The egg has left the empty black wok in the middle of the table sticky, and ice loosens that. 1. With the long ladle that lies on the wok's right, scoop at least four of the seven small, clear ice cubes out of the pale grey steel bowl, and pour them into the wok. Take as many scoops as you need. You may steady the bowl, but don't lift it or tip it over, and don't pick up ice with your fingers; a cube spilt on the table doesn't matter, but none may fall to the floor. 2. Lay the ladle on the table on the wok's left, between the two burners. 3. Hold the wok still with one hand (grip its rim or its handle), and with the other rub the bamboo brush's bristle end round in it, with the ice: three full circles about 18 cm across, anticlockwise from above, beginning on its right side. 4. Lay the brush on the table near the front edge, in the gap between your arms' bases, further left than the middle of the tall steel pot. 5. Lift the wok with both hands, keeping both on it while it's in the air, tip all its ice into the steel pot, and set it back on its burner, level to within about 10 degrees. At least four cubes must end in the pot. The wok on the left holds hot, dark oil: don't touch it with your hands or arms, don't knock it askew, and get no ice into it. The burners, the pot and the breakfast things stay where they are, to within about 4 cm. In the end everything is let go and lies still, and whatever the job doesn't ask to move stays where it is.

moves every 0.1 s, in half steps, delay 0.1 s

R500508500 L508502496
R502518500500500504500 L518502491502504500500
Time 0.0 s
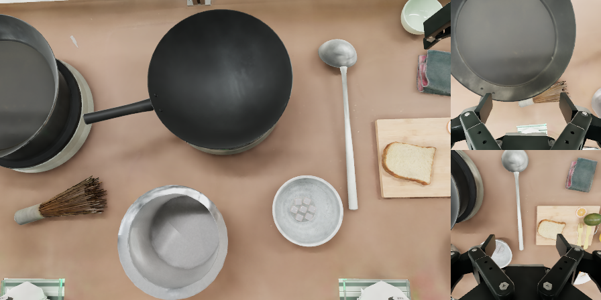C582 R589635314498600498600502504088e599579197 L346639301497600498599503490088e340578184

R504538500500500508500 L539506480502508498500
R506554502501500514500 L558508471504510496500
R508576502501498520493 L582512454506516496500
R512592501501498524493 L599512439510518495500
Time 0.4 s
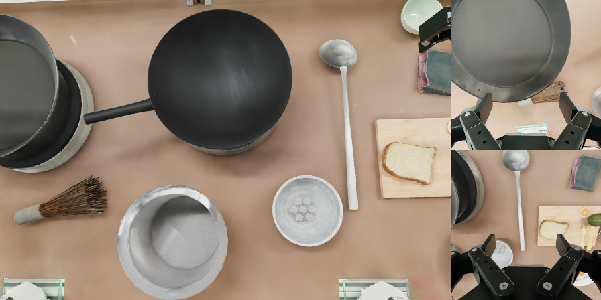C582 R589642315494600497600506504088e599579197 L352641301497600498599502486088e341577182

R516610497501498528488 L620512422512522493500
R516622497500498530494 L635514409512524491500
R516630497502498532490 L643516399514526491494
R516632497502500532495 L648520395514528491494
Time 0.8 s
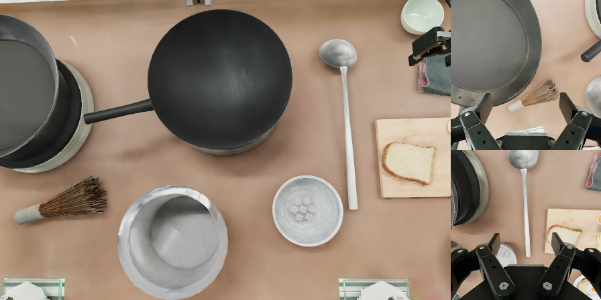C582 R592659315480598496598520504076e601579198 L372643292501600503596500473088e343576174

R514632499502500532490 L648522395514528491492
R514632499502500532495 L648524395514528491500
R514630503502498532490 L645524399514528491500
R514630505502498532495 L645522401514526491500
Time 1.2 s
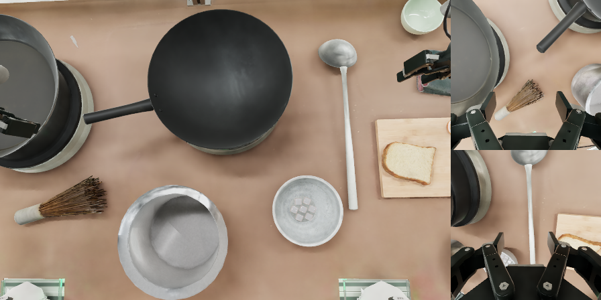C582 R594680314464593496593536504066e603582203 L396647279506599509590499457080e344574164

R512624507502500534491 L645522403514526491500
R510622507502500534495 L645520405513526489500
R506612508502500536491 L645520405513526489495
R504604508502500538495 L643520407513526489495
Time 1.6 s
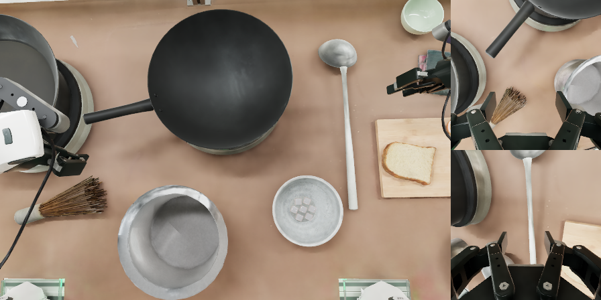C582 R595700313449586495586552504057e607587212 L420651266512598514582498443080e345574158

R497594510502500540492 L643520409514524491493
R491584512502498544500 L643520409512524491500
R483572515502498546493 L643526413512524491500
R477564519502498548500 L644532419512522491500
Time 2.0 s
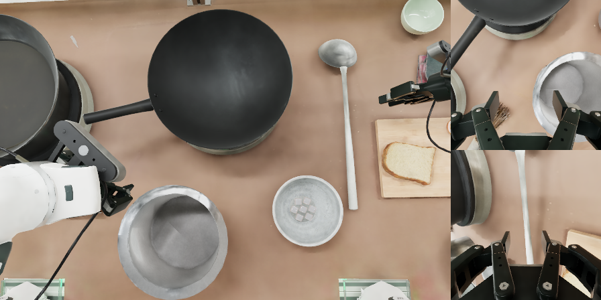C582 R595715311433574494574567503049e613595222 L443654253518597518573499432073e347575157

R473558519502498546494 L646544425512520493500
R469554518502498542500 L648554431514520495500
R467546518502498534495 L650562434514518495493
R465536518505500528500 L651566436514518495493
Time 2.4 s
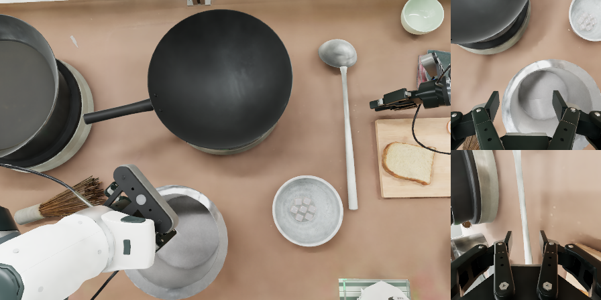C582 R591726311420559493559580502043e618604230 L464661240523594523565503424073e351575160

R465522518505500520500 L653570438514516495490
R467512514505500516500 L657570440514514495500
R473500513503500510500 L661572440512514493495
R479494513504500508500 L665572438510514493500
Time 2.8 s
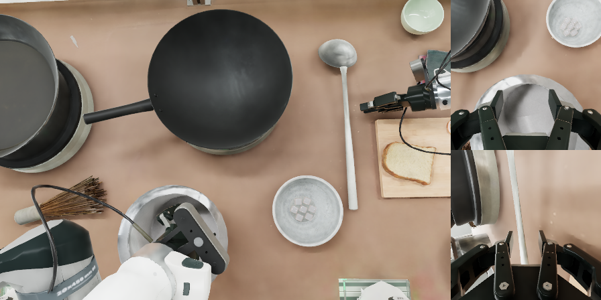C582 R587731312416554493554584503040e620610234 L484673230527591531558511419063e360578171

R487490513504500506500 L665574438510514493495
R491490514504502506500 L667574438512512493500
R495490512504502506500 L667574442512512495494
R495492512504502506500 L665576444514512495500
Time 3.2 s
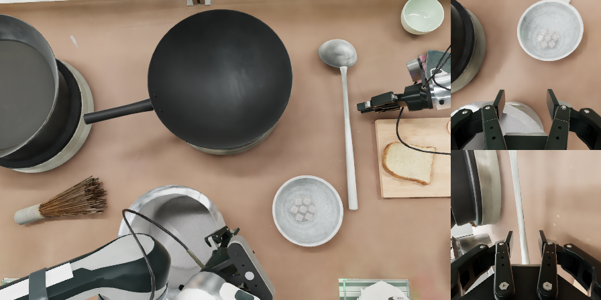C582 R586731312416554492554584503040e620610234 L507684219533588535551514415058e375587183

R495492510504502506500 L659574448516510497494
R495492510504502506500 L655572450516508497500
R498494508 L642562457516506497495
R498494506 L632554463516506497500
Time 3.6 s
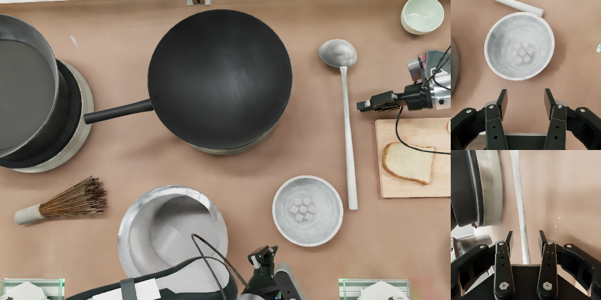C582 R585731313415553494552585503040e621610234 L527696208536585537545519413052e391600186

R500496504 L613542474514504497500
L597532483514502497500
L575520492512500497500
L558512499510500497500
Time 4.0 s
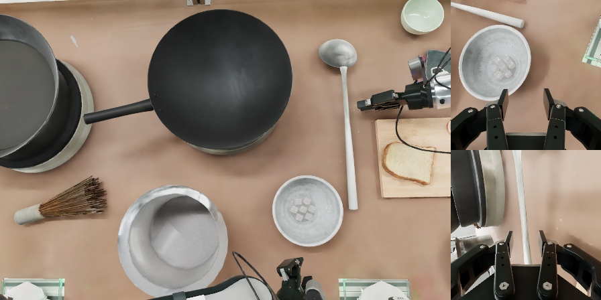C582 R585730313414551494551586504040e621611234 L541704202539583540541523412050e402611184

L538502504508498498500
L524494509506496498500
L515490511506496498500
L511488511506498500500
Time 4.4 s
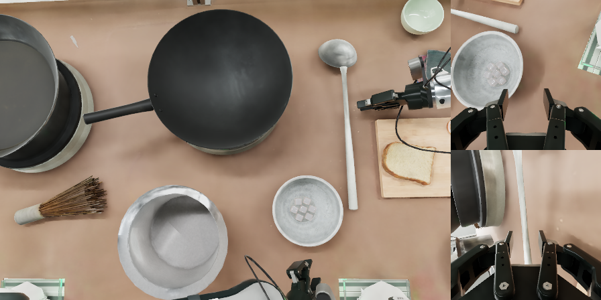C582 R585730313414551494551586504040e621611235 L545706202540582541542523412050e406616183

L508490508506498500500
L508492506506498500500
L508494504
L506498502
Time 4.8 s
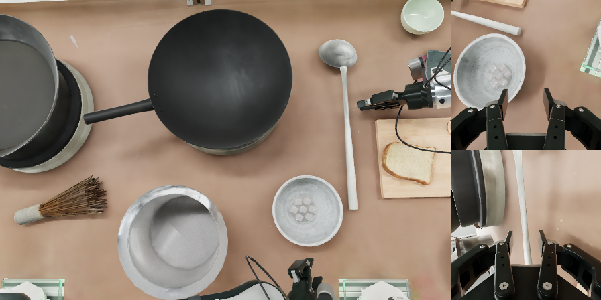C582 R585730313414551494551586504040e621611235 L545704203539582542542525413050e406616183

L504500502
hold
hold
hold
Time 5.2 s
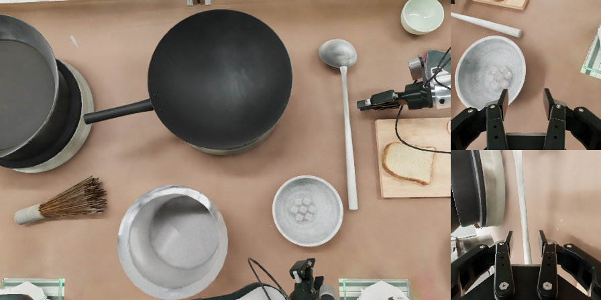C582 R585730313414551494551586504040e621611235 L546704203539581543542526413050e407617182

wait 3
R496502500
R492504502
R482510503
R472514507
R462522506500498498500
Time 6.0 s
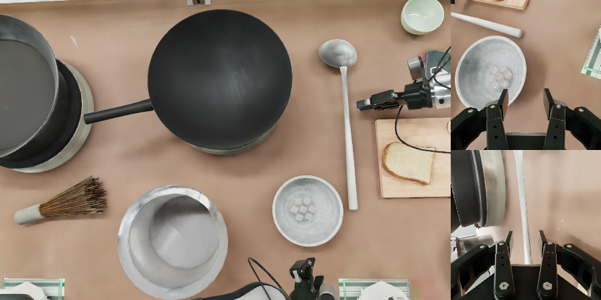C582 R584730313414551494550586504040e621611235 L546704203539581543543526413050e407617182

R458528508
R460530508500500496493
R466528508500500496493
R476524507500502498489
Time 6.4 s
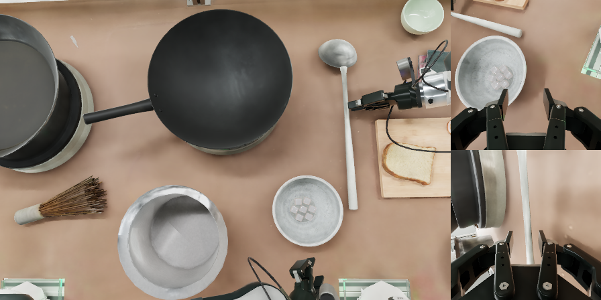C582 R578733313414551492551586505034e619612236 L546704203539581543543526413050e407617182

R484518505500502498495
R490514505500502498494
R494512506
R496510508502502496470
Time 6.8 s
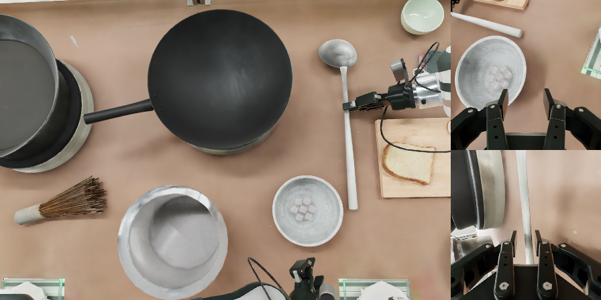C582 R576734313414550492550586504027e618613237 L546704203539581543543526413050e407617182

R496510508502502496472
R496510508502502498473
R494506504502502498488
R496504502500502500489
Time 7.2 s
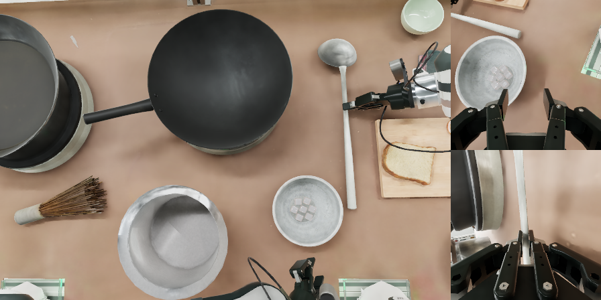C582 R576735314414551493551586505011e618613237 L546704203539581543543526413050e407617182

R500504500498502498489
R500504498498500498489
R502504498
R502504498
R502504498
R502504498
R502504498498500494490
R504502498499500488490
R508500498501500474490
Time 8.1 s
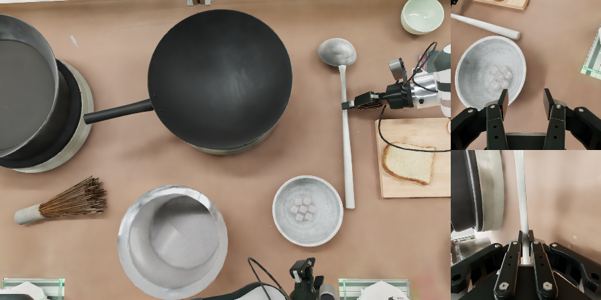C582 R575735315415552493551586505011e617612237 L546704203539581543543526413050e407617182

R512498497502500460490
R518496491501500442490
R527494485501500432490
R533492482502500426490
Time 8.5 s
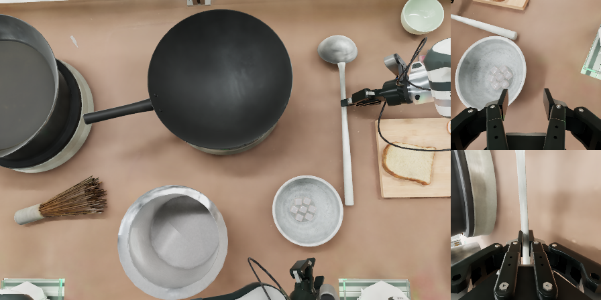C582 R575735317427568495568573507011e611607234 L546704203539581543543526413050e407617182

R537490478502500426490
R541490474502500428490
R545492474502502430490
R545494474501502432490
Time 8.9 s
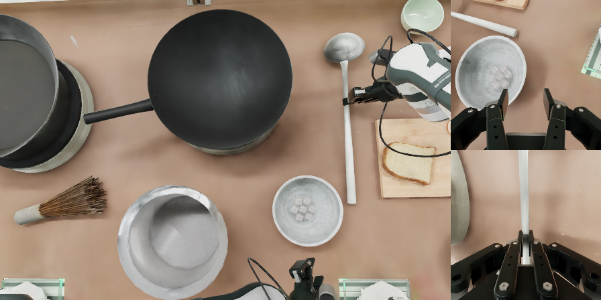C582 R578735318457590498590543508010e599599228 L546704203539581543543526413050e406617183

R545494476501500432490
R545496478503500432490
R545498480503500432490
R545502480503500432490
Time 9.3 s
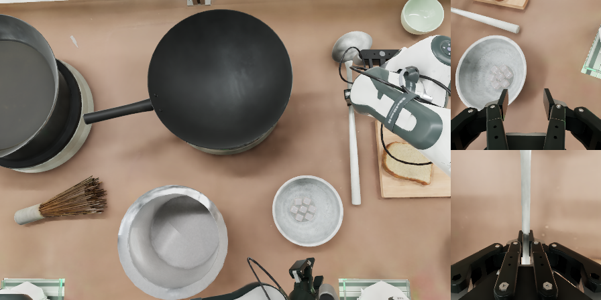C582 R581734317491600501599509508010e588596223 L546704203539581543543526413050e406617183

R547504482501500432490
R549508484501500432490
R549512490504500430490
R548514494501502434490
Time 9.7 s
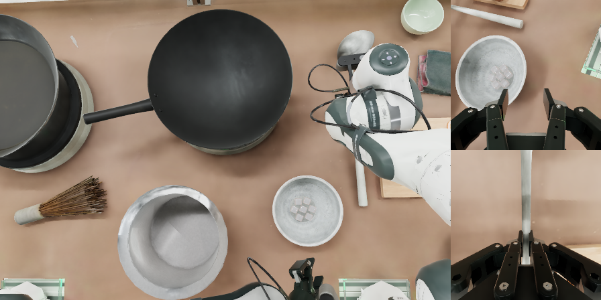C582 R584734316523597505597476508010e577597220 L546704203539581543543526413050e406617183

R548516496499502438490
R548516498499504448490
R552516501496504458490
R552516501496504470490
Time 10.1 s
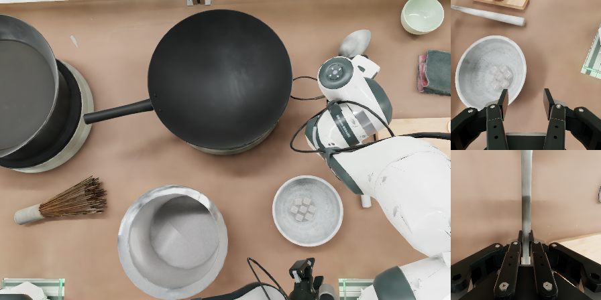C582 R582734315542590507590457508010e567600219 L546704203539581543543526413050e406617183

R500500500500500500490
hold
R496498498
R500498496
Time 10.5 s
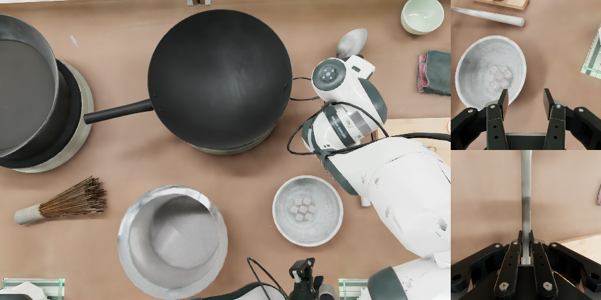C582 R582734316543590508590456509010e566600219 L546704203539581543543526413050e406617183

R502498494
R502498494
R500498494 L502504500
R498498494496500504490 L502506502
R492502494494498508514 L506512506
R488504491491496512509 L509518510
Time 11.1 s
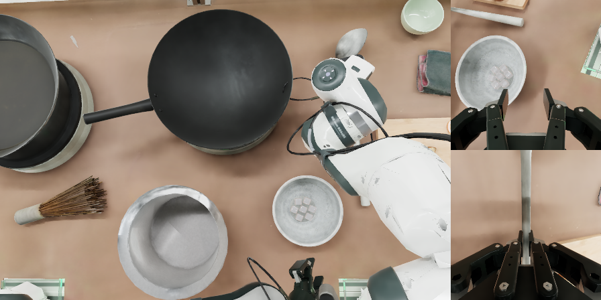C582 R581734316542590508590457509010e567600219 L546704203539581543543526413050e406617183

R480506491489494517514 L513524515
R478508491489492521507 L519532517
R480504493491492524500 L525538521
R482502495491490526500 L529542522
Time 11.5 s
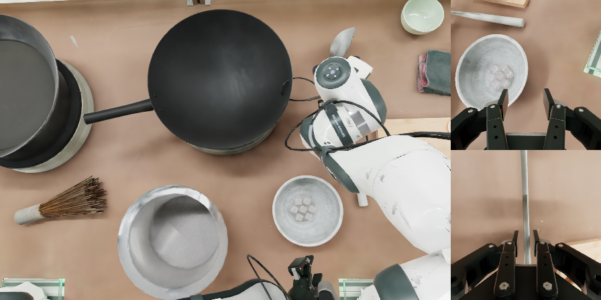C582 R576737315533594505594466512024e569600220 L545707205539581543543526413050e407618183

R482500493493490528500 L535540524
R485502489493490528500 L539538524
R485502487493490528500 L541538526
R485504485493490528500 L541536524
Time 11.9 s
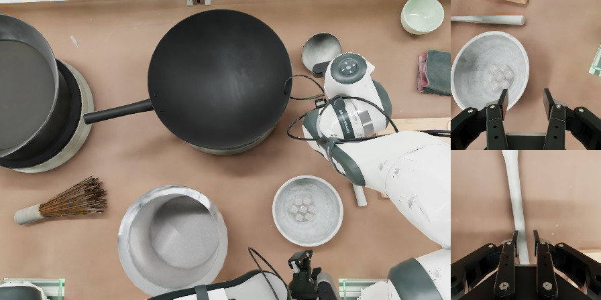C582 R572739315519598504597480515024e574599222 L547711207539582543543525413050e408621184

R483504483493490526505 L541536524
R485504481493490526505 L541536524
R489502475493490522511 L541534522504504500500
R494498470493492520507 L539532520504504500500
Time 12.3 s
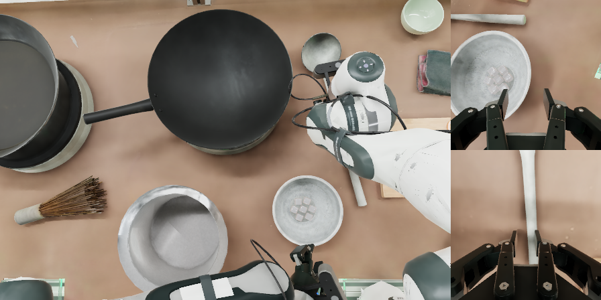C582 R568741314506600502598493518029e578599223 L549715210539582542545524414050e410626185

R500492454495492514516 L537528514504506500500
R507486442495492510511 L534522510506506500500
R514480427498494506516 L530516508506506502500
R520476417498494504507 L526510505506504502500
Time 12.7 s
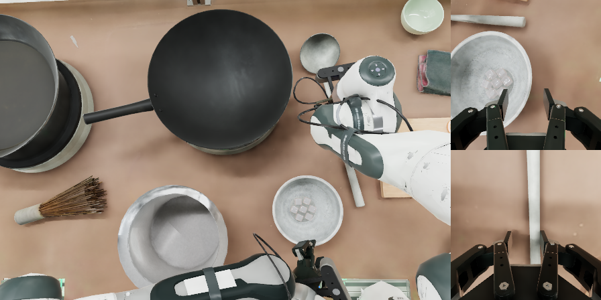C582 R568742309501600500598499520045e581596222 L550718212539582542544523413050e411629186

R525474409498494504508 L524508503506504502500
R527474403498494502500 L522508503506504502500
R527474405498494502505 L520508503506504502500
R525474407 L518506503
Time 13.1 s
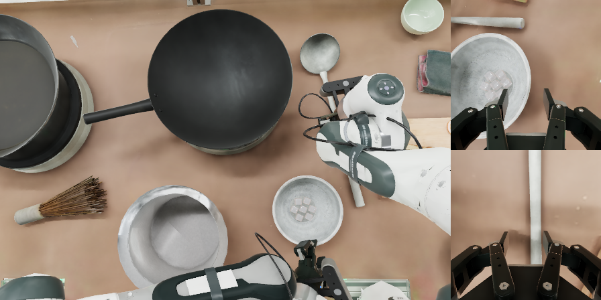C582 R570740298500600500598500520054e584591216 L551720212539582543543525413050e412631185

R522476423 L518496507
R517480439498494500500 L513486511
R512484459500494500500 L507480512
R509488474500494500500 L501482510
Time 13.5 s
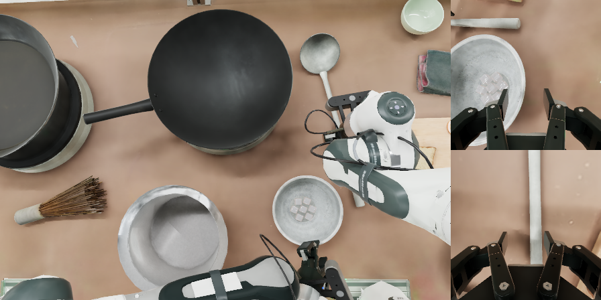C582 R572738289499600500598501519056e586587211 L554720212540581544542527413050e413634184

R507490484500494498500 L498490504
R507492488498494498500 L494498498
R507492490498494498500 L492502496
R506492492498494498500 L494502496
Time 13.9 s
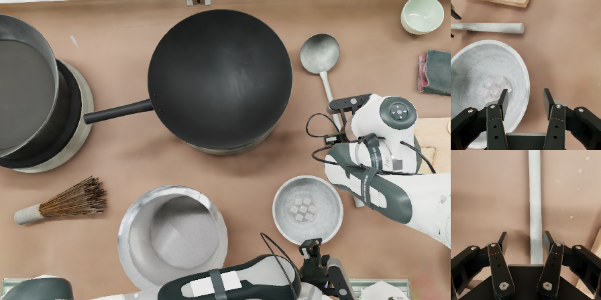C582 R572738288499600500598501519056e587586210 L554719213540581544543526413050e414634184

R506492492498494498500 L494502496
R506492492 L494502496
R506494492 L494502496
R506496494 L494502498
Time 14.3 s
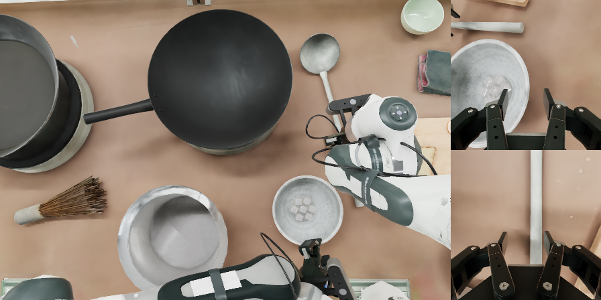C582 R573737287500600500598500522056e587586209 L554719213539581544543526413050e414634184

R504498498 L494500498
L496498498
L496496500
L496496500
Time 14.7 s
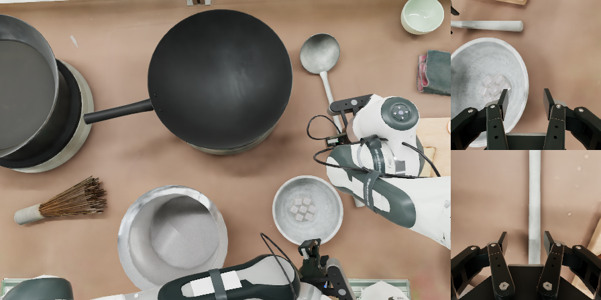C582 R573737287500600499598500522056e587585208 L554720212539581544542526413050e414634184

L498496500
L498496500
L498496502
hold
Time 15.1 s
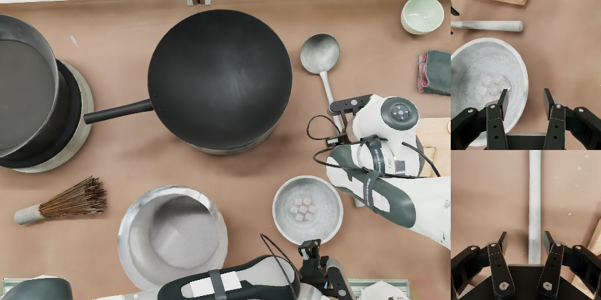C582 R573737287500600499598500522056e587585208 L553719212539581544542526413050e413634184

hold
hold
hold
hold
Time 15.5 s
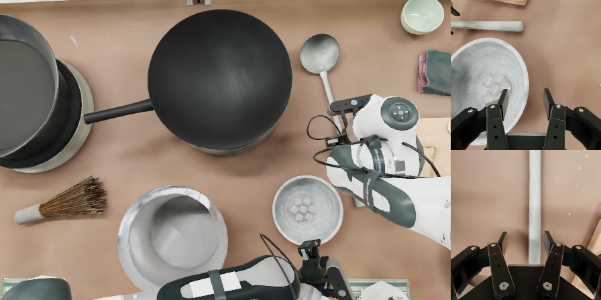C582 R573737287500600499598500522056e587585208 L553719212539581544542526413050e413633184

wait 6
R504504502 L502504500
R506506502 L504508502
R514510507500498500500 L506516506
R520512509 L509526510
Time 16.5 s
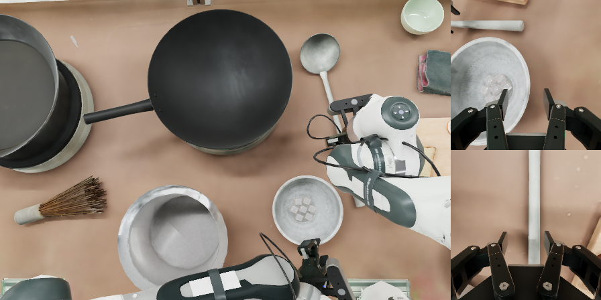C582 R574736287500600499598500522056e587585209 L553719213539581544542526413050e413634184

R523518511502496500500 L515536517
R525524513 L521546519
R521528513 L527550521
R515530513 L535548522
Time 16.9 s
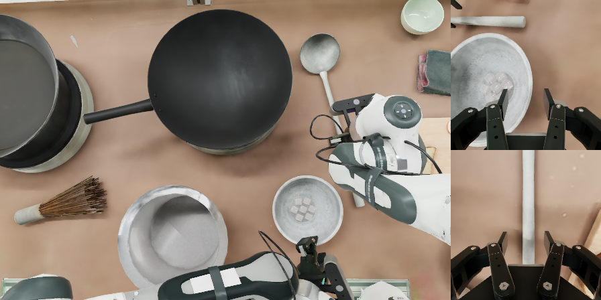C582 R577738287501600499597500524056e587586210 L552723214537582544543527414050e414636184

R507530512504498502489 L539542522
R501528510504500502489 L539536518
R497524510504500504482 L537530512
R498520508504500504491 L536524508
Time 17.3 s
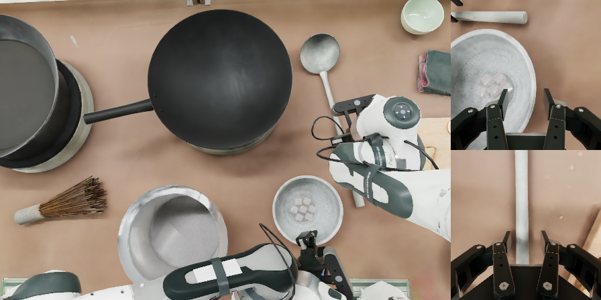C582 R578742288502600499597499524045e586588213 L554728217537582544544526414050e415641184

R496516508504500504489 L532518506
R494512508 L530514504
R494508508504502504500 L526512503
R494506508504502504500 L524510503
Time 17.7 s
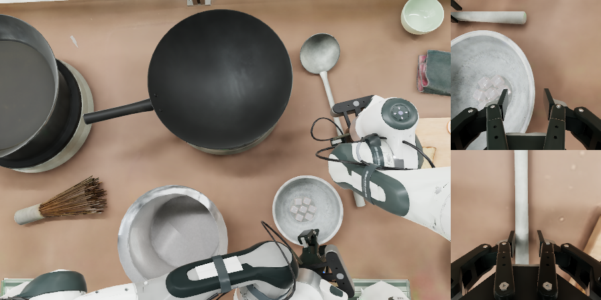C582 R579743288502600499597498525035e586589214 L555729218538582543544526414050e416645184

R494506508504502504500 L522510503
R496506506 L520510503
R498506502 L520508505
L519498511
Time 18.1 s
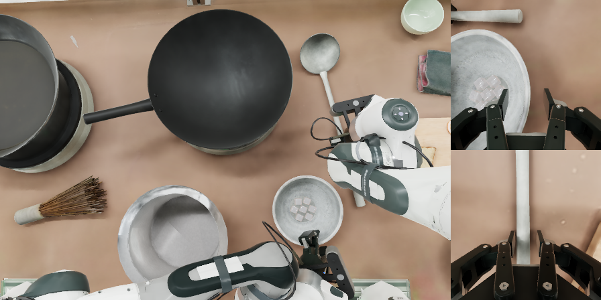C582 R578744289501600501597499524035e586589214 L556732216537582543541526413050e416647183

L517484515
L515474519502498494500
L509474514
L504480508
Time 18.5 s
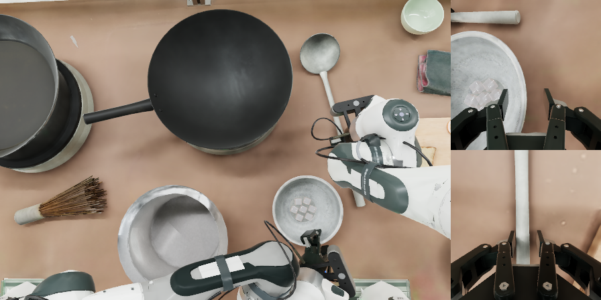C582 R578744289500600501597500524035e586589215 L558731218539581543542526413050e417650182

L498492500
L496500496
L494502496
L494502496
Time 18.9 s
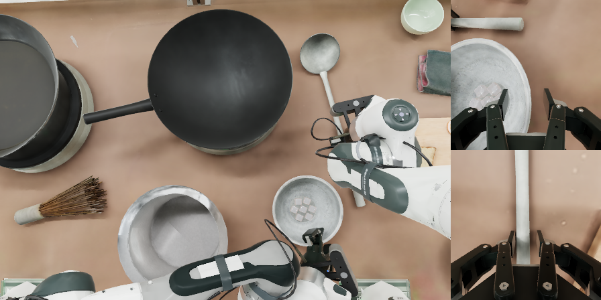C582 R578744289500600501597500524035e586589215 L558730218540581544543526413050e417651182

L494502498
L494502498
L494500498
L496500500
L496498500
L496496502
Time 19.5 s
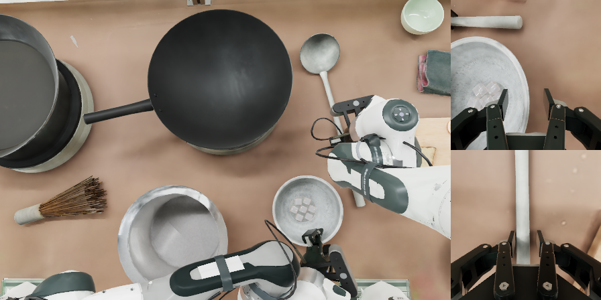C582 R578744289500600501597500524035e586589215 L558731218539581544542526413050e417650182

L498496502
L498496502
hold
hold
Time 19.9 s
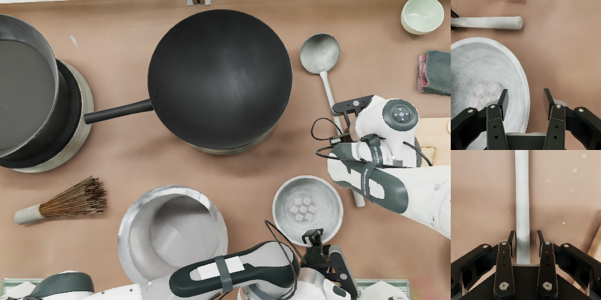C582 R578744289500600501597500524035e586589215 L558730218539581544542527413050e417649182

hold
hold
hold
hold
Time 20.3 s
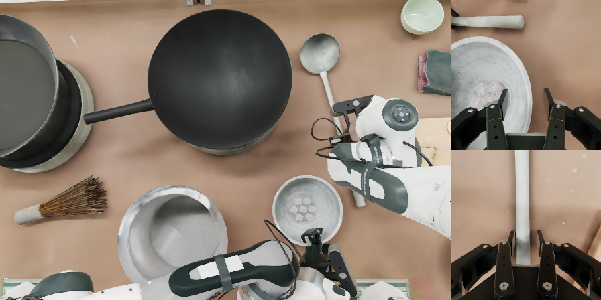C582 R578744289500600501597500524035e586589215 L558730218539581544542526413050e417649183

hold
R500498500500500500465 L502500498498500500460
R500498500500500500465 L502500498498500500460
R500498500500500500465 L502500498498500500460
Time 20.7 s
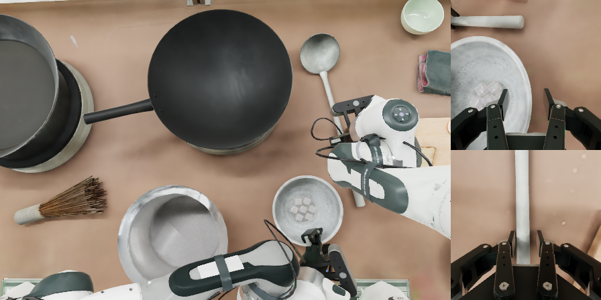C582 R578744289500600501597500524023e586589215 L558730218539581544543526413034e417649183

R502500498498500500477 L502500498500500500467
R502500498498500500477 L502500498500500500484
R502500498498500500477 L502500500500500500491
L500500500500500500493
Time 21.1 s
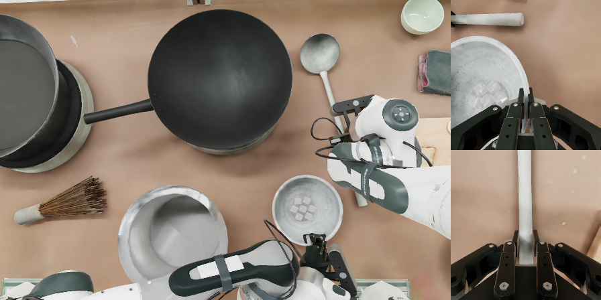C582 R578744289500600501597500524023e586589215 L558730218539581543543526413007e417649183

L500500500500500500493
L500500500500500500493
hold
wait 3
R500492502502500502490
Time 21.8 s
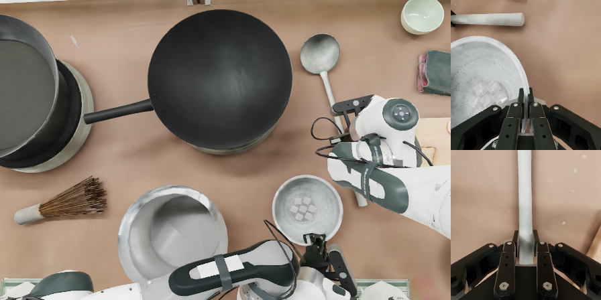C582 R578744289500600500597500524023e586589215 L558730218539581543543526413007e417649183

R500482504506500502490
R500460508512500503490
R497438512518500505490
R497406518528500507490
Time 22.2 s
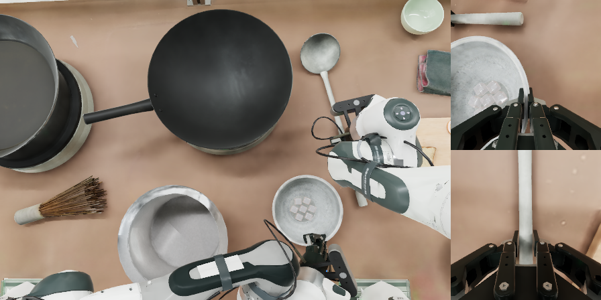C582 R578742289499600501597500524023e587588212 L558730218539581543543526413007e417649183

R495382522534500508490
R495362524542500508490
R495352522546500510490
R493344520550500511490
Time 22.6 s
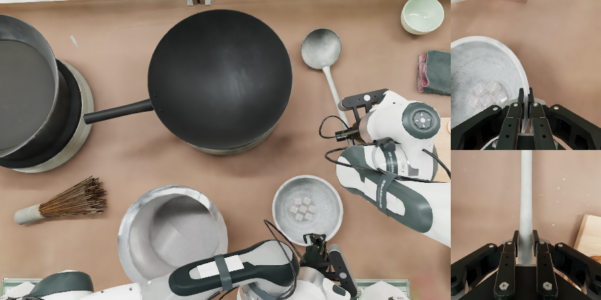C582 R577726294495599516597501524023e592582201 L558730218539581543543526413007e417649183

R491340516552500511490
R497338510552496511490
R504338506549494513490
R526344495542484510490
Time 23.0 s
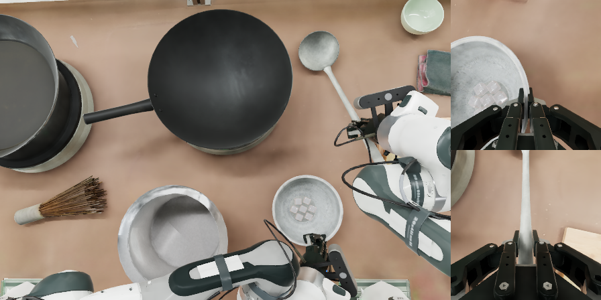C582 R577705297490592537597500526022e600576184 L558730218539581543543526413007e417649183

R545350486534472506490
R570364472520456501490
R586374460508446496490
R594382457500436494490
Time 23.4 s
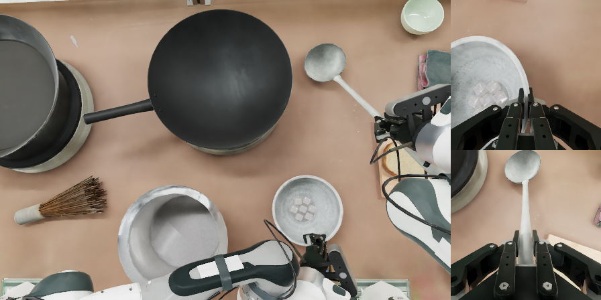C582 R588688294482589542590498543022e612576166 L558730218539581543543526413007e417649183

R596384461496432492490
R592388473495428488490
R589392487493428484490
R578398500493430482490
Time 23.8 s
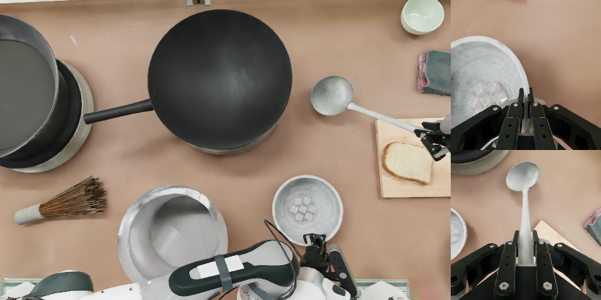C582 R603675284471592526567500574022e623579153 L558730218539581543543526413007e417649183

R571404512491430480490
R559410519491430478490
R555416523489430475490
R545424528489432471490
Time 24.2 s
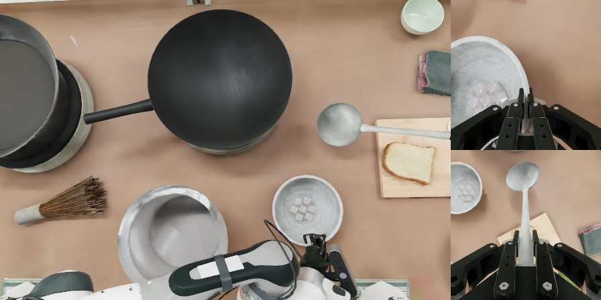C582 R611662280469595509533502594022e627580155 L558730218539581543543526413007e417649183

R536430532488432469490
R522436531488432467490
R513438529488432467490
R501442524488432467490
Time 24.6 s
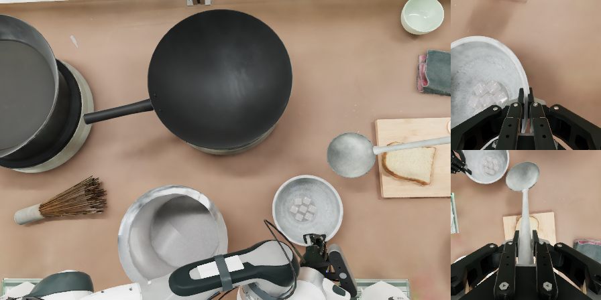C582 R613653279476597491496508600022e625578164 L558730218539581543543526413007e417649183

R493446522490434469490
R491452520491444472490
R491458520493452474490
R497466520497464476490
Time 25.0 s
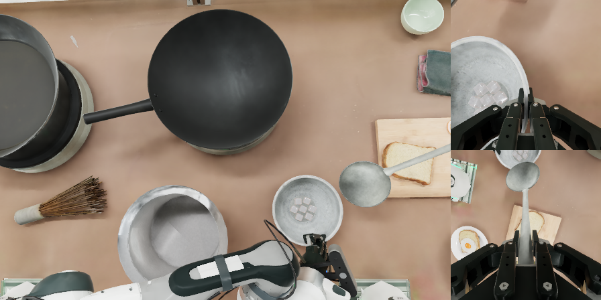C582 R609647277489597479464516592022e621577172 L558730218539581543542526413007e417649183

R501472520499474480490
R509478522501486482490
R513482525503494484490
R515486527505498484490
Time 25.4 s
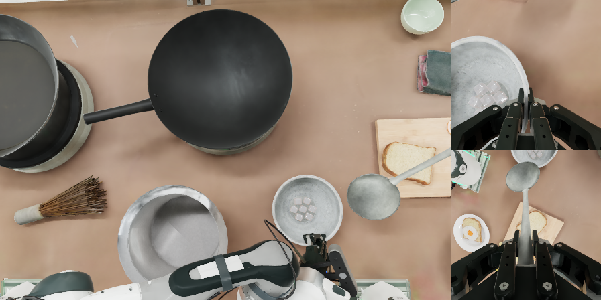C582 R607645276494597476454519587022e618576174 L558730218539581543542526413007e417649183

R515488527505500484490
R515488527505500486490
R509490524505502488490
R505494518502502492490
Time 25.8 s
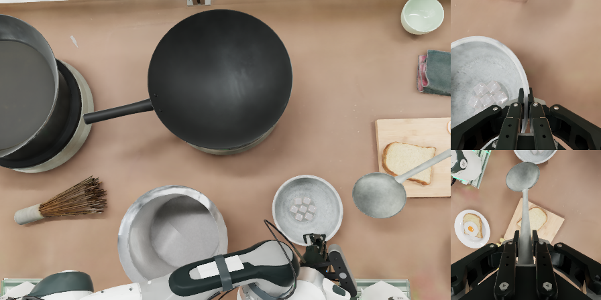C582 R609643278498597477455520587022e617576175 L558730218539581543543526413007e417649183

R501498510502502494490
R502500504
hold
hold
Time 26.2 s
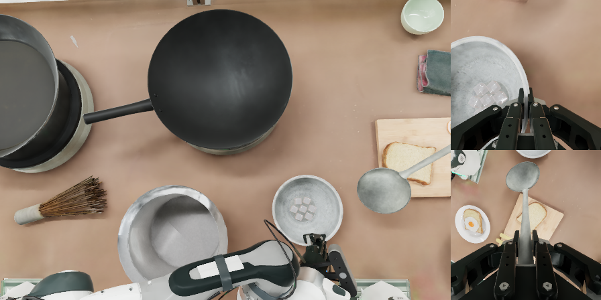C582 R609643280502597477455521587022e615576177 L558730218539581543543526413007e417649183

hold
hold
R482494491502504496490
R465490484505506490490
R420480468507508474490
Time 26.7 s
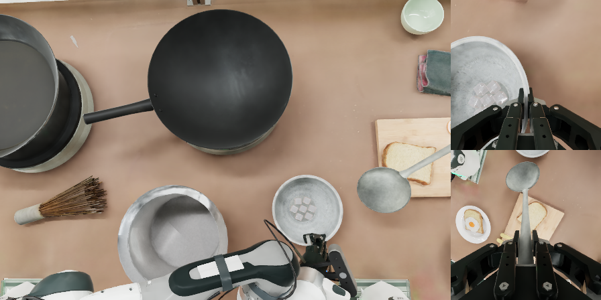C582 R608643280503597478458521588022e615576176 L558730218539581543543526413007e417649183

R382472450508512462490
R349474434510514452490
R335478429511514448490
R333490433511516444490
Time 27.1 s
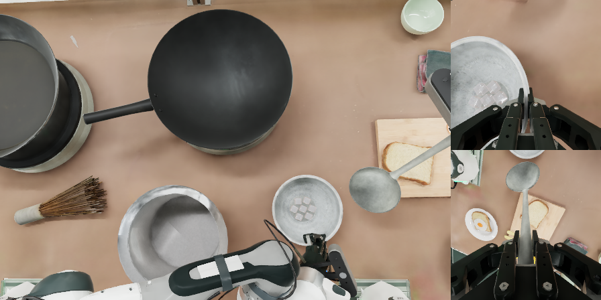C582 R587637274523596482470524592022e610575175 L558730218539581543543526413007e417649183

R337500440509516442490
R340512454509518440490
R338520466507520438490
R335528478507520436490
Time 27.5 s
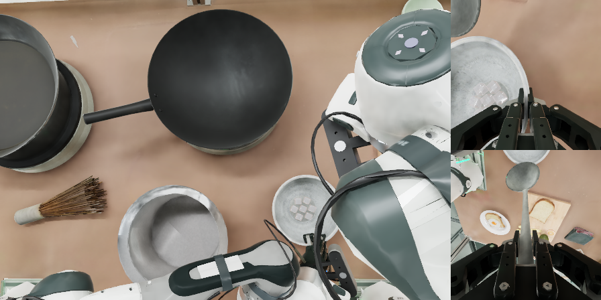C582 R561637262547587486485523596022e598576179 L558730218539581543543526413007e417649183

R331534483507520434490
R340546492505518438490
R350556496505518442490
R382572504502514452490
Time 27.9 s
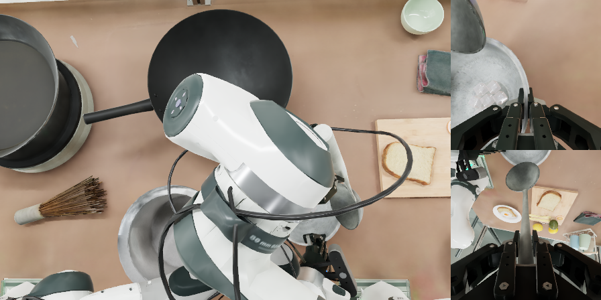C582 R537644257569571485501520598022e574582190 L558730218539581543543526413007e417649183

R407582509500510462490
R433586511500506470490
R448586507497504474490
R462578502497502480490
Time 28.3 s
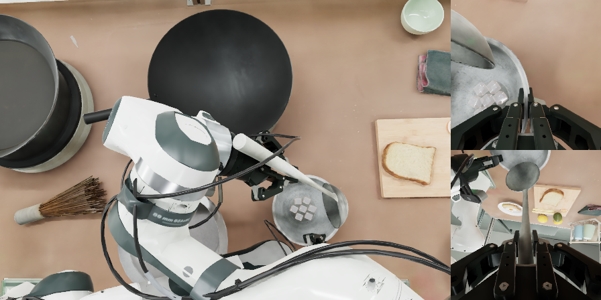C582 R524658258579559483507518598022e555595199 L558730218539581543543526413007e417649183

R472572499497502484490
R484558495497500488490
R492550496496500492490
R496538496498500496490
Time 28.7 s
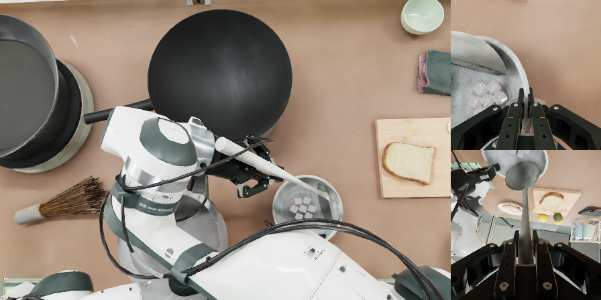C582 R520669258582554483509518598022e549602202 L558730218539581543543526413007e417649183

R500534496498502500490
R500526494
R502522492
R510516491498502506490
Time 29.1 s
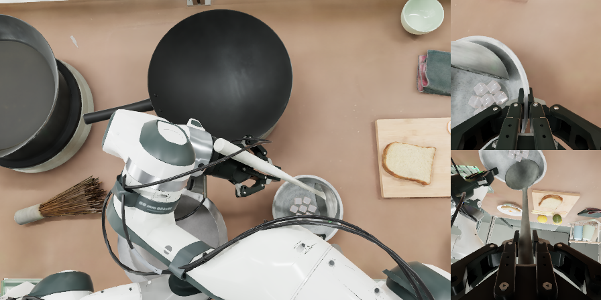C582 R519671259582554483508518598022e548603203 L558730218539581543543526413007e417649183

R517512489497502510490
R527504487497502518490
R537496486497502526490
R541490484496502534490
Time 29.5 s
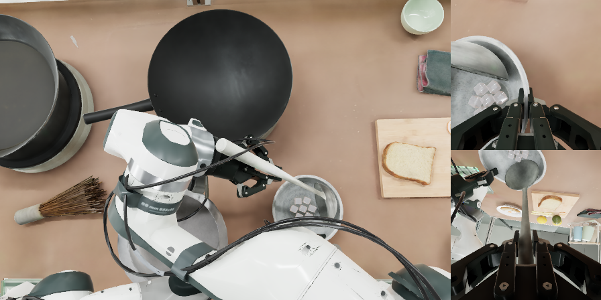C582 R520670259580557484508518598022e551599201 L558730218539581544543526413007e417649183

R543486482496502536490
R545486476496502536490
R547486472494500536490
R546490470492498534490
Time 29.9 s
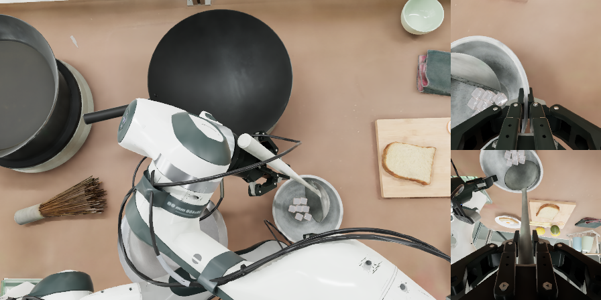C582 R524666260570570484506516598022e562590198 L558730218539581544543526413007e417649183

R546494470490498534490
R543498474488498533490
R541502476486498533490
R547506480486496533490
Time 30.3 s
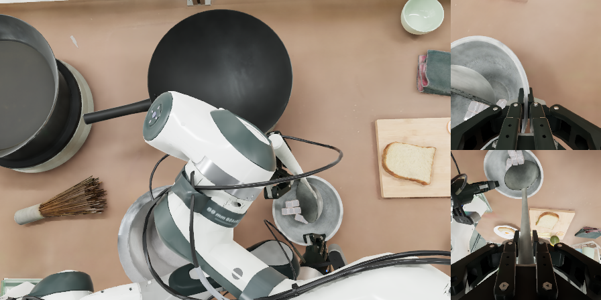C582 R529664259559579484504517598022e572583193 L558730218539581544543526413007e417649183

R553508485486496535490
R559510487486496537490
R563512487488498539490
R565514487488498539490
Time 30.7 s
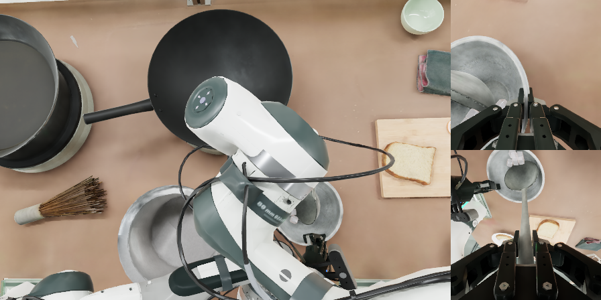C582 R537663260547586481501521598022e582579188 L558730218539581544543526413007e417649183

R565516487488496541490
R565520487488496541490
R565522487488496543490
R553522485488496537490
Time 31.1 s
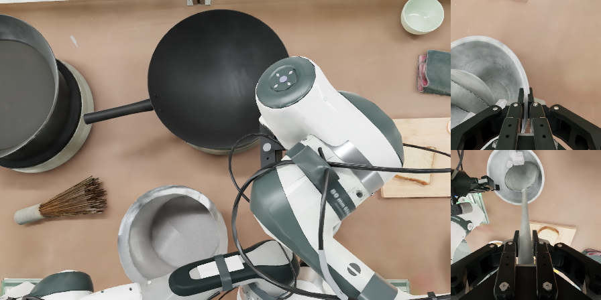C582 R547664262533592479497524597022e592576183 L558730218539581544543526413007e417649183

R541522482490498534490
R521518477493496526490
R503516476493496518490
R493512476493496514490
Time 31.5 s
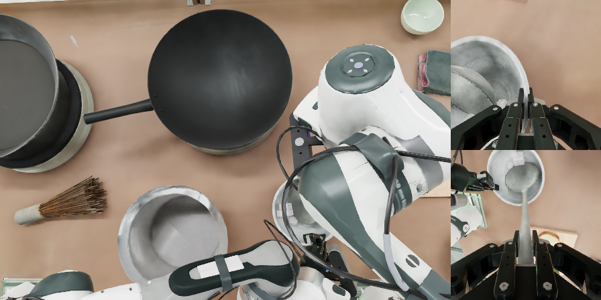C582 R554665263525594477495524597022e598575179 L558730218539581544543526413007e417649183

R489512477493496512490
R489512479493496512490
R489512479493496512490
R489512477493498512490
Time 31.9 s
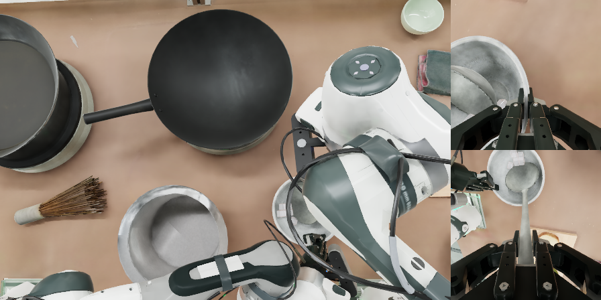C582 R553665262524594478493525597022e599575179 L557730218539581543543526413007e417649183

R491510480493500510490
R493508482496502508490
R491508484496502506490
R489508485496502506490
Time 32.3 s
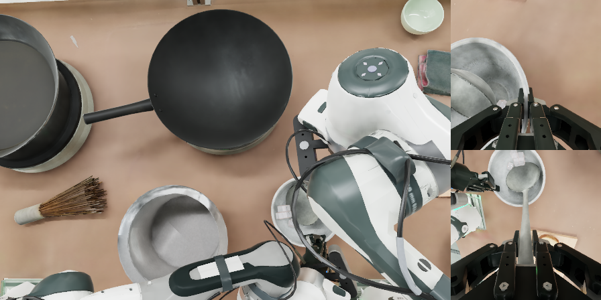C582 R554666262522595477492525597022e600575178 L558730218539581543543526413008e417649183

R489508485496502506490
R487508485494502506490
R487508485494502504490
R497510488494502508490
R505512490491502512490
R520518493489504519490
R532522494487506523490
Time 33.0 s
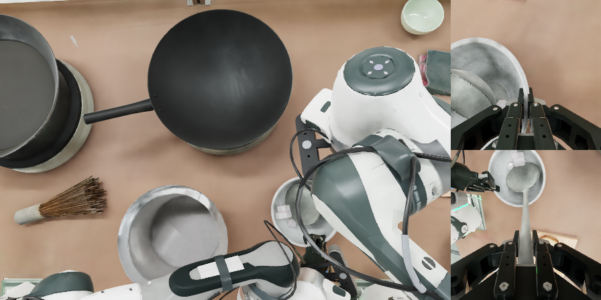C582 R555666262519595476492526596022e601575178 L557730218539581543543526413008e417649183

R540526494487508527490
R546526496489508527490
R542526494488506529490
R540526492490504532490
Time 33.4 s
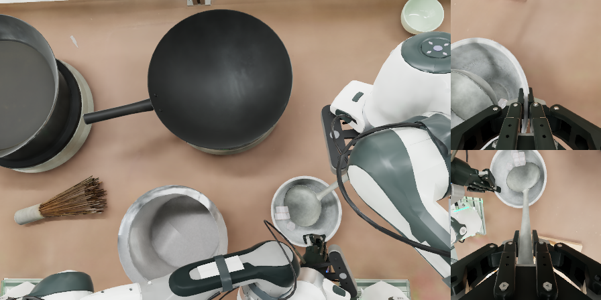C582 R564670264507595470491530595022e604575177 L557730218539581543543526413008e417649183

R536528492490502532490
R537530490492500532490
R533530490492500532490
R533530490492500530490
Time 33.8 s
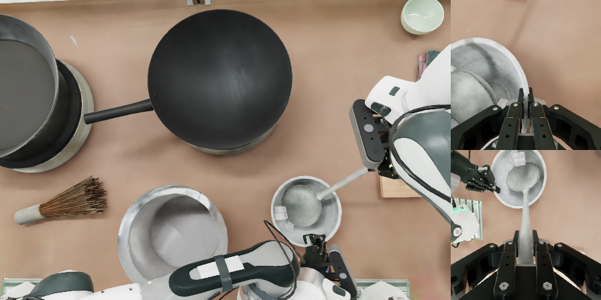C582 R572675265492594468487531594022e607575176 L557730218539581543543526413007e417649183

R528528491490500530490
R526528493491500528490
R524528497491500526490
R524530501491500524490
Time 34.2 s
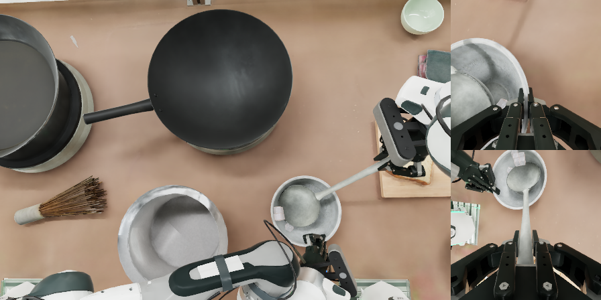C582 R578678266478592466483530594022e609575177 L557730218539581544543526413008e417649183

R528536509491498522490
R531538522491498520490 L504500496
R533538526491500518490 L504500492
R533536528491500516490 L505500490
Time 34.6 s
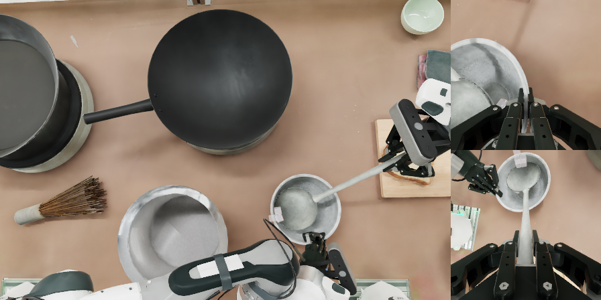C582 R582684266467587464478530593022e608575180 L557730219539581544543527414008e417649183

R525530515493500514490 L505500490
R522526501493500512490 L505500490
R527526489493500514490 L505500490
R533530480493500516490 L505500490
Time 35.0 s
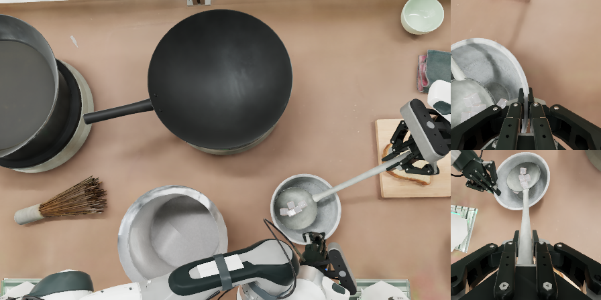C582 R586689266460584463476529592022e606576185 L557730219539581544543527414008e417649183

R537538476491500518490 L505500490
R539542476491498520490 L502500492
R533544490489498517490 L502500496
R524544501489496517490
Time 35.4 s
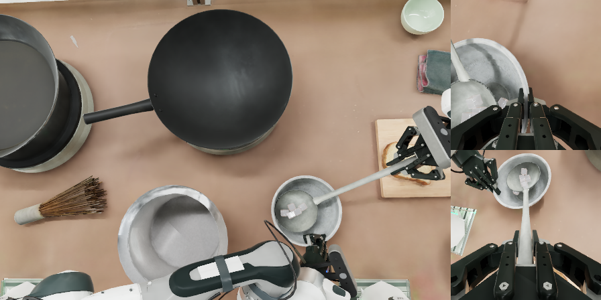C582 R590694264451579463474527593022e606577188 L558730218539581544542526413008e417649182

R516538507489496513490
R509532510488496509490
R504520508490496505490
R502512506490496501490
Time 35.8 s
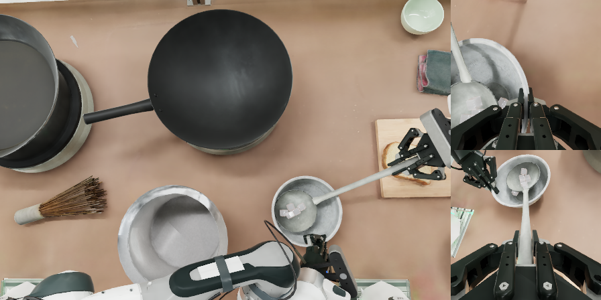C582 R593699265446575462472526592022e603578195 L558730218539581544542526413008e417650182

R500508502492496500490
R500504500492496500490
R500504500492496500490
R500504500492496500490
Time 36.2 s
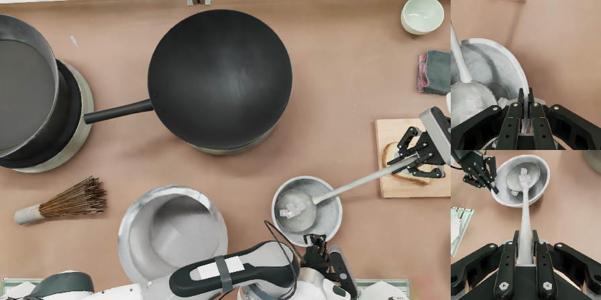C582 R593699265445574462471527592022e601579198 L558730218539581544542526413008e417650182

R500504498492496500490
R500502498494496500490
hold
R500498496
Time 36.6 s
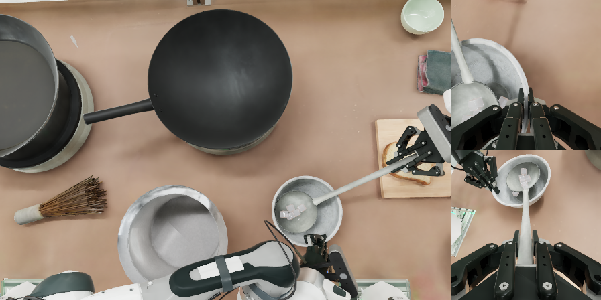C582 R592700266446573459471529591022e600580200 L558730218539581544543526413007e417650182

R500498494
R500496494 L498500502
R500496492 L498500502
R500496492 L498500502
R500496492 L498500502
R500496492 L498500504
R500496494 L498500502
R502496496 L498500502
R506494498 L498500502
R510490505502498502490 L498500502
R515484511504496504490 L498500502
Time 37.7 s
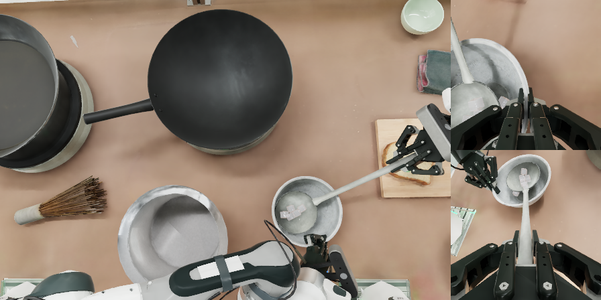C582 R593700266446573458470529591022e600580201 L558730218539581543543526413007e417650182

R519466521504496504490 L498500502
R522452533504498506490 L498500502
R524424543 L498500500500500500540
R528404549504506502490 L498502498500500500540
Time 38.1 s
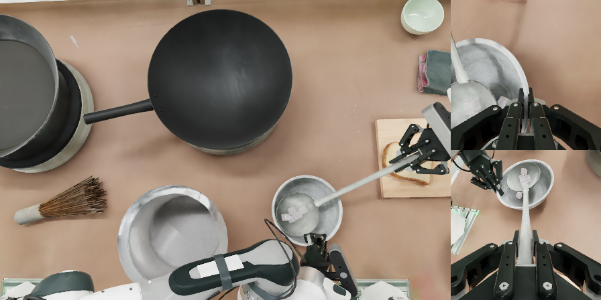C582 R593694267444571457466528590022e601580200 L558730219539581543542526413008e417650183

R528378549504510498490 L498502496500500500540
R526358545502516496490 L498502496500500500529
R522340541500524494490 L498500496500500500516
R522332541500528494490 L496500496
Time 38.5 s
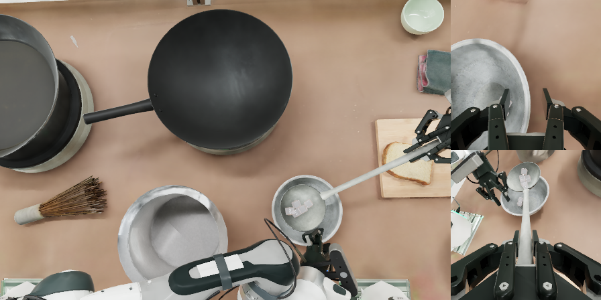C582 R595677272441570459468527591022e603579197 L558730218539581543542526413048e417650183

R518334549500536494490 L494494494
R515342557500542494490 L493490490
R490368572500546494490 L485476483
R464390584500546496490 L479462477
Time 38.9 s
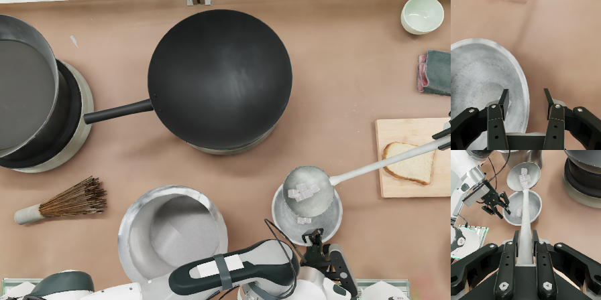C582 R597653277437571468482527595022e607577190 L558730218539581543542526413049e416648183

R425424596500544498490 L467436470
R396452607500540498490 L458416464
R374476616502540496490 L444390459
R362486619502538496490 L432372454
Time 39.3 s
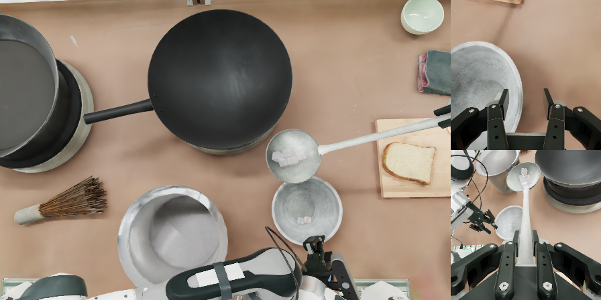C582 R584644287433571478498528596022e606576188 L557721212540581542541525412049e414639182

R358494619500538496490 L416358456
R360498617498540498490 L404352457500494502500
R374516606488544497490 L383358472498488506505
R387532598482548497490 L369364483494486508505
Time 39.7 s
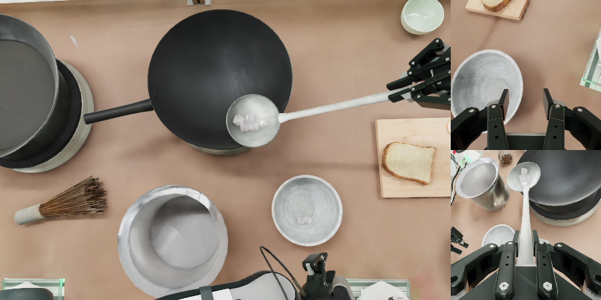C582 R562644298432572486511529595022e602577190 L551699204542581541540524412049e407619182

R406554581468554494490 L349382506492482508507
R418568570460558494490 L334398526488478507500
R433570555450562497490 L315420551484474509505
R444568543444564499490 L300434566481472511500
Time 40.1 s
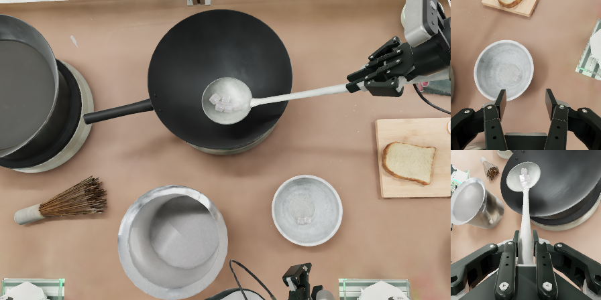C582 R549653303432572486532546582022e598578195 L535682205537585538547518414056e393601182

R460550532438564501490 L292444577481472513506
R473536525436564503490 L287448583479472511500
R479518517432564505490 L287450583479472511506
R486508509429564508490 L290448581482470509500
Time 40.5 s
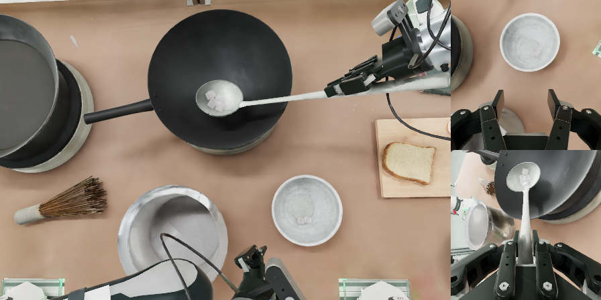C582 R543661302429567481551569551022e595580200 L509674216527592530557510418062e376587180

R492500508427564508490 L294446582482470507505
R496498508427564508490 L294446578484470507500
R493494512427564508490 L292448575484468509505
R491490514425564508490 L292448573484466509500
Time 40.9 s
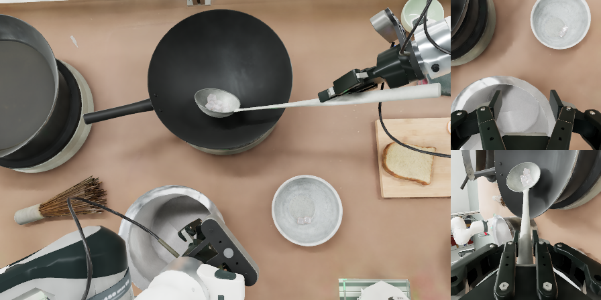C582 R541661298421558478558581507022e594581201 L483667227520596520566502425067e361578172

R489482517426564506490 L292454567486462507505
R489476519426562506490 L293458559486460507500
R489472521432558505490 L291466549486458505505
R491470522438554505490 L290472541486456505500
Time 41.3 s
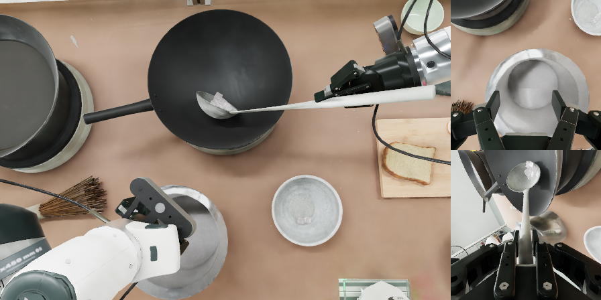C582 R538660297415549479553576462022e595581201 L455662237511598514578500438072e350575161

R497470522452546506490 L288478535488454505505
R499472522464538504490 L288482529490452505500
R503478522478530503490 L301484522490454503500
R507484524488524501490 L315486517490458501500
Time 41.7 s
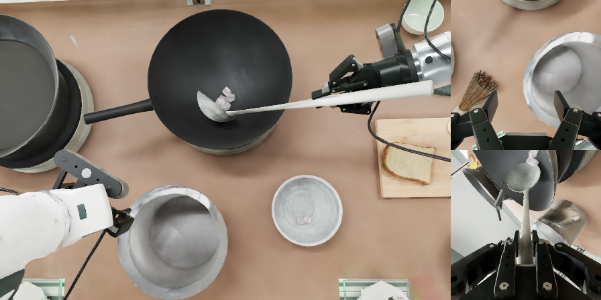C582 R536657296412544481546566440022e596580199 L426660244503600508590501456077e343575152

R507488528494520502490 L341488512492464500500
R506492530498518502490 L365488509494468500500
R506492532498518502490 L400490503496474498500
R506494532498518500490 L424490498498480498500
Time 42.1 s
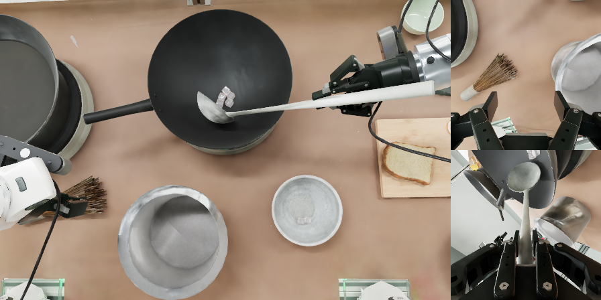C582 R536657296411543483544565438022e596580199 L406659247500600504595501470077e340575146

R507494524498514500490 L450490495498486496500
R505494514500508500490 L466490494500490496500
R502494506 L474490493500492496500
L478490493502492496500
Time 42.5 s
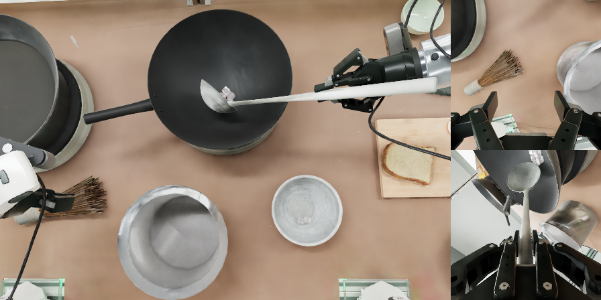C582 R537656300411543488540565435022e596579198 L402659247500600503596501473077e339576144

L478490493502492496500
L480490493502492496500
R498504500 L482490493502494496500
R498502500 L486492493
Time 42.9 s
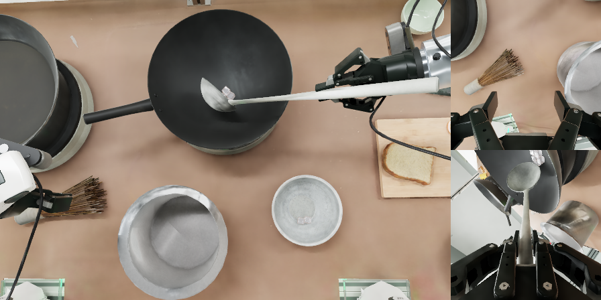C582 R537655300410543488540565435022e597579198 L400659247501600503597500475077e338576143

L492496496
hold
hold
L504502504
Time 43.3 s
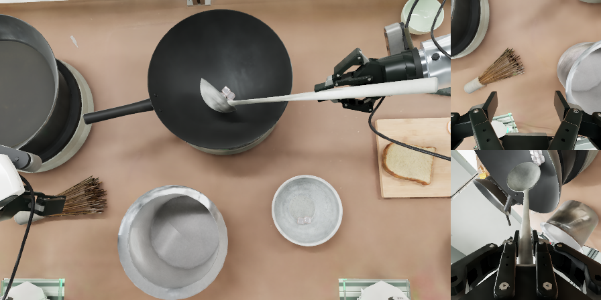C582 R537655299410543488540565435022e597579198 L399658246501600504597500476077e337577140

L506502504
L506502504
L506502504
L506502504
L506502504
L506502504
L506502504
L506502504
L506500504
L506498504
L506496504
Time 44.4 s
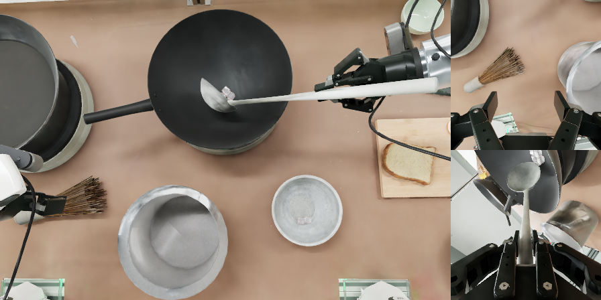C582 R537655300410543488540565435022e597579198 L399659246501600503597500476077e337576141

L504496504
L504498502
hold
hold
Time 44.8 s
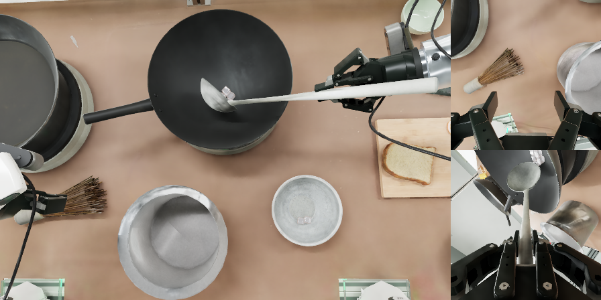C582 R537655300410543488540565435022e597579198 L400658246501600504597500476077e338576141

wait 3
R494494498506496498490 L494504500500494500500
R490486493514492497490 L490506499498492500500
R477466483532482492490 L482514499498482498500
R467448474547474486490 L472520499498476498500
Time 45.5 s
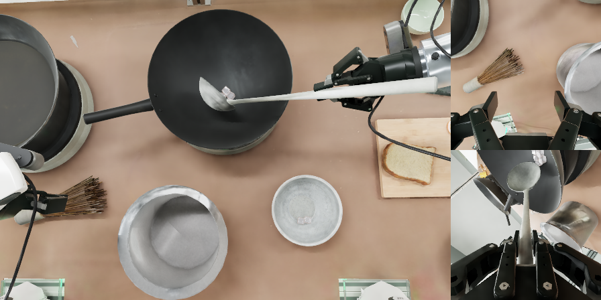C582 R536654300411544488542568440022e597579196 L400658246501600503598499479077e338576141

R454424460565464481490 L458530496496466496505
R444402451577458480490 L448538495496458496505
R439396441583454478490 L438546493496448494506
R437398435585454476490 L430550490496442494500
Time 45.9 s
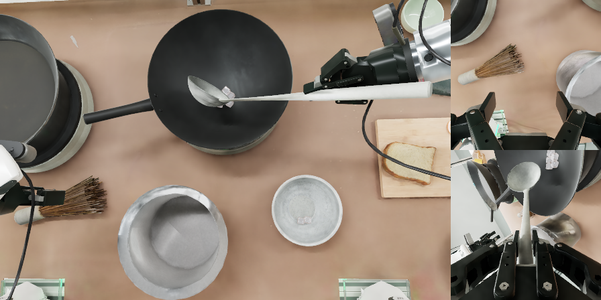C582 R528644295419557488558578476022e599577188 L395663247502600500600498498082e339576141

R430418418581456474490 L423552488498436492500
R423438404578458472490 L417552484498432492500
R410466379574460470490 L415552480500430492500
R403484361572462468490 L413550478500428492500
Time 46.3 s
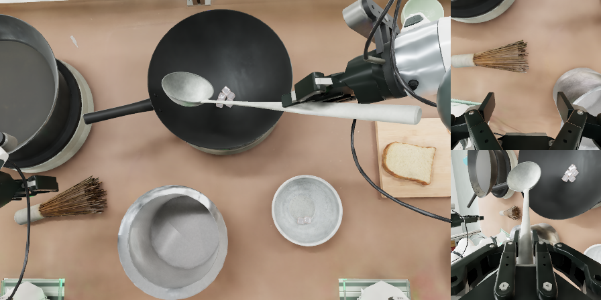C582 R515631284430571496569569521022e604575175 L386671247505600497595496531083e340577140

R398494349570464466490 L419550476500430492505
R398498345568466463490 L423552476500430492505
R400500349566472465490 L431554476501432490505
R399498357564476465490 L437556477501432490500
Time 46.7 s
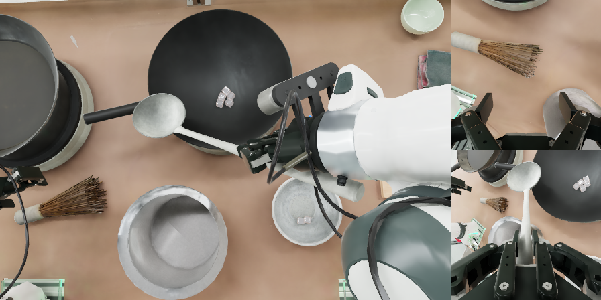C582 R496630261444582509572543555022e608575162 L376679246509600497578495562088e341577138

R394508372554488469490 L445558475499434488500
R388516386545496472490 L449560473499434486500
R377530408531512480490 L457562474499436484500
R368542427521524483490 L461564472501436484500
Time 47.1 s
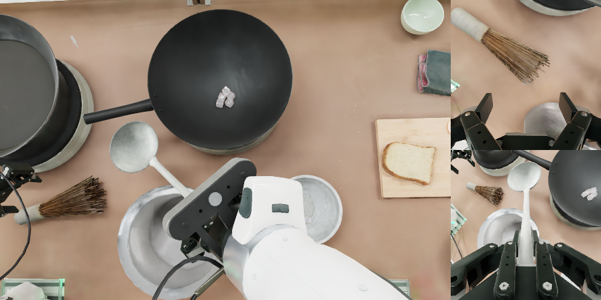C582 R478632237456586525572518567022e605576155 L370688245517598497553493585088e342578137

R355550442511534487490 L463564472501436484500
R338552452505538490490 L465564472499436484500
R330556461500540494490 L465562470499440486500
R327560467498540494490 L465564472497442486500
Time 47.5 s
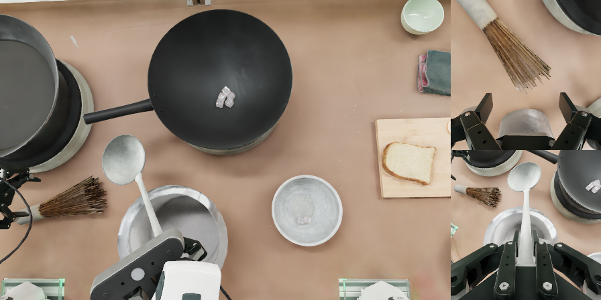C582 R459641224469587538584507553022e592576161 L367698243526597502523492597088e342578137

R336572494496540498490 L463566472495446486500
R341584514492542502490 L461568472493450486500
R353606551492542506490 L459572474489456487500
R364628571492542506490 L457574474487460487500
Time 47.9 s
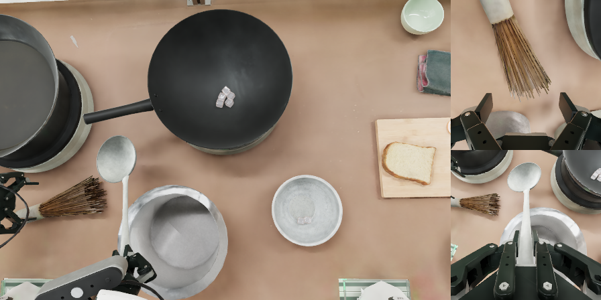C582 R439653222480587545594504534022e572582183 L363707241532594506497495600088e342577140

R381636590498538504490 L455576476485468489500
R399632599502536504490 L453578474483472489500
R414616612508532504490 L451578473483478489500
R428600620512530505490 L451578473483482489500
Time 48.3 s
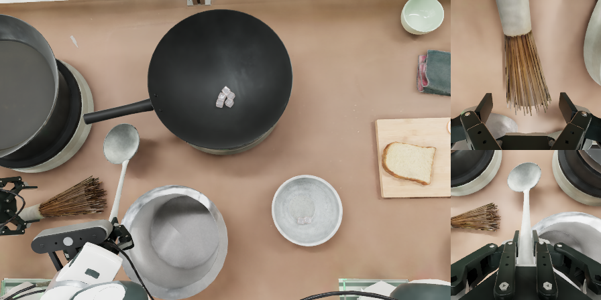C582 R425676235488588546598505517022e552597199 L358717238537593504479504598088e340575149

R436592621510526505490 L455572476485486489500
R442594617506524506490 L459564482486490491500
R445602601495520510490 L467552488490492493500
R447610589485518511490 L470544490492494494500
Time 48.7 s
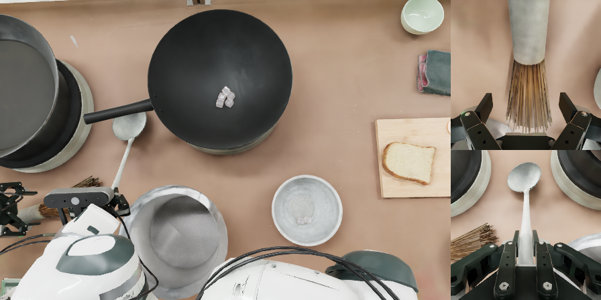C582 R418692252492587549600506505022e541613205 L352726235541591499472514595088e339574162

R452624572475512515490 L476532493496496494500
R457638556465508516490 L480526493498498496500
R468648542459500516490 L486516493
R476648539457494516490 L490508493
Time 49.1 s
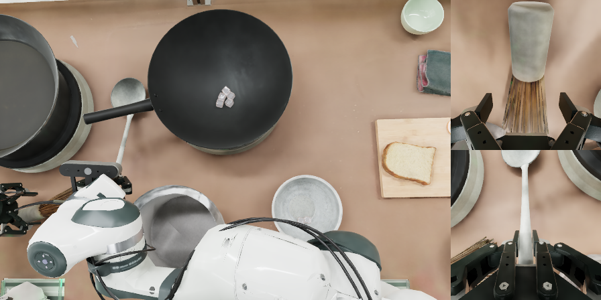C582 R413710261490592538599512498022e536627210 L350730234543590497469517594088e338575169

R484636533459490516490 L492504496
R489626525461488516490 L492502496
R489604515467490512490 L492502494
R490584509473492511490 L492502494
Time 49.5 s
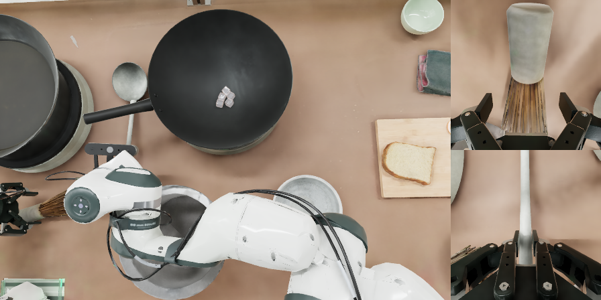C582 R413730266484596522599516500022e535640216 L350730235543590497469517594088e337575170

R486558501482494509490 L492504492
R486540497488496507490 L494504492
R486526495490498507490 L497504490
R488518495492498506490 L501502490
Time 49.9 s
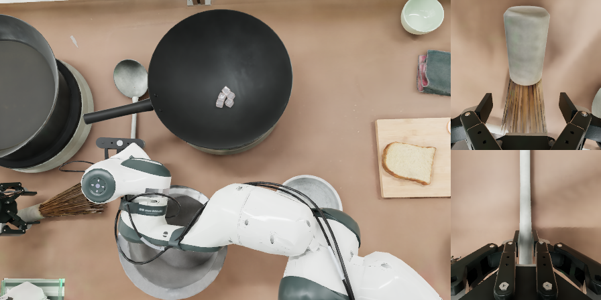C582 R413738267482597518598518500021e535646218 L349731234544590498470516594088e337575170

R490512495492498506490 L500502492
R490508493494498506490
R490506493494498506490
R492506494494498506490
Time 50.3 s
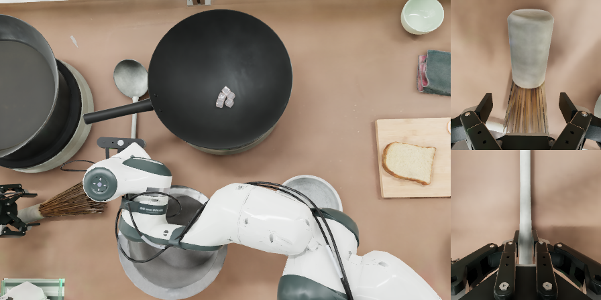C582 R413739267482597517598518500021e535648218 L349731233544590498470517594088e337575170

R492506494494498506490
R492506494494498504490 L502496502
R496504496494498504490 L502496502
R496502498 L502496502
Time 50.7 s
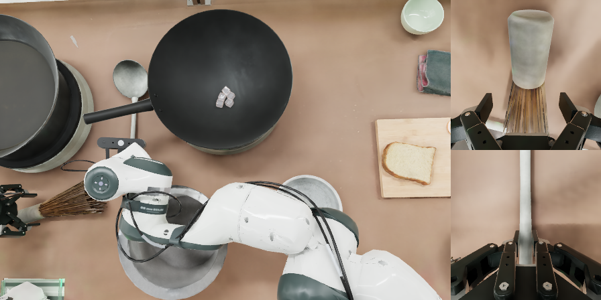C582 R412739267480597516598520500021e535648218 L349731233544590498470517594088e337575170

L502496502
L502496502
L502496502
L502496502
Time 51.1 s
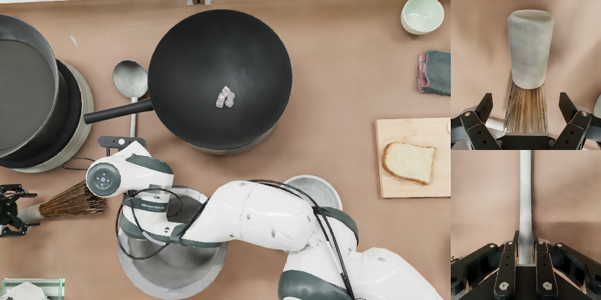C582 R412740266479597514598521500021e536649219 L349731234544590498470516594088e337575170

L502496502
L502496502
L502496502
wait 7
R500500500502500498523 L500506496502500500500
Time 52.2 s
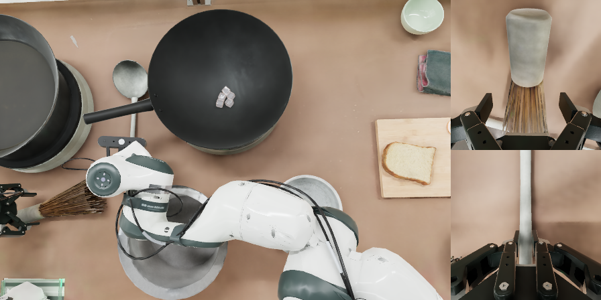C582 R412740266479597514598521500021e535649219 L349731234544590499470516594088e337575170

R500498500502500498523 L496508496504500502500
R502498500502500498523 L490520493512500505500
R504498502502500498516 L484528491520500507500
R506500504 L481542487524502509500
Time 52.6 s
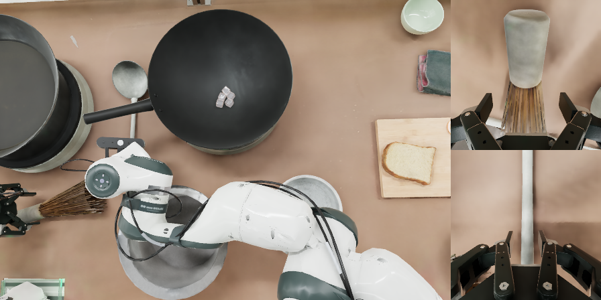C582 R411739266479597514598521501044e535649218 L348732235543590504469511594088e337575170

R508500506 L479550483522502509500
R508494504 L479556483514504509500
R508486502 L481560485506504506500
R508468498 L483558489500504506500
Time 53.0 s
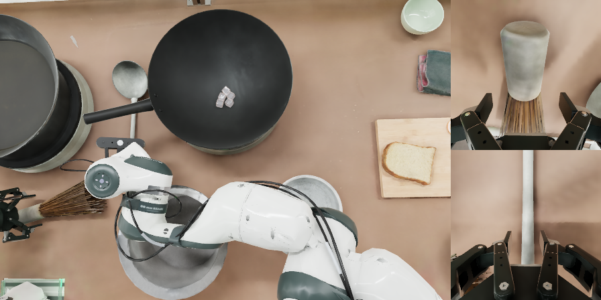C582 R411739266479597514598521501044e535648218 L346736233541590515468499595088e338575172

R508450492 L484554495496504504500
R513422483 L488544503496502504500
R520402471 L488538507
R530380459 L490530507
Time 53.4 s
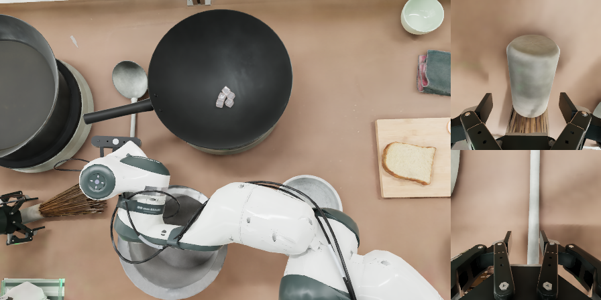C582 R409730265477596515597523502044e536643218 L346740231540590514468499595088e338576178

R540366456498502494500 L490526505
R550356457496504494500 L490524505
R560354461498506494500 L490522505
R564366469498506494500 L490522505
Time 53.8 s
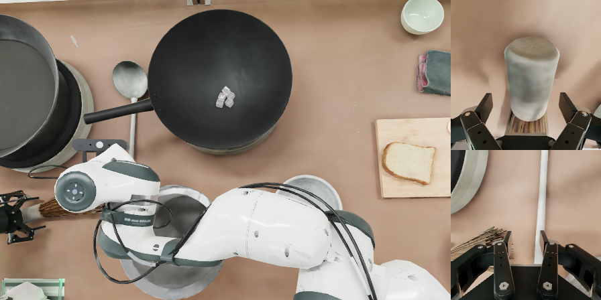C582 R409708260476596514597524504044e539630217 L345741232540590514468499595088e338577180

R565380475498508492500 L492522504
R559414483498508492500 L494518500
R551440489500508494500 L496514498
R540474492500506496500 L496506498
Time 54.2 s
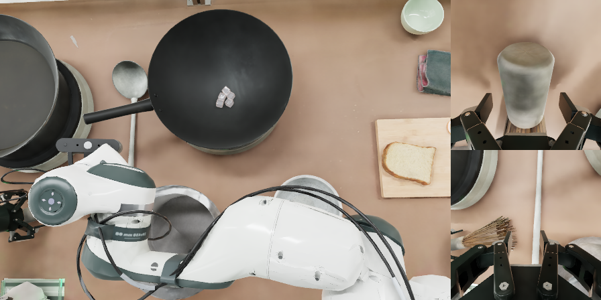C582 R414690257477596514597522503044e544619216 L345743232539591513470500595088e338577183

R534498494498506496500
R530510496498506496500 L500494500
R526510497498506496500 L502492500
R522506497498508496500 L502492498
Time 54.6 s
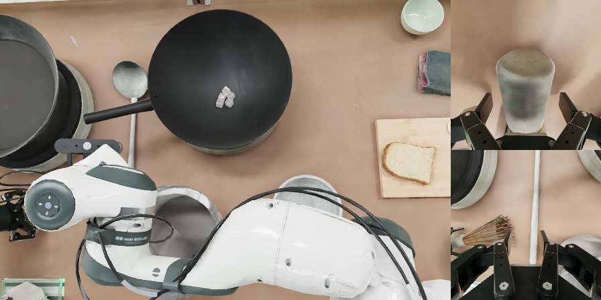C582 R416689257478596514598522504044e546616216 L344744232539591512469500595088e338578185

R520504499498508498500 L502492498
R518502499498506498500 L502492498
R516498499 L502492500
R510496499 L502492498
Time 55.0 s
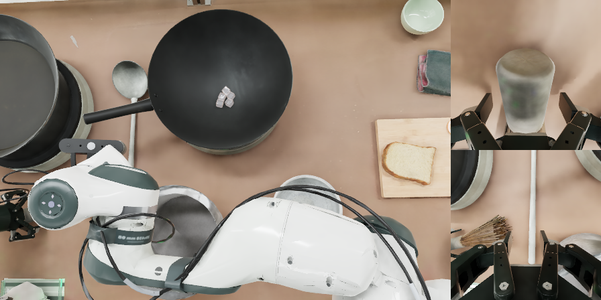C582 R417690257479597514598521501044e547616216 L344744232539591512469500595088e338578185

R506498498 L502492498
L502494498
L502494496
L502496494
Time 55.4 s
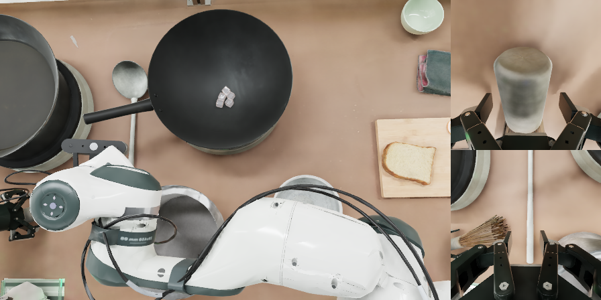C582 R419689256480597514598520501044e548614216 L344743233539591513469500595088e338578185

R496500502 L502498494
R496500502 L502500496
R496500502
R496500502
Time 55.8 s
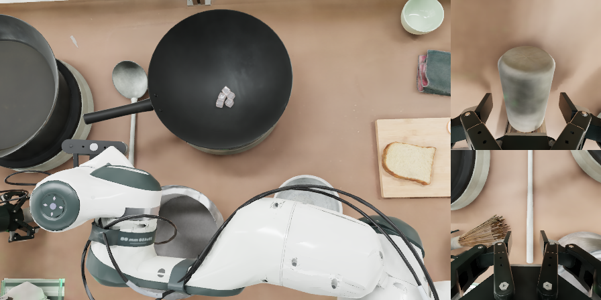C582 R419689256480597514598520500044e548614216 L344743232539591513469500595088e338578184

R496500502
R496500502
R496500502
R496500502
R496500502
R496500502
R496502502
hold
R498502500
R498502500
R504498506 L500500500500500500460
R511494511 L500500502500500500460
R529484524502498500500 L500500500500500500460
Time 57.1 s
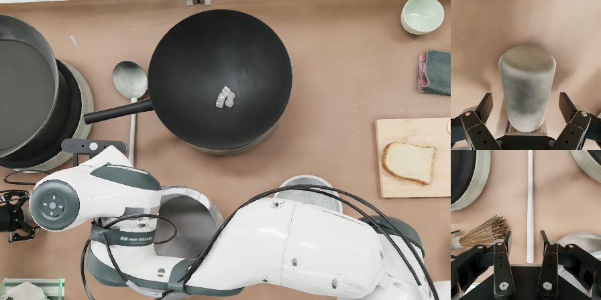C582 R418689257479597514598521500044e548614216 L344743232539591513469500595071e338578184

R546474534502496500500 L500500500500500500460
R572458548504492502500 L500500500500500500460
R593444555504490502500 L500500500500500500460
R615432560506488502500 L500500500500500500460
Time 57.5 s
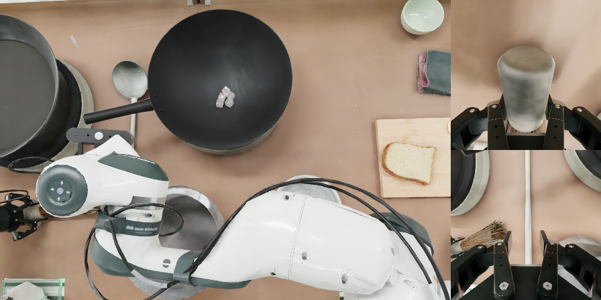C582 R423685264478597514598522500044e553611218 L344743232539591513469500595048e338578184

R633428563508488500500 L500500500500500500460
R641428563510488501500 L502494502
R643434563510486501500 L502490502498500500490
R645444562510486501500 L506476502494500500490
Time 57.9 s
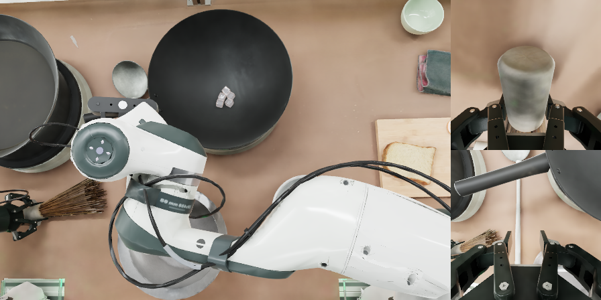C582 R440673277475596515597525504044e566601219 L344743232539591513469500595048e338577183

R645454562510486501500 L508462502492500500490
R647468562508486502495 L516438507492502500490
R647480562508486502495 L524420507492504500490
R649492564508488502500 L534396508494506500490
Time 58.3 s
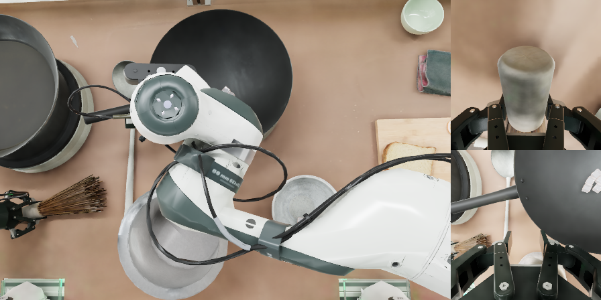C582 R459666289471595514596528510040e580593216 L346739234539592507471505596048e338576176

R651500564508488502500 L540382508494508500490
R651508564508488504500 L544370510498512502490
R651510564508486504500 L541364512498514504490
R651512564508486504500 L539360516501518510490
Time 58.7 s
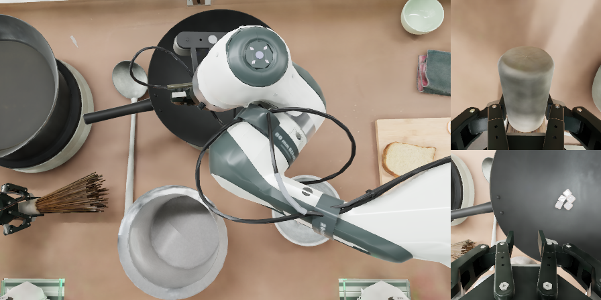C582 R480665301466593513593532516039e591588214 L354722236540591501478509597048e339575158

R649512564508488502500 L537358522503524514490
R645510564508488502500 L531352530505528520490
R643510563508488504500 L526350535507532526490
R641508565508488504500 L518348539508538532490
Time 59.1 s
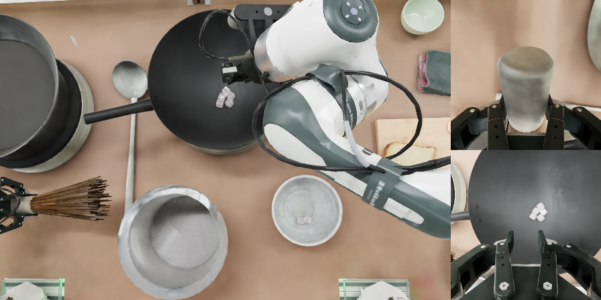C582 R501665314461591512591536521039e600586212 L362702239535594497493506600048e341577140

R639510565508488504500 L514350541510542537490
R631512563506488504500 L514354545510548535490
R623516560504486506500 L515358551508552530490
R601524553502486506500 L521364557507558524490
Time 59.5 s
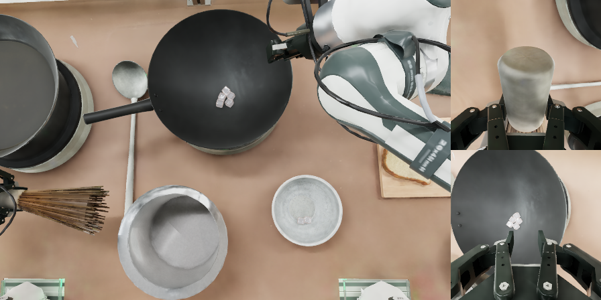C582 R523666326459590514589537526039e607587213 L367681244520598496517500599048e343579133

R583530552500486508500 L525370563503564516490
R556542543498488508500 L530382572499570510490
R534554536498490506500 L532392582496572506490
R511562525500492504500 L535400590492574502490
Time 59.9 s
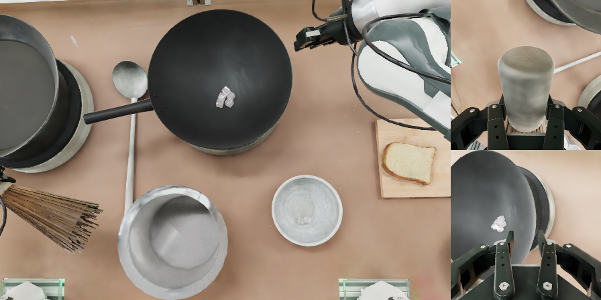C582 R534671333455588512587540529039e613591217 L373661249514599496549497587048e343578137

R493568518502492500500 L535404596488574501490
R481564515504494498500 L531410596488570501490
R477558513504494496500 L527416594488566501490
R483544511504496496500 L520430585490556501490
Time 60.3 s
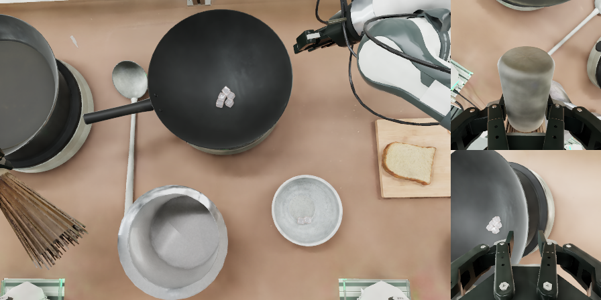C582 R533680334453588509585543530039e614595222 L381647258513598488577497564048e342575150

R491534512506496496500 L514440577492548502490
R499522512506498496500 L505456564494536504490
R503514512506498496500 L497468554496526504490
R505510510506498494500 L488482543496516506490
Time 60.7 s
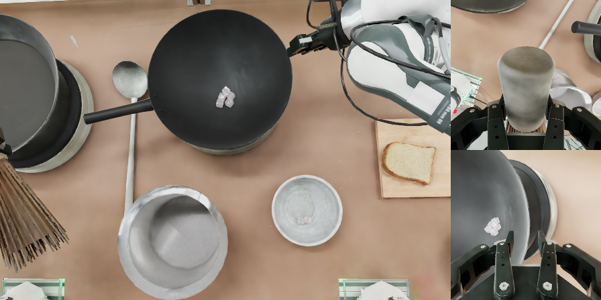C582 R531683335452587509585543531039e614597224 L386639264512598483589497546048e343574162

R504508508504498494500 L482492535498508506490
R504508508504498494500 L478498529498504508490
R504508508504498494500 L477500527498502508490
R504508506 L477502525498502508490
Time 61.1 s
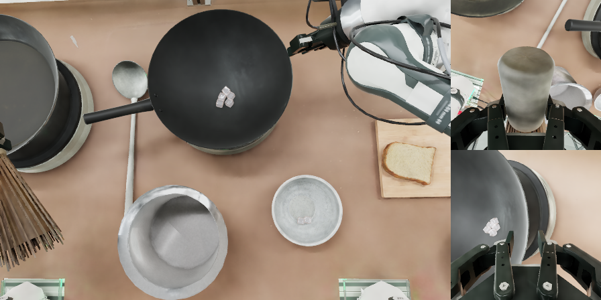C582 R531683335454588510585541532039e614597224 L386637265512598483590497543048e343574165

R502506504 L477502527498502508490
R500504502 L483502525
L491502520
L497502512
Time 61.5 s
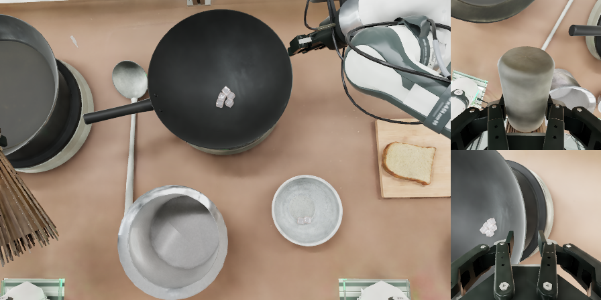C582 R532684336454588511585540533039e614597225 L383638268509598482590500543048e343575167

hold
L500496496
L498496494
L498496494
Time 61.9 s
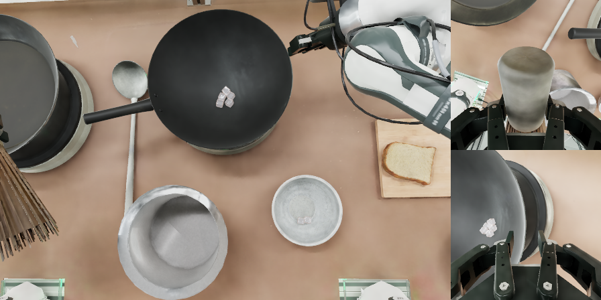C582 R532684336454588511586540533039e614597225 L384638270509598481591500542048e344575170

L498498494
L498498494
L498498494
L498498494
L498500494
L498500494
L498502494
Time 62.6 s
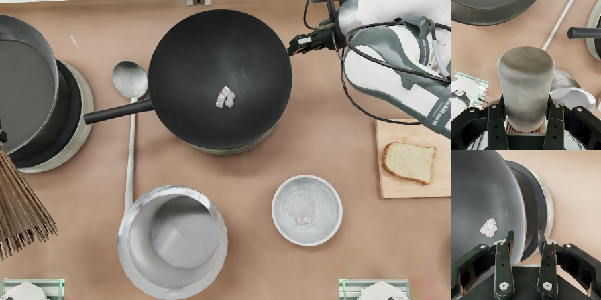C582 R531684336454588511586540532039e614597225 L384637269509598481591500542048e344575169

L498504494
L498506496
L498506498
L500504500
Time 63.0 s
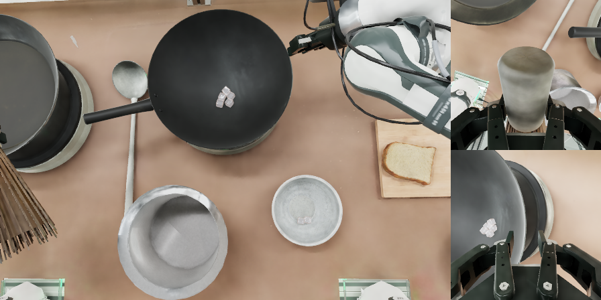C582 R531684336454588511586540532039e614597225 L383637269508598481591500542048e344575169

hold
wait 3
R498504500 L504498506504504498490
R494510502 L508496508506506498490
R488522501 L515490515510516497490
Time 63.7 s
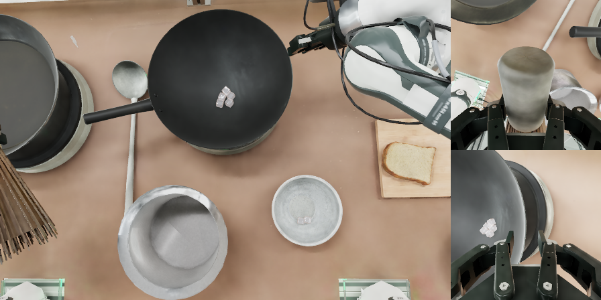C582 R531684336455588511586540533039e613597225 L383637269509598482591500542048e344575168

R482536503 L523486519514526495490
R476552505 L533478526518536493490
R472562507 L540474532522544493490
R474560507 L548466539526554493490
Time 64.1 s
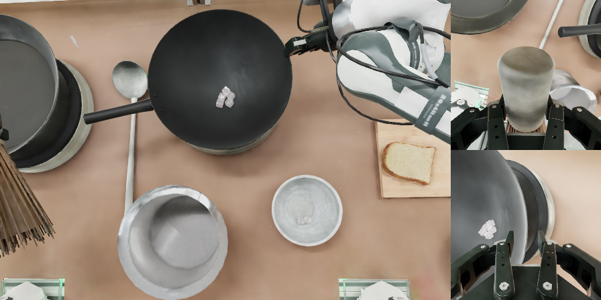C582 R528689336455589511586540533039e612599227 L387635272510599488595494529048e344575167

R476554507 L556460545530560494490
R484540507 L560456549532562494490
R490530509 L561454551534564492490
R493518510 L561454551534564492490
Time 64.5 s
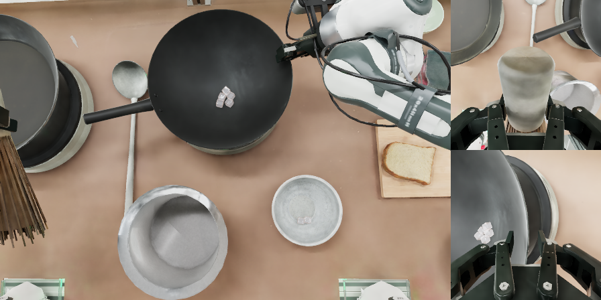C582 R525696336455588511586540533039e611602230 L395630277513599501599487498048e344575166

R497512510 L559454551532564492490
R498508508 L561454551532564492490
R500506508 L563454551532564492490
R500506508 L568454550533564490490
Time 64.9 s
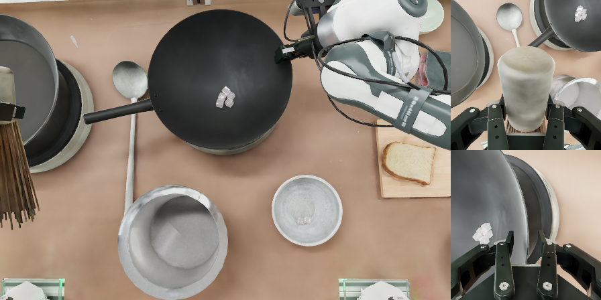C582 R525696336455588511586540533039e611602230 L402624284519597514593487464048e344574165

R500506508 L572454550531566488490
R500506508 L576454548529564487490
R500506506 L576456550529564485490
R498504504 L585464554529560483490
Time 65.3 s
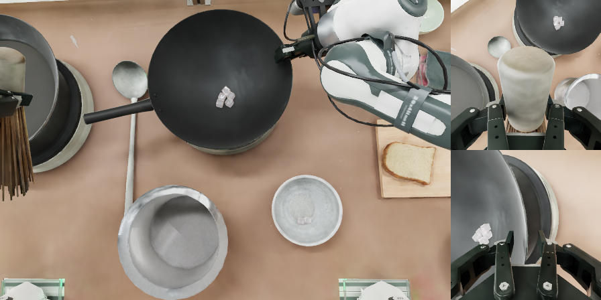C582 R525697337455589511586540532039e611603231 L410617290528593523576493435048e344575166

R498502502 L593474559527556479490
R500500502 L609490562527548473490
L619502562526542469490
L633520561524532465490
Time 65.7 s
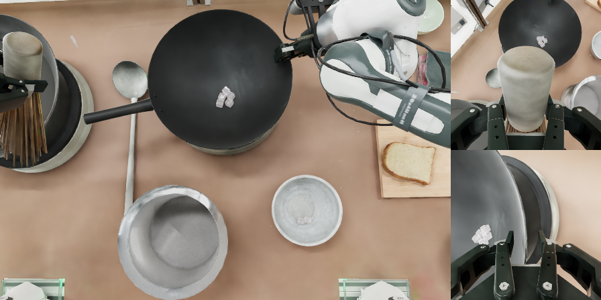C582 R525697337454588511586540532039e611603231 L422613296544585528556498417048e345575168

L639536555522526461490
L648546552520520457490
L652552550520516455490
L654554548520514453490
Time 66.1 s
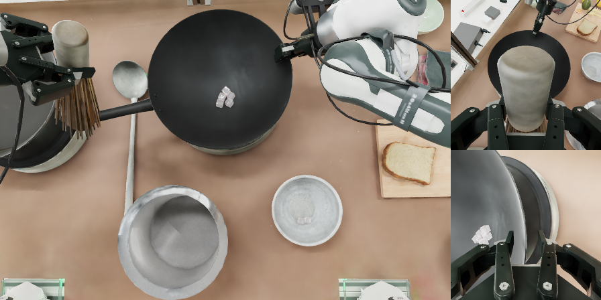C582 R525697338454588511586540532039e611603231 L442618303564570532546498411048e348576174

L654554548520514453490
L654552550520514453490
L653552554520512455490
L649548558520510455490
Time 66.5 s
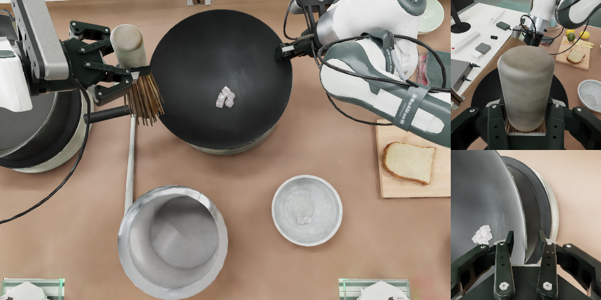C582 R525697338454588511586540532039e611603231 L463626306580549533539499408048e354579184

L649542562518508453490
L637546563518506455490
L623548564516502455490
L601556565514498457490
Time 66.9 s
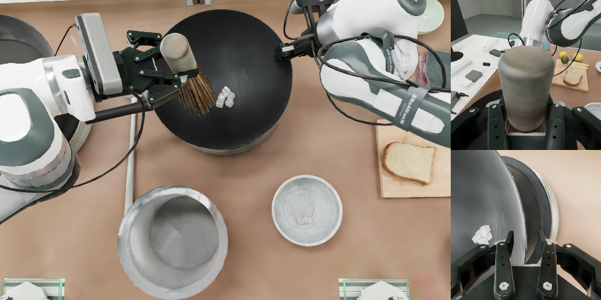C582 R525697338454588511586540532039e611603231 L482635309590529532533501406048e360586196

L585560562512496459490
L565558555510494462490
L552554549510492464490
L538542544508492470490
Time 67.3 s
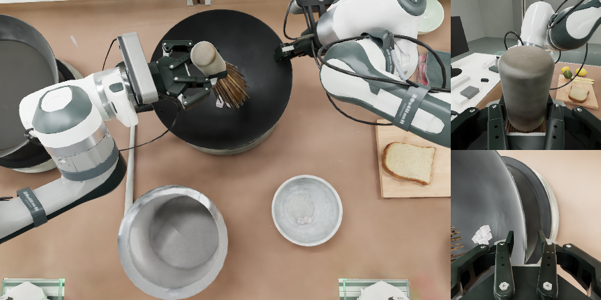C582 R525697338454588511586540532039e611603231 L492647313593513535536502407048e365594207

L530532540507492472490
L524518535505494476490
L520508531503494480490
L514498531501496484490
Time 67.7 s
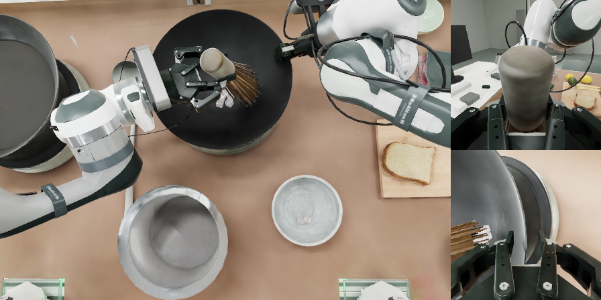C582 R525697338454588511586540532039e611603231 L495654314593505537537502407048e367599211

L511490529501496486490
L511488527501496486490e509518514
L509488526501496488490
L509490524501496488490
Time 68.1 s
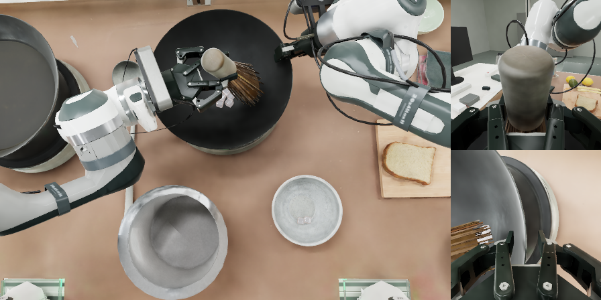C582 R525697338454588511586540532039e611603231 L495653315592504538538501407048e367600212

L509492522501496490490
L511494519500498492490
L509500514
L507502510
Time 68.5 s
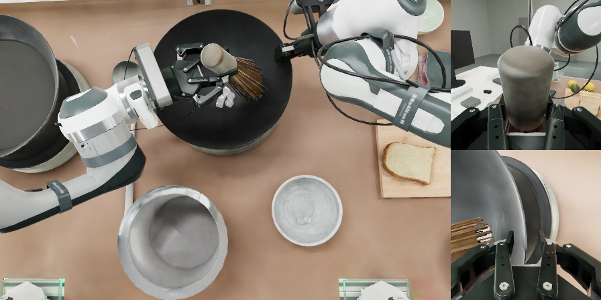C582 R525697337454588511586540532039e611603231 L496652317592500539539500408048e368601213

L504502504
hold
hold
L498498496
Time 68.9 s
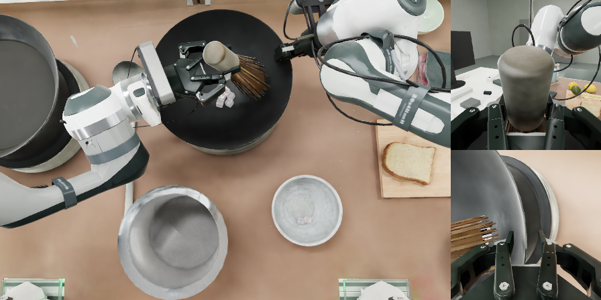C582 R525697337454588511586540532039e611603231 L496653318592500539539500408048e369602214

L496498498
L496498498
L496498498
L496498496
L498498496
L498498496
L498498496
L498498496
L496498496
L496500496
L498500496
L498502496
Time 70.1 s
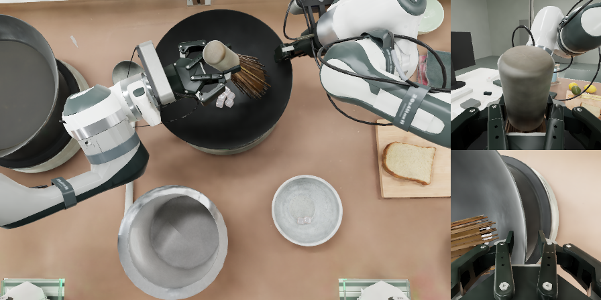C582 R525697337455588511586540532039e611603231 L496652319592499539539500408048e368602214

L498504496
L498504496
R500500500500500502461 L498508496
R500500500500500502461 L498512498
R500500500500500502461 L498524498
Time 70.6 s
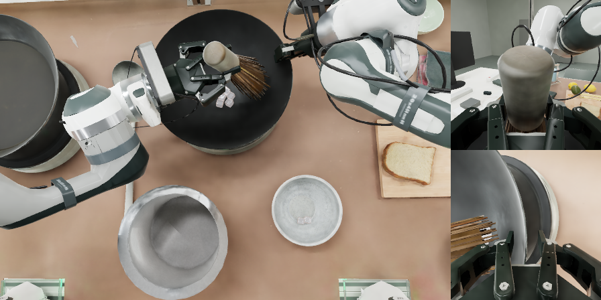C582 R525697337455588511586540532024e611603231 L496653318592500539539500408048e368602214

R500500500500500502475 L500532498
R502502502502500500491 L500538500
R504504502500500500492 L504540502e520512501
R504504502500500500492 L506536504e522514501
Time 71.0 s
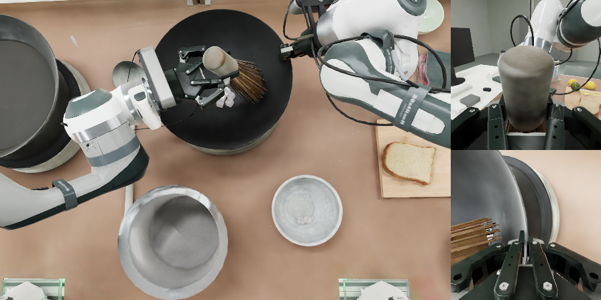C582 R524697337454588511586540532007e611603231 L495657317592501539539500408048e369602214

R504504502500500500492 L508534504
R504504502 L510526503
R504504502 L510520505
R504504502 L513510527500500500490
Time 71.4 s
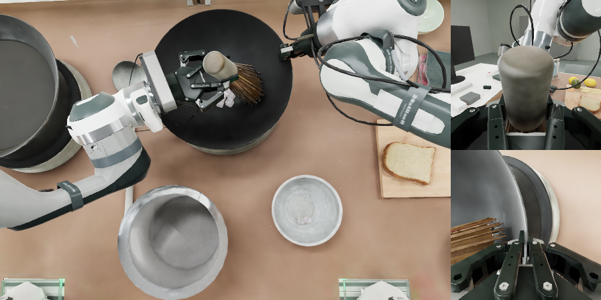C582 R524697337454588511586540532007e611603231 L495661317592502539539500408048e371603213

R504504502 L516502547498500502490e529534514
R504504502 L518496581495500510490e539552524
R504504502 L523494607491502518490
R504504502 L518494621489500521490
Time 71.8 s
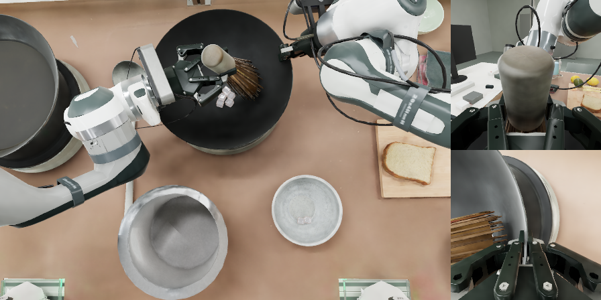C582 R524697337454588511586540532007e611603231 L494659323592506538538501408048e373605214

R504504502 L507494629489498523490
R504504502 L492500618487496523490
R504504502 L479504605487496525490
R504504502 L462512582484496535490
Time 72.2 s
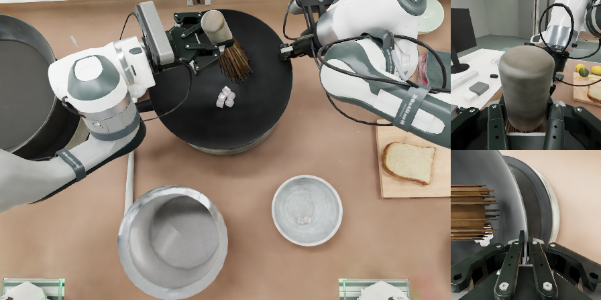C582 R524697337454588511586540532007e611603231 L491655337591521537538500407048e376610216

R504504502 L449514561482496545490
R504504502 L442518533479496551490
R504504502 L441518509477498551490
R504504502 L437520479477500551490
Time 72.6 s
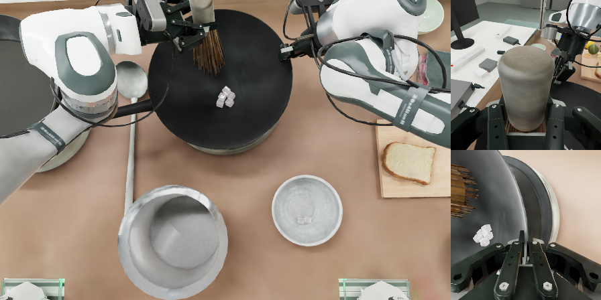C582 R524697337454588511586540532007e611603231 L482656344582546534539500408048e378611216

R504504502 L426526460479498551490
R504504502 L417530434482498545490
R504504502 L411534409482498541490
R504504502 L408536383489500523490
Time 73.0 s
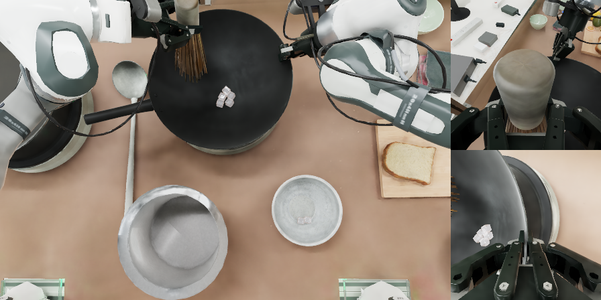C582 R524697337454588511586540532007e611603231 L472655338571564530539501408048e376603209

R504504502 L407534365496500508490
R504504502 L414536349505500490490
R504504502 L420538336511502477490
R504504502 L437540327516504469490
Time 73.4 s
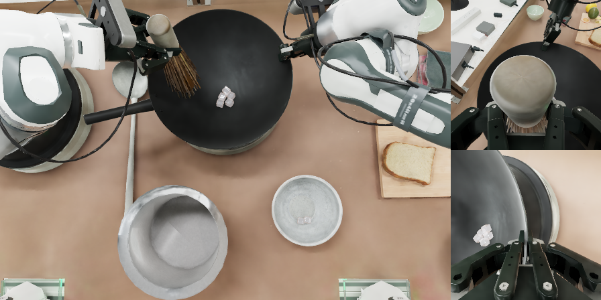C582 R524697337454588511586540532007e611603231 L461655323574560532541498409048e368590197

R504504502 L449532327518504465490
R504504502 L466522344520502463490
R504504502 L479516363522502461490
R504504502 L489514405515504475490
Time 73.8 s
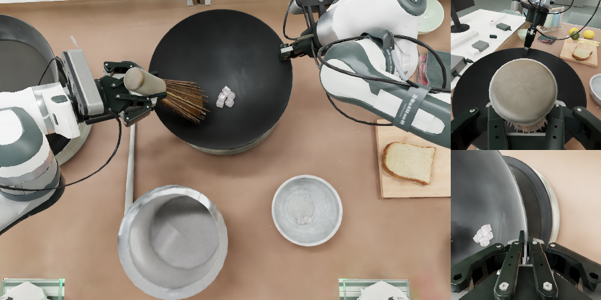C582 R524697337454588511586540532007e611603231 L456659301584538538542499409048e358581185

R504504502 L497512440509506488490
R504504502 L501506472504506496490
R504504502 L509504486
R504504502 L512506491
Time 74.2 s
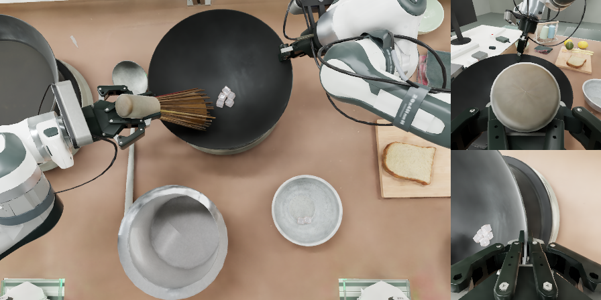C582 R524697337454588511586540532007e611603231 L454659295587532539541499409047e354578181

R504504502 L512504491
R504504502 L510504493
R504504502 L506504496
R504504502 L504504500
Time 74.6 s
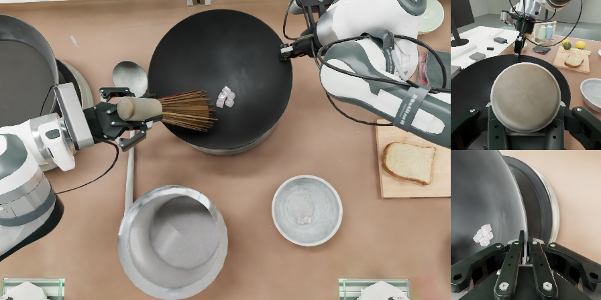C582 R524697337454588511586540532007e611603231 L455660294587532537539500408047e354578181

R504504502 L502504500
R504504502 L502502500
R504504502 L502502502
R504504502 L502502502
R504504502 L502502502
R504504502 L502502502
R504504502 L502502502
R504504502 L502502502
R504504502 L502502502
R504504502 L502502502
R504504502 L502502502
R504504502 L502502502
R504504502 L502502502
R504504502 L502502502
R504504502 L502502502
R504504502 L502502502
R504504502 L503508488503500490490
R504504502 L501514474507500482490
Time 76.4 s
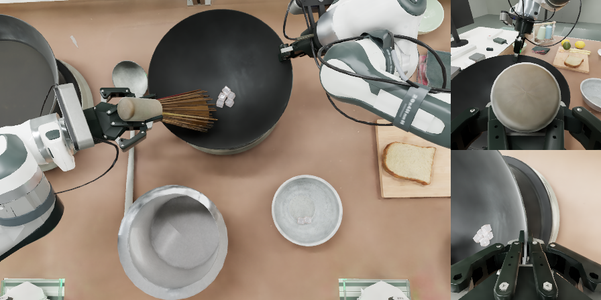C582 R524697337454588511586540532007e611603231 L455660294588531537539500408047e354578181

R504504502 L514524467511500473490
R504504502 L524530463516498469490
R504504502 L537534476516498471490
R504504502 L550536493513498475490
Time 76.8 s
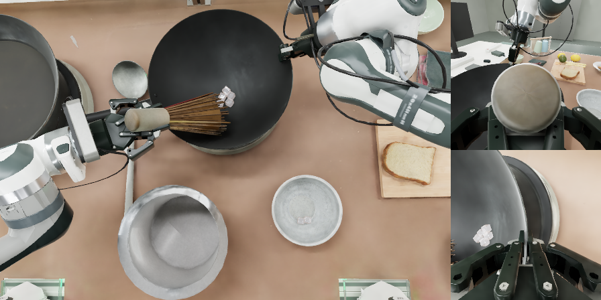C582 R524697337454588511586540532007e611603231 L460664289591514538539499408047e357580184

R504504502 L561532517511500483490
R504504502 L572532536507500488490
R504504502 L581526560504500496490
R504504502 L586524581502500504490
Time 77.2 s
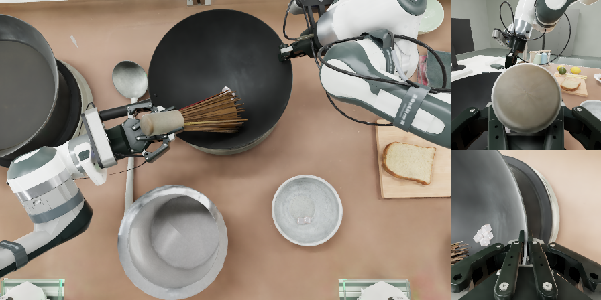C582 R524697337454588511586540532007e611603231 L468669291592504539539499408047e363585191

R504504502 L583518600497500512490
R504504502 L578516616493498520490
R504504502 L570510628486500529490
R504504502 L563502633484500535490e568570550
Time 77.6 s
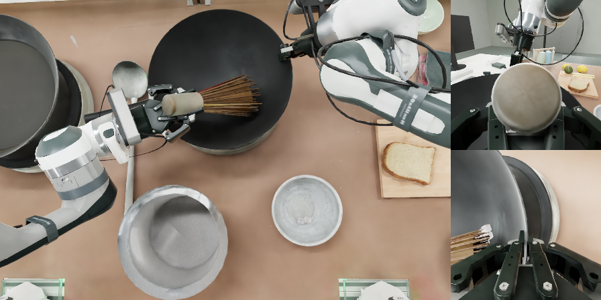C582 R524697337454588511586540532007e611603231 L478671305592510538539500408047e371592199

R504504502 L551494637484498541490e566574545
R504504502 L543486640484496545490
R504504502 L529466640486496547490
R504504502 L517452635488494547490
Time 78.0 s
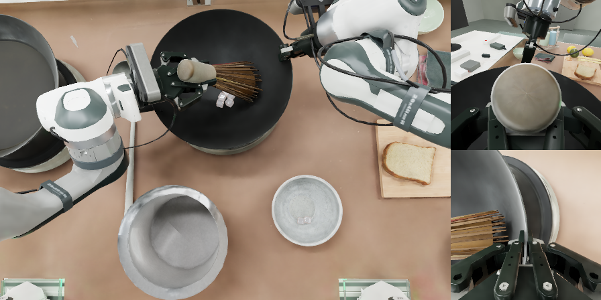C582 R524697337454588511586540532007e611603231 L484670321589534532535496406047e377600205

R504504502 L506458608494490536490
R504504502 L495454600496490534490
R504504502 L489454590496492536490
R504504502 L472458583494494540490
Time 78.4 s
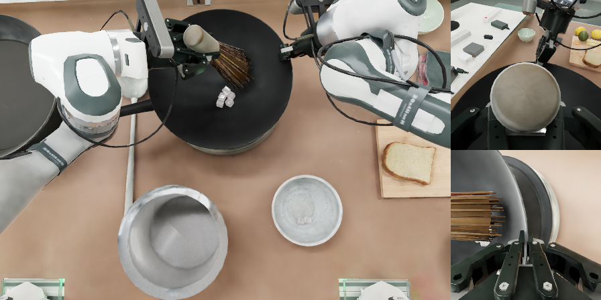C582 R524697337454588511586540532007e611603231 L484665333581552529536495407047e382608210

R504504502 L460458576494494540490
R504504502 L451466552496494536490
R504504502 L444472531498494534490
R504504502 L434480503503494526490
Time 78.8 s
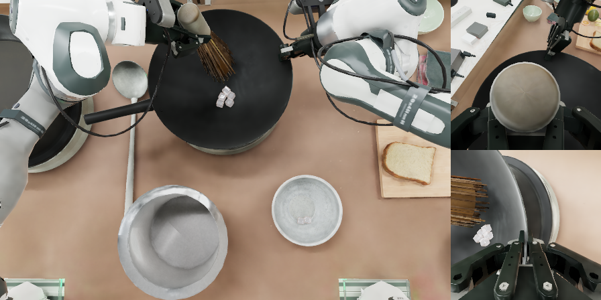C582 R524697337454588511586540532007e611603231 L477662339570567524537495407047e383612213

R504504502 L425482480503494520490
R504504502 L415484448505494512490
R504504502 L400484421506496506490
R504504502 L393482390510496499490
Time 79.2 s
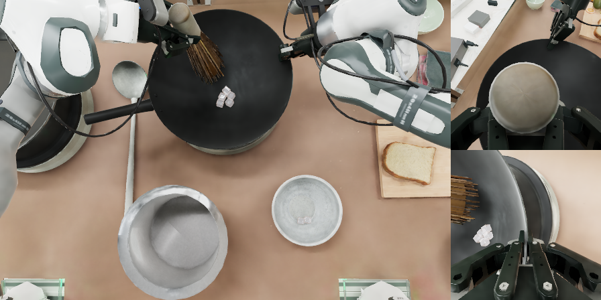C582 R524697337454588511586540532007e611603231 L471662336566571525538496408046e381606208

R504504502 L393482366513498489490
R504504502 L400488347515498477490e382356374
R504504502 L410492333518498469490
R504504502 L429488328520498463490
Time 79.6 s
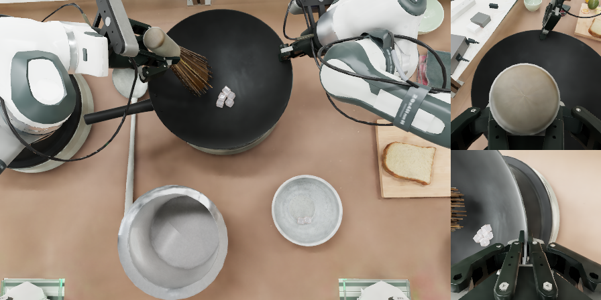C582 R524697337454588511586540532007e611603231 L460663321573562529539498408046e372591196

R504504502 L440480333522498459490
R504504502 L456476350522498457490
R504504502 L465478368524498457490
R504504502 L471480410517498473490
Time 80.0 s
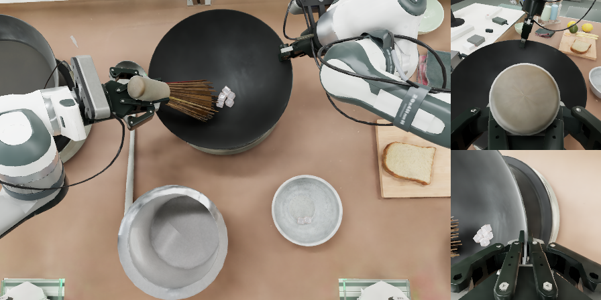C582 R524697337454588511586540532007e611603231 L456665300584541535539498408046e361582186

R504504502 L475478445511500485490
R504504502 L480476469504500492490
R504504500 L485478479
R504504502 L487480483
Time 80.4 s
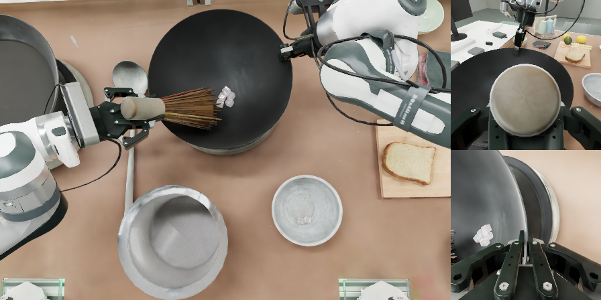C582 R524697337454588511586540532007e611603231 L455664295586535536539499408046e357579182

R504504502 L487480485
R504504502 L487480485
R504504502 L489482489
R504504502 L492484496
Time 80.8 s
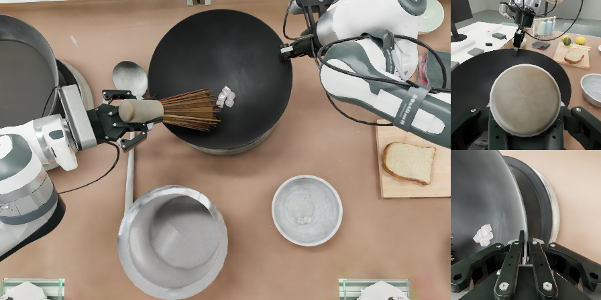C582 R524697337454588511586540532007e611603231 L454663293587534536539500408046e355579181

R504504502 L496488502
R504504502 L500494506
R504504502 L502500508
R504504502 L504504508
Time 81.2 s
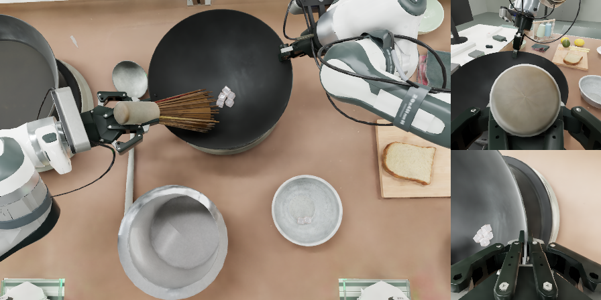C582 R524697337454588511586540532007e611603231 L453661292587533537539500408046e353578180

R504504502 L504504506
R504504502 L504504506
R504504502 L504504506
R504504502 L504504506
R504504502 L504504506
R504504502 L504504506
R504504502 L504504506
R504504502 L504504506
R504504502 L504504506
R504504502 L504502506
R504504502 L502500506
R504504502 L502500504
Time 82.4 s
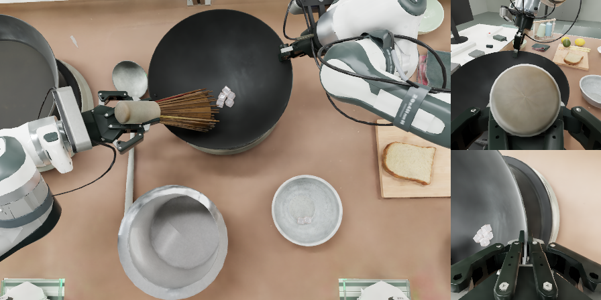C582 R524697337454588511586540532007e611603231 L453662293587533537539500408046e354578180

R504504502
R504504502
R504504502
R504504502
R504504502 L501504486500500496490
R504504502 L503510474502500492490
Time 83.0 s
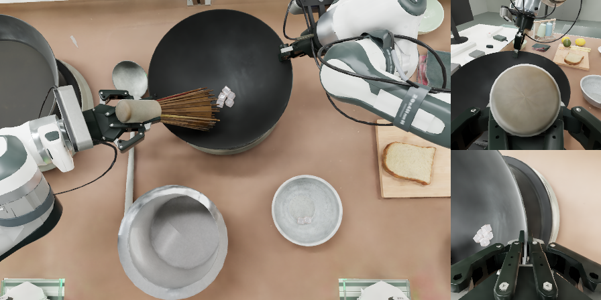C582 R524697337454588511586540532007e611603231 L453662293587532537539500408046e355578180

R504504502 L522522463507500482490
R504504502 L537532452511502475490
R504504502 L552544463511504475490
R504504502 L561552477511504477490
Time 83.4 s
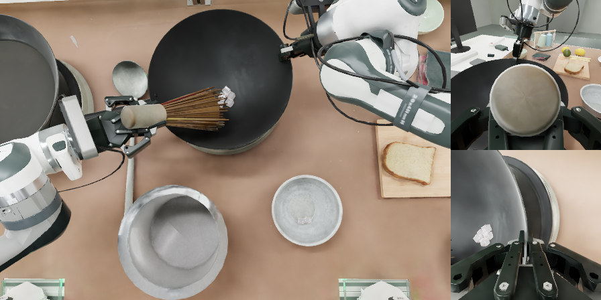C582 R524697337454588511586540532007e611603231 L458664290590520540541500409046e357579182

R504504502 L568548505507504482490
R504504502 L575544526505504486490
R504504502 L579532554502502496490
R504504502 L582524574500502502490
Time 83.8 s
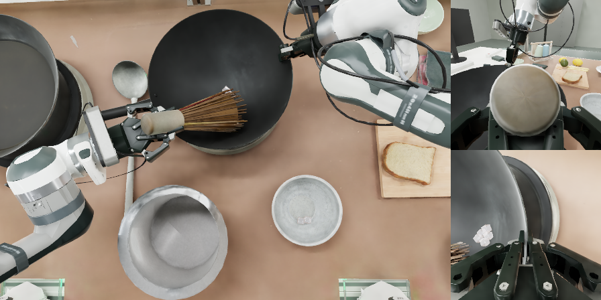C582 R524697337454588511586540532007e611603231 L467671292591511540540500408046e365584188

R504504502 L579516592497502510490
R504504502 L575516604491502518490
R504504502 L566514614485502527490
R504504502 L558510621482502533490
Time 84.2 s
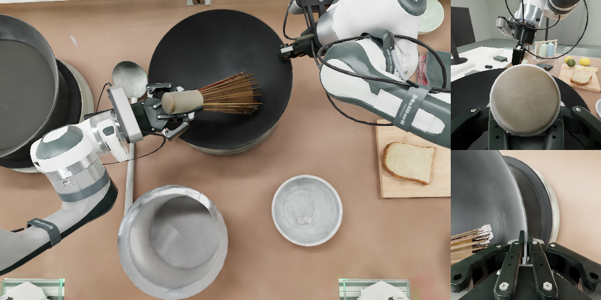C582 R524697337454588511586540532007e611603231 L477672306591517539539501408046e374592196

R504504502 L543498628482500539490
R504504502 L529488636482498541490
R504504502 L515472633482498545490
R504504502 L505462628482496545490
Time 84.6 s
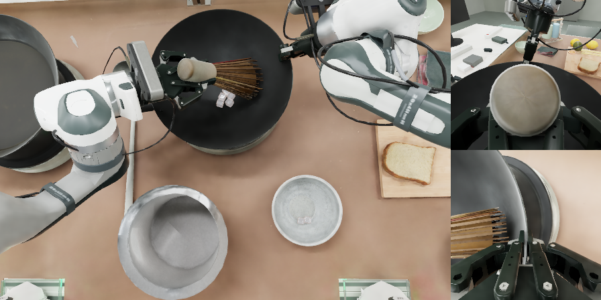C582 R524697337454588511586540532007e611603231 L482670323586539534537499407046e381600202

R504504502 L494456616484494545490
R504504502 L487456599484496545490
R504504502 L476466573484498541490
R504504502 L467476554486498541490
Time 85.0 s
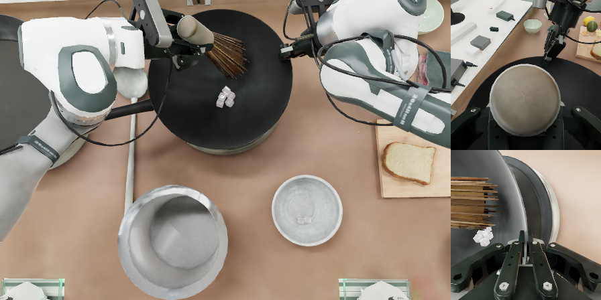C582 R524697337454588511586540532007e611603231 L479662337575559530538498407046e384609208

R504504502 L456488530488498537490
R504504502 L445494509490496534490
R504504502 L435498483493496528490
R504504502 L422502462493496522490
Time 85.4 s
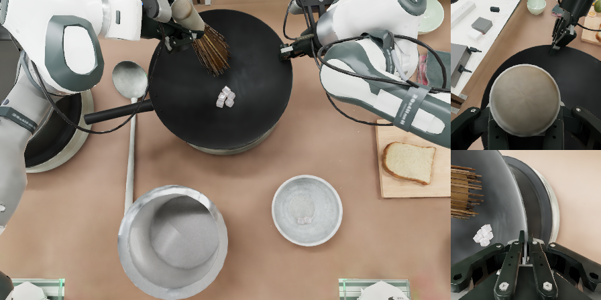C582 R524697337454588511586540532007e611603231 L474660340567570526537499407046e384611211

R504504502 L411502433495496514490
R504504502 L401504405498494508490
R504504502 L396504375502496498490
R504504502 L398506349505498490490
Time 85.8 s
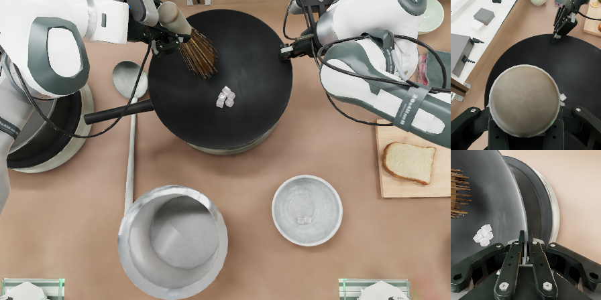C582 R524697337454588511586540532007e611603231 L465659335564571528539501408046e381603204

R504504502 L409512327507500480490
R504504502 L417518314507502472490
R504504502 L436518310510502464490
R504504502 L450516313512502463490
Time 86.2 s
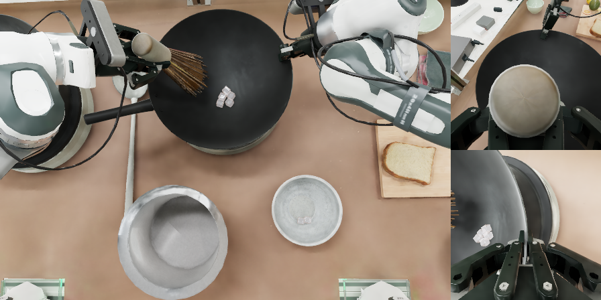C582 R524697337454588511586540532007e611603231 L455661318573560533540501408046e371588191

R504504500 L467512328514502461490
R504504502 L480510343516502461490
R504504502 L484504387511502473490
R504504500 L484498423505504486490
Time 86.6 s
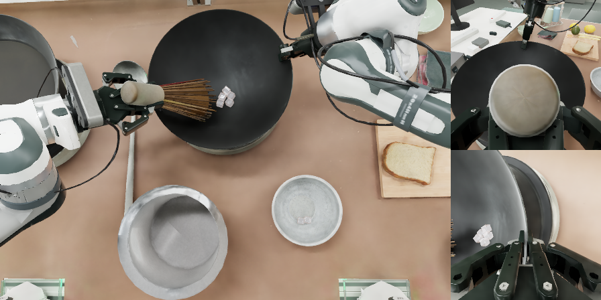C582 R524697337454588511586540532007e611603231 L454664298583541538541501409046e360580183

R504504502 L486488453500504494490
R504504502 L490488467498504496490
R504504502 L491490472
R504504502 L493492472
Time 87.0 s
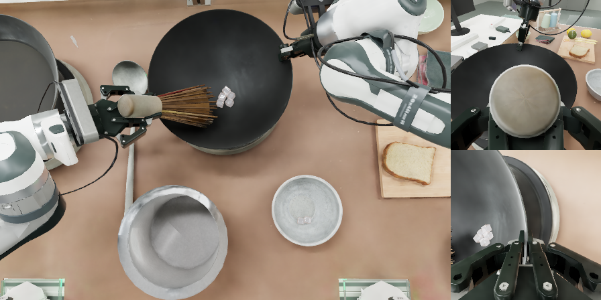C582 R524697337454588511586540532007e611603231 L453664296584539538541501409046e357579180

R504504502 L493492474
R504504502 L493494478
R504504502 L495496484
R504504502 L496500492
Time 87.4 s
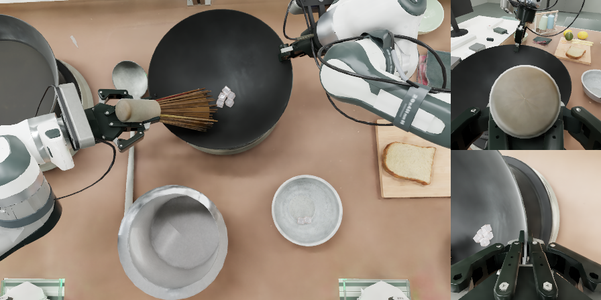C582 R524697337454588511586540532007e611603231 L452662293585538537540500408046e355578179

R504504500
R504504502 L500506504
R504504502 L502506504
R504504500 L502506504
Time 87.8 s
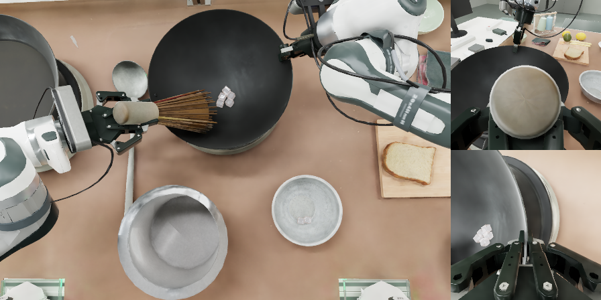C582 R524697337454588511586540532007e611603231 L452662292585538536539500408046e354578179

R504504502 L502506504
R504504502 L502506504
R504504502 L502506504
R504504502 L502506504
R504504502 L502506504
R504504502 L502506504
R504504502 L502506504
R504504502 L502506504
R504504502 L502506504
R504504502 L500506506
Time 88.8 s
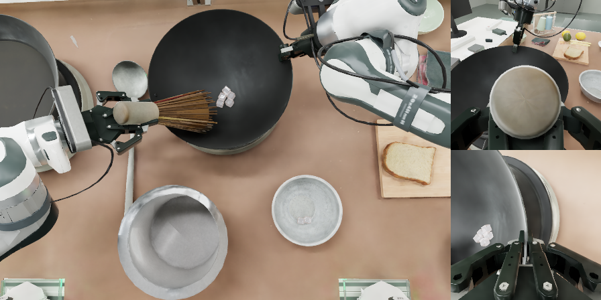C582 R524697337454588511586540532007e611603231 L452662292585538536539500408046e354578179

R504504502 L500506506
R504504502 L506510494502500496490
R504504502 L511512483505500490490
R504504502 L529522473509498478490
R504504502 L544528464512498471490
R504504502 L560532471514500469490
R504504502 L567534485512500471490
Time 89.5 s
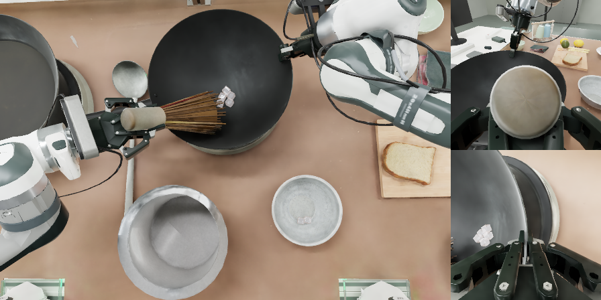C582 R524697337454588511586541532007e611603231 L457666289589526537539500408046e358579181

R504504502 L574534510509498476490
R504504502 L579530530507498482490
R504504502 L585526554504498492490
R504504502 L590524575502498498490
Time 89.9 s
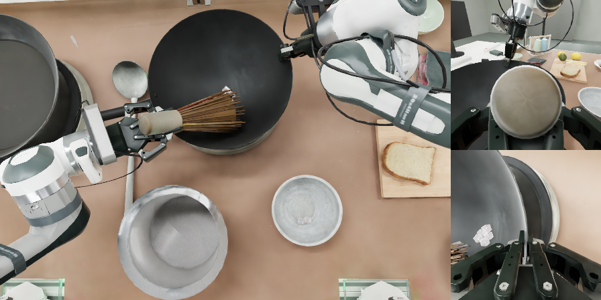C582 R524697337454588511586541532007e611603231 L466671291591517537538500407046e367584185

R504504502 L587516595498498506490
R504504502 L582512610491496512490
R504504502 L570508626487496521490
R504504502 L561502633485496527490
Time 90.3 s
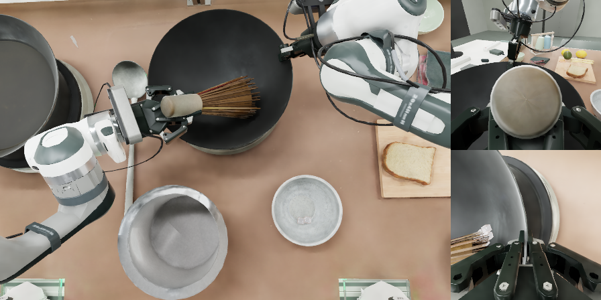C582 R524697337454588511586541532007e611603231 L476673304590523536537501407046e378591191

R504504502 L547494639484494533490
R504504502 L539486644484494535490
R504504502 L523470641484492537490
R504504502 L511454641484492539490
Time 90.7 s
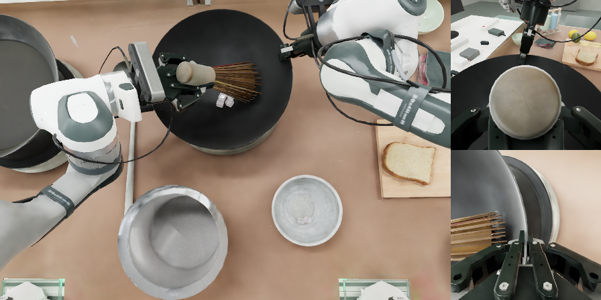C582 R524697337454588511586541532007e611603231 L482672320583545531535500406046e385601198

R504504502 L495444630486490537490
R504504502 L486438619486492535490
R504504502 L471448597488494531490
R504504502 L460456580488496529490
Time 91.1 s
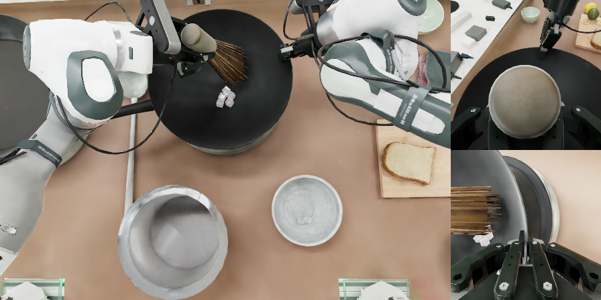C582 R524697337454588511586541532007e611603231 L480665334570566528538500407046e389610205

R504504500 L471462555493498518490
R504504500 L482462535498498508490
R504504500 L489454517
R504504500 L492442502
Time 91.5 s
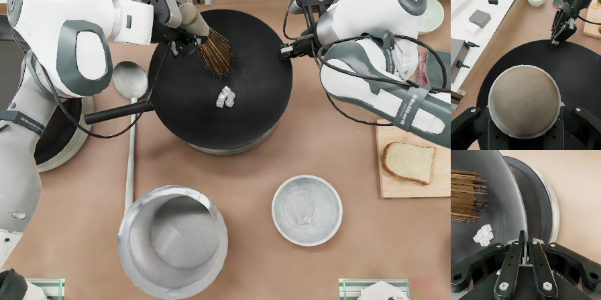C582 R524697337454588511586541532007e611603231 L477662339563573526538500407046e389615210

R504504500 L489414485498498498490
R504504500 L486388469498500500490
R504504500 L482358451494506502490
R504504500 L479338439494510504490
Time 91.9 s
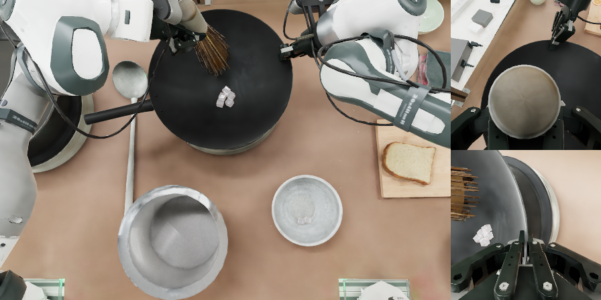C582 R524697337454588511586541532007e611603231 L476654336560575526537503407046e388613209

R504504500 L472336424492514508490
R504504500 L468342418491516512490
R504504500 L463370402489518515490
R504504500 L464392390491516518490
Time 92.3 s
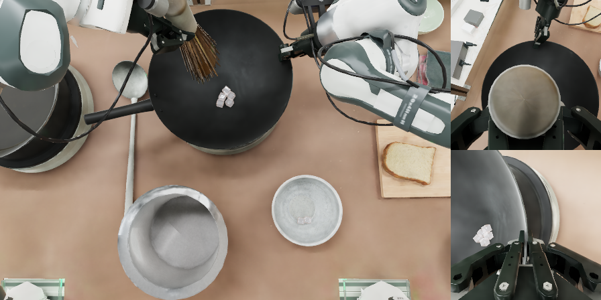C582 R524697337454588511586541532007e611603231 L472635325555582518529502404046e384606205

R504504500 L458424374491516520490e463420432
R504504500 L457448356491514522490e459406408
R504504500 L454468335489514521490
R504504500 L453482317485516519490
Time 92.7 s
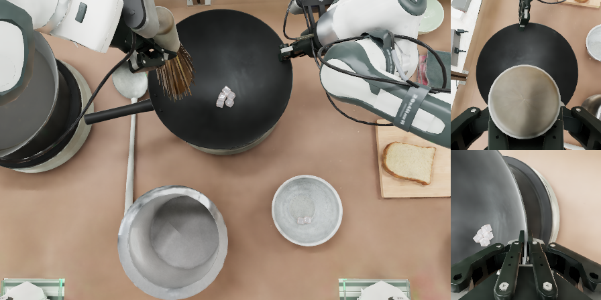C582 R524697337454588511586541532007e611603231 L466628309540591515522507403046e381598197

R504504500 L450492307483516519490
R504504500 L444500305483516519490
R504504500 L442502309483514517490
R504504500 L444502313481514517490
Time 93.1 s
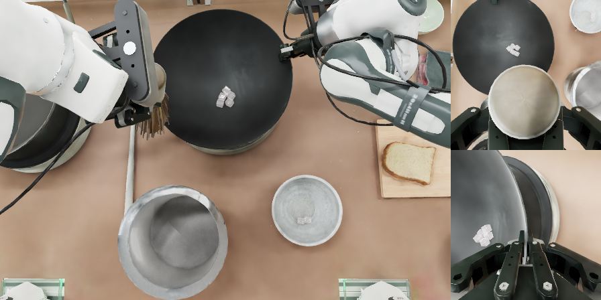C582 R524697337454588511586541532007e611603231 L459628285524597511515507401046e375587183

R504504500 L450502333483514513490
R504504500 L455500354484514509490
R504504500 L466496386488512503490
R504504500 L475492411488508501490
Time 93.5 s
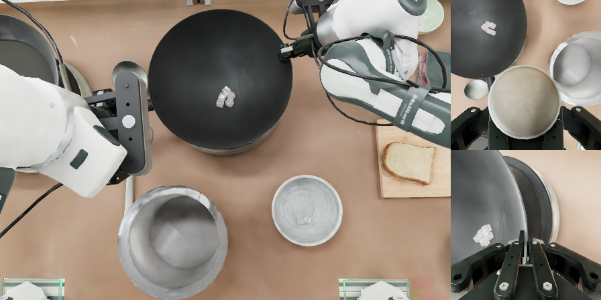C582 R524697337454588511586541532007e611603231 L453630266512599505510504401046e365580176

R504504500 L485488435490506495490
R504504500 L492484454492504494490
R504504500 L498484466494504492490
R504504500 L500482470494504492490
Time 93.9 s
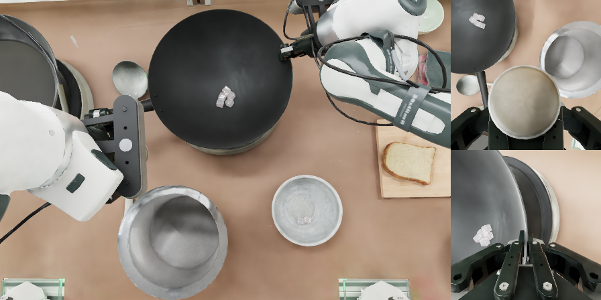C582 R524697337454588511586541532007e611603231 L451631262510599503509503400046e361579175

R504504500 L500480470494504492490
R504504500 L502478470495504490490
R504504500 L499480474494502492490
R504504500 L497482482496502492490
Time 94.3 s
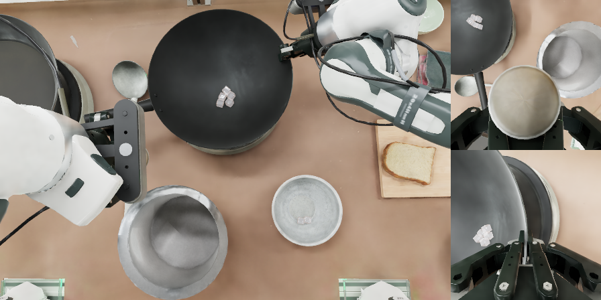C582 R524697337454588511586541532007e611603231 L452630259512599502508501400046e359578174

R504504500 L495488490
R504504500 L496496498
R504504500
R504504500 L506504504
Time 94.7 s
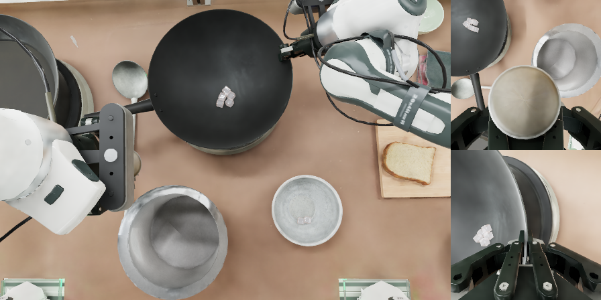C582 R524697337454588511586541532007e611603231 L450628257514599500507499400046e356577174

R504504500 L508504506
R504504500 L508502508
R504504500 L507502510
R504504500 L505502510
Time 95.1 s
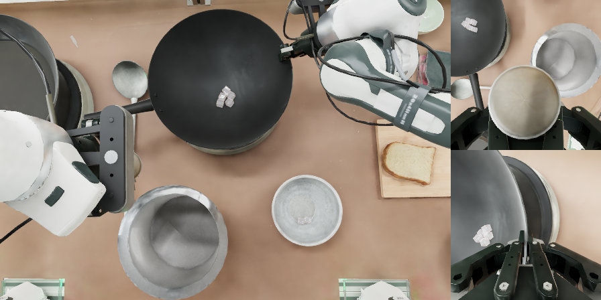C582 R524697337454588511586541532007e611603231 L450629257514599500507499400046e355577174

R504504500 L504502508
R504504500 L502502508
R504504500 L502502506
R504504500 L502502506
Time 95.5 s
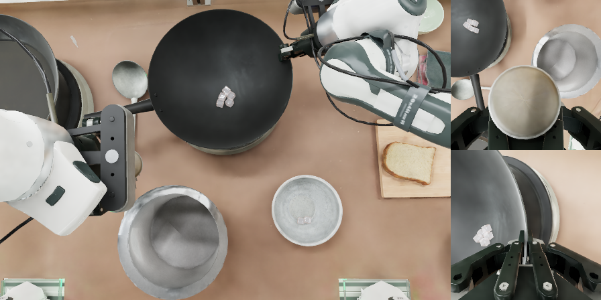C582 R524697337454588511586541532007e611603231 L451629257514599501507500400046e356577174

R504504500 L502500506
R504504500 L500498504
R504504500 L500496504
R504504500 L498496504
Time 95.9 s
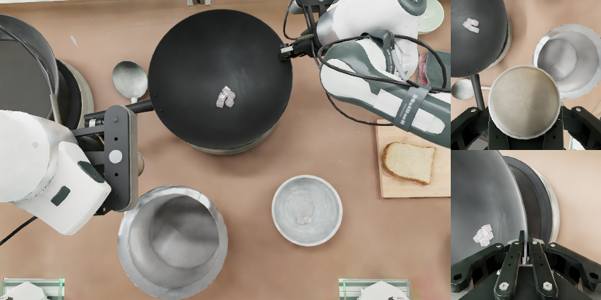C582 R524697337454588511586541532007e611603231 L451630258514599501507500400046e356577174

R504504500 L498494504
R504504500 L500496502
R504504500
R504504500
R504504500
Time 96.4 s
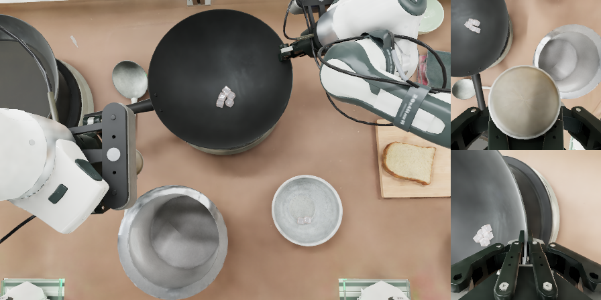C582 R524697337454588511586541532007e611603231 L451629258514599501507500400046e356577174

R504504500
R504504500
R504504500
R504504500
R504504500
R504504500
R504504500 L497504488498500504490
R504504500 L493508476498502508490
R504504500 L489518449499504516490
R504504500 L486524425501506522490
R504504500 L482536389502510532490
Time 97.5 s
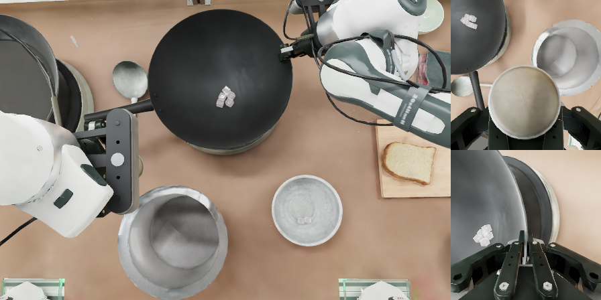C582 R524697337454588511586541532007e611603231 L450631255508600501506501400046e357577174

R504504500 L475546361500512536490
R504504500 L466554338500514540490
R504504500 L459558330498516542490
R504504500 L451558327500516542490
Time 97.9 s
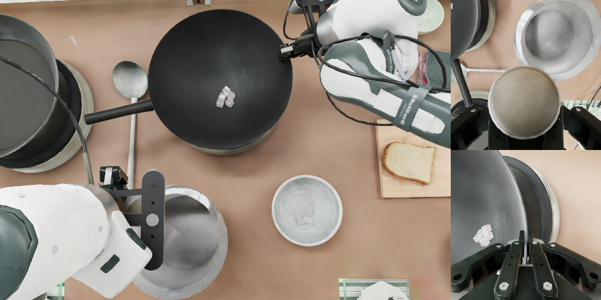C582 R524697337454588511586541532007e611603231 L448638235485599502500502400046e358577171

R504504500 L447558331500516544490
R504504500 L446558333500516544490
R504504500 L446558337502516544490
R504504500 L448566347502516542490
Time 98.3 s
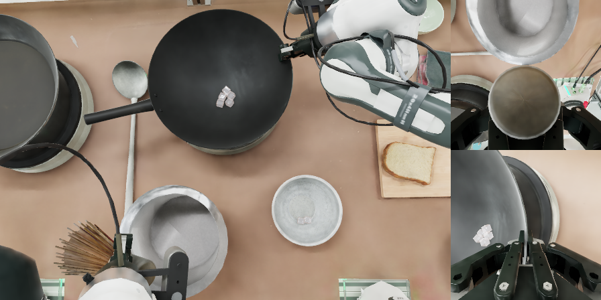C582 R524697337454588511586541532007e611603231 L443646209463593503493500400046e359577167

R504504500 L453574355504516540490
R504504500 L459592370504514534490
R504504500 L462604376504514530490
R504504500 L466618384503512522490
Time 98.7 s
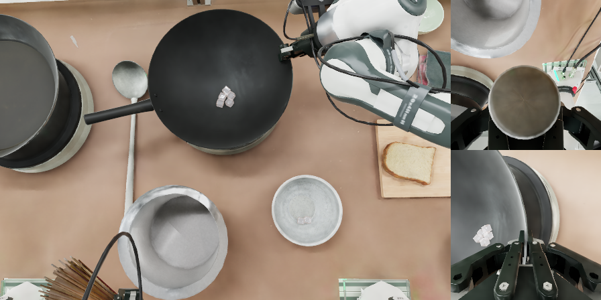C582 R524697337454588511586541532007e611603231 L439658188447584509485501401046e363578162

R504504500 L470628386501510516490
R504504500 L474636387499508510490
R504504500 L474640387498506508490
R504504500 L473640392498506508490
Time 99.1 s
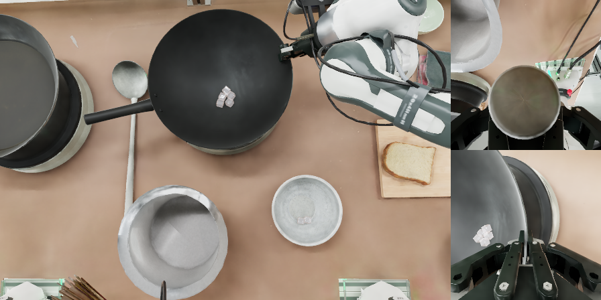C582 R524697337454588511586541532007e611603231 L437676173440579513480501402046e369580157

R504504500 L475640397498506508490
R504504500 L476638413500504506490e543522480
R504504500 L478638423e547526482
R504504500 L479636443498500504490
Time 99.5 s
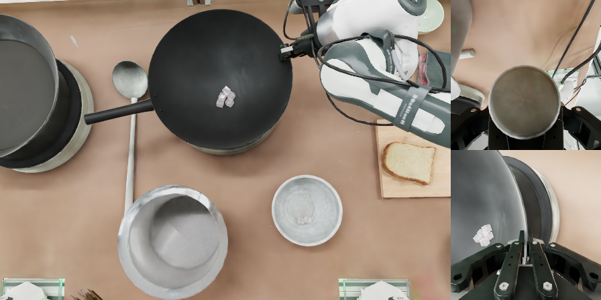C582 R524697337454588511586541532007e611603231 L436697159438577517476502403046e376584152

R504504500 L480634461
R504504500 L481626477
R504504500 L483620483
R504504500 L483608485
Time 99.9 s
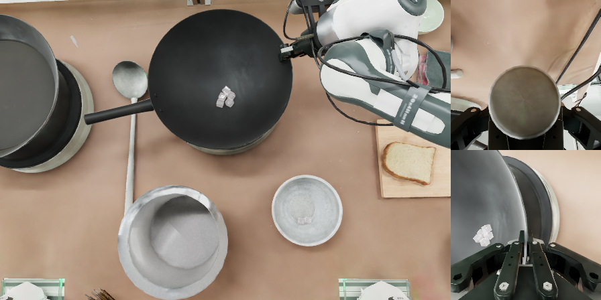C582 R524697337454588511586541532007e611603231 L436716156437576517475501403046e385590149

R504504500 L481598485
R504504500 L481582485
R504504500 L483574483494498498490
R504504500 L485564483494498498490
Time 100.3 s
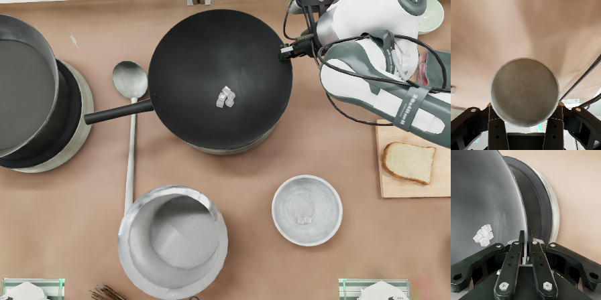C582 R524697337454588511586541532007e611603231 L435729156437575518475502403046e391595147

R504504500 L485558485494496498490
R504504500 L485546485494496498490e513510513
R504504500 L487538485494496498490
R504504500 L487528487494496498490
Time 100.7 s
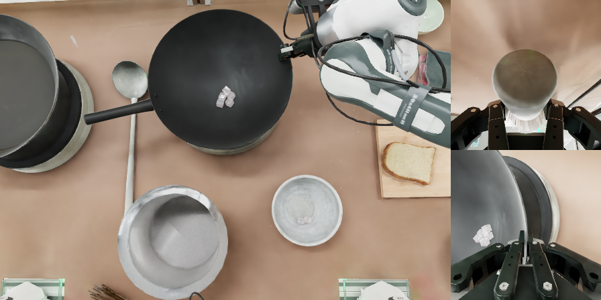C582 R524697337454588511586541532007e611603231 L435736155437575517475501403046e394598147

R504504500 L489520489
R504504500 L491514490
R504504500 L491512488
R504504500 L489510487
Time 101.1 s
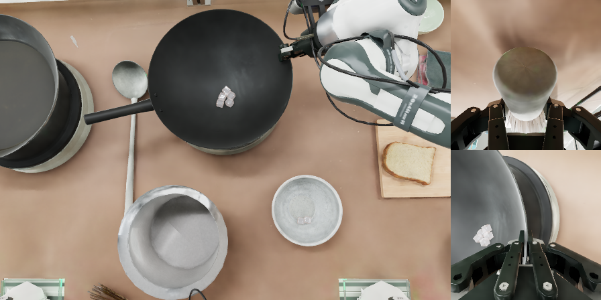C582 R524697337454588511586541532007e611603231 L435737155437576516476500403046e395599147

R504504500 L491510488
R504504500 L489510487
R504504500 L489510489
R504504500 L488508491
R504504500 L490504493
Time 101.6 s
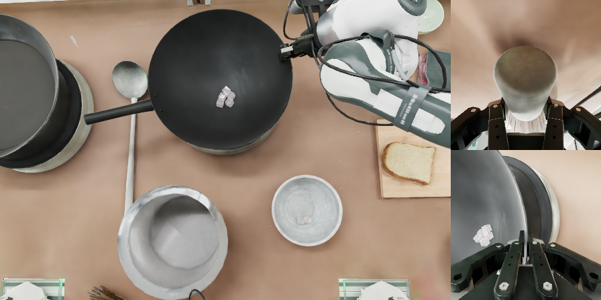C582 R524697337454588511586541532007e611603231 L435738154437576515476500403046e395599148

R504504500 L492500496
R504504500 L494496498
R504504500 L494494498
R504504500 L494494498
R504504500 L494494498500500500534
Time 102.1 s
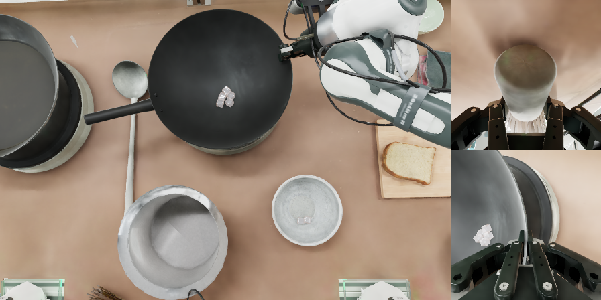C582 R524697337454588511586541532007e611603231 L434739154437576515476500403046e395599148

R504504500 L496494500500500500534
R504504500 L496494500500500500534
R504504500 L498494500500500500527
R504504500 L502492502500502500513
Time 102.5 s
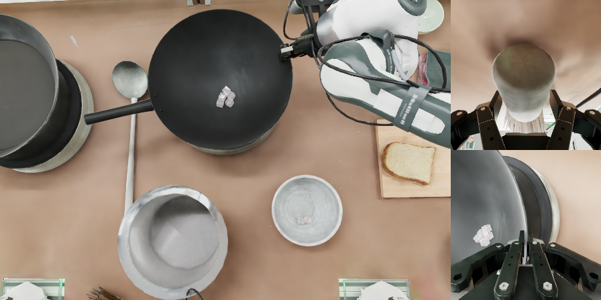C582 R524697337454588511586541532007e611603231 L433739153437576514477499403079e395599148

R504504500 L504490502
R504504500 L508486500
R504504500 L510484501
R504504500 L516474499
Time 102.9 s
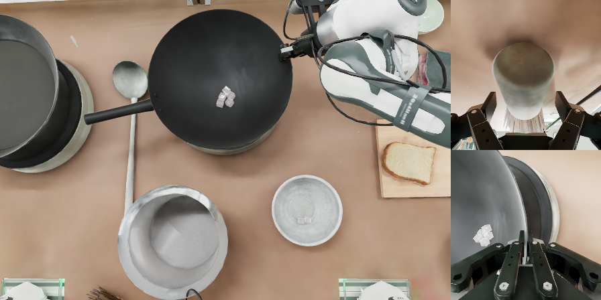C582 R524697337454588511586541532007e611603231 L434738153438577514477499403079e394598148

R504504500 L524466497
R504504500 L528444497502502502500
R504504500 L534426500502500502500
R504504500 L532402506502500498500
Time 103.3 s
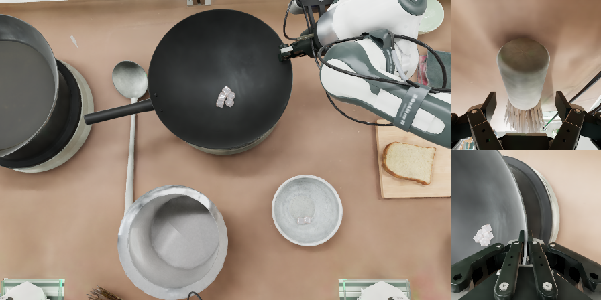C582 R524697337454588511586541532007e611603231 L437733152439578513477499403079e392595149

R504504500 L529384514500500496500
R504504500 L515362527500498494500
R504504500 L504348538500498492500
R504504500 L489338552501498488494
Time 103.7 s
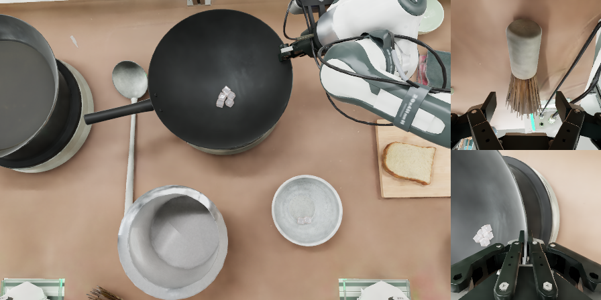C582 R524697337454588511586541532007e611603231 L440715152442580511479498402079e383589152

R504504500 L477334559501498486494
R504504500 L466344574503498484492
R504504500 L462356584503498482500
R504504500 L463378604507496482495
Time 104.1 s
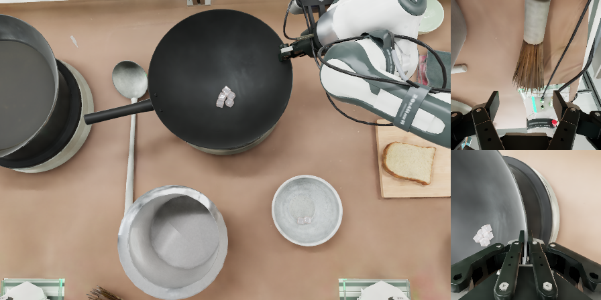C582 R524697337454588511586541532007e611603231 L438691160449586509483500402072e367580157

R504504500 L466394616507496480500
R504504500 L469416637511494481494
R504504500 L472430651511494479500
R504504500 L476444663513492477494
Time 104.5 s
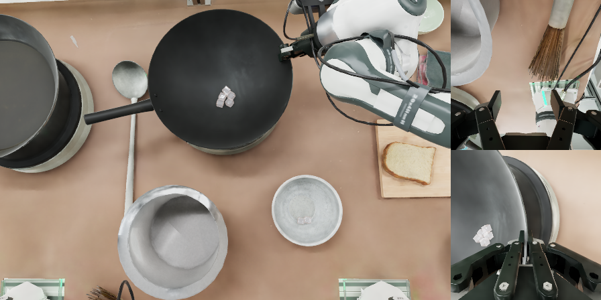C582 R524697337454588511586541532007e611603231 L434676178459591510489506401066e351575163

R504504500 L483454671513492475500
R504504500 L485458673515494475494e434496507
R504504500 L485456675515494475500e444498501
R504504500 L487456676517494475494
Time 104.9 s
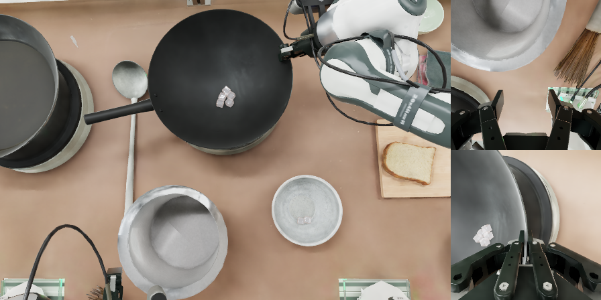C582 R524697337454588511586541532007e611603231 L431670203471595512499513401060e339574166

R504504500 L487454674517494475500
R504504500 L489460672519496477495
R504504500 L491464674519496481500
R504504500 L493476678521496485500
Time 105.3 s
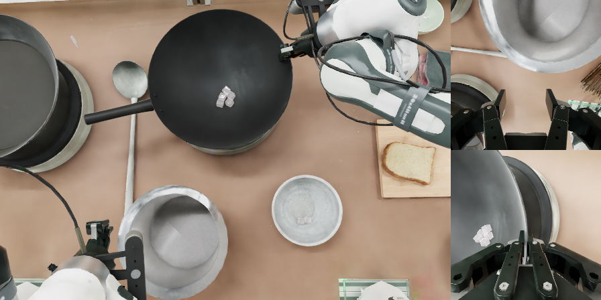C582 R524697337454588511586541532007e611603231 L429664228484597519508520402055e334574166

R504504500 L497484680523498489500
R504504500 L502494686526498495500
R504504500 L508504691528498501500
R504504500 L514518693530498506500
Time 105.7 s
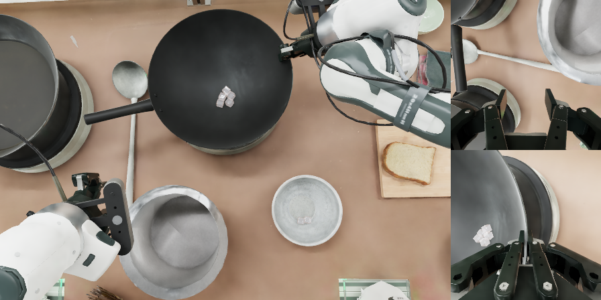C582 R524697337454588511586541532007e611603231 L427663252492596528515529405055e335575168

R504504500 L518524697530498510500
R504504500 L518536687527500513500
R504504500 L517542677525500513500
R504504500 L514546657521500515500
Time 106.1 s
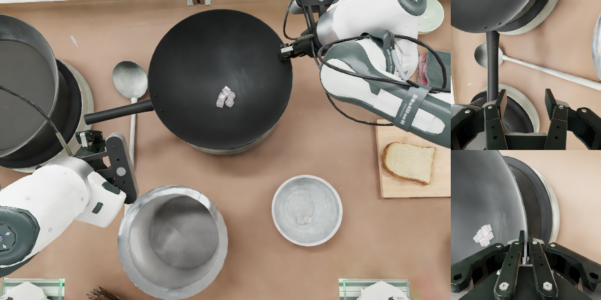C582 R524697337454588511586541532007e611603231 L427669274493592538519538410055e345575172

R504504500 L509546639519502515500
R504504500 L506542612515504515500
R504504500 L505538590511506513500
R504504500 L504526570509506512500
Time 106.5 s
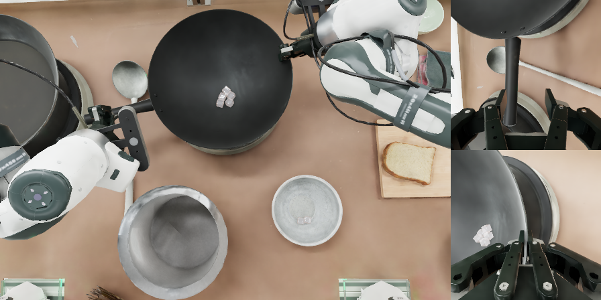C582 R524697337454588511586541532007e611603231 L427677287491590542520543412055e356578176

R504504500 L505518556507506510500
R504504500 L508504546505506510500
R504504500 L508498542505506510500
R504504500 L508494538505506510500
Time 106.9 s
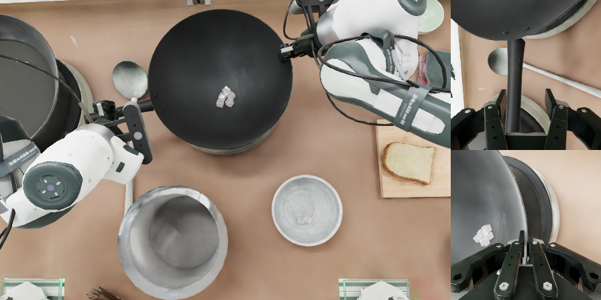C582 R524697337454588511586541532007e611603231 L427680290490590543520544413055e359579178

R504504500 L508494538505506510500
R504504500 L508494536505506510500
R504504500 L508494536505506510500
R504504500 L506496534506504508500
R504504500 L507496526504504506500
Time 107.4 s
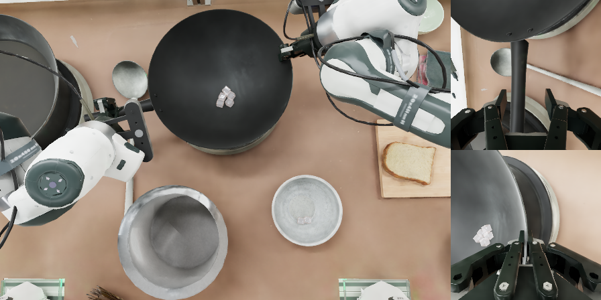C582 R524697337454588511586541532007e611603231 L427680293489589544517546413055e361579179

R504504500 L505498514
R504504500 L502498504
R504504500 L500496498
R504504500 L496496494
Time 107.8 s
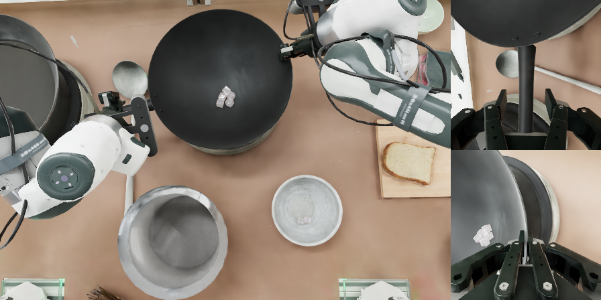C582 R524697337454588511586541532007e611603231 L428680295488588546515547413055e363581180

R504504500 L496496494
R504504500 L496496492
R504504500 L496496492
R504504500 L496496492
R504504500 L496496492
R504504500 L496496492
R504504500 L496498492
R504504500 L496498492
R504504500 L496502492
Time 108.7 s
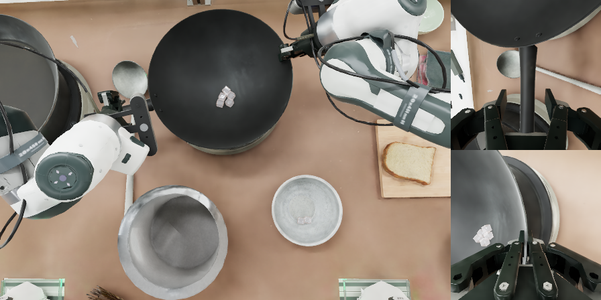C582 R524697337454588511586541532007e611603231 L428679295488588546515547413055e363580180

R504504500 L496504492
R504504500 L496504494
R504504500 L496504496
R504504500
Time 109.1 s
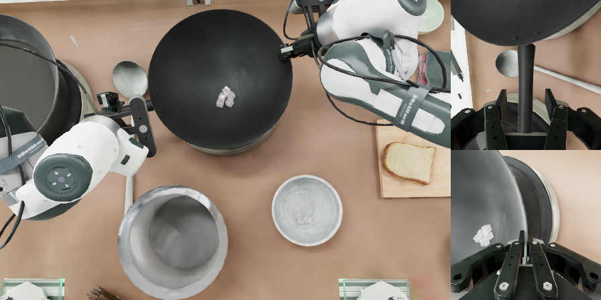C582 R524697337454588511586541532007e611603231 L428679294488588545515547413055e363580179

R504504500
R504504500
R504504500
R504504500
R504504500e476486491
R504504500e451474483
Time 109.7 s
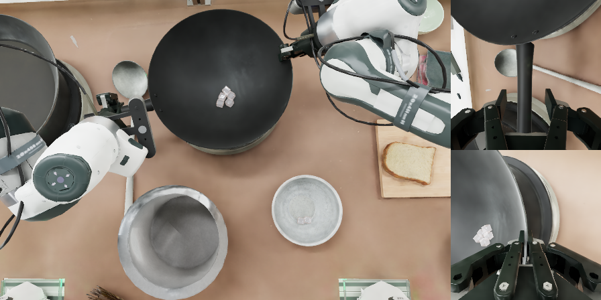C582 R524697337454588510585541532007e609602231 L428680294488588545515547413055e362580179

R504504500e437468479
R504504500504498494493
R504504500504498494493
R504504500504498494493
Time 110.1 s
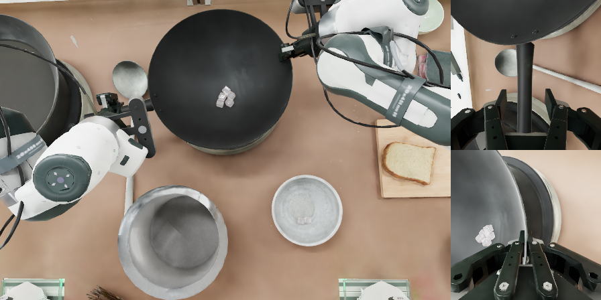C582 R524697337453588510585542531007e605600229 L428679294488588545515547413055e362580179

R504504500
R504504500
R504504500
R504504500
R504504500
R504504500
R504504500
R504504500
R504504500
R504504500
R504504500
R504504500
R504504500
R504504500 L502504504
R504504500 L500508506
R504504500 L499520512
R504504500 L497532518
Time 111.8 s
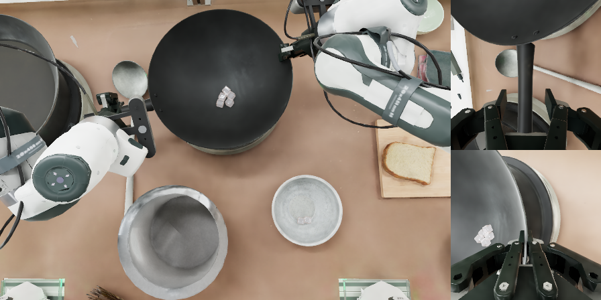C582 R524697337453588510585542531007e604600229 L428679295488588546515547413055e363580179

R504504500 L497548524
R504504500 L494560532
R504504500 L494566534
R504504500 L496566536
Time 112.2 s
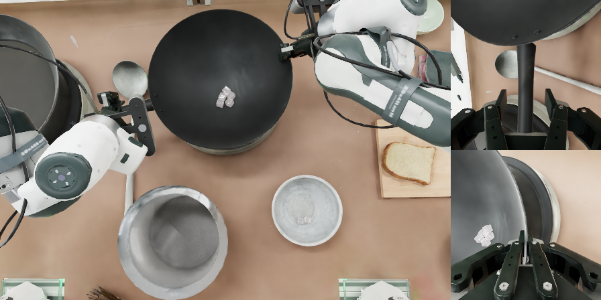C582 R524697337453588510585542531007e604600229 L427684297489588546515548413055e365581181

R504504500 L496560532
R504504500 L499552528
R504504500 L501542522
R504504500 L503534520
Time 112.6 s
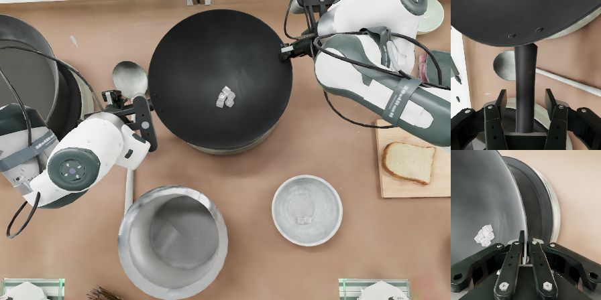C582 R524697337453588510585542531007e604600229 L426690300488587547515548414055e368583183

R504504500 L503526518
R504504500 L503522516
R504504500 L505520514
R504504500 L505518514
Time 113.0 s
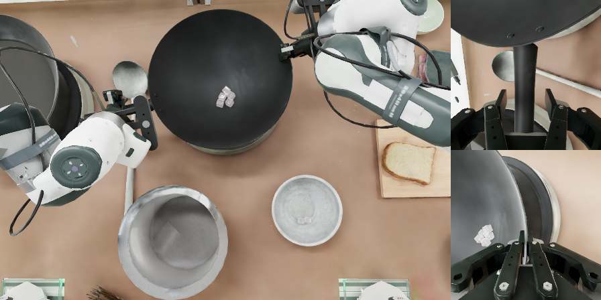C582 R524697337453588510585542531007e604600229 L425691300488587547515548414055e369584183

R504504500 L505518514
R504504500 L505518514
R504504500 L505516514
R504504500 L505512512
R504504500 L508506506500500502460
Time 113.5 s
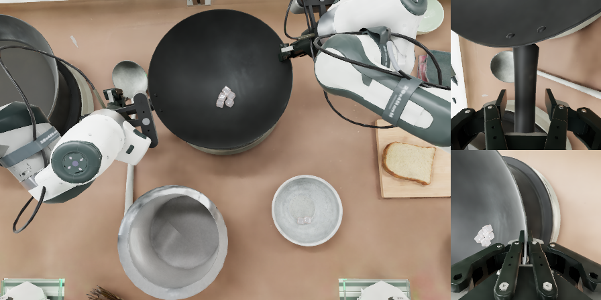C582 R524697337453588510585542531007e604600229 L425693302488588546516547413055e371585184

R504504500 L506502500500500502460
R504504500 L504498498500500500460
R504504500 L498496496498498500462
R504504500 L496494496498498500474
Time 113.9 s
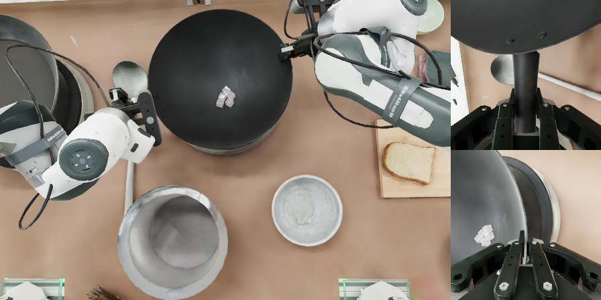C582 R524697337453588510585542531007e604600229 L427694303488588546515547413027e372586185

R504504500 L496494496498498500473
R504504500 L496494496500498500473
R504504500 L496494496
R504504500 L496496496
R504504500 L496496496
R504504500 L496496496
R504504500 L496496496
R504504500 L496496496
R504504500 L496496496
R504504500 L496496496
R504504500 L496496496
R504504500 L496496496
R504504500 L496496496
R504504500 L496496496
R504500500 L496492496
R504496500 L496488496
R504484500 L496476496
R504472500 L496464496
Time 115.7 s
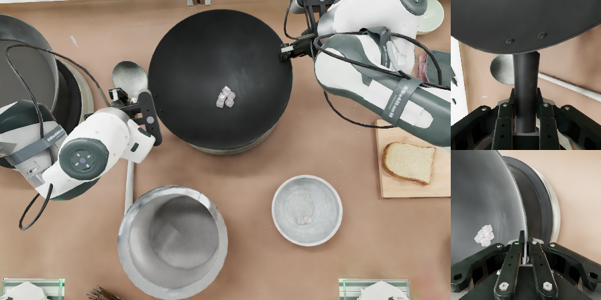C582 R524697337453588510585542531007e603599229 L427694302487588545516547413027e372585185

R504448500 L496440498
R504422500 L496418500
R503394490500500498493 L492396492500502498490
R499376482498500498492 L489380485498502496490
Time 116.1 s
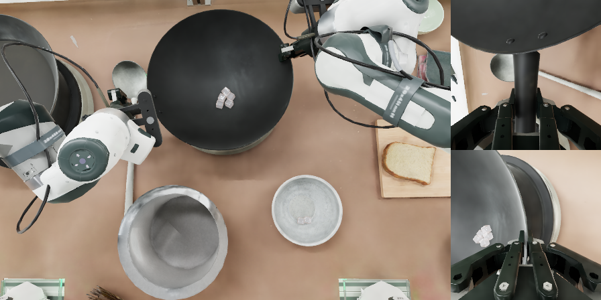C582 R524693336454588509585541532008e603598227 L427689300486589544517546413027e369584183

R492370458494500496492 L482376465494504494490
R487372437492500496492 L475378447490506493490
R481380409486502493492 L468386422486506491490
R478390387482502491492 L463398402483506489490
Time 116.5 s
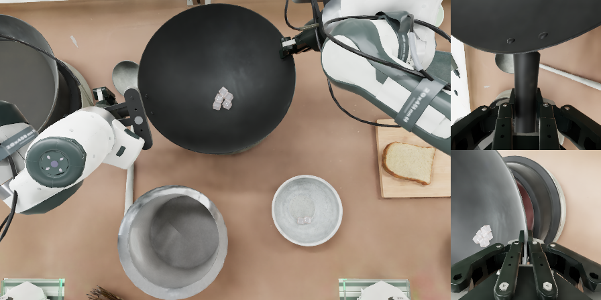C582 R522677330455589506586542531008e601591219 L425673293486591540518542411027e359579178

R475402369481502489492 L462412384481506487490
R475410359479502489492 L460422374479506487490
R478422351479502489492 L463434368479506485490
R480430349479502489492 L465444366479506485490
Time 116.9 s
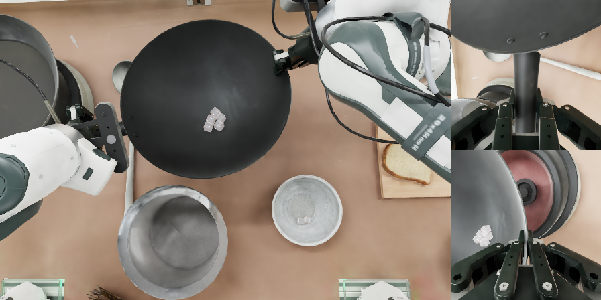C582 R517666312458591495587542527008e597584209 L420661275490595530520531407027e343575172

R482444345479502487492 L467458362479506485490
R482454345479502487492 L471470360479506485490e387506446
R484462343481502487492 L473478356481506485490e391512444
R482466343481502487492 L473484356481504485490
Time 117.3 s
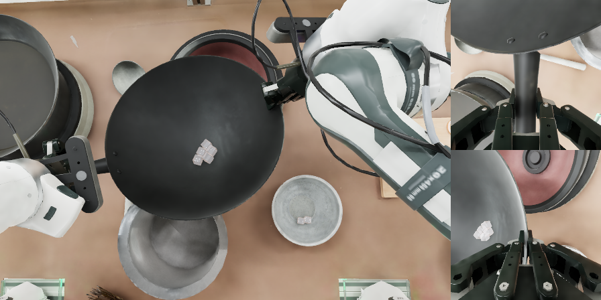C582 R513662289462591483589541521007e593579196 L415657254495598517521518404027e327575166

R482468343481502487492 L471484356481504485490
R480468341481502487492 L469486356481504485490
R478468341481502487492 L469486356481504485490
R478466341483502487492 L469486356481504485490
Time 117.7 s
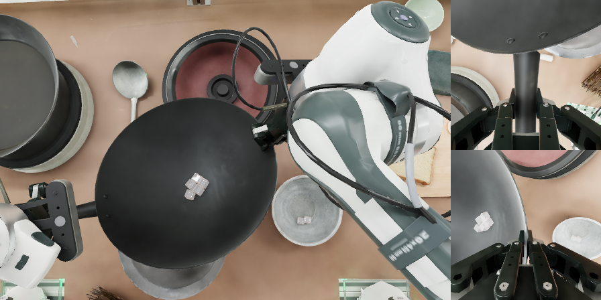C582 R510661267467590472591539516007e588576182 L412656232499600505521505402027e314578160

R476466341483500487492 L469486354481504485490
R476466341483500487492 L470484352481502483490
R478468341481500487492 L472484350481502483490e400556453
R478468341481500487492 L474484350479502483490e404560455
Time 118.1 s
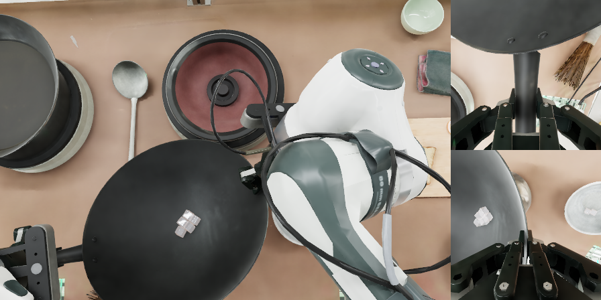C582 R506659245471588462593536512007e584576169 L407655210503600494521493403027e301583154

R484466339479500487492 L480484351477502483490
R490464341477500487492 L486482353475502481490
R502462342471500484492 L497478354471502478490
R510458340467500484492 L507474354467500478490
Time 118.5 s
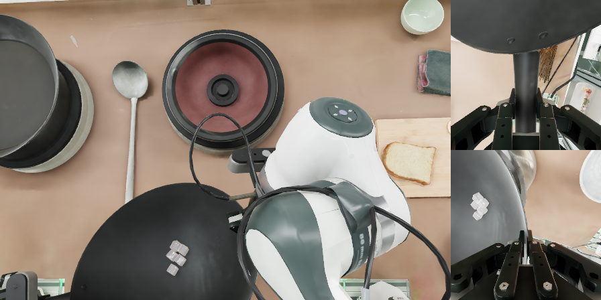C582 R503657222476583450594532508007e583577159 L404655188509598480520479404027e291590150

R518456353463500482492 L515470363461500476490
R523452363459500482492 L520466375459500476490
R520450393457500482492 L517464405455500476490e459536512
R514448421453500482492 L514460431453500474490e465532516
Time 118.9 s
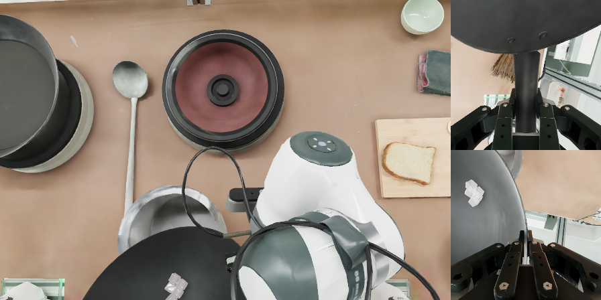C582 R505654203482574435597525502007e583577155 L406653169516591463518460410027e284595150

R504446462451500479492 L504460470449498473490
R494444494447498479492 L496458500447498473490
R485442525443496479492 L489456525447498471490
R482438545439494479492 L486454541447498471490
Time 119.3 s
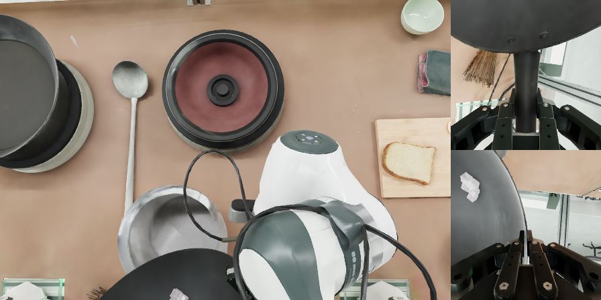C582 R504652199484562423598518494007e584577165 L405651167523579444515440421027e282597153

R481438559437490479493 L487454549447498471490
R483438565437490479493 L489456554445498471490
R485442567439488481493 L491460556447500473490
R489446568441486481493 L493462558449500475490
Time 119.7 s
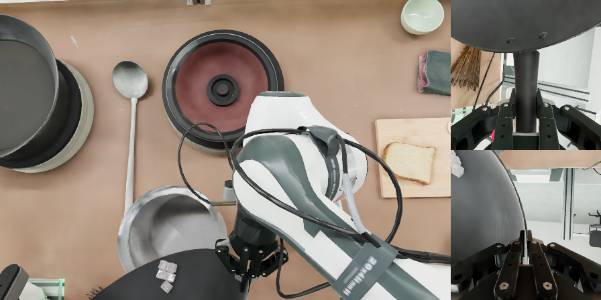C582 R500648207486542410599508488006e587579192 L401649174533561427508422438027e280598158

R495452558449484483494 L497464554455502478490
R497454550457484484494 L499466550461504482490e543462552
R504456538467484486495 L504468542469504484490e544462544
R507456528475484489495 L506472536477504487490
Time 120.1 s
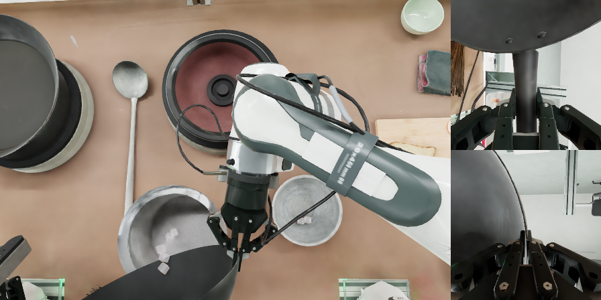C582 R497647215488522403599500488005e589588213 L398647180537543417502411455027e281597163

R511456515484484491495 L509474526485502489490
R514456507488486493495 L511476519490502491490
R516456499492486496495 L511476515492502492490
R516456497492486496495 L511476513494500494490
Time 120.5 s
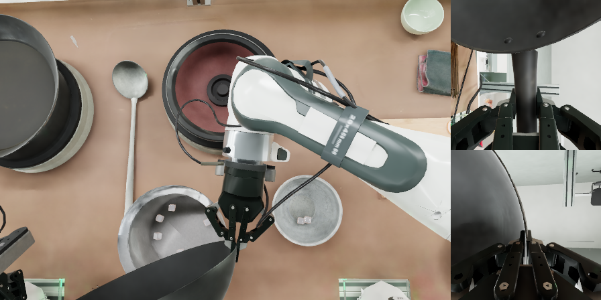C582 R496647218489518402599498489005e589592219 L398647182536539415501409458027e284595165

R516458495492486496495 L511478513494500494490
R516458495492486496495 L511478515494500494490
R516460495492486496495 L511478515494500494490
R516460495492486496495 L511478515494500494490
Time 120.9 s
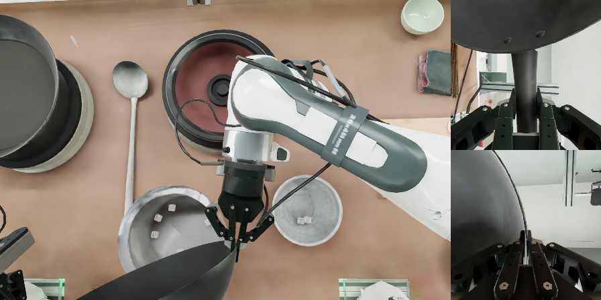C582 R496647218489518402599498489005e588592219 L398647182536539415500409458027e284595165

R518460491498488496495 L514478509498500494490
R521460485502488498495 L516478505502500496490
R526460471512488503495 L520476491512500501490
R530460457524488505495 L525476477524500505490
R537462440536488510495 L530476467536498510490
R540466426545490514495 L532476462543494512490
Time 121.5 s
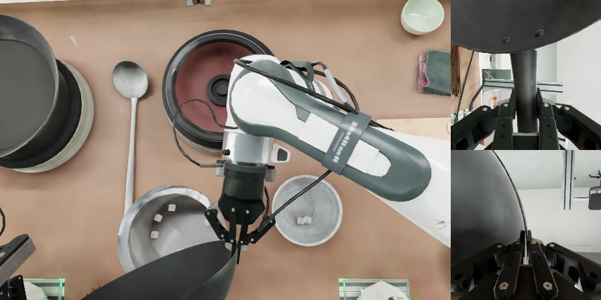C582 R497646216491525404600501491005e588588213 L400646178531548418502413450027e285594163

R535476436551492515495 L527480477550492511490
R531486450555494515495 L520488495552490511490
R519496485555496515495 L508496530552490509490
R511504517553496515494 L501498560550490509490
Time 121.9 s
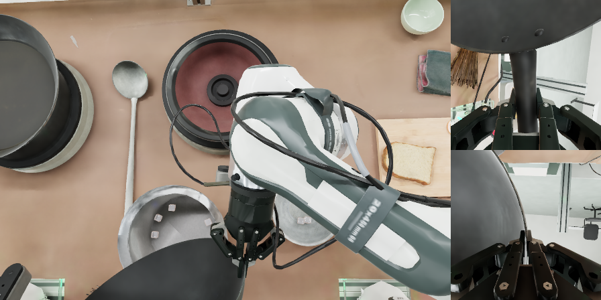C582 R500645212489549413599513494005e588580196 L402647173524571433509430429027e285594156

R504512548551496517494 L495500590548490508490
R500518574551494517494 L494498608548490508490
R503518592549494515494 L500496622548490508490e535474472
R509518603549492515494 L505496628548492508490e547466474
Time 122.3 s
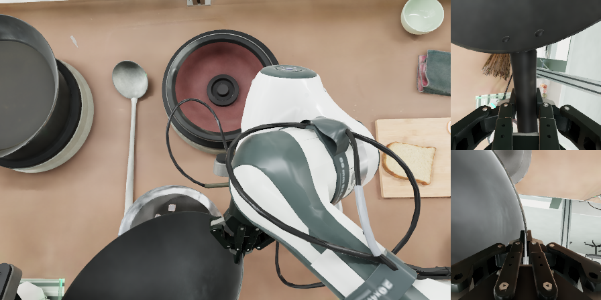C582 R497650222481568429597524497005e587577185 L398651185519587454515451414027e286593153

R522512617548492510494 L519494639546496510490
R533508628548494508494 L530496650545498512490
R547502641544494506494 L542496664541502512490
R556500651542494506494 L551496675539502514490
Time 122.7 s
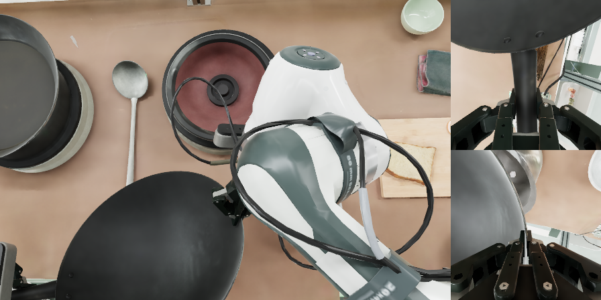C582 R498655240474580446594533503006e587577185 L399653203514596476520473406027e292589152

R560500659542496506494 L555496681537504514490
R560500663540496506494 L555496685537504516490
R558502667540496508494 L550496687537504516490
R553502671540496508493 L548496689537502516490
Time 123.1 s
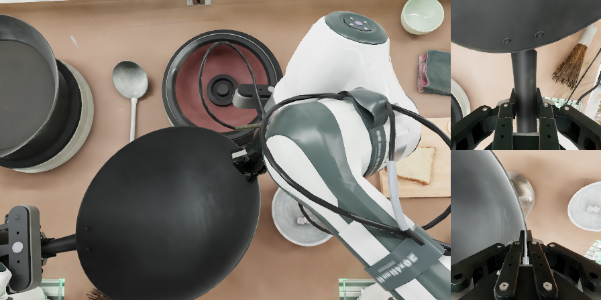C582 R505657262469588463592537510006e589577188 L407655226507600494521493402027e307581156

R551500673540496508493 L546498691537502516490e636458537
R549498675540496508493 L544498691537502514490e634468539
R547500675540496508493 L542500690537504514490
R547502677540496510493 L542502690539504516490
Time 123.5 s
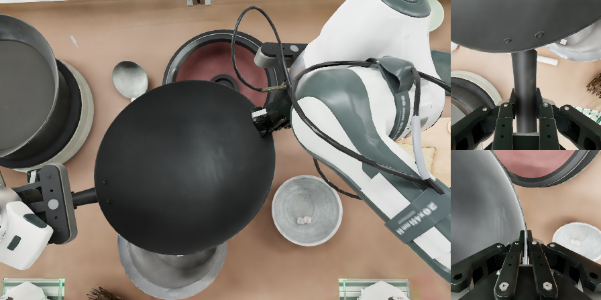C582 R512660285464591480590540517007e592579195 L413657249501599512521512403027e323576162

R545512673536496508493 L541514686537502516490
R545522671534496508493 L541524682533502516490
R544536666530498508493 L539540678531502514490
R542548666528498507493 L537552678529502514490
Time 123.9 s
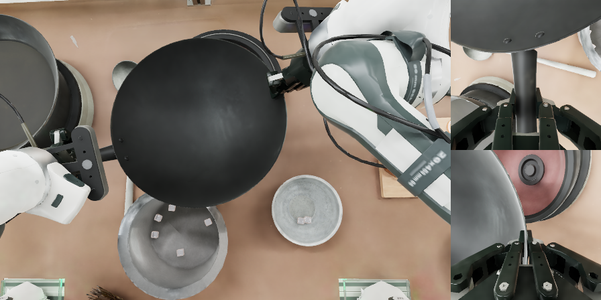C582 R518666307459591494588541524007e596583205 L420662271495596527519527406027e340575169

R538554662526498507493 L533560672527502511490
R534558658524498505493 L529564668525502511490
R527558638520498505493 L523564645524502509490
R520556619518498505493 L516564627522502509490
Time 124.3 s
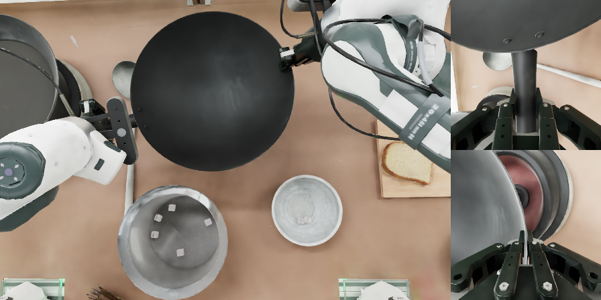C582 R523678326456590502586542528007e600590217 L426674290491593536518537409027e355578178

R510556587514498503493 L505564596516502507490
R503552562512500501493 L498564572514502507490
R498544544510500499493 L491558554512502505490
R496536536510500499493 L490552544510502503490
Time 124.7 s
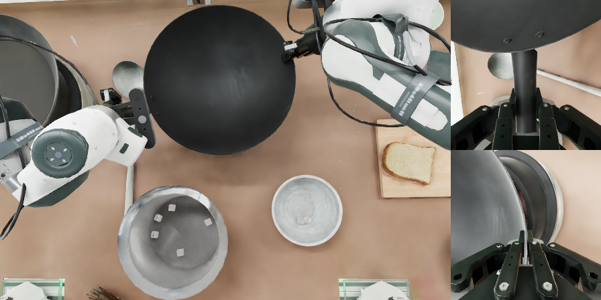C582 R525691333454589505586542529007e602596225 L428686297489591539517540410027e365582184

R496524530510500499493 L490540538510502503490
R497518526510500499493 L490532534510504501490
R497512520508498498493 L491526528508504500490
R499514518508498498493 L493526524508504500490
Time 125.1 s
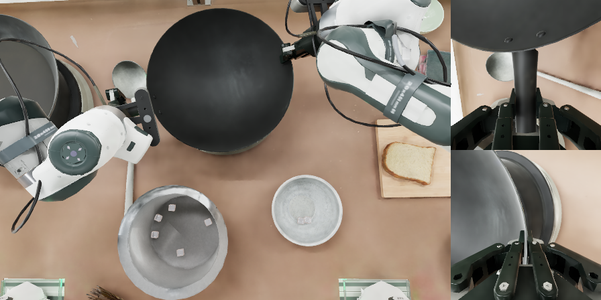C582 R525695335454588506586543529007e602598228 L427690299488591540517542411027e367584186

R499514516506498496493 L495526520508504500490
R499514514506496496493 L495526520506504500490
R499512512506496496493 L495522518506504500490
R501510512506496496493 L497522516506504500490
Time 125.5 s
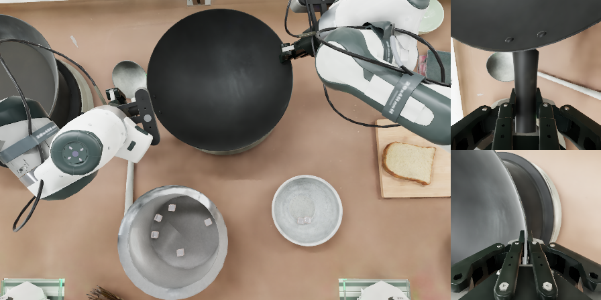C582 R525696336454588507586543529007e602599228 L427691300488590541518542411027e368584186

R501510512506496496493 L497520516506504500490
R501510512506496496493 L497520516506504500490
R501510512506496496493 L497520516506504500490
R501510510506496496493 L497518514504504500490
R501508510504496496493 L499512510
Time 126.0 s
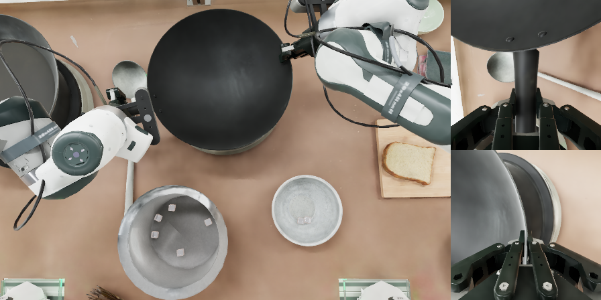C582 R525696336454588508586543529007e602599228 L426693301488590542517544412027e368585186

R500508508504496496493 L500506506
R500508508504496496493
R500508508504496496493
R500508508504496496493
R500508508504496496493
R500508508504496496493
R500508508504496496493
R500506508504496496533 L500502502500502500526
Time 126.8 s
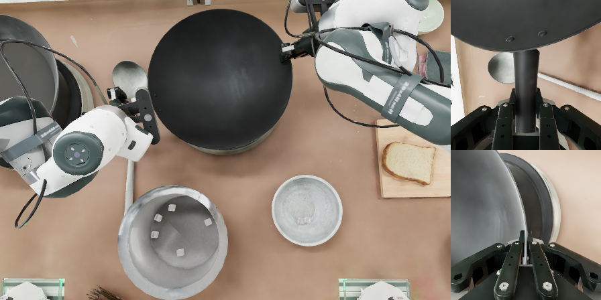C582 R525696336454588508586542529007e602599228 L426693302488590543517544412027e369585187

R500506508504496496533 L500502502500502500526
R500506508504496496533 L500502500500502500526
R492502506502498500523 L502500498500502500520
R482496501500500504511 L506500494500500498506
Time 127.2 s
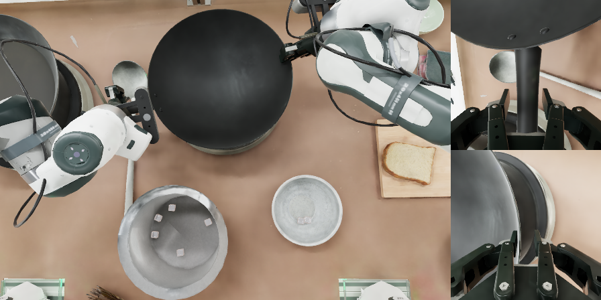C582 R528697337457590509587539532040e602599228 L425693303488589544516545412053e369585187

R476494501 L508500494
R480486499 L509494490
R486482499 L509488486
R500468500 L509472480
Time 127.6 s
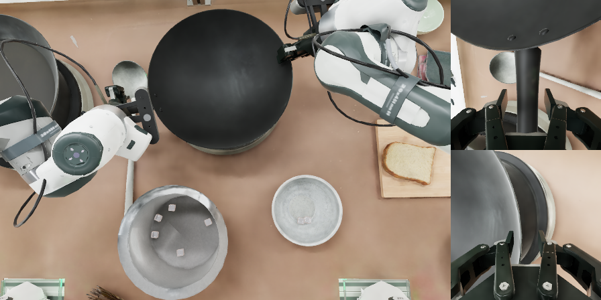C582 R526697337456590509586539532039e602599228 L426693302488589544515545412053e369585187

R510456499 L507458476
R520436495 L506434466
R531420486 L502416456
R541404474 L495396446
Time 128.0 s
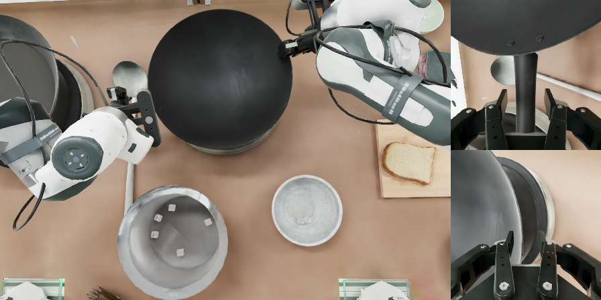C582 R528693339456589510586539532039e602597227 L428689300489589544515545412053e367583185

R548396466 L491386437
R552390457 L484378429
R555390449 L480376425
R555392439 L474378419
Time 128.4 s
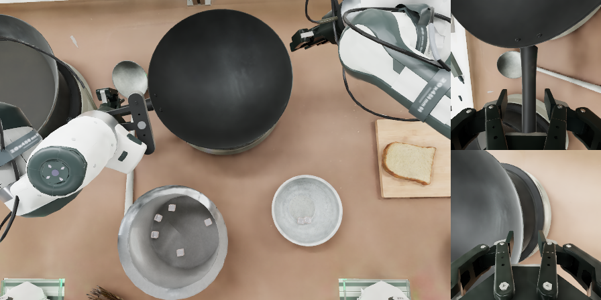C582 R535678337455589510586540532039e604592220 L428673294489589544514546412053e359579179

R558396433 L472380416
R552408433 L472394422
R547420436 L472408428
R535442444 L477432443
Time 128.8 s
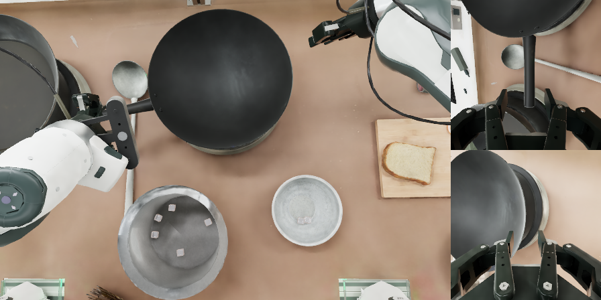C582 R542664332455589510586540532039e604586212 L426656285489589544515545412053e349576173

R524458453 L480450453
R512476463 L484472465
R506488468 L487484471
R501492474 L489490475
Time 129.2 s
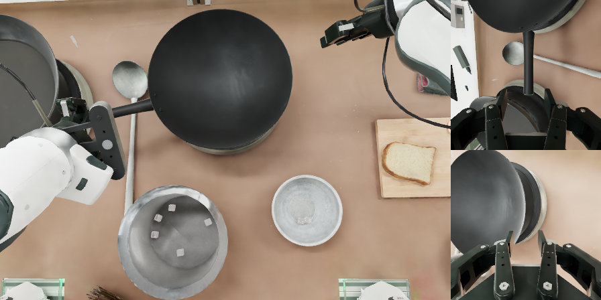C582 R545660329456589510586539532039e603583207 L425651282490589544515545412053e345575171

R501494474 L491492478
R501492476 L491490480
R501490478 L491488480
R503490480 L491488482
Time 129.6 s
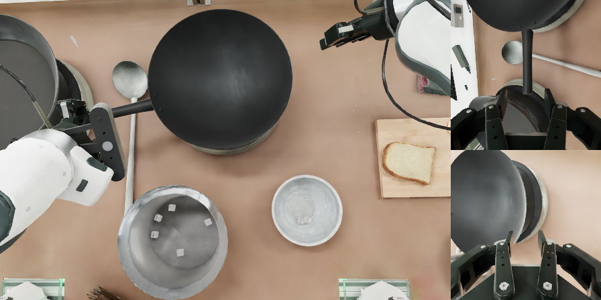C582 R545660328455589509586541532039e603583206 L424651281489589544515545412053e344575171

R503492486 L493490486
R503496490 L494494492
R500498496 L496500498
hold
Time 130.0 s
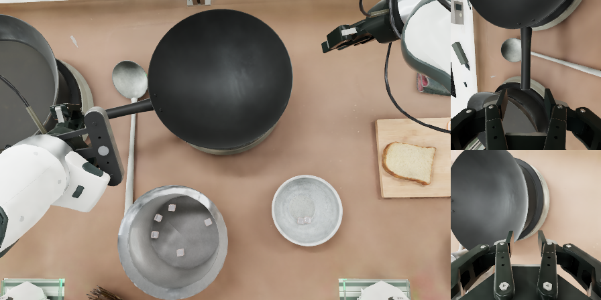C582 R545659326455589508586541531039e603582204 L423650279489589544517545412053e343575170

L502504502
L502504504
L504502504
L504500506
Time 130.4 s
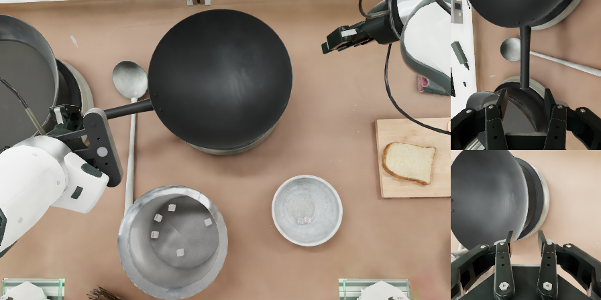C582 R546659326455589508586541531039e603582204 L423650279488589543517545412053e342575170

L504500506
L504500506
L504500506
L504500506
L504500506
L504500504
L504500504
L504500504
L504500506
L504500504
L504500504
L504500504
L502500504
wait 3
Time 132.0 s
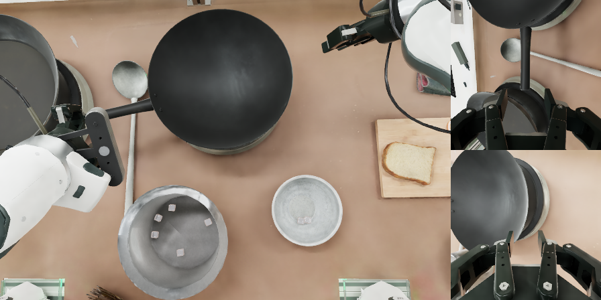C582 R546659326454589508586541531039e603582204 L424650279488589544516545412053e343575170

hold
hold
hold
hold
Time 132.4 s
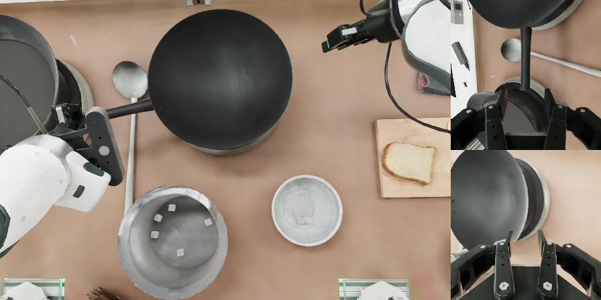C582 R546659326454589508586541531039e603582204 L424650279488589544517545412053e343575170

done
